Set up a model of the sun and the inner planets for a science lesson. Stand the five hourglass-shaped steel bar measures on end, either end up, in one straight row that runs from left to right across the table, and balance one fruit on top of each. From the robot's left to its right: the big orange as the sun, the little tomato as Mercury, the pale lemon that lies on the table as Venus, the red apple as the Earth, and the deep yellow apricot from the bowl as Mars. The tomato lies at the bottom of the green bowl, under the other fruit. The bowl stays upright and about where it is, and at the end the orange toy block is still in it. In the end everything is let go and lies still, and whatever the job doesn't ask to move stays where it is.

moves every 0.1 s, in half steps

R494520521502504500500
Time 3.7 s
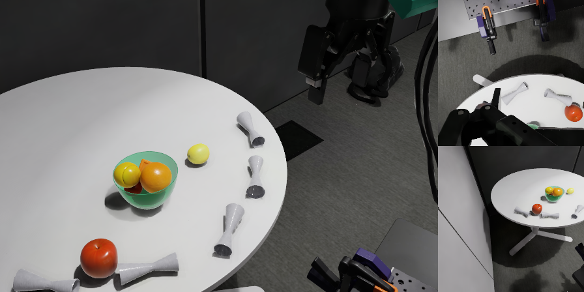C539 R534588384495600494421493439090e617529300

R488538545502506498500
R482574580505514497500
R479604606507520495500
R478626624507526493500
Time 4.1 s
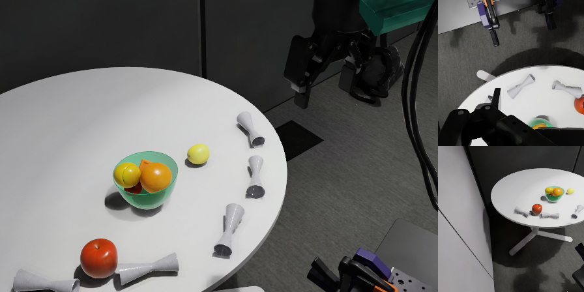C539 R531597394495600498418494443090e612525304

R477638630508530491500
R477642632508532491490
R475642632510532492490
R477642632511532494484
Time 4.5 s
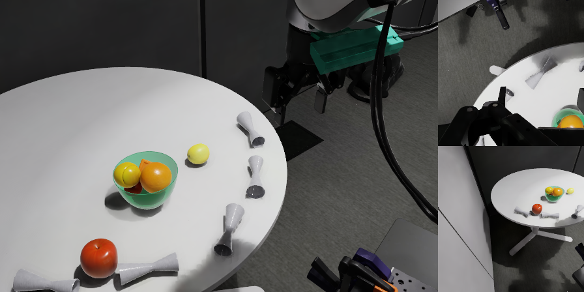C539 R528617412497600503410499456078e598517317

R477642630513530494492
R479642630515530495486
R477640630517530497492
R473640631520530500487
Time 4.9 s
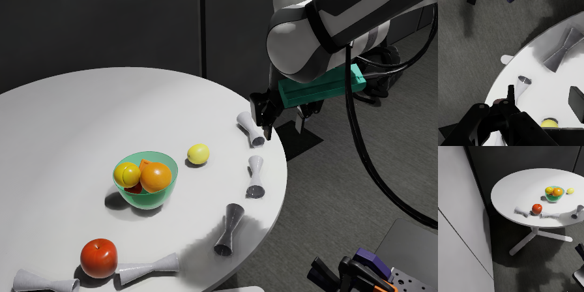C539 R525638429499599511405503470062e583514336

R470640633522530500492
R469642631524530502493
R465642628526532505500
R468640624527534507500
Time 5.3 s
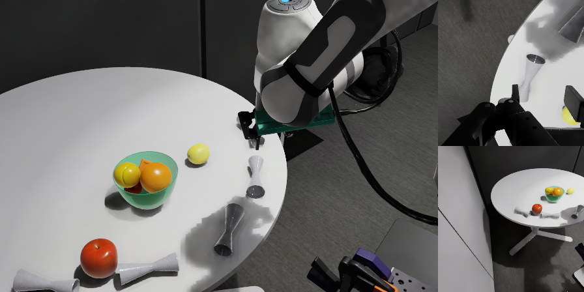C539 R522657446501597524401504486054e568519357

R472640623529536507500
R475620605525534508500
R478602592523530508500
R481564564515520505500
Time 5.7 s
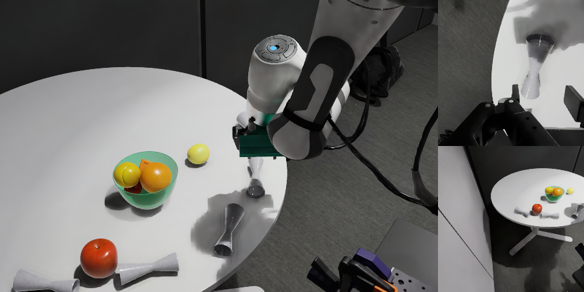C539 R520675459501594534400500503054e554530372

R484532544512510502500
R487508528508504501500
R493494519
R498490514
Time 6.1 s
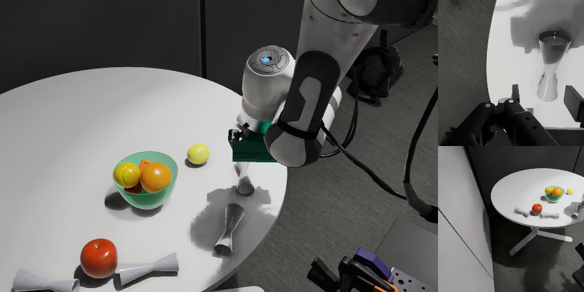C539 R518678462502593536400500506054e548534374

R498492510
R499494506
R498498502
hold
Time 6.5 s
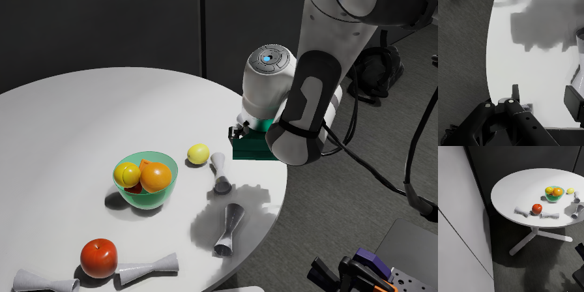C539 R518677463502593538400499506054e548534374

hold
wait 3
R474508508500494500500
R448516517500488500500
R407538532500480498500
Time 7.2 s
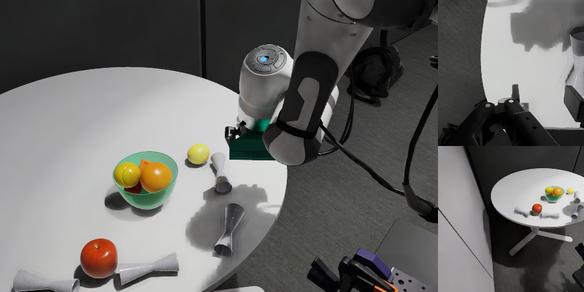C539 R515678464501592539400499504054e547536375

R374558545498474498500
R385580551498476498500
R409596553496482497500
R449598548496488497500
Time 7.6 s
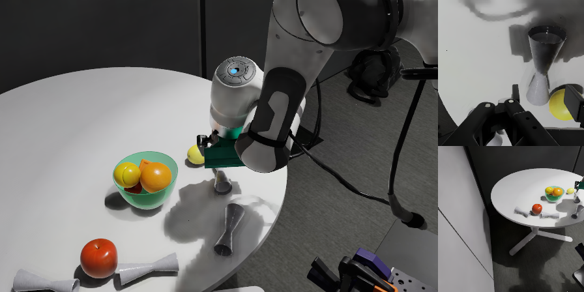C539 R499687469496592539400499493054e540545381

R475590540496494497500
R488578532
R489568527
R489546518
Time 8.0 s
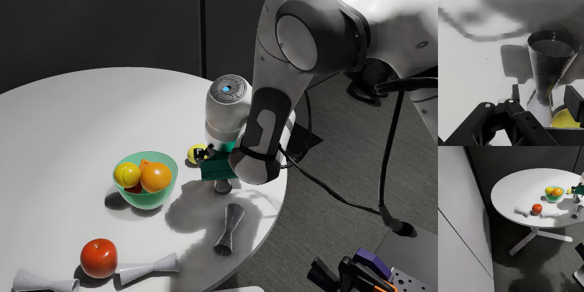C539 R497698473497592538400501491054e536555386

R490528512
R492512511
R495502507
R495498505498500502460
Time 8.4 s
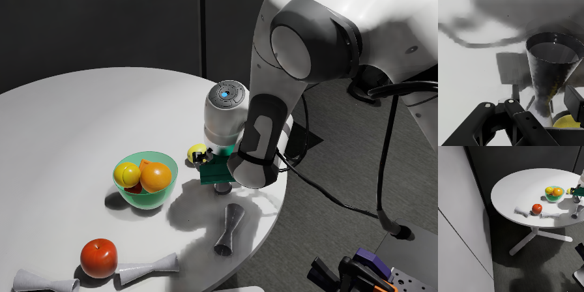C539 R497701474497592538400501491053e535558387

R497500504498500502460
R498500502498500502460
R498502500498500502460
R500502498498500500468
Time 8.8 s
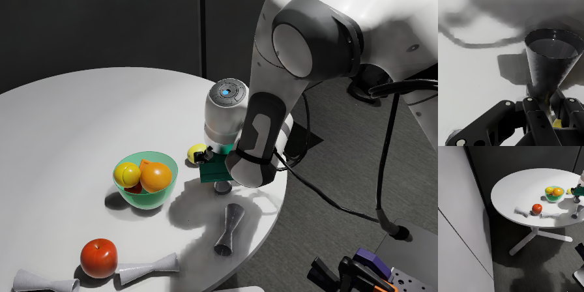C539 R496701474496592538400500491023e536558388

R500502498498500500478
R512482490498500500480
R524464480500500500480
R538452478500486488480
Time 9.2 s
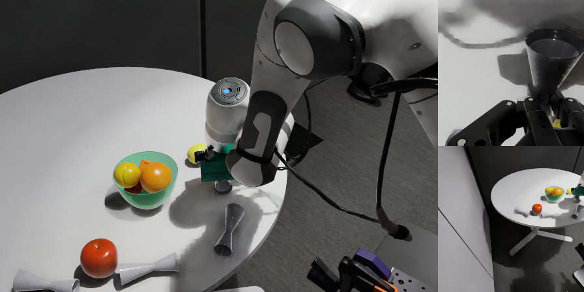C539 R497700474496593538401500490021e537557388

R549440476502472476490
R561432478505444450490
R571432480508424430490
R566438481507410412490
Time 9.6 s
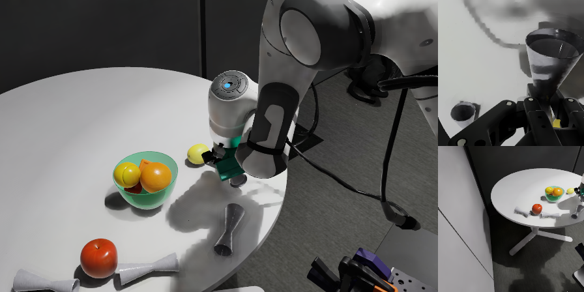C539 R503695474504592540410521462021e537552385

R558444480505402403490
R550452480502400397490
R547456486500400394490
R548458494497402392490
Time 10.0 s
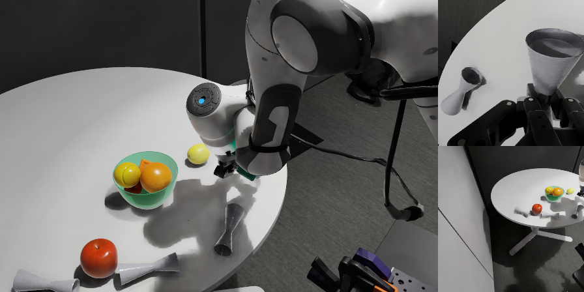C539 R509691471525584548460554426021e533550378

R547458500495404389490
R548456506492410387490
R547456508492414385490
R549460511486420382490
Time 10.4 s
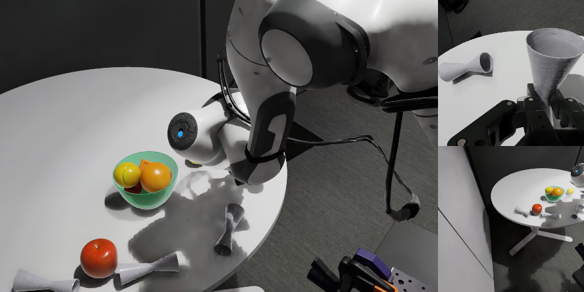C539 R516688469543569558529550419021e528551373

R551464511485426380490
R549468513485438388490
R544472514486446398490
R529486517493462426490
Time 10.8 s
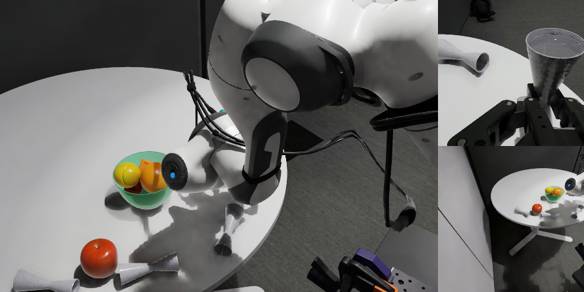C539 R523687467555550567572512431021e523555370

R517500521499476449490
R504496523505486472490
R498488524509490483490
R494478523510494492490
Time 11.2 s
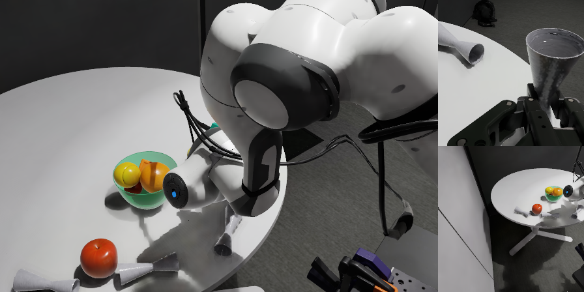C539 R525691468558545568577498436021e520560370

R494470521511494494490
R495468519511496496490
R495468517511496496490
R496474513511498498490
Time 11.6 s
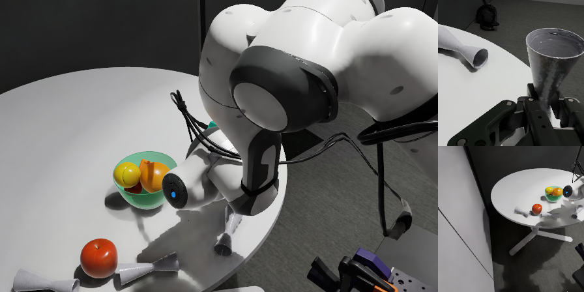C539 R525689470558542570578498437021e520560370

R497482508508498499490
R500490502
R502496498
R505500497
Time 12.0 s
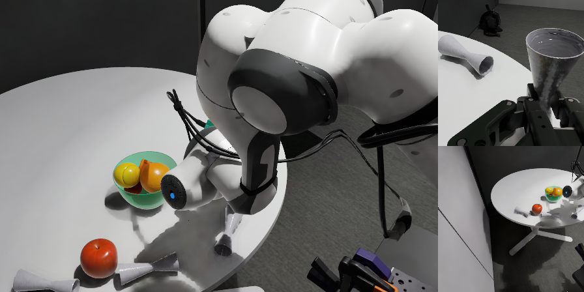C539 R524687471557539572579500438021e519560369

R505502497
R505502495
R505502495
R503502496
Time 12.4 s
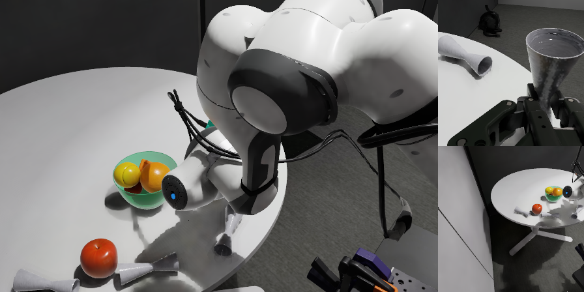C539 R525687470557539572578500438021e519560369

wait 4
R498508502
R497516504
R497524506
R497532508
R497530508
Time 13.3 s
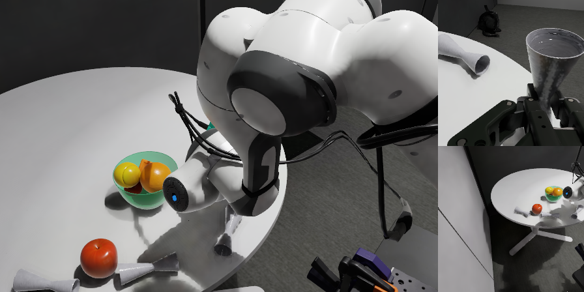C539 R525688470557539572578500438021e519561369

R492526509
R490522508500500500538
R490518508500500502538
R490516508500500502537
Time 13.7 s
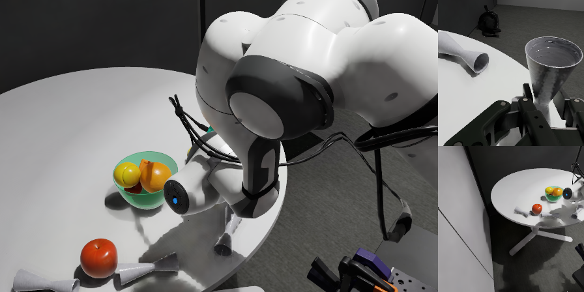C539 R525689470558539572578499438035e518562370

R491516506500500502528
R482506485500500502519
R477496459498500502510
R461482446498504510500
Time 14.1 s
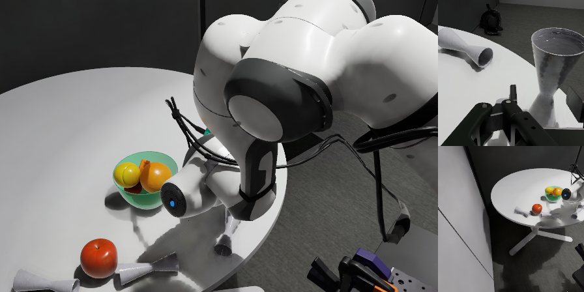C539 R522691469556540573579500439059e518562369

R450464438499510518500
R445450458500524547500
R443444478498536571500
R454446510496548589500
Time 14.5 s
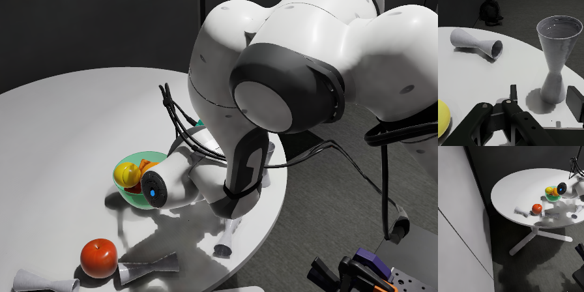C539 R513688464554547570573514434058e519558367

R466456533492556600500
R480464555490564602495
R486472569490568602495
R492478578493570598492
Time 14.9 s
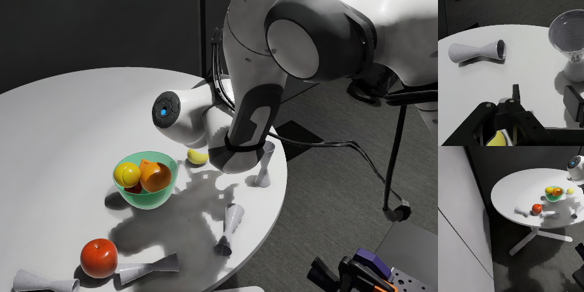C539 R509682474540576551530542414053e532549376

R497482585493572594500
R507486587496574591493
R514486592496576589500
R524486592501578587493
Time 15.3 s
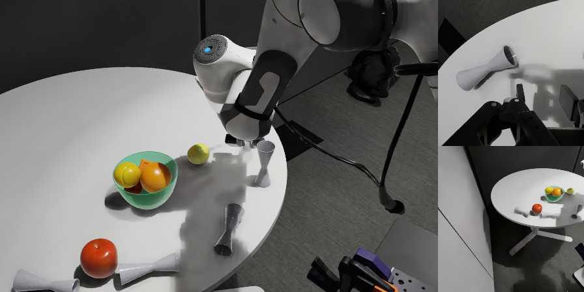C539 R512681488519590538475542413044e545548387

R533486591501578587500
R538490586501582587500
R540494582496584589500
R539494576491584588500
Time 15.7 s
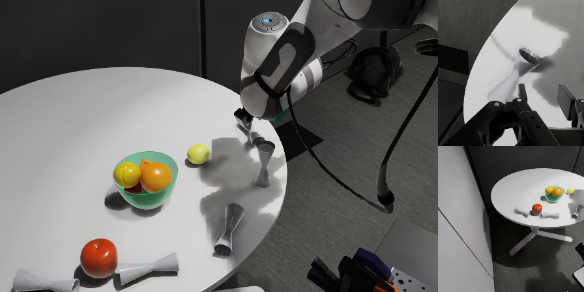C539 R519679500494594534427519434041e560549396

R536494573483584586500
R527492566479574573500
R518490560479562563500
R503494541485538540500
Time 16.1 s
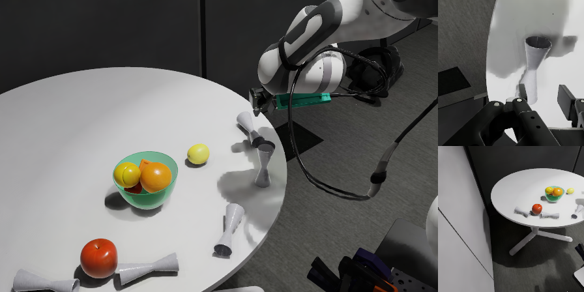C539 R525678509472591531408484465041e577553403

R490498523490520523500
R484500509494508511500
R483500503497504506500
R490500500
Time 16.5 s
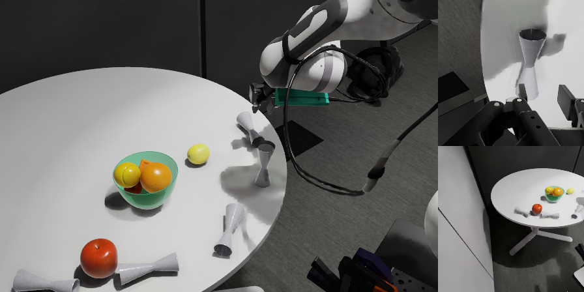C539 R524678511468590530407477472041e580556404

hold
hold
hold
hold
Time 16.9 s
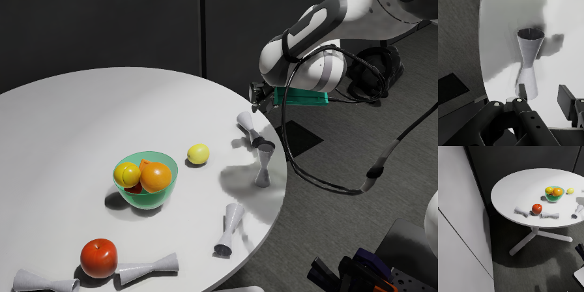C539 R524678511468590530407475473041e580556404

hold
hold
hold
hold
hold
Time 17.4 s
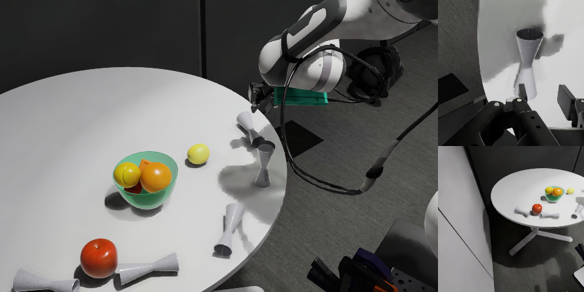C539 R523678511468590530407476472041e580556404

R495512505502498490500
R490524508506500479500
R479548515510500467514
R468568521514500458514
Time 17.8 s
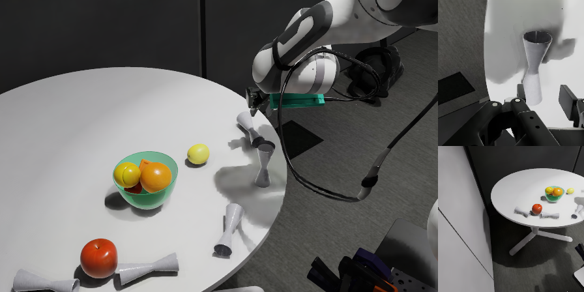C539 R523682511477592531405486471048e572557404

R470576523512500466511
R477580528510502477500
R492576531508502489500
R508570534507504495500
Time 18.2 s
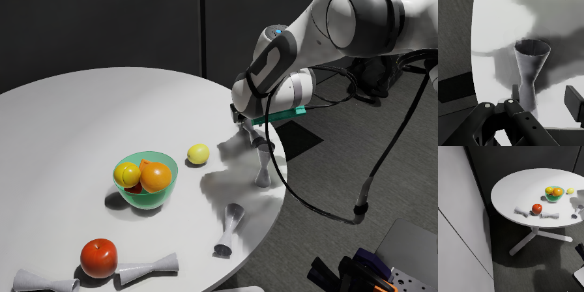C539 R517693512487594533405498469055e558565405

R514562533507504497500
R509556530506504499500
R502538523508504501500
R497522518508504501500
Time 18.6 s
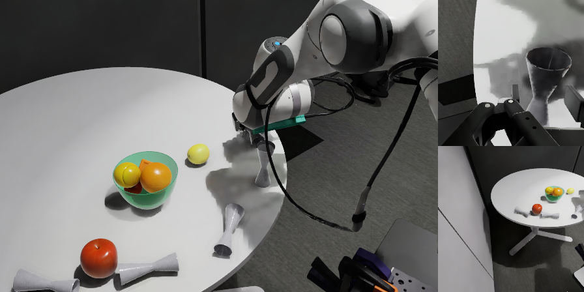C539 R519700515489594533405499469055e558572407

R498510514508504501500
R500502512506502501500
R500500510506502501460
R503502507506502501460
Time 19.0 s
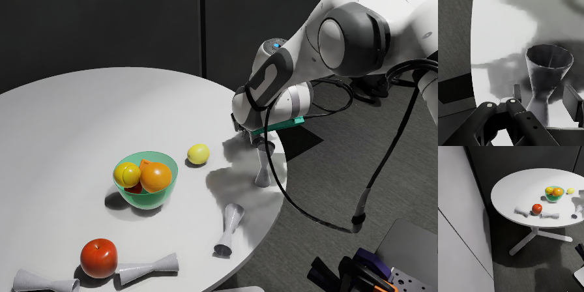C539 R518701516489593534405500469047e557573407

R503504505504502501460
R504506501502502500460
R504504501502502500468
R502500500500502500477
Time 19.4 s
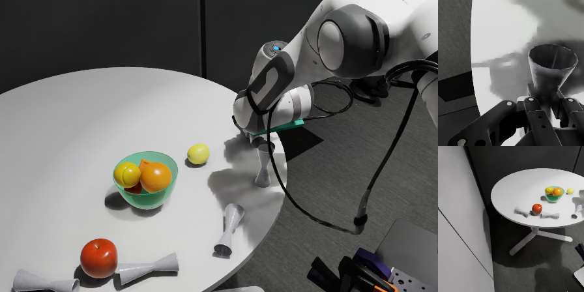C539 R519701516489593536404500470021e557574408

R503480496500500500480
R503460492500498498480
R499444482504484487480
R495430469507470475490
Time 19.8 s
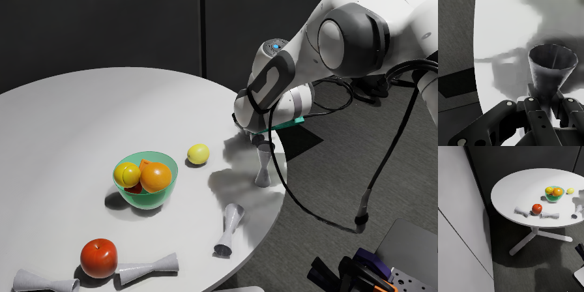C539 R519699517490592538405503468021e556572407

R488420443510448457490
R481414424510432441490
R476414406511420429490
R477416398508414422490
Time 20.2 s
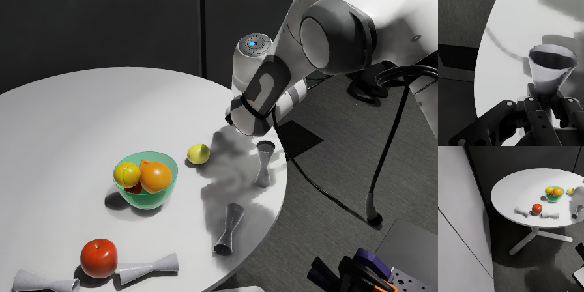C539 R513690511502590544426531440021e547564399

R480422395504414418490
R486430394501414415490
R493438391499418413490
R497444392500420411490
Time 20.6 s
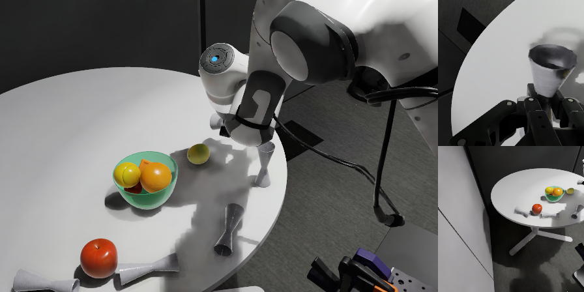C539 R507682499516583553478556420021e534557385

R499452388500424409490
R502458387500426409490
R506464385500430409490
R512470384502434407490
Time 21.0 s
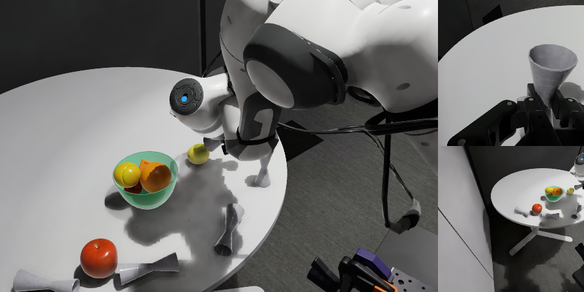C539 R503679484527571565536555424021e524554370

R521476384504440407490
R527480383506444408490
R535486382508448408490
R541492383510452408490
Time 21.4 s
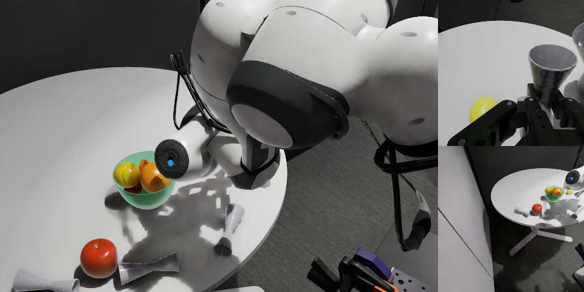C539 R504679467533555577576532444021e517553355

R545498396511462417490
R544502410511468425490
R535512441510480445490
R528520466507488463490
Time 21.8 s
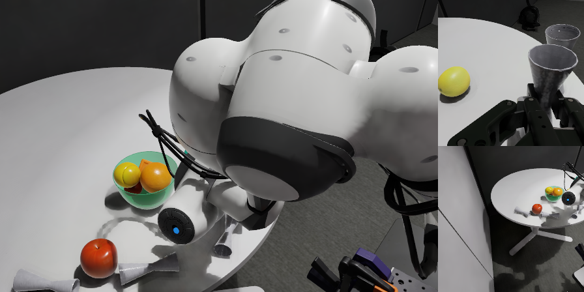C539 R508683454535540585591507459021e512557343

R521512485504496476490
R516502499503500484490
R508490501504500491490
R502486502503502492490
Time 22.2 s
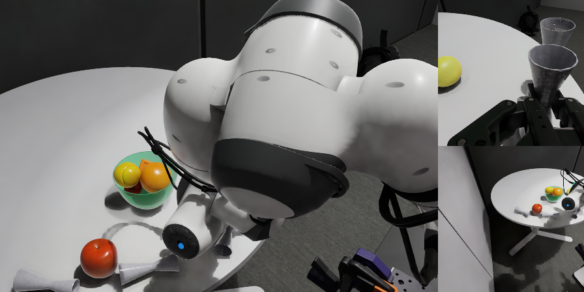C539 R510685453536538585592502461021e510560342

R502484500503502492490
R502484500503502492490
R502490498
R503494496
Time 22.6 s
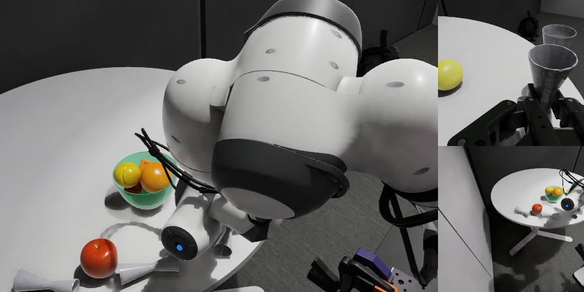C539 R510684453536535586592500461021e510560342

R503496494
R505498497
R503498496
R503498496
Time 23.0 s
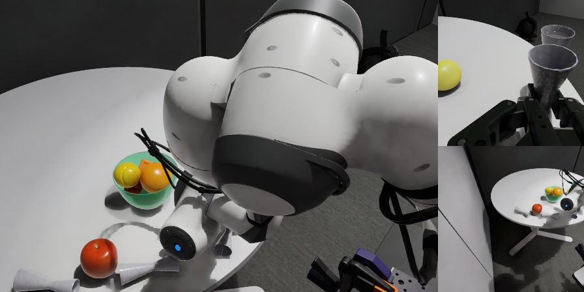C539 R510684453537535586592499461021e510560342

R503498496
hold
R503500496
R505500497
R505500497
R502508500
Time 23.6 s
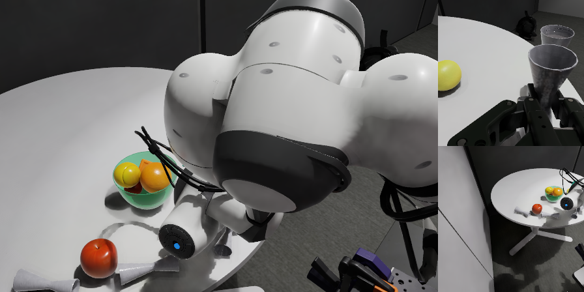C539 R510684453537535586592499460021e511559343

R499514504
R499522506
R497526508
R496524509
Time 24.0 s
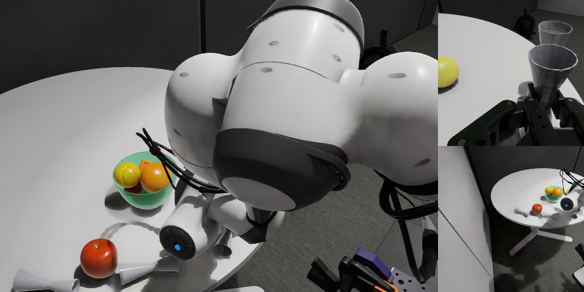C539 R511685452538536585591499460021e511559343

R494520511
R492516511504498501538
R492514513504498501538
R492514513504498501538
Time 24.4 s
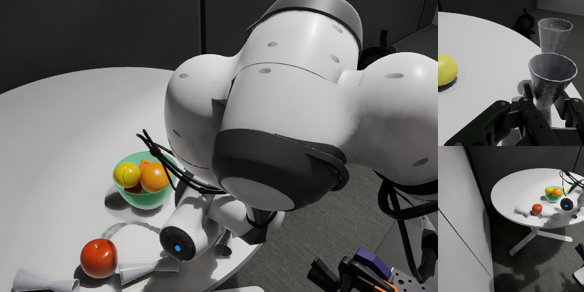C539 R510686452538536585592499460035e510560344

R494514511504498501528
R491502484504500501519
R488490455502500502510
R478478427493498503500
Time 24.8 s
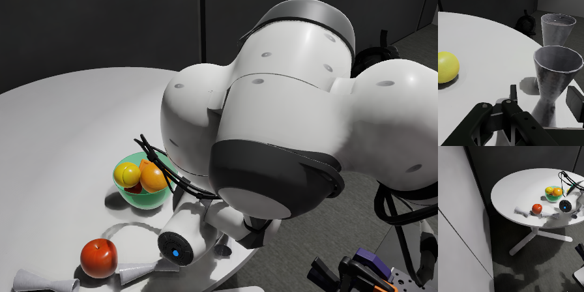C539 R509687451538536586592499460058e510561343

R470468405487496506500
R469462377470492511500
R473456357453488514500
R477456342440484518500
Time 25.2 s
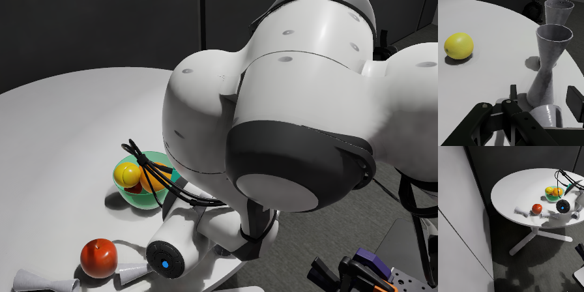C539 R501686437532546583593499464058e514553339

R481460334433482521500
R488464350438482519500
R495470367444482519500
R504478407459486513500
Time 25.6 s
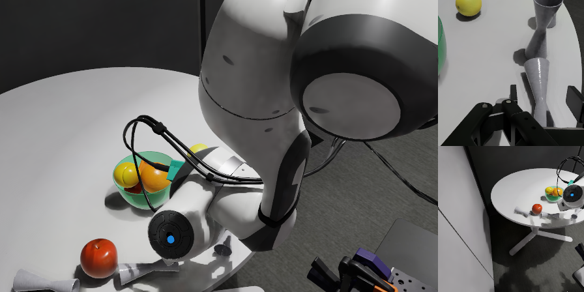C539 R497682420522567571596500471058e527537340

R511484439472490507500
R511490461483492505500
R509496471487494502500
R507498475489494502500
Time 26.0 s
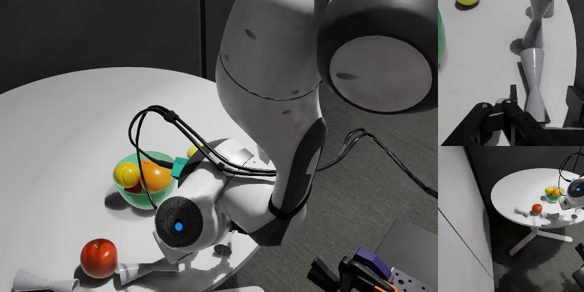C539 R498681416520572567596500472058e531533341

R504498476489494502500
R505496481491494503500
R504494489494496501500
R503494494
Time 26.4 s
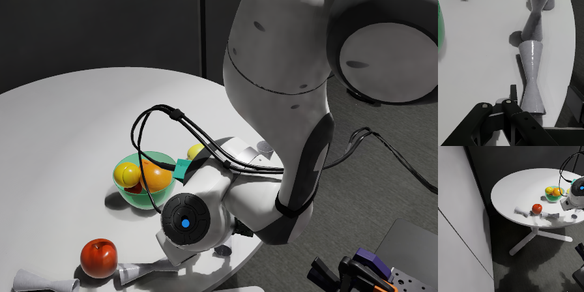C539 R498681414517574564597499474058e533532341

R500496498
hold
hold
R500504502
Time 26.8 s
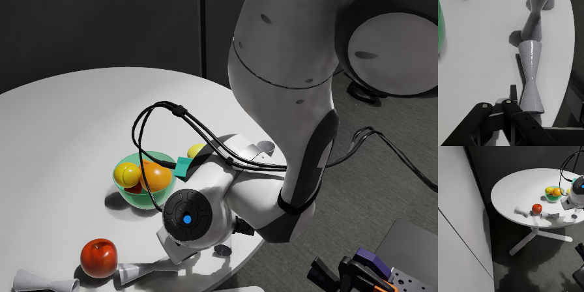C539 R499680413517575564597499475058e534531342

R500504502
R500504502
R500504502
R500504502
R500504502
R500504502
R500504502
R499502504
hold
R495500503
R495500503
R495500503
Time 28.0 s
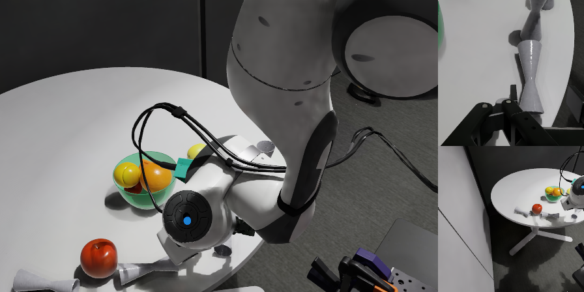C539 R499681413517575564597499475058e534531342

hold
hold
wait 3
R504520513
R505538527
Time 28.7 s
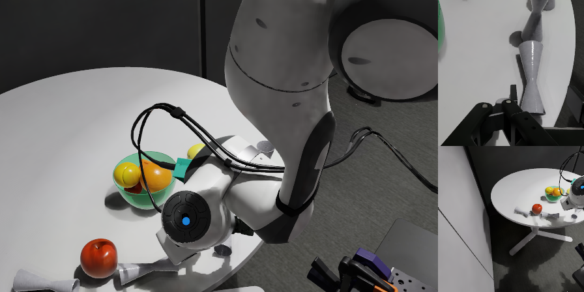C539 R498681414517575564597499475058e533532342

R509564542
R509582554
R509590554
R505590550
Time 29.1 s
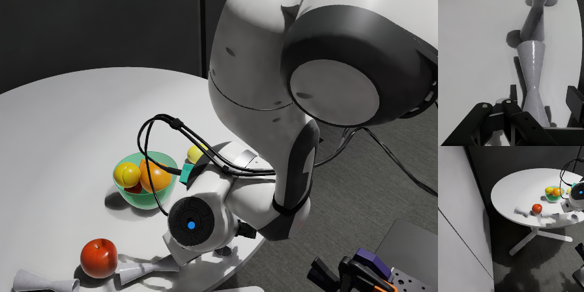C539 R501691420519574564596499473058e525540345

R502576537
R497562528
R493540515
R490522508
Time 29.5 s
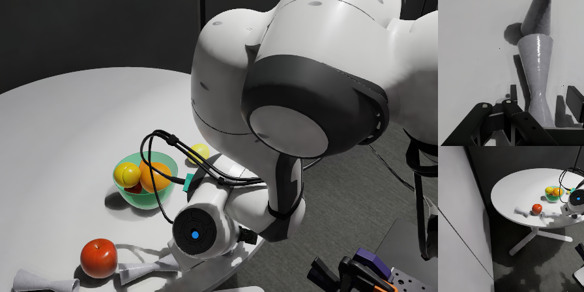C539 R502700424519574565596498473058e518548347

R491508505
R492502501
R496500501499498504460
R496500499497498504460
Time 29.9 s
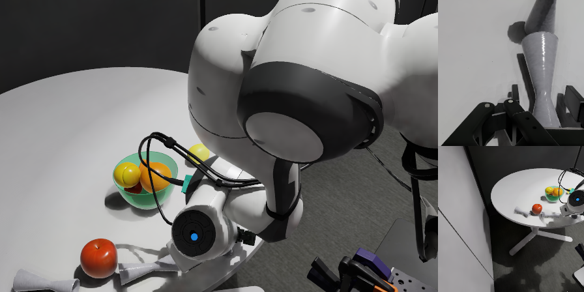C539 R501701424518574565597499474050e517549347

R500500500498498502460
R500500500498498502460
R500498500500500500465
R500498500500500500474
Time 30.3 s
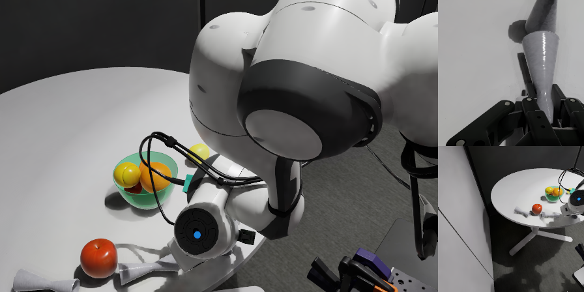C539 R501701425517575564597499475024e518549348

R501478496500502502477
R501458494502502502477
R499448494505522515477
R499442494510540526490
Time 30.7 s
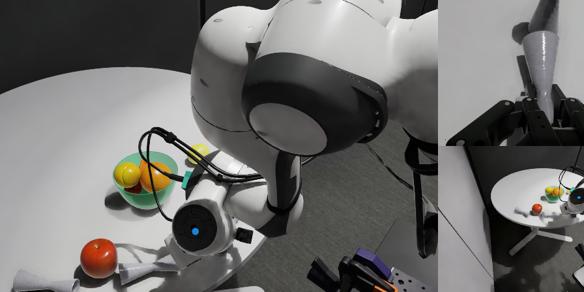C539 R499698425516575564595504471024e519547347

R505442497517568544490
R508446499523590555490
R510452500528604562490
R510458500531610564490
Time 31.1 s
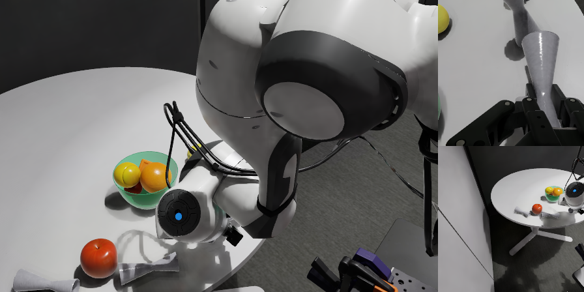C539 R497693426522575563569533436024e522544347

R510464502535612565490
R509468506539612566490
R506470509541612566490
R506470511543612565490
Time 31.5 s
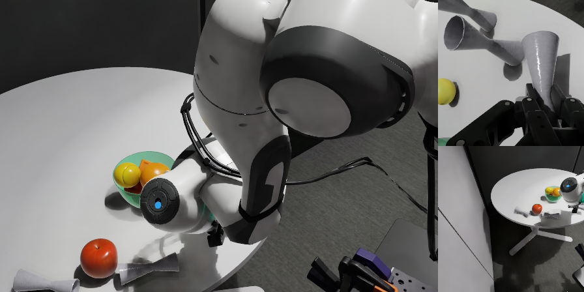C539 R497690427530574560509560421024e522543347

R506472513548612563490
R507472516550612560490
R509474518553612558490
R509476518555612556490
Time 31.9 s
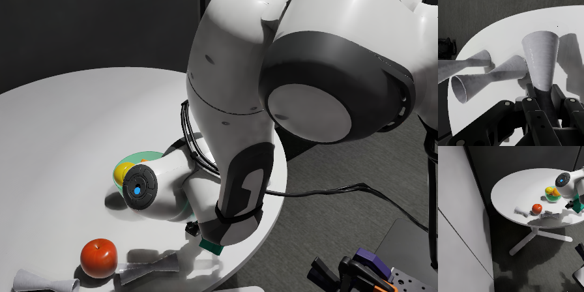C539 R497687429538573556446567449024e522544345

R509478518557610555490
R509478518560610553490
R507478516562608550490
R508478514565608548490
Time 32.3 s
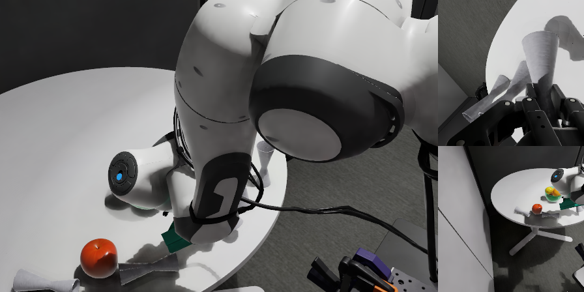C539 R497684432546572552414550507024e519546343

R504478511567608546490
R503480509569608545490
R501484506564598538490
R501488504561588533490
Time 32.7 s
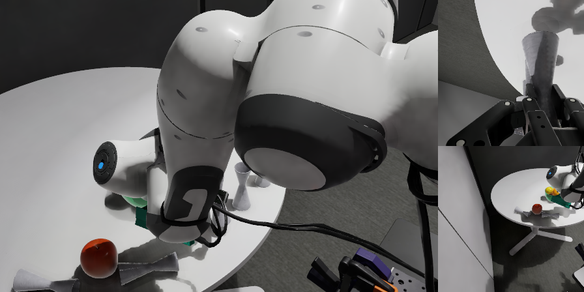C539 R497682434554569548421521558024e516550340

R502504500545562520490
R505520497531542510490
R507518495516524501490
R507510495509514495490
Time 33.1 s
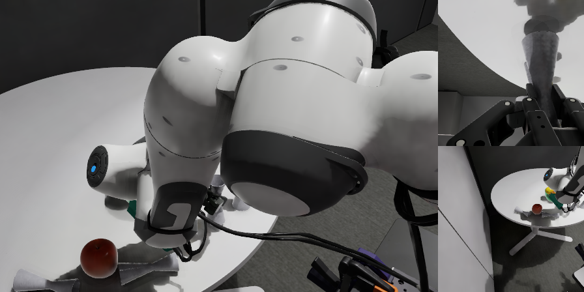C539 R496685435558567546438500578024e512556338

R507500493505508495490
R506492491503506494490
R506490489501506494490
R506488489501504494490
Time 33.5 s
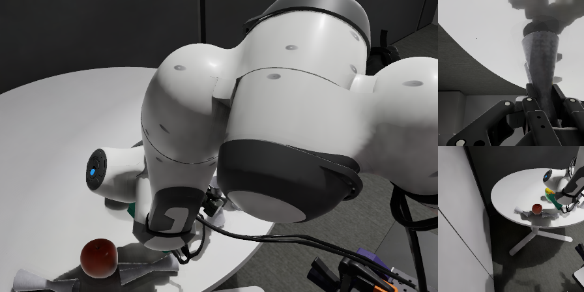C539 R496685435559566546439499580024e511558338

R506490491499502494490
R503494494
R503498496
hold
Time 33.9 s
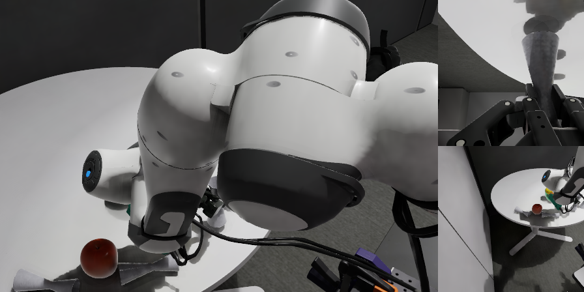C539 R497684434561565546440500580024e511558336

R504502503
hold
hold
hold
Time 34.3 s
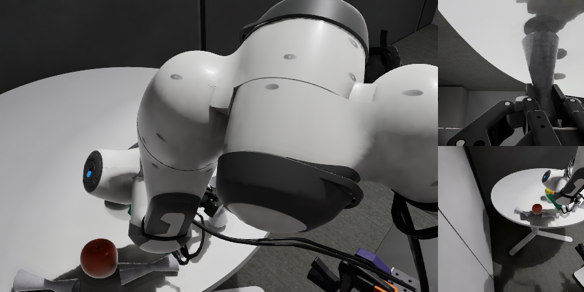C539 R497684434561565546440500580024e511558336

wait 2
R496508501
R493516505
R493524505
R495532507502500500490
R495528505
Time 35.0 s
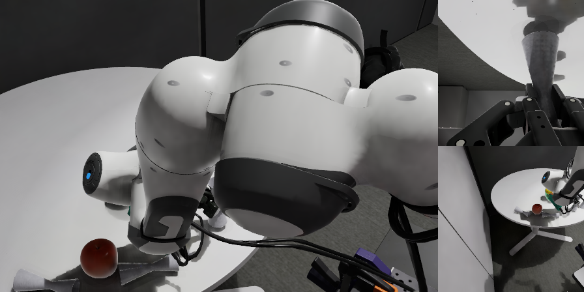C539 R497685435562564546440500580024e510560336

R495524503
R494518501500500502535
R494514499499502504535
R494512497499502504535
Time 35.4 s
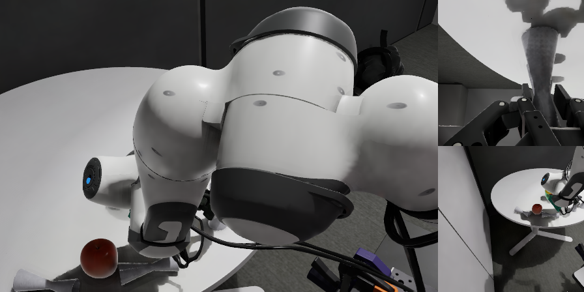C539 R497687435562563547440501580037e509562336

R496512497499502504526
R489496482499502504517
R480478464499502504508
R458468450497504508500
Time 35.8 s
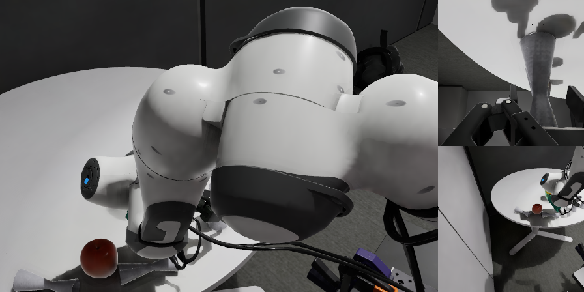C539 R495687434561564546440500580059e509561337

R440460435496506511500
R414460412490514523500
R395462394484520532500
R385464382481526539500
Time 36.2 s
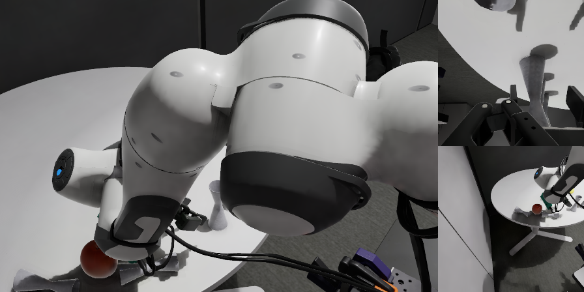C539 R481684423555574540444497583058e511557335

R384464378479530541500
R385466378477534541500
R389470379475536538500
R404474398476532532500
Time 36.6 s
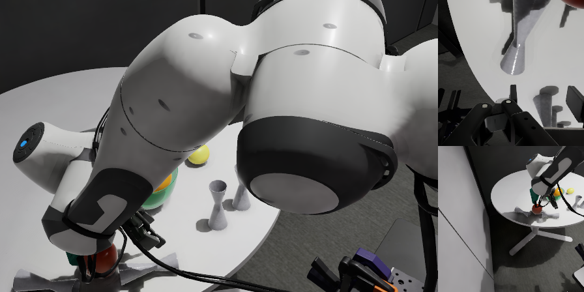C539 R462681405542588523458496590058e514552336

R420478415479528525500
R454484447487520514500
R483490471493512507500
R501494484496508501500
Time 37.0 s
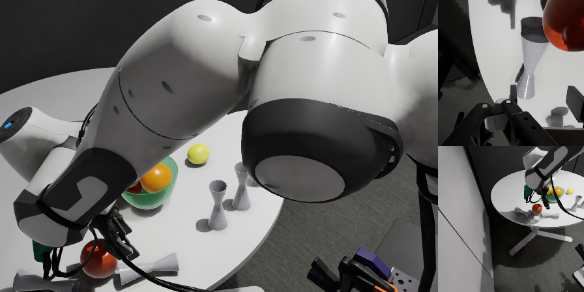C539 R453679398535593514465499594058e515551337

R508496487498506500500
R508494489
R508494489
R508494489
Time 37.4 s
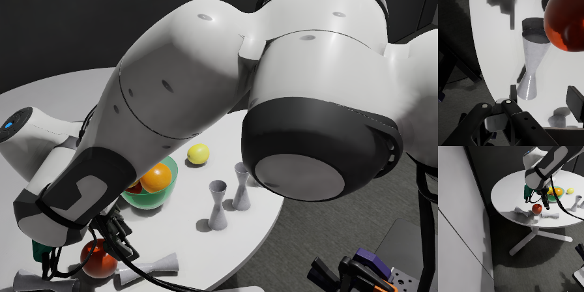C539 R453679397535593514466499594058e515551337

R507494493
R507494495
R507496497
R506500499
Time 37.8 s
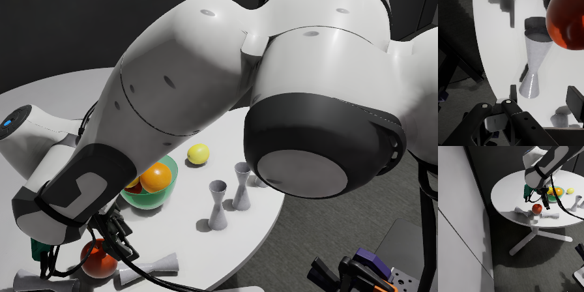C539 R453678396535593513468500595058e516550337

R506502499
R504502501
hold
hold
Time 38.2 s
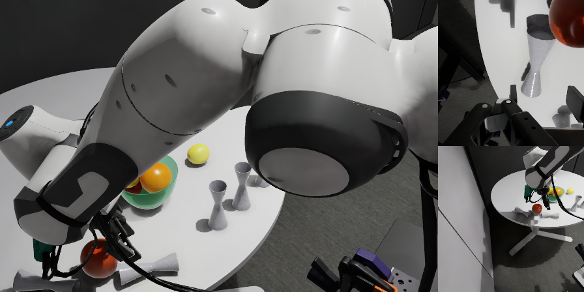C539 R454678396536593512468500595058e516549338

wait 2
R503506507496500513500
R508512512491500527500
R519518518483504552500
R533518522476504569500
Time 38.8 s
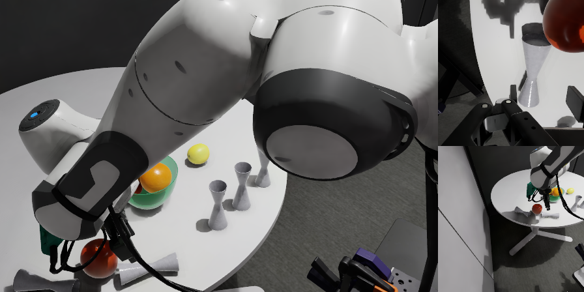C539 R453681398522597508469499595058e519546341

R545520520474504579500
R552520515476504581500
R549522509481502572500
R544526506487502563500
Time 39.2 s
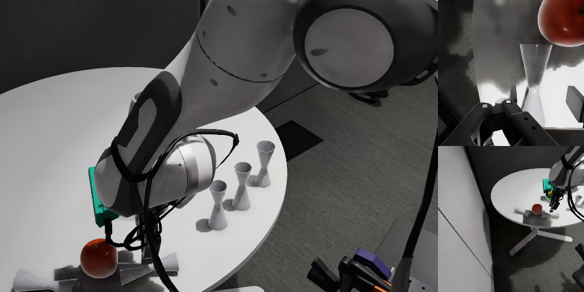C539 R458686399482598493473502596058e530538355

R532534506492500545500
R517544505496500532500
R503558507499500518500
R491572505501500508500
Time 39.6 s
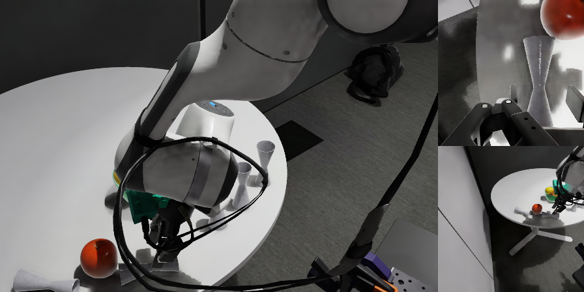C539 R462689399465593489473501596058e536538367

R485584503
R479588506
R481572513
R485556518
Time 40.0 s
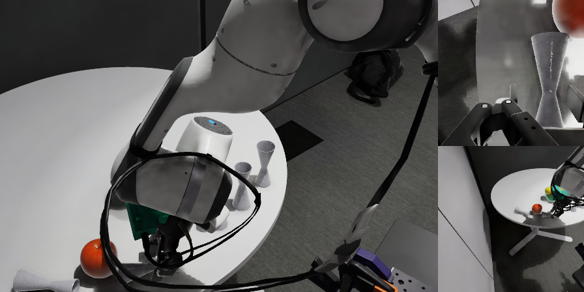C539 R461697397465593489472501596058e534544372

R490540521
R493528519
R493526517502502500460
R495526515502502500460
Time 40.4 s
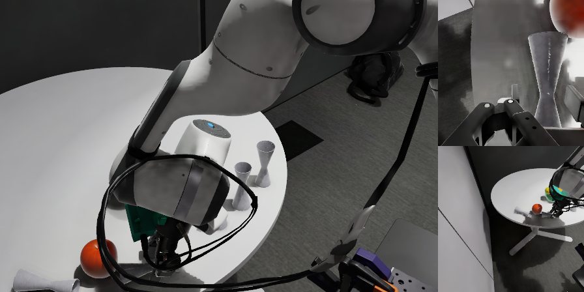C539 R460698398464593489472501596050e533546373

R496524513502502500460
R498520510502502498460
R499512506502500500464
R498504502500500500474
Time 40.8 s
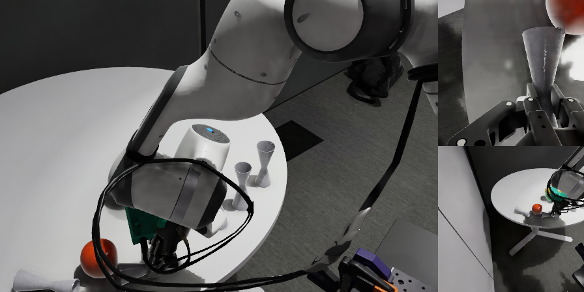C539 R460701399464593490473500596021e531548375

R516484501500500500480
R535466500500500500480
R546450506506494491480
R554432507509490483490
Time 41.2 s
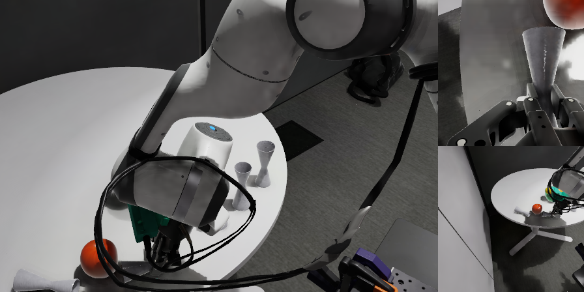C539 R461701400464593491473499596021e532548375

R552420507515482472490
R548414494519478463490
R543416487524474454490
R543422485529474448490
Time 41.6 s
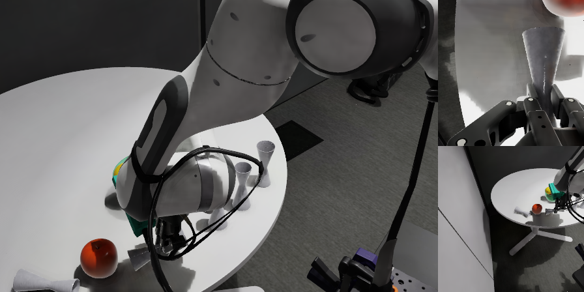C539 R465692406482598501458492590021e529541358

R546434490539470442490
R549444497545466439490
R555456508556464435490
R555466520567460433490
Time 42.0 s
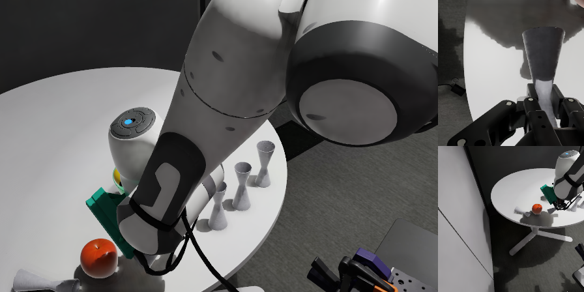C539 R469685406508597524436487576021e524540336

R557474534575460430490
R553478544582460429490
R551476556586462428490
R547470567588464428490
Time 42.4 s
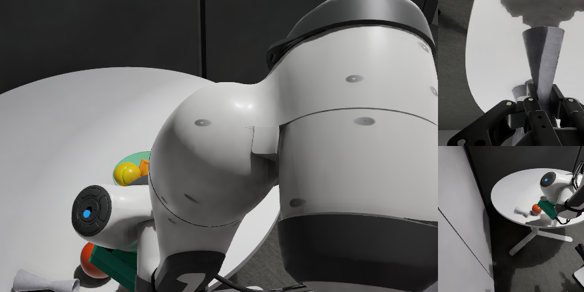C539 R476685408529576558416490554021e518553312

R540466570583470435490
R536464569577476443490
R524474559560484460490
R514486547543492473490
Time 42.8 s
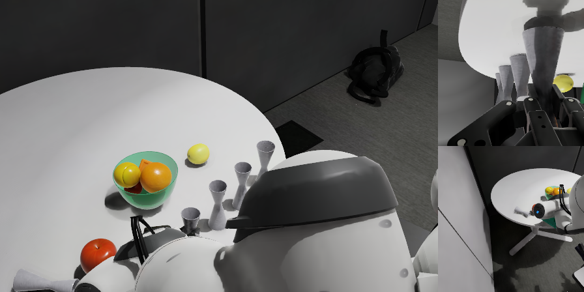C539 R482686414535546582408500540021e514574296

R504480535529498485490
R502472523519502493490
R503474517513502498490
R504474513510502502490
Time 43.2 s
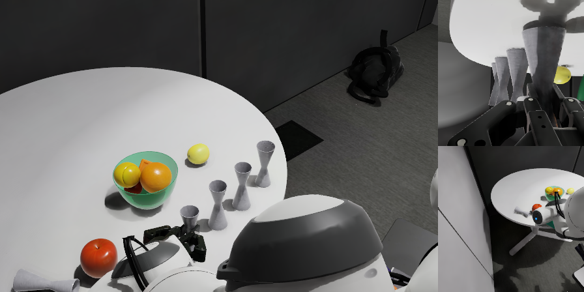C539 R481687416536538585408502538021e513581293

R506474513508502501490
R506474513508504501490
R506476511508504501490
R505480505506504501490
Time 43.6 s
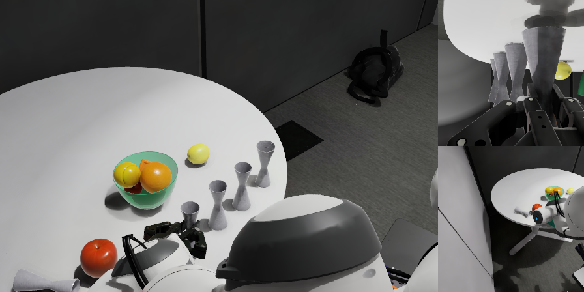C539 R482685418536536586408500539021e513581294

R504486501
R503492496
R501496494
R501496494
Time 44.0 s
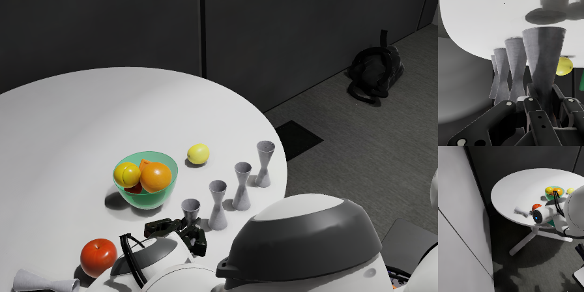C539 R482684419537534586408500539021e513581294

R501498494
R501498494
R503498494
R503498494
R503500494
R503500496
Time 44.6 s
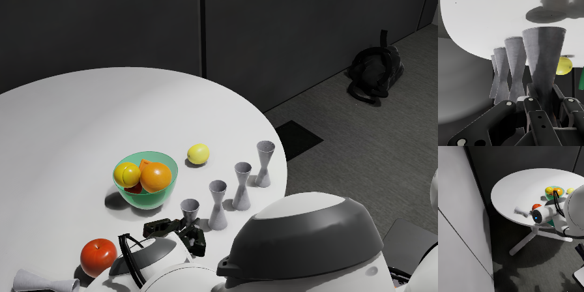C539 R481683418537535586408499539021e513581294

R505500497
R504502499
R506502499
R504502499
hold
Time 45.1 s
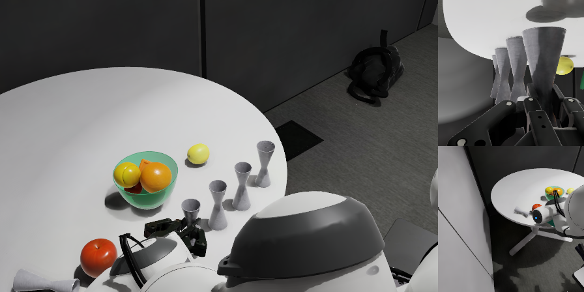C539 R482683418537535586408500540021e513580294

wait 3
R498510502500500498490
R495516503502500498490
R495524505505500497490
R492528509507500497490
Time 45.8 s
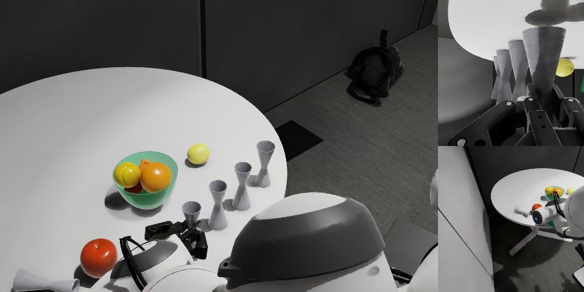C539 R482684417537535586408501539021e514581293

R492524511509500497490
R491518515508500499490
R491514517506500499538
R491512517506500499538
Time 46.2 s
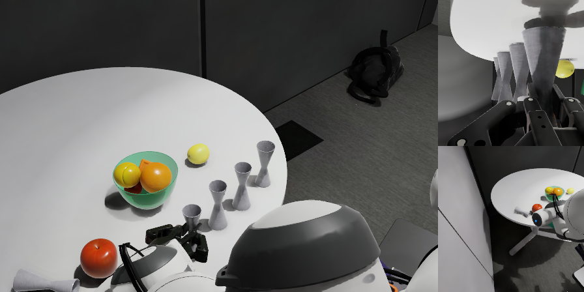C539 R483686417537534586408501539026e513582293

R489512514506500499537
R489512514506500501528
R487504492504500501519
R490496466504500501510
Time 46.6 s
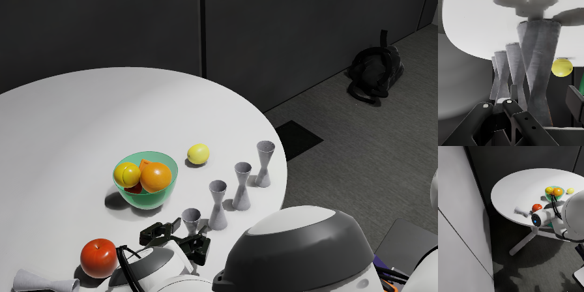C539 R481686417537532587408500539058e513584293

R481490448494498497500
R472486438489494496500
R457484432468486488500
R448482428450478483500
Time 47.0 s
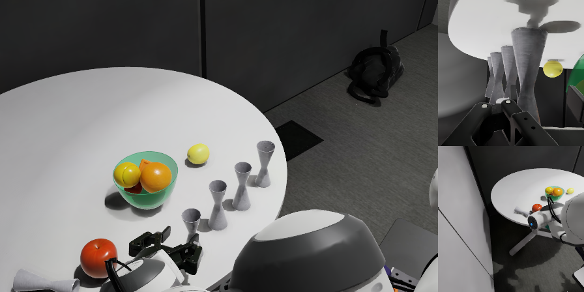C539 R476685411534534588406505535059e514581292

R436480426435468478500
R428482426423460476500
R427486432417452477500
R426488436416448479500
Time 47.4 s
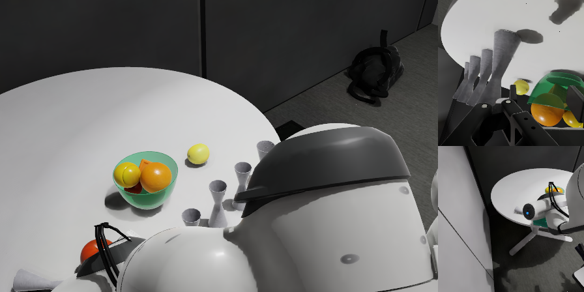C539 R463683402524555580404525511059e516565300

R425488442418440481500
R421486443424434484500
R418486447429426487500
R414486448435422490500
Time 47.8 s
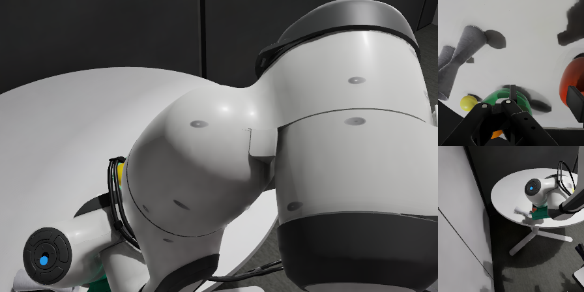C539 R449682398508578562409531472059e517550317

R411488450442416496500
R409488453449414499500
R404488457457410504500
R402488458462410509500
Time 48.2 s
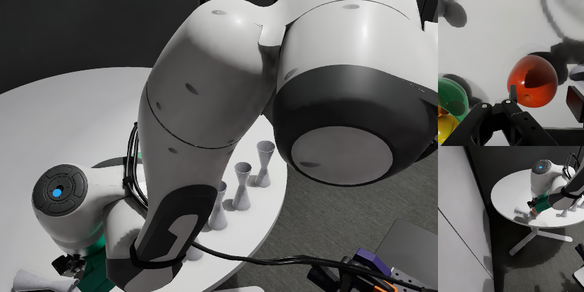C539 R435681393489591539431521431059e520544337

R401486462467412514500
R403486464470414519500
R414486471476426520500
R425488475482438521500
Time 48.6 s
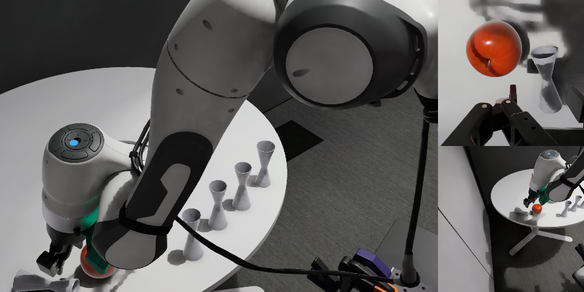C539 R422678390471594518463506407059e524544355

R449500479489458516500
R467510478492476513500
R480516478494486509500
R486514477495492507500
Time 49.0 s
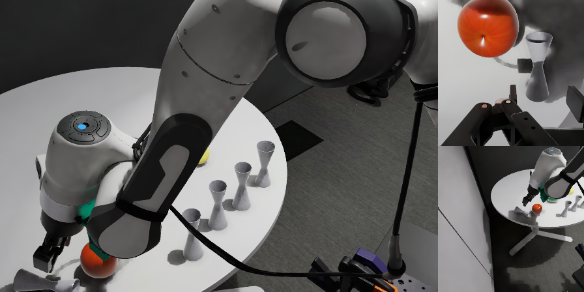C539 R418677389466593511474502403059e526546363

R489512480497494506500
R493510484497496506500
R496508489
R499508492
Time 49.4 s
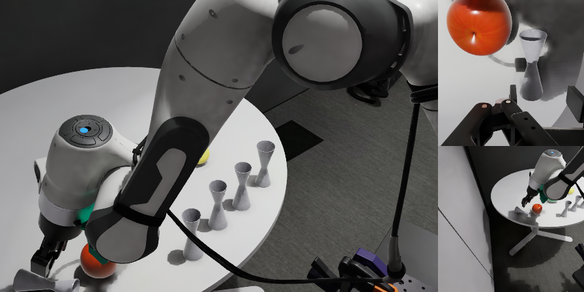C539 R416678388463593509476500403059e525547363

R501504494
R503500496
R505498497
R504496499
R504498499
R504498499
R504498499
R504498501
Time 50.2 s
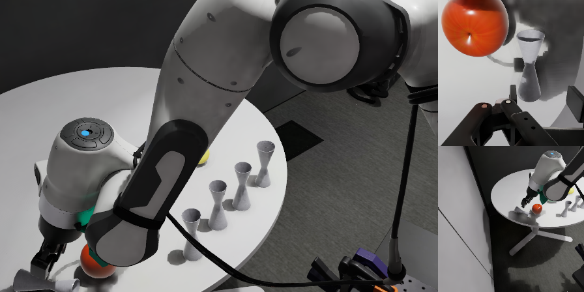C539 R416679387463593508477499403059e525548363

R504496501
R504496503
R504496503
R504496503
R504496503
R504496503
R504498501
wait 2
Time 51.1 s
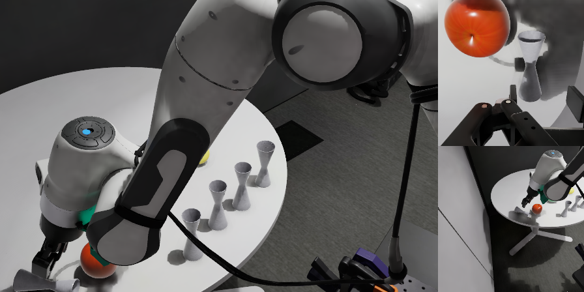C539 R417678387463593508476500403059e525547363

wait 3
R489524504500496500500
R480548509500494500500
R469578513500490500500
R456604517500486500500
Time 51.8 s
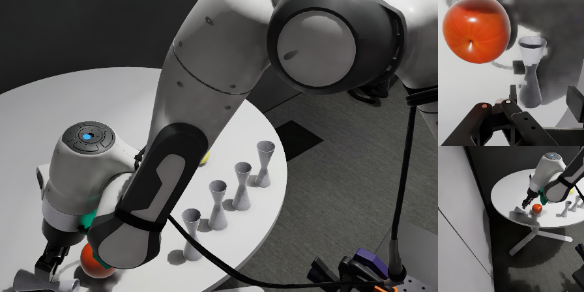C539 R417683387464593508478500402059e523550364

R450612518500488502500
R448612517499492504500
R452596516501494504500
R457578515501496504500
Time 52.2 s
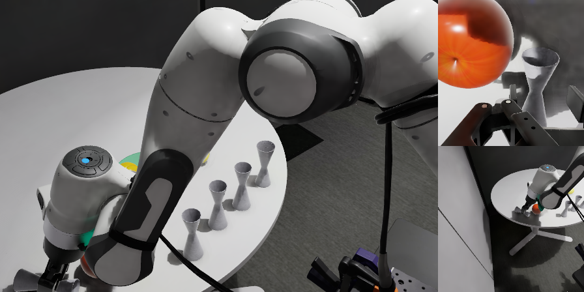C539 R414696388465593506481499402059e518560367

R463552512503496505500
R468532509503496505500
R474518510
R478514508
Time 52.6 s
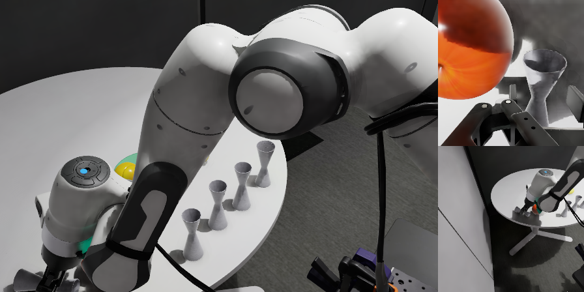C539 R412700388464593506481499402059e516564367

R482512509502496502460
R484516507502496502460
R487516506500496500460
R491514505500498500460
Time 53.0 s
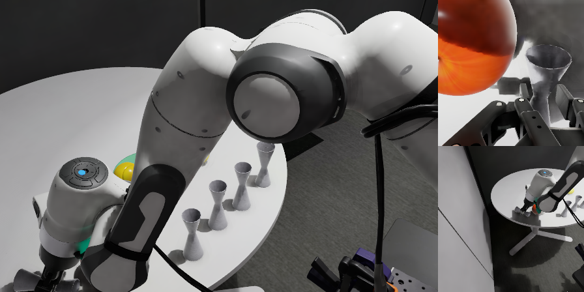C539 R411701389463593507483500402032e515566367

R493508503500500500464
R498502502500500500473
R504480499498500500480
R509460497498500500480
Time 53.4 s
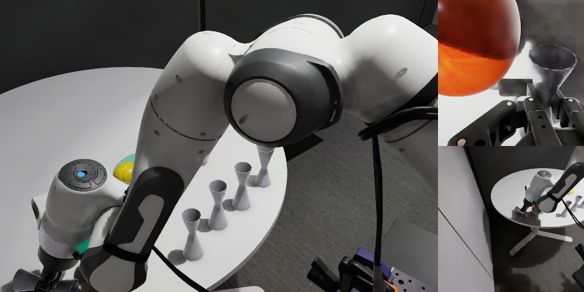C539 R410701390463593507483500401021e515567367

R515448484508492491480
R524438470516484480490
R549430452531470463490
R571422442541462450490
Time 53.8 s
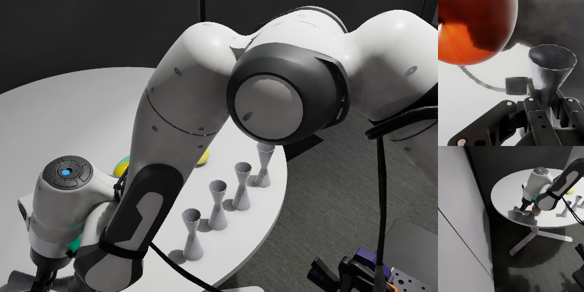C539 R410697387469594511494510401021e515563363

R599414448549456442490
R617410460552454436490
R635410485550452434490
R643414505548452433490
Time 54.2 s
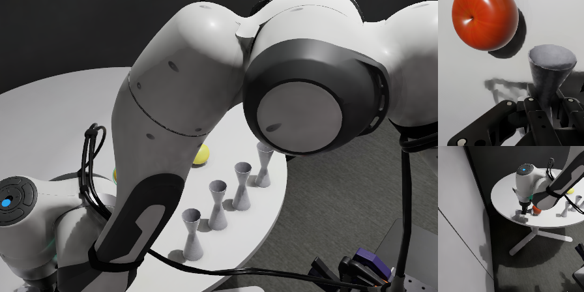C539 R421688380493595531525532409021e516553349

R648422522546454433490
R649430532544456433490
R647438540545458431490
R643444542543458428490
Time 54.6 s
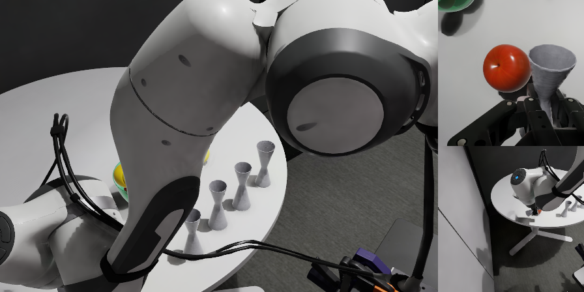C539 R439681385513584553557537427021e518547342

R636454546543460426490
R630462547542462426490
R619474550542466422490
R611486550541468420490
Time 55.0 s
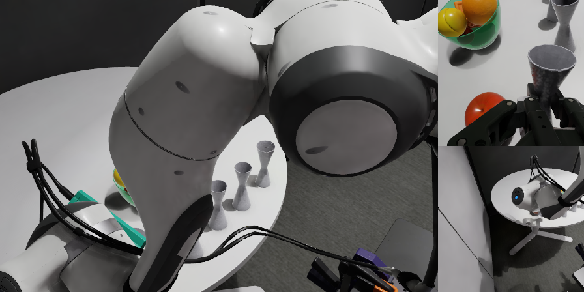C539 R455678393528562573582523448021e517548337

R592504543538476425490
R575516538534480433490
R548524525525488452490
R525526517518494469490
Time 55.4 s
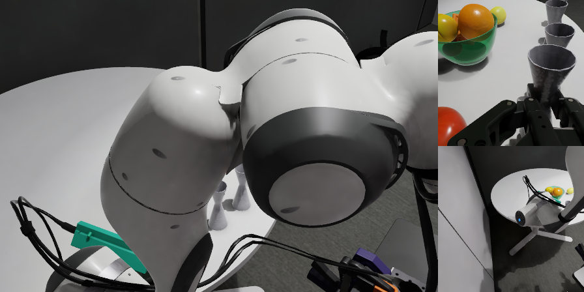C539 R466683398536541584591503460021e512557334

R508512510511498484490
R503494507510500492490
R501482504507500495490
R504474501507502497490
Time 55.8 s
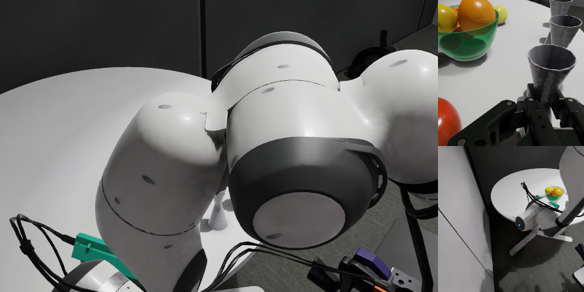C539 R466687399536538585592500461021e509562333

R506474499507502497490
R509476497507502497490
R509480497
R507486495
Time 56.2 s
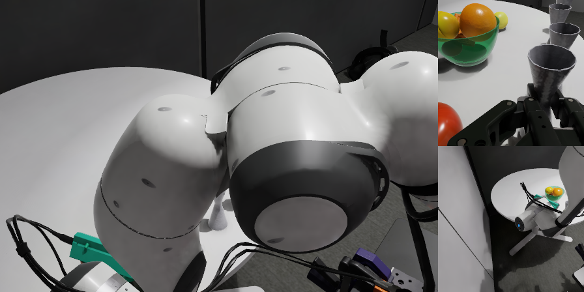C539 R466685399536536586592500461021e509562332

R507490497
R507494497
R506496499
R507498497
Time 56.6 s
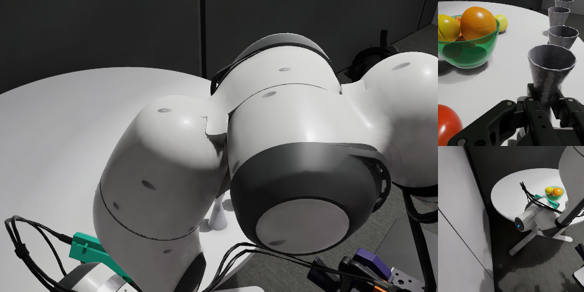C539 R466684399537535586592500461021e509561332

R507498497
R507500497
R506500499
R504502499
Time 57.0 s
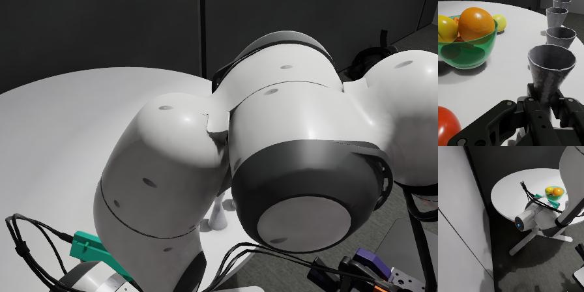C539 R467683399537535586592500460021e509561332

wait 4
R496510499
R494516501
R494524501
R493530503
R493530503
R493530503
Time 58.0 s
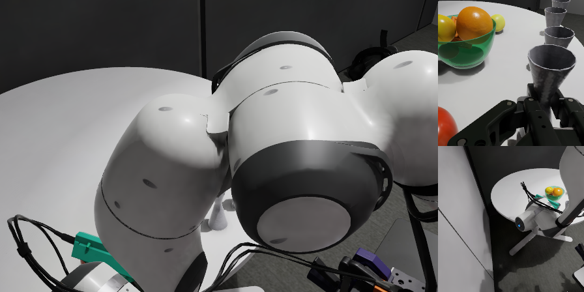C539 R468684399538535586592499460021e509561332

R491528503498500502538
R489526502497500504538
R489522502497500504538
R491516503500500502528
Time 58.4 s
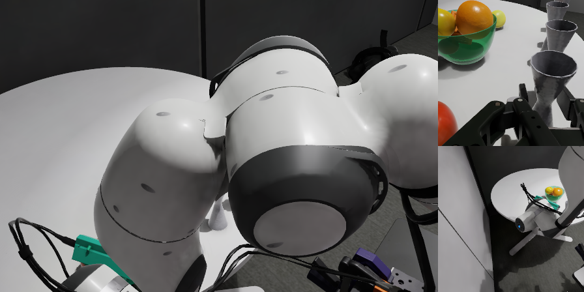C539 R467686399537535586592499461039e509562332

R491502480500500502519
R491490458500500502510
R476474439497502506500
R462458428495504507500
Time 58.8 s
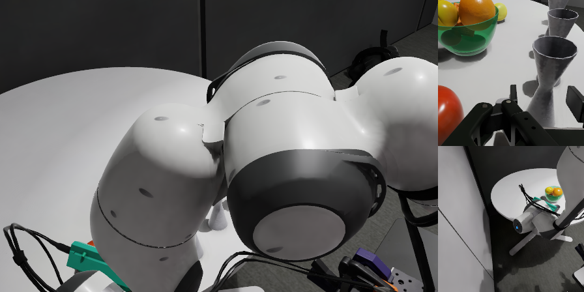C539 R464688394536539585592500461058e508563332

R436440448486512522500
R418426471476520532500
R414422515464528542500
R414426550455532549500
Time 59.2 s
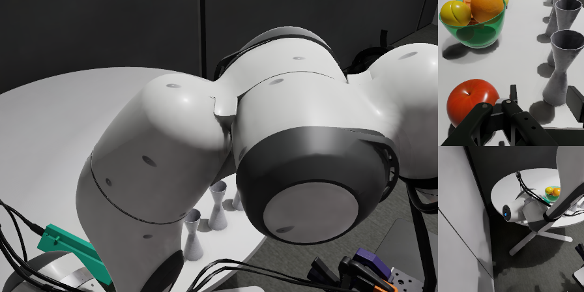C539 R451681390536554576587511451058e511558334

R430436583450536552506
R444442600451538550506
R461450607453538549509
R471454607455536545500
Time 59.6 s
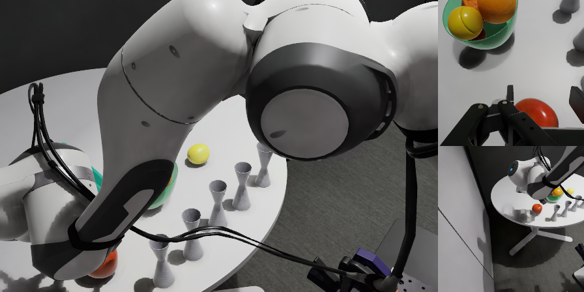C539 R442673407532579552570518430067e517552349

R482458611460534544509
R490460616462534542505
R498462624466532541508
R502464628468532541500
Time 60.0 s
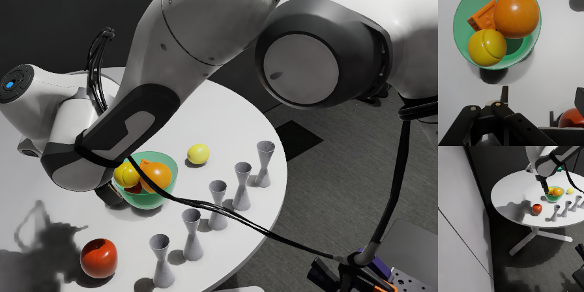C539 R440668428520593531549518415076e523550364

R504466625467532539500
R503466620465532538500
R499472597468528533500
R494480578469524525500
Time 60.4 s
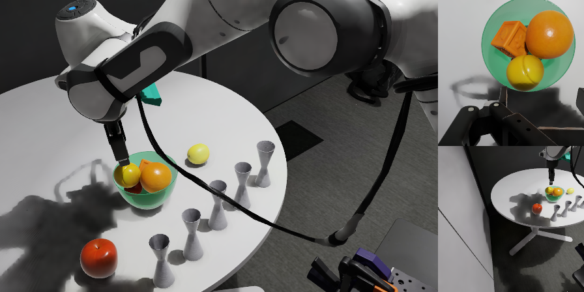C539 R443662449505599513529511405077e530551376

R489492539479514515500
R487502506485504505500
R485504483492498501500
R488504476494494497500
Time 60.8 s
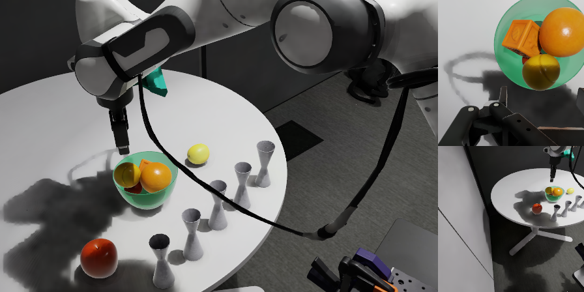C539 R443661454500600507522507403077e532554381

R494500477494494497500
R499498482495496495500
R500498488497496495500
R501500492
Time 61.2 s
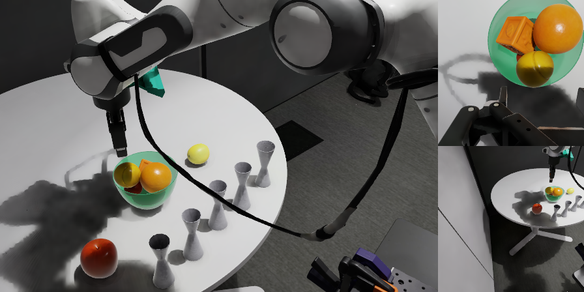C539 R442661452501600505524505403077e531554380

hold
hold
hold
hold
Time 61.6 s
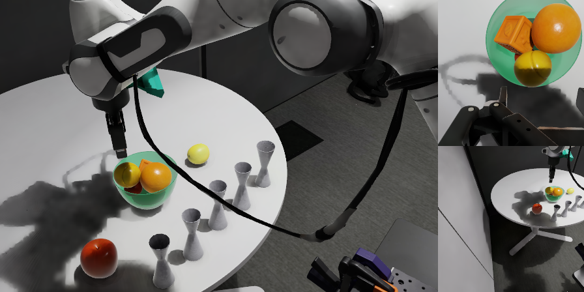C539 R442662451501600505525504403077e531554380

hold
hold
hold
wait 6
R497528504498496500500
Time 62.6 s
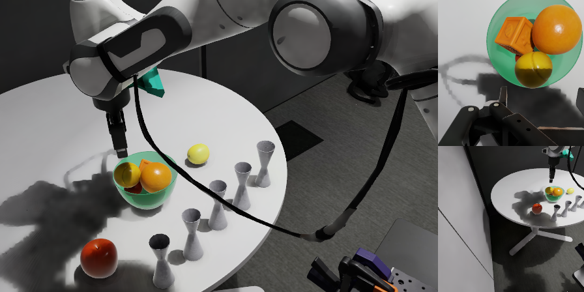C539 R442662452502600505525504403077e531555380

R497558508496494499500
R496590509494492499500
R498612512492492501500
R496612513493494503500
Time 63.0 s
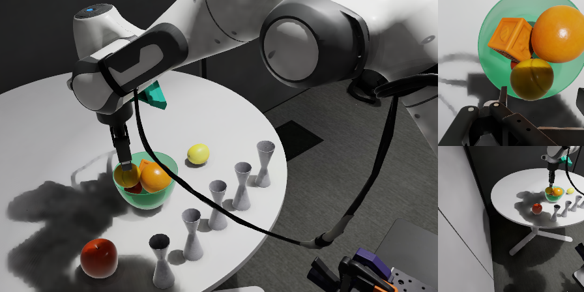C539 R443673451504600502528500404077e529560383

R491602517497496506500
R489578516501498506500
R487558516501500506500
R485532514503500507500
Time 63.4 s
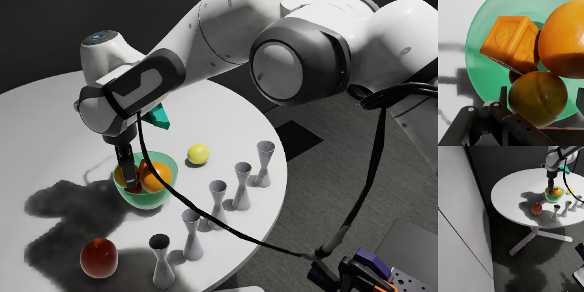C539 R444685451504600500529498404077e527568385

R487516514503500507500
R488506512503500507500
R490502510503500505500
R490502510503500505460
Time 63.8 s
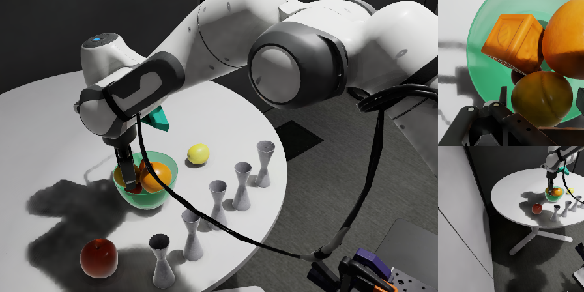C539 R443686452504600500529499404076e526569385

R492504509503500505460
R495506507501500504460
R497506504502500502460
R500506502500500502460
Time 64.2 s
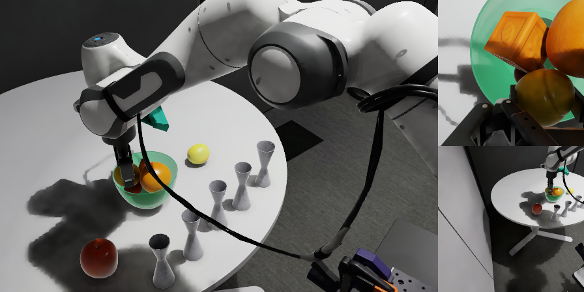C539 R442686453502600501529500404058e527569386

R500506500500500502460
R507484497500500502460
R511462494
R519432497
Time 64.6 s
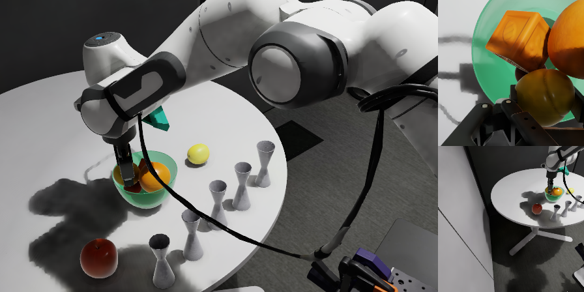C539 R442685454501600502529501404058e527568386

R526402501498502500490
R565380512496510497490
R602368518494518497490
R644384515491532494490
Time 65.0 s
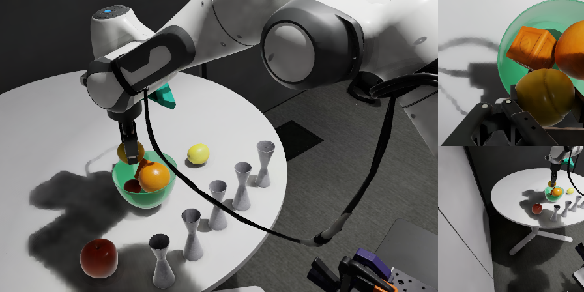C539 R447672461499600503524504403058e532561386

R671402508489542496490
R689430491491552494490
R693450477491556494490
R692466469495558495490
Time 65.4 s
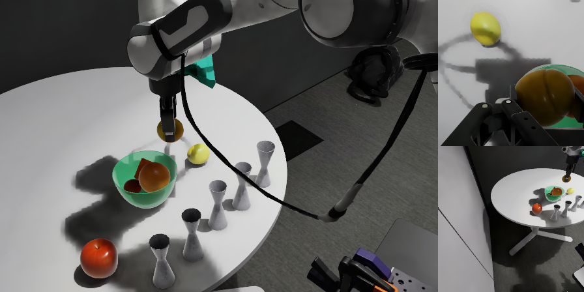C539 R471664467500600500502500400058e543548385

R689474466496560497490
R688480468498558498490
R690480473500556500490
R684484480500552500490
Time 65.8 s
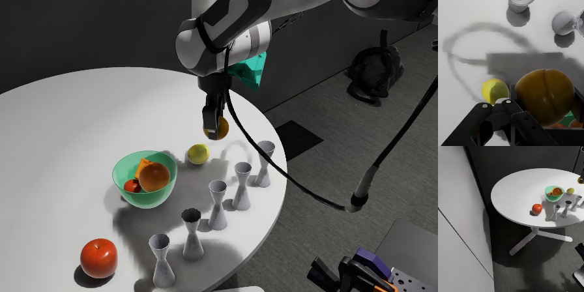C539 R497664469501600500476500403058e552538382

R682486483500550500490
R655492485500542500490
R628496486500536502490
R579512479500526502490
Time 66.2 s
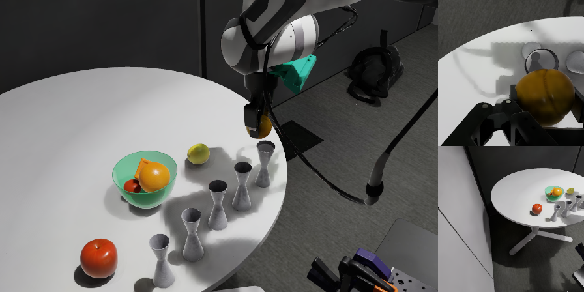C539 R521666471502600500458500409058e559534381

R539524474500516502490
R513518472500510502490
R500508476500508500490
R497498481500508500490
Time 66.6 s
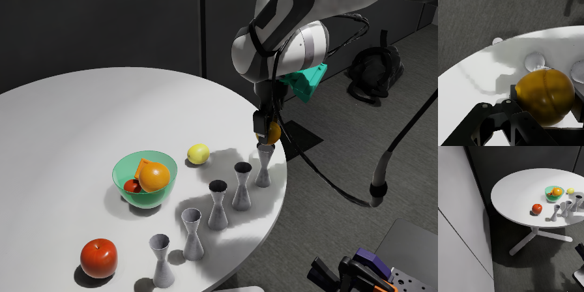C539 R525669470501600500455501411058e560534381

R495494483500506500490
R497492483
R499492484
R500492486
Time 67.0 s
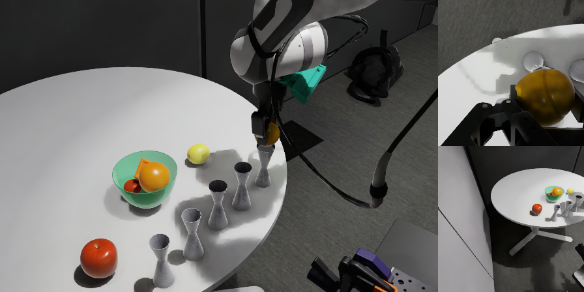C539 R524669469501600500454501411058e560534381

R502490488
R504490491
R503490494
R503494496
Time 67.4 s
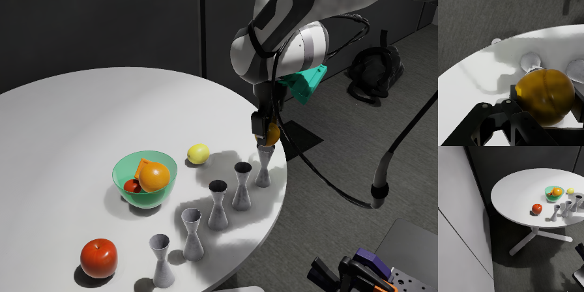C539 R524668468501600500453501412058e560533380

hold
hold
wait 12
R497510504
R497516508
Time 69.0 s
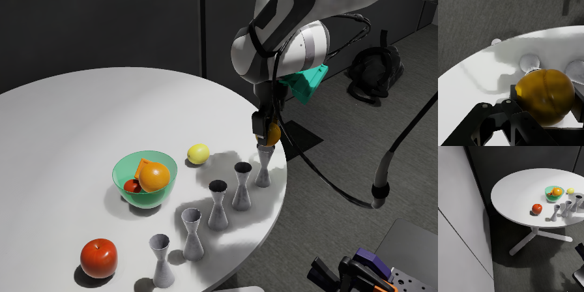C539 R524668467501600500453501412058e560533380

R495524507
R492528509
R492522509
R492512509
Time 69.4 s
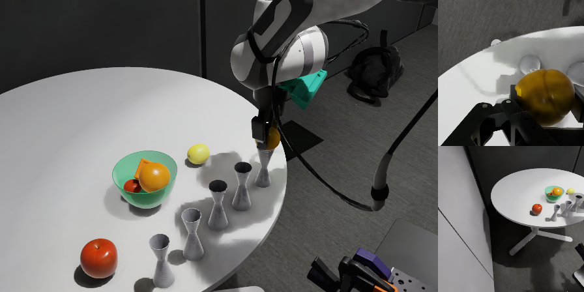C539 R524671467501600500453501412058e559534381

R495506507500500502525
R495506507500500502525
R497506506500500502525
R497506508500500500518
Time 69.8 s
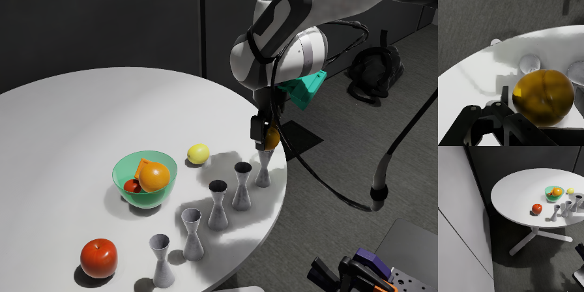C539 R524672468501600500452500412079e559534381

R500482498500500500509
R504456489
R489446496500494500500
R473438503500488500500
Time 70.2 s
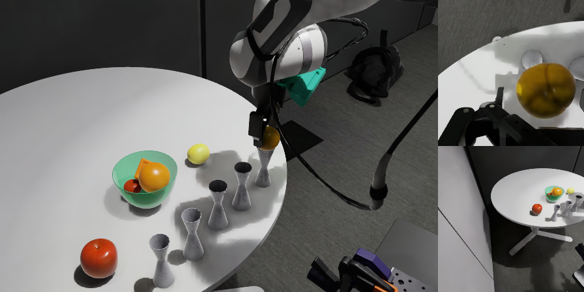C539 R523669469500600501453501412084e559534381

R435450523498472500500
R402464539496460497500
R376496555494446497500
R366528570497436495500
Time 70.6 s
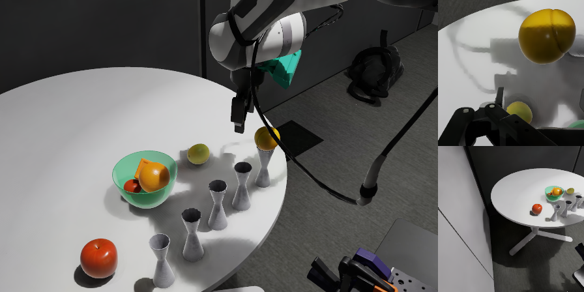C539 R511663474498600502467502405084e557535381

R369558576497430495494
R374576579496428497494
R394572571496438497495
R412558564498446498500
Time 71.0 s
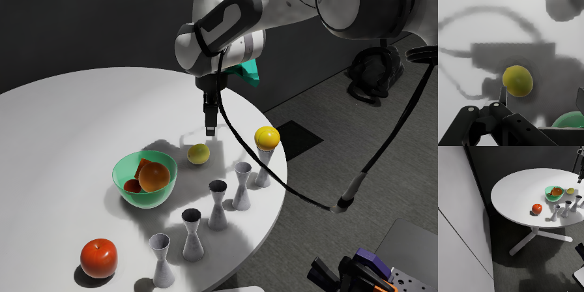C539 R489673483497600502505502400077e549551392

R449534546499466496500
R476512530499480496500
R495496517497490495500
R505488509497494495500
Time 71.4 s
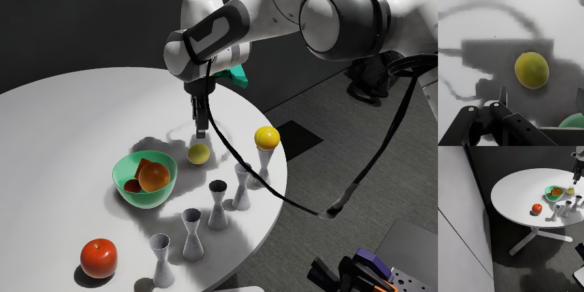C539 R483677488496600502515503401077e546560397

R508486503497496495500
R508490499497498495500
R507492497
R506496499
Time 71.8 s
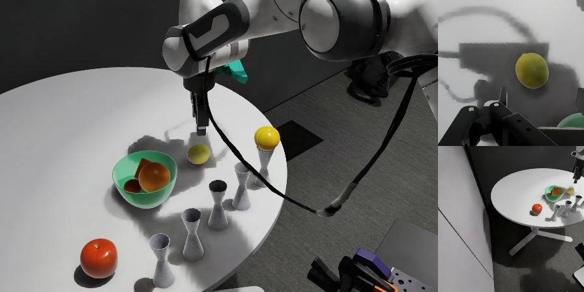C539 R483675488498600501517501401077e546560397

R504500499
hold
hold
hold
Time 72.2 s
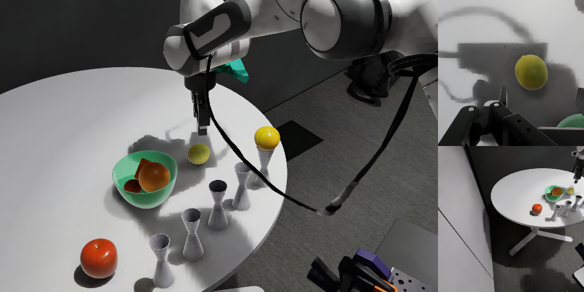C539 R484675488498600500517501401077e546561397

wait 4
R495512503500484498500
R491524506500466498500
R486548508500438498500
R486570512498420498500
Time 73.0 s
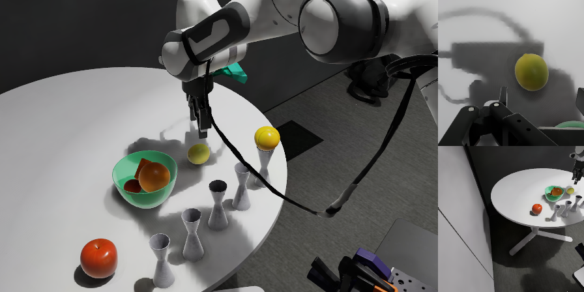C539 R483679488500600501534501406077e546563398

R492584513498430498500
R494592513500446500500
R494586511500466502500
R492576513501480504500
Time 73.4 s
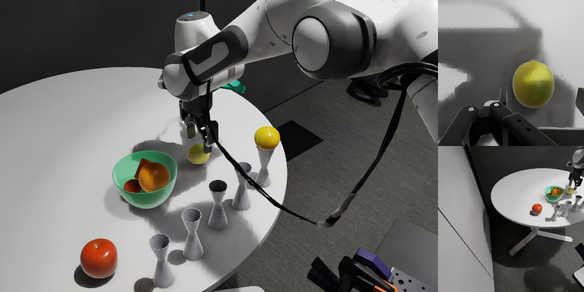C539 R484692487502600498556498417077e545572402

R489564514503488505500
R487558516503492505500
R487540514505494505500
R487524514505494505500
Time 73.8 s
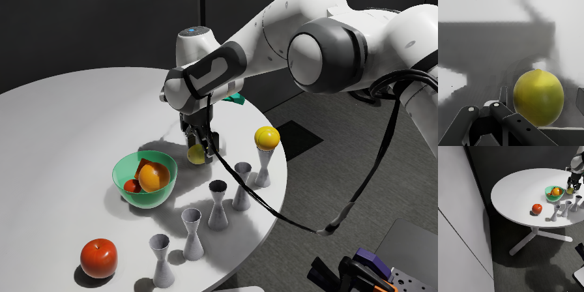C539 R484700488502600498558497418077e545578403

R487510514505494505460
R488502512505494505460
R488500510505496505460
R488502508503496505460
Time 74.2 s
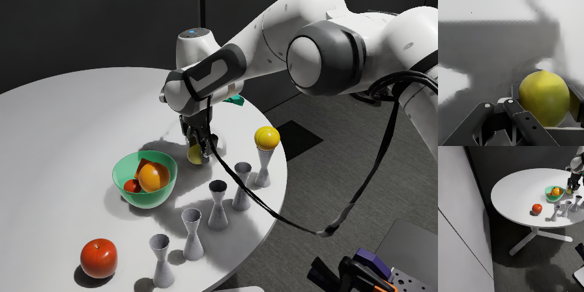C539 R483700489501600499558499419053e544579403

R493504505504496503460
R495504503502498502460
R501484494500498502460
R507464485500500500460
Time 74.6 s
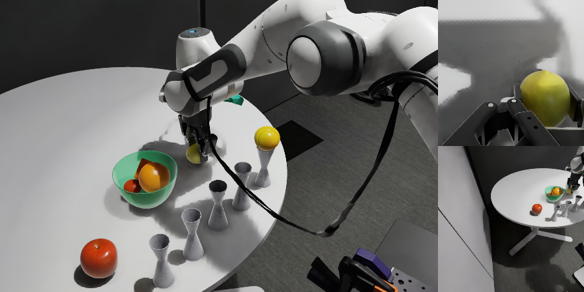C539 R482700489500600500559500419050e545578403

R511442461500506500490
R515420436500512500490
R524394399498530498490
R534374368498544498490
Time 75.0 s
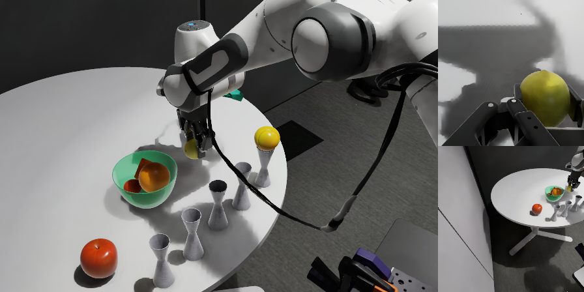C539 R481692485499600502554502416050e545569400

R545364350498562498490
R557362341498572498490
R572374332497578495490
R582390326497578495490
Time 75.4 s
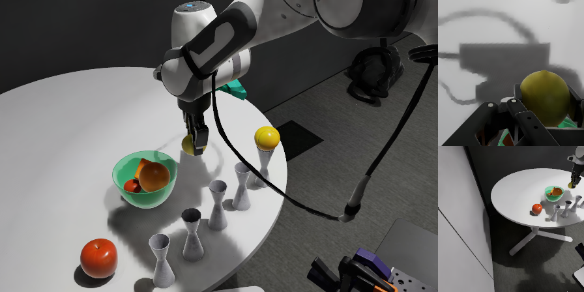C539 R481677470499600501530501405050e547550391

R583410318498572498490
R582424313500566498490
R577444329500556500490
R570458348500546500490
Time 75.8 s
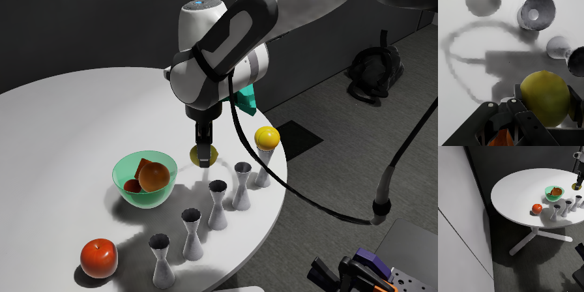C539 R488666445500600500498500400050e553532374

R558488392500532500490
R547514431500522500490
R535518464500516500490
R528512481500512500490
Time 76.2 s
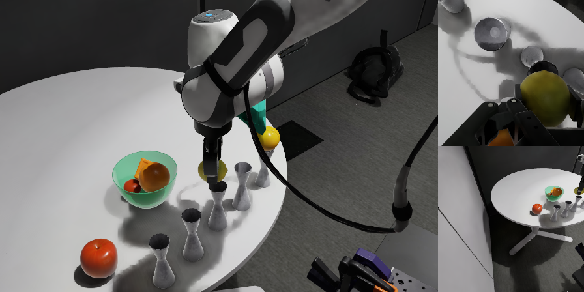C539 R493667435500600500490500400050e555527368

R520502489500510500490
R514498490500510500490
R512496490500510500490
R512496490500508500490
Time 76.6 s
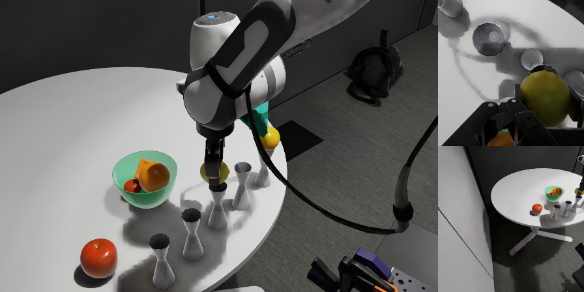C539 R494668435500600500488500401050e555527368

R512496490500506500490
R510494492
R507492493
R505492497
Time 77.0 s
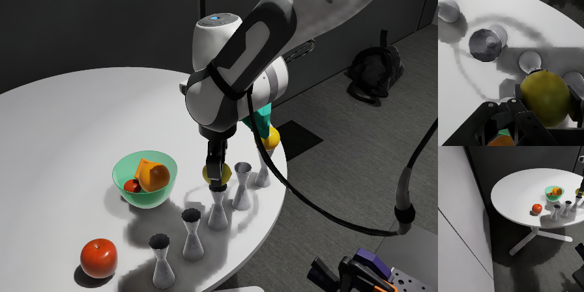C539 R495668434500600500486500401050e555527367

R502494498
hold
hold
hold
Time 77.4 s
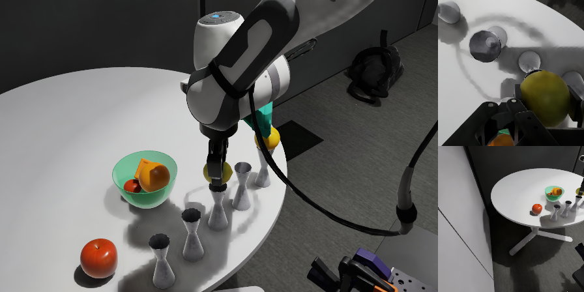C539 R495667433500600500486500401050e556526366

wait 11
R497508504
R495514505
R495520505
R494522509
R492518511
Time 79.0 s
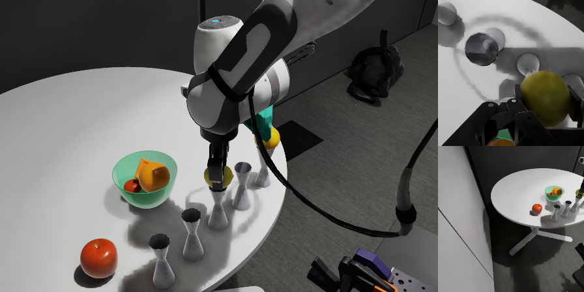C539 R495670433501600499486499401050e555527367

R492512511
R492506511502500502525
R494502511504500503525
R494500509504500503525
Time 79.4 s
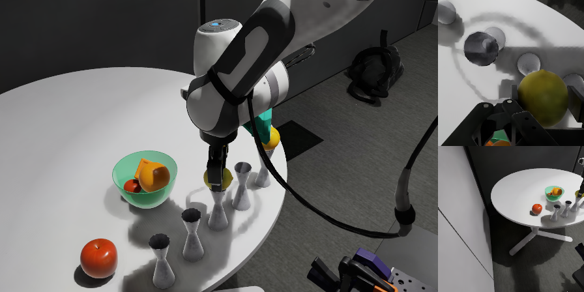C539 R495671433500600499486499401057e554528368

R494500509502500500518
R502480498502500500509
R510460492
R501446496500504500500
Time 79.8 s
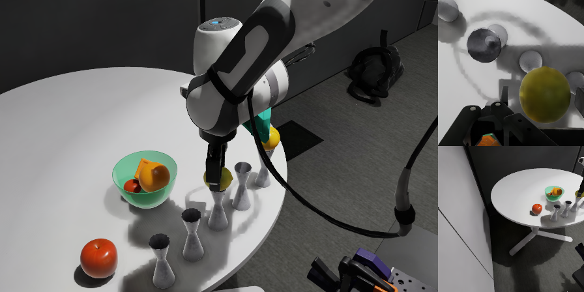C539 R494669434499600501486500401075e555527368

R492436501498506500500
R461436515494518501500
R428440530490528500500
R394456546486542501508
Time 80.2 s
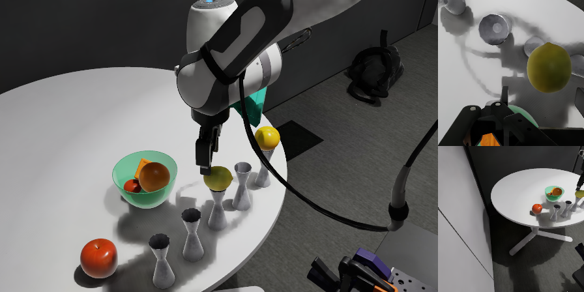C539 R488661438497600500477500403076e555527367

R372476559483550503508
R365504565479554502513
R364526569477556502507
R383534563480550500505
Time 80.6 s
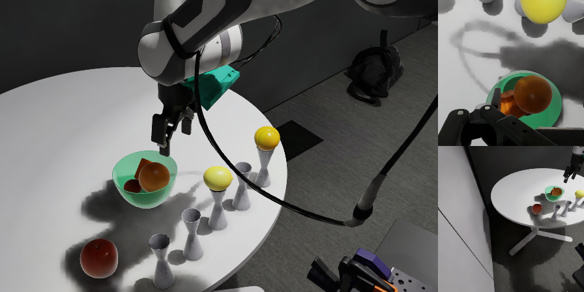C539 R472658445493600495456493410090e548534373

R401530554482544499500
R437520536486530498500
R464508518490518498500
R485498505492508497500
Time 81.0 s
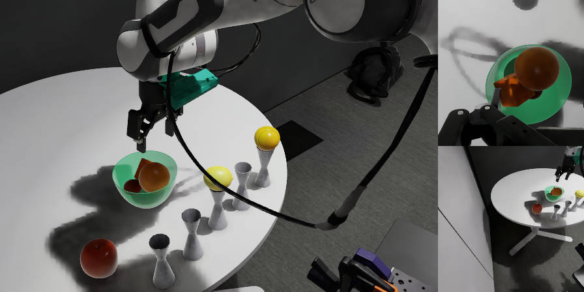C539 R460662453490599491442487420090e541544380

R496494499494504497500
R501490494494504497500
R503492492494504497500
R503494494494502497500
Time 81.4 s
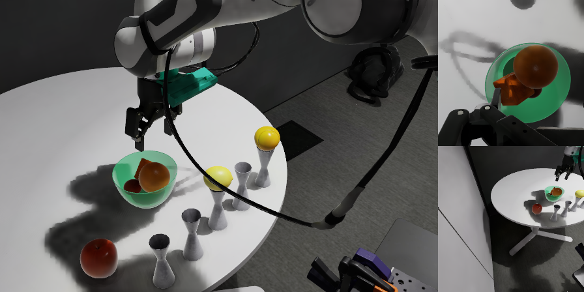C539 R460662453491599490440486421090e541545381

R503498496
hold
hold
hold
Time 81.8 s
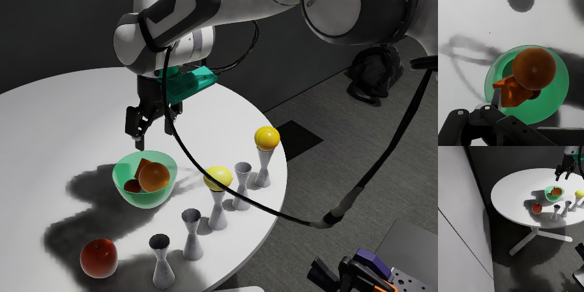C539 R460661452492599488440486421090e540545381

hold
hold
hold
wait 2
R494528497502496498500
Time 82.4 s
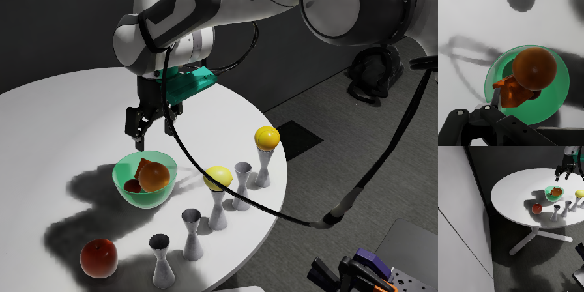C539 R460662452492599488440486421090e540546381

R491558494503494496500
R490588490503490496500
R489608492505490497500
R490608500506490499500
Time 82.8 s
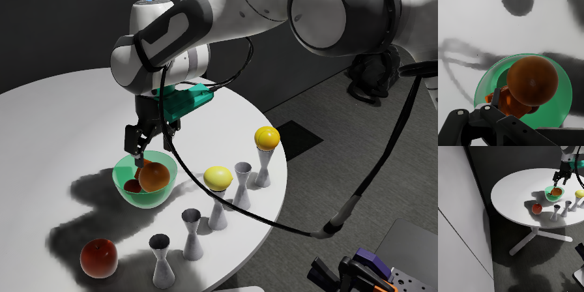C539 R459673448494599486441485420090e537550383

R491598505508492501500
R492576511508494501500
R494556511508494501500
R494530513508494501500
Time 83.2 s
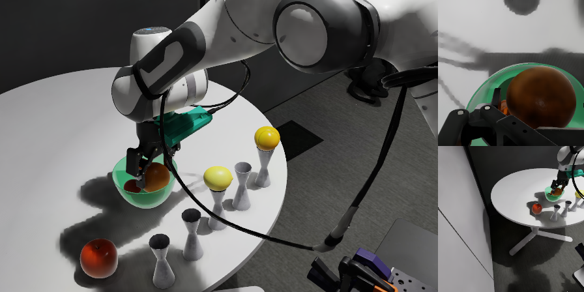C539 R459685447495599486442486420090e534556385

R496514513508494503500
R496504513508494503500
R498500514508494503500
R498500512508494501460
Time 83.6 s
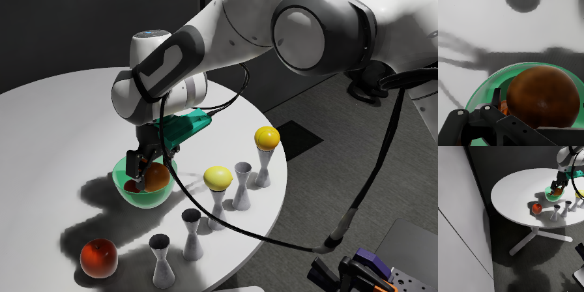C539 R458686448495599487442486420088e534557385

R498502512508494501460
R501502508506496501460
R502504502504496501460
R502504500502498500460
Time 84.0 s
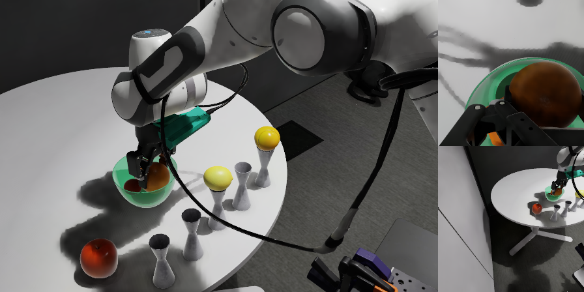C539 R458685449494599489444488418069e534557385

R505504497500500500460
R501484492500500500460
R500466486500500500460
R496446479
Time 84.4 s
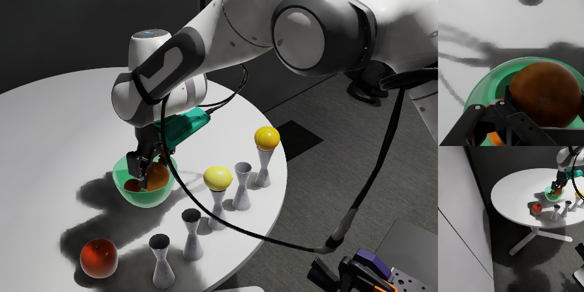C539 R457685449494599490444489418069e534556385

R493430470
R499410439500500500490
R506398408500500500490
R523398368502496498490
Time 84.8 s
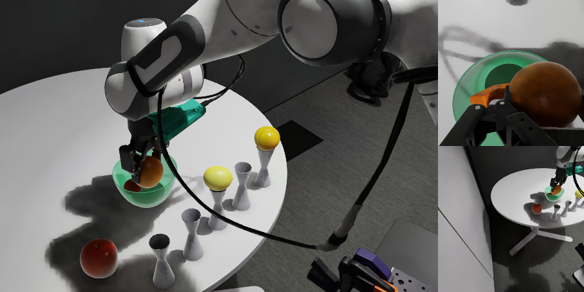C539 R455678446493599492446489416069e534551381

R538404342505494497490
R554420323505494495490
R566436313503494494490
R569448315503496494490
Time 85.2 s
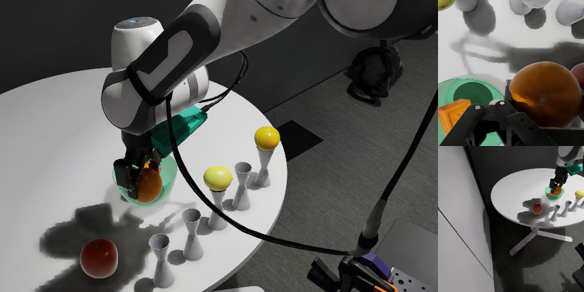C539 R458667421495600493451492413068e540536368

R570454322503496496490
R563464351
R554472378503500496490
R540494424
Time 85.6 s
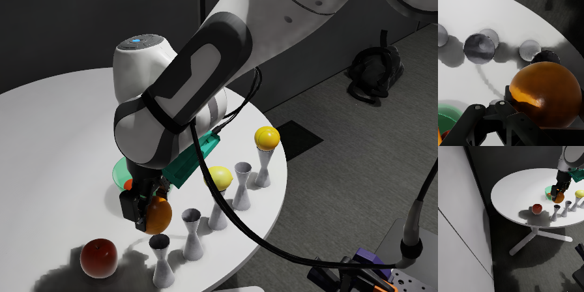C539 R464665399497600494455493411069e546527357

R528514458
R517514483
R510508492
R503498496
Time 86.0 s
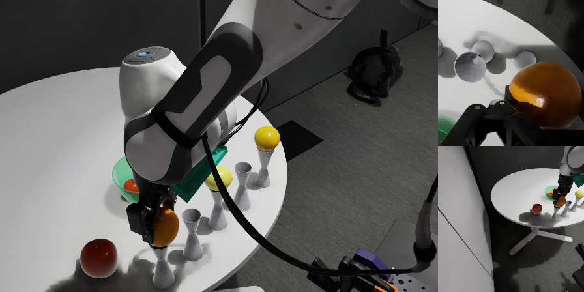C539 R467667396498600494455494411069e547526356

R498494498
R498494498
R498494498
R498494498
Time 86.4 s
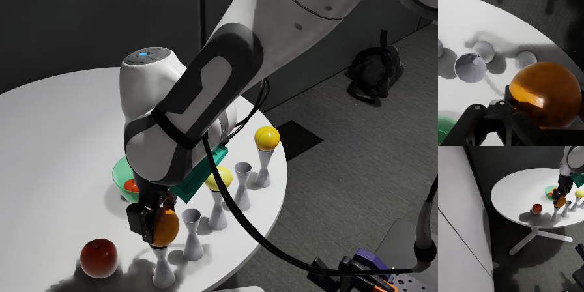C539 R467667396498600494454494411069e547526356

R498494498
R498494498
R500494500
R500494502
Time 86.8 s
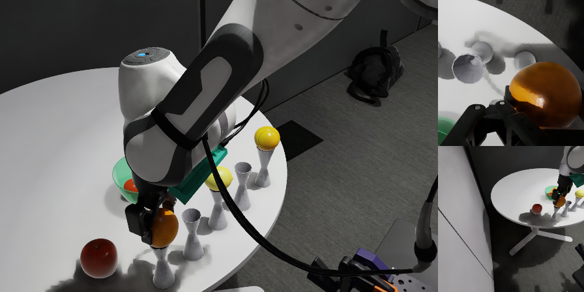C539 R467667395498600494453494412069e547526356

R502494502
R502496502
hold
hold
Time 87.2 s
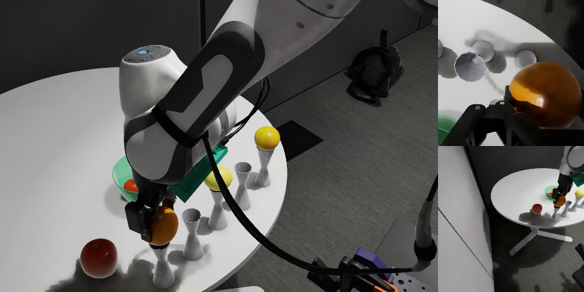C539 R467666396498600495453494412069e548526356

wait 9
R500506500
R496512501
R493518503
R491524505
R489524504
R489520504
R487516506502500502521
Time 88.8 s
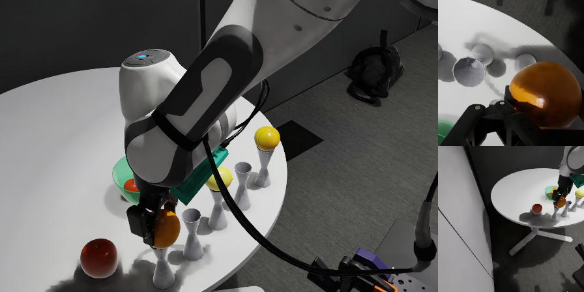C539 R467668395499600494453494412069e547526356

R484512507502500502521
R484512507501500504521
R484512507501500504514
R493490505501500504505
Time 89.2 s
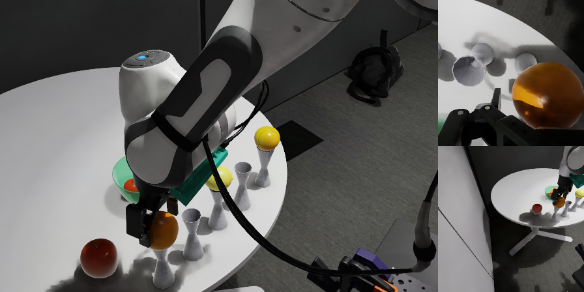C539 R467668396499600494453494412090e547526356

R504468501
R493452503500496502500
R485440505500494500500
R449444513501480496500
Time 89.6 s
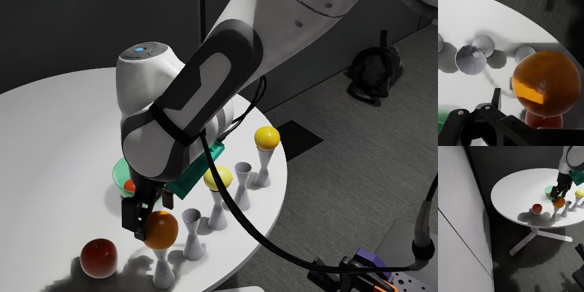C539 R465665397497600495454494412090e547526356

R417454522501466492500
R388488523502452488500
R366524521500442486500
R363568516499440484500
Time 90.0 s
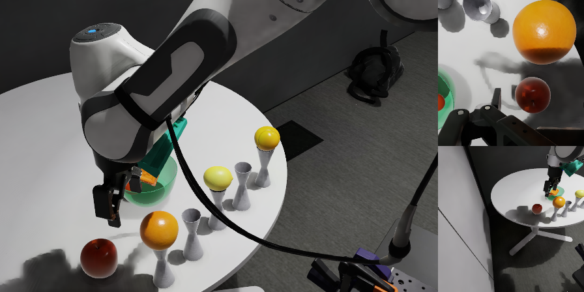C539 R450659400501600498476499403090e541531359

R365596515497442483500
R387596517497450485500
R406584516497458485500
R439552514498472489500
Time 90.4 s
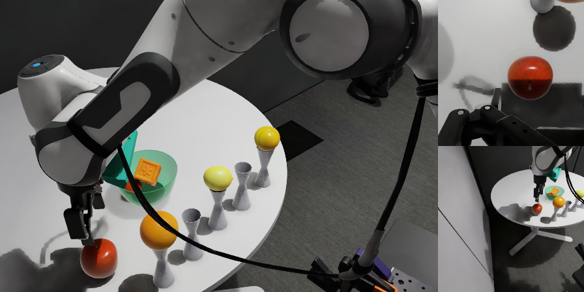C539 R435673401507600499500499400090e527546365

R464524510497484493500
R481502505499492496500
R493492503499494496500
R500490498499496496500
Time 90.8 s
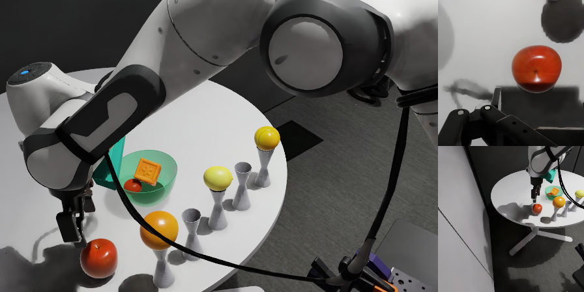C539 R431675403508600499504498400090e523551366

R503492496499496496500
R503496496
R501498496
hold
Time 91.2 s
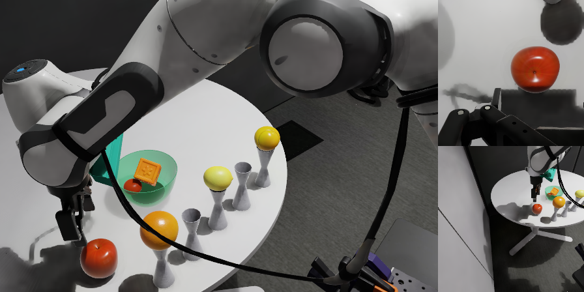C539 R431674402510600498505498400090e523551366

hold
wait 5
R500522502
R500546502
R504574503500500498500
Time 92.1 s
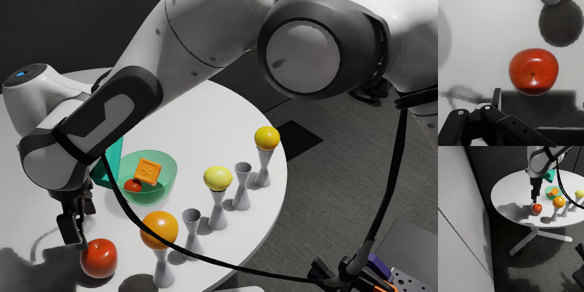C539 R432677402511599498505497400090e522553367

R506592503
R503596507
R501592506
R497576508505502505500
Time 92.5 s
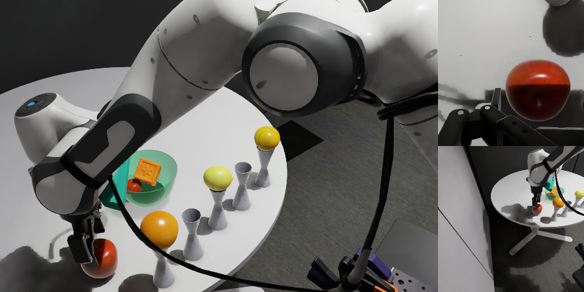C539 R435691401513599496506496400090e519559368

R495564507505502505500
R493548507505502505500
R493538507505502505500
R491524506505502505500
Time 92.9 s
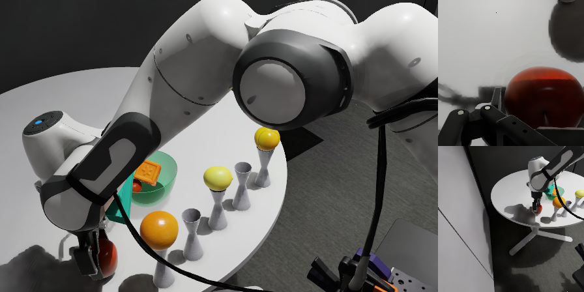C539 R435698401513599497506496400090e518563369

R491512506505502505500
R491506506505502505460
R491502506505502505460
R491502506505502505460
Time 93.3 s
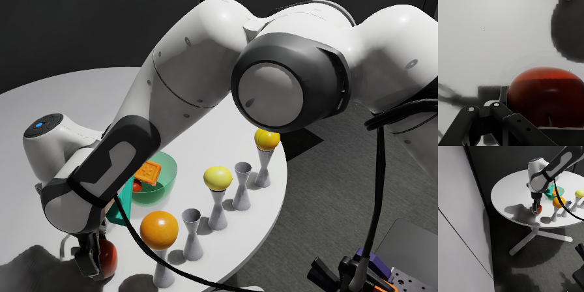C539 R435699401513599497506496400075e517564369

R493502507505502505460
R495504503504502503460
R500506502502502502460
R508484499502504502460
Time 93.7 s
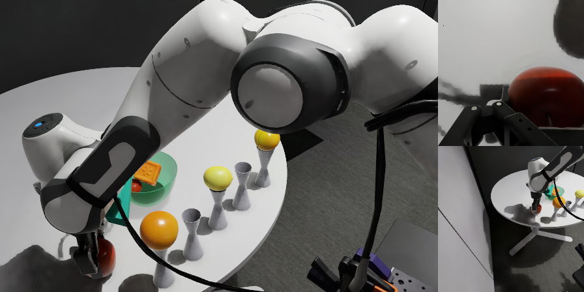C539 R434699402512599498506497400073e517564369

R515464497
R533444518502502500490
R550424537502498500490
R579400571502496498490
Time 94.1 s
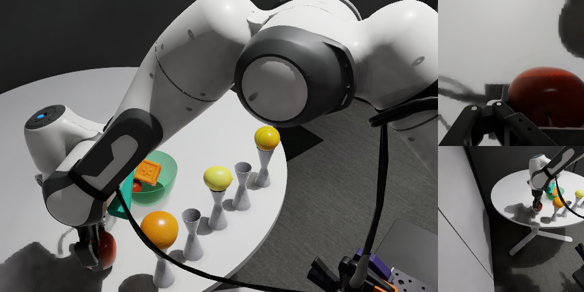C539 R435694406511599500505499400073e519560370

R603384593502494498490
R626374604500492498490
R638370602499490496490
R649372589499488496490
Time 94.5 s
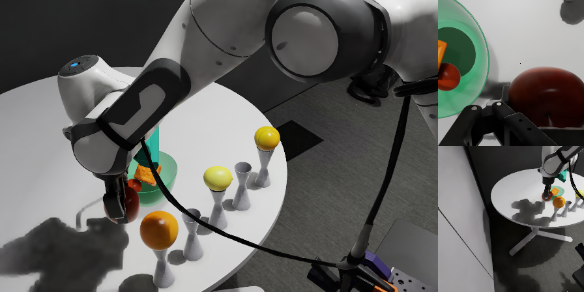C539 R448679425510600503507502400073e529549373

R652374580497488493490
R661380567497488495490
R666384560497488495490
R676400547494488499490
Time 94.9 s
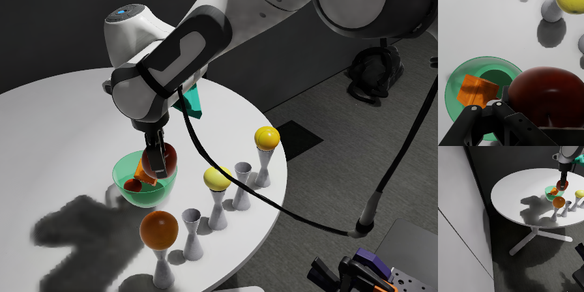C539 R465665439510599504511503401073e540539373

R686412537494488501490
R693446522491488505490
R695476510491488506490
R667512497490488510490
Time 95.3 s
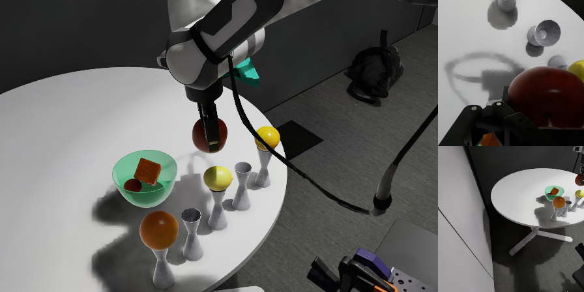C539 R495657450510599503517501401073e554530371

R638538488492490511490
R585552478494492509490
R543554475497494508490
R513534474497496506490
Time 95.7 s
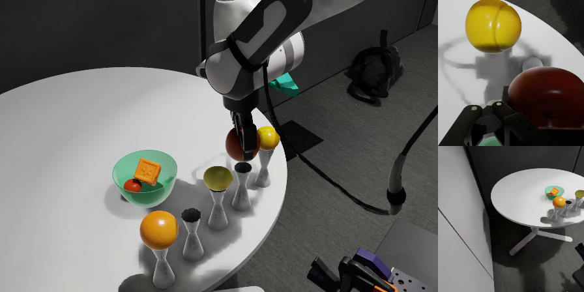C539 R510664450508600501519499402073e559528372

R500518480497496506490
R497506485
R494500489
R496498489
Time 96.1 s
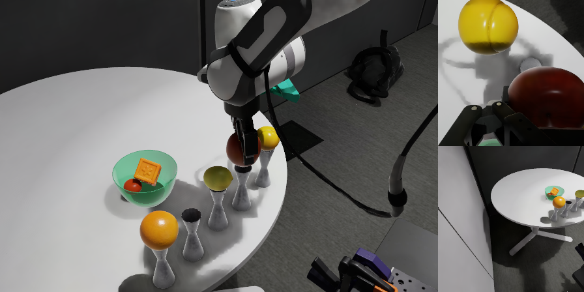C539 R510666450507600501520499402073e559528372

R496498487
R496498487
R498496489
R499496492
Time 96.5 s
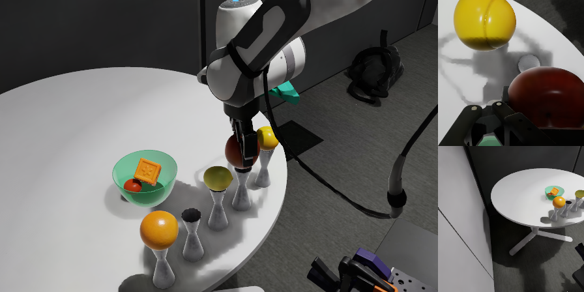C539 R509667449506600500521499402073e559528372

R503494496
R504492499
R504494499
R502494500
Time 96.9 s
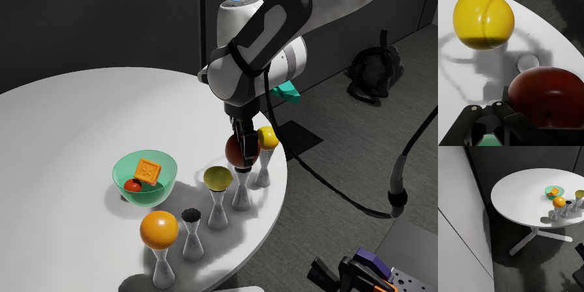C539 R509666448505600500521499402073e559528372

R502498498
hold
hold
hold
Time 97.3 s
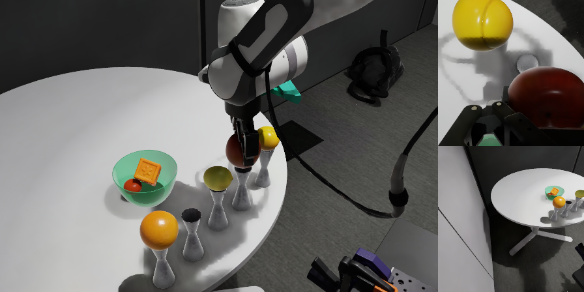C539 R509666448505600500521499402073e559528371

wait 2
R499510504
R499518508
R499526508
R498534510
R498532510
R498526510
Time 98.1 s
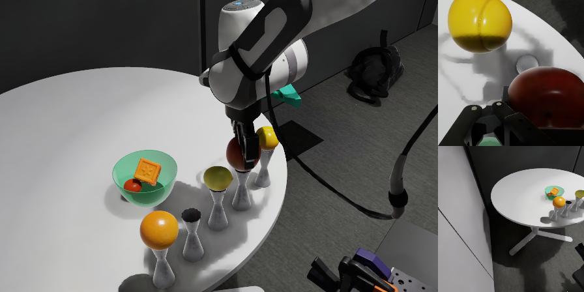C539 R510668448505600499521498402073e559528373

R498518510502500500517
R496514511502500500517
R496510509500500498517
R499510508500500498510
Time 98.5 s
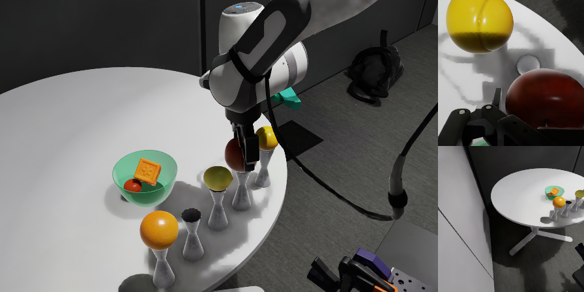C539 R509669448505600500520499402089e559529373

R502484500
R505458493
R492440490502498500500
R476426488502494502500
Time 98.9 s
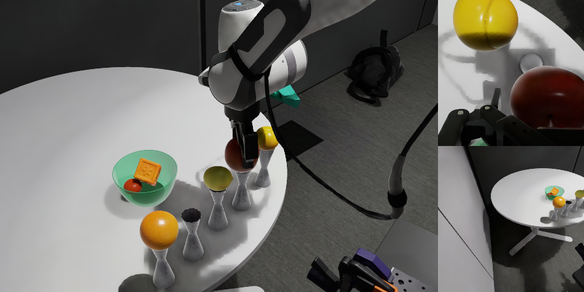C539 R508667450504600501521500402090e559529373

R433422486504484511500
R393426485503476515500
R359450491506470521486
R340476500508466526486
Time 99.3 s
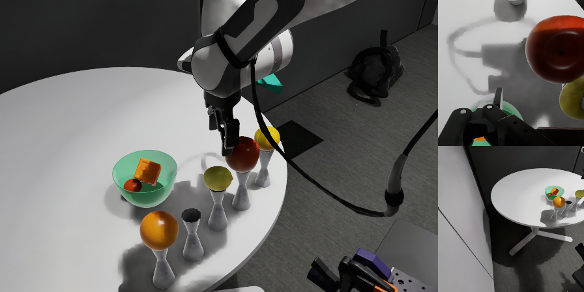C539 R496659449497600505530506405087e559527370

R332512509511464530477
R332542517511464532486
R337562516512464535487
R339568514512464535495
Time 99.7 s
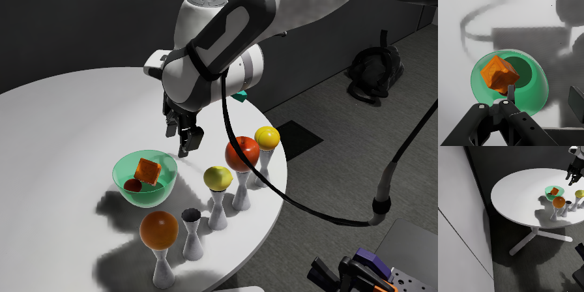C539 R469662450478597511547520414063e553533376

R360560510511470530500
R381550507510474526500
R421528508507484517500
R454512506502492511500
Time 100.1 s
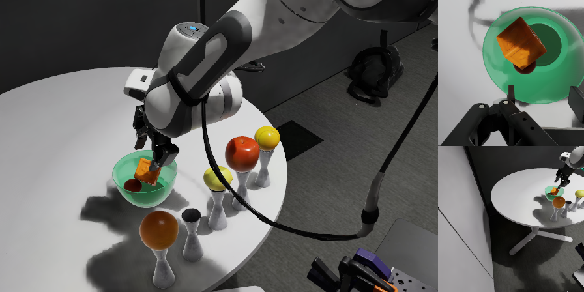C539 R454670451465593512554531422063e548543384

R479498506501496506500
R487490504
R492490501
R492492497
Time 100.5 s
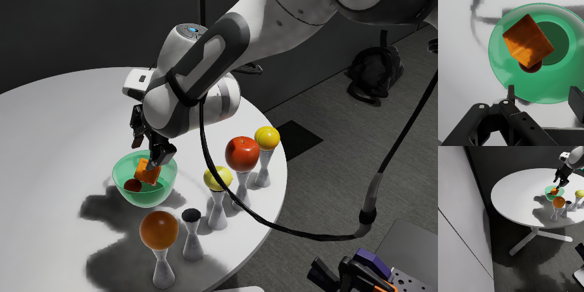C539 R452670452463592513554532423063e548544385

R495494495
R497498495
hold
hold
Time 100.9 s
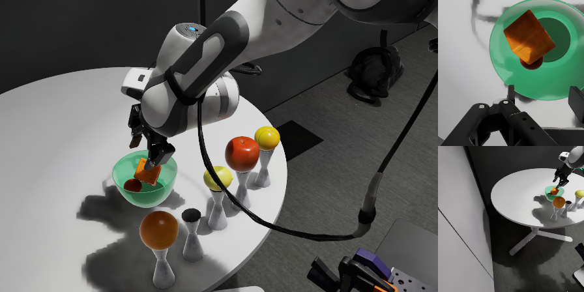C539 R451669451463592512554532423063e547544385

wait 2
R489510504498508489500
R478520508498518479500
R463548514498530467495
R450568518501538460495
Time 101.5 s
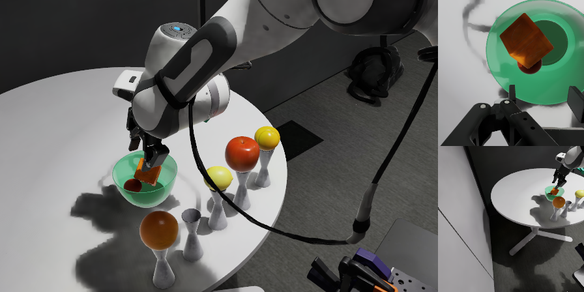C539 R449672452472595512550526418059e541546383

R453582522504532466500
R464590530506522477500
R481586537505514485500
R497580542504508489500
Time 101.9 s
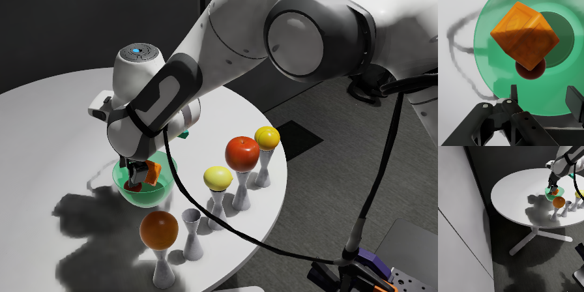C539 R443684452482597515545521413057e530556381

R503570541504506491500
R502564537505504493500
R499558530505504495500
R497558528505504495500
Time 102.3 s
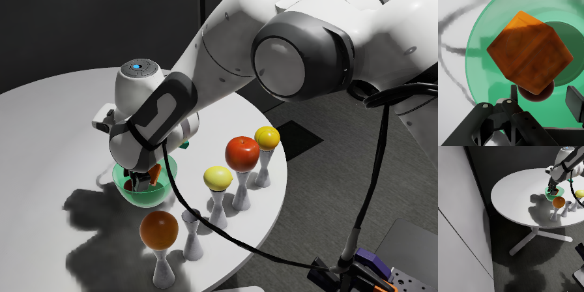C539 R444693455484598515544520413057e527564383

R497540526505504497500
R498524522505504497500
R499510518505502497500
R500502514507502497500
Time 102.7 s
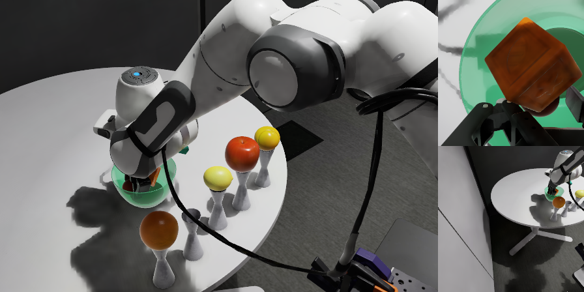C539 R444698457484598514544520412057e526568385

R500500512505502497460
R500502510505502497460
R501502508505502497460
R503504505503502496460
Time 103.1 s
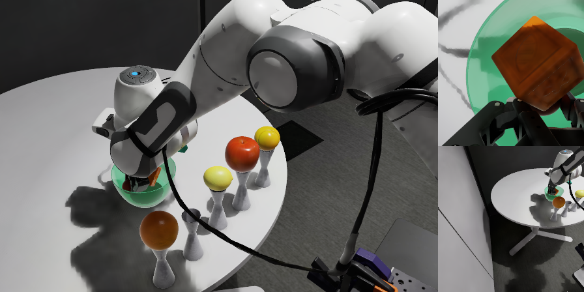C539 R443697458485597516544521413040e526568385

R506506503502502498461
R504506501500502498461
R507486485500500498461
R509466471
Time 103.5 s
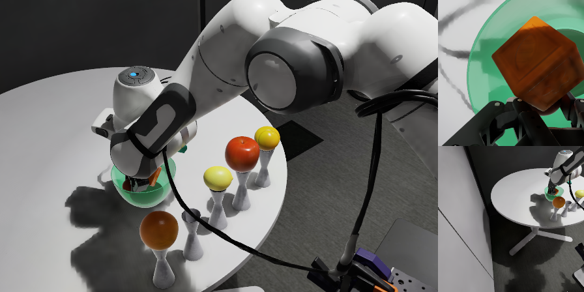C539 R443697458485597517543522412040e526569385

R513446462
R514426456
R524408454
R533398453
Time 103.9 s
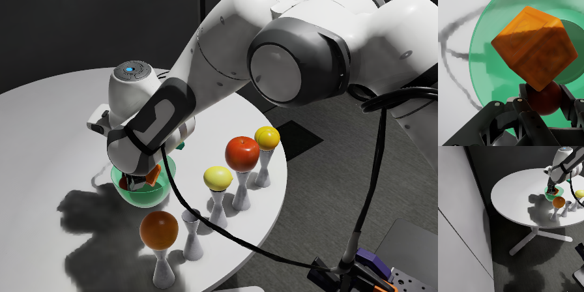C539 R442691455485597518543523413040e527563382

R561386444496506499490
R583376431494510499490
R605376401492518501490
R618378371489522502490
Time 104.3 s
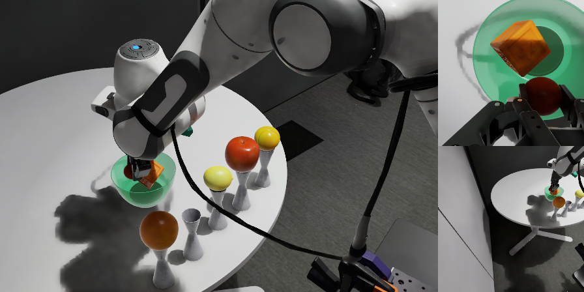C539 R449678450486597518538522410040e532549376

R631396344487524504490
R638414329488522508490
R644434328488522508490
R648448329490520508490
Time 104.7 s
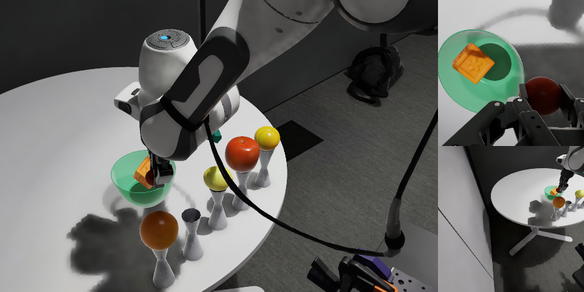C539 R465668431487598514527517405040e543533366

R634462351492516509490
R616472372494512509490
R581494409497508508490
R553512440499504508490
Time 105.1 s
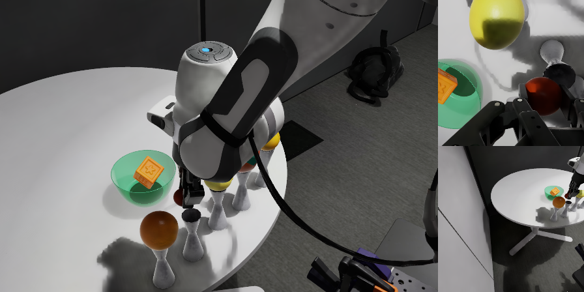C539 R479667416486598512520515403040e552524358

R529512462501502506490
R514504476
R505496483
R502492486
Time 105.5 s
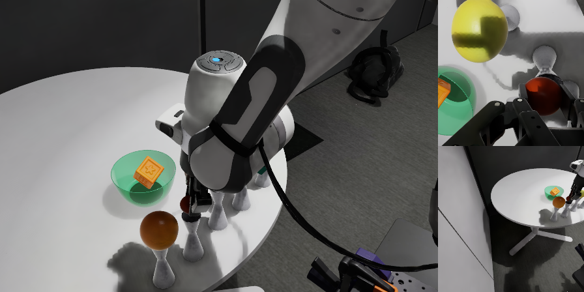C539 R482669414485598512519515403040e553524357

R502492486
R502492486
R502494486
R504492489
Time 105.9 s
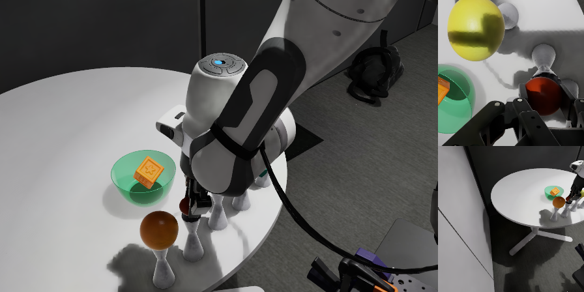C539 R481670413484598513519516403040e553524357

R505490493
R505490497
R504492501
R504496503
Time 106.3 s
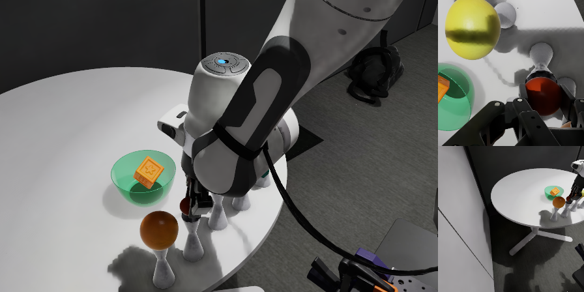C539 R482668412483598513519516403040e554523356

hold
hold
hold
R498504500
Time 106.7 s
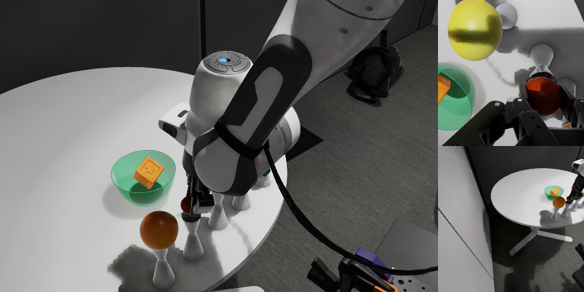C539 R482668413483598513519516403040e554523356

R498504500
hold
hold
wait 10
R495506503
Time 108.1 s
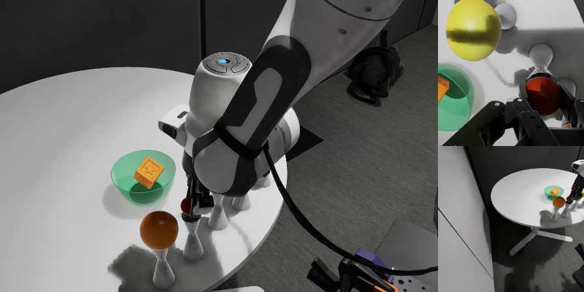C539 R482668413483598513519516403040e554523356

R495514505
R495522505
R495526505
R495520505
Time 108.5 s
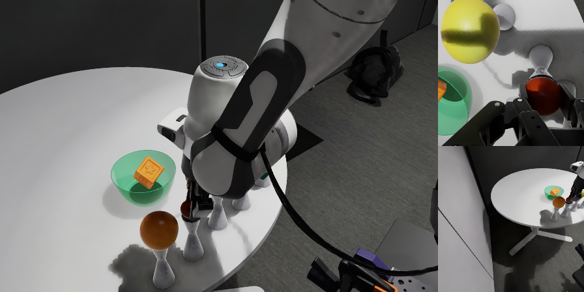C539 R482671413484598512519515403040e552524358

R495512505
R495506505502500502521
R497506504502500502521
R499506504502500502521
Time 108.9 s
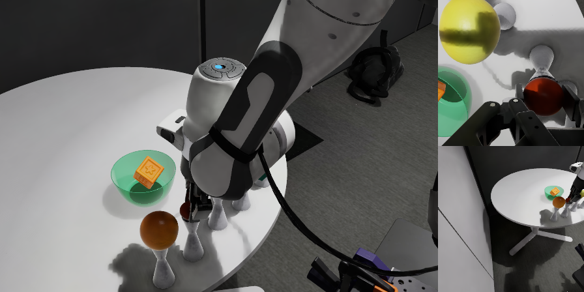C539 R481672413484598512519515403051e551525358

R500504502502500502513
R509476494502500502505
R521446485
R523398484
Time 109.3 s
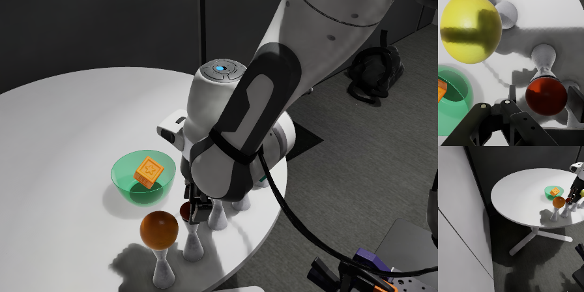C539 R481671414483598513519516403060e553524357

R526354480
R543326465
R559312452
R571336442
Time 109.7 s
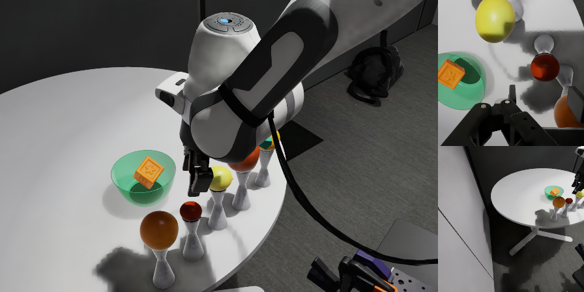C539 R482650413482597513519517403060e565517347

R578364439
R566416449
R552456460
R537484472
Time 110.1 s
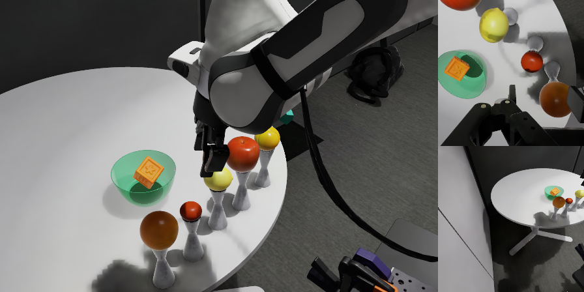C539 R488636408481597514519518403060e578514335

R528496479497500495500
R524498482495500495500
R517494487
R512492492
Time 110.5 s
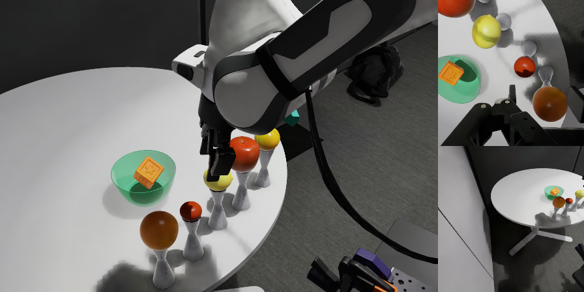C539 R490637406483598512519515403060e580514334

R507492497
R502496498
hold
hold
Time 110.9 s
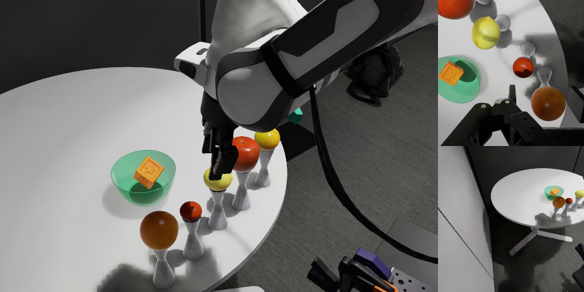C539 R491636406483598512519515403060e581514333

hold
hold
hold
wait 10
R497498504
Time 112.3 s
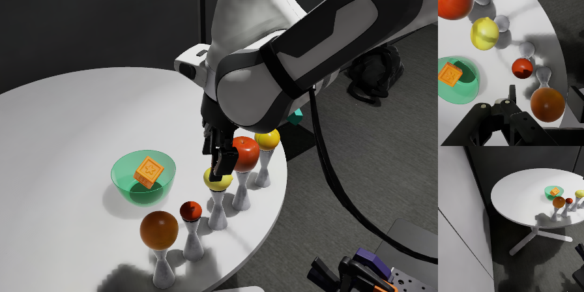C539 R491636405484598512519515403060e581514333

R497498504
R497498504
hold
hold
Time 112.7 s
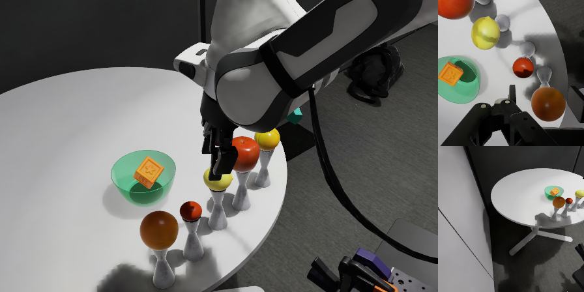C539 R491636406483598512519515403060e581514333

hold
hold
hold
hold
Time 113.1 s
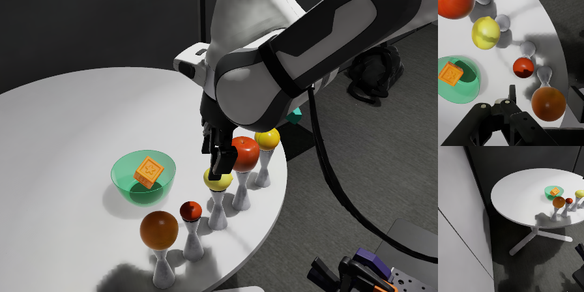C539 R491636406483598512519515403060e580514333

done
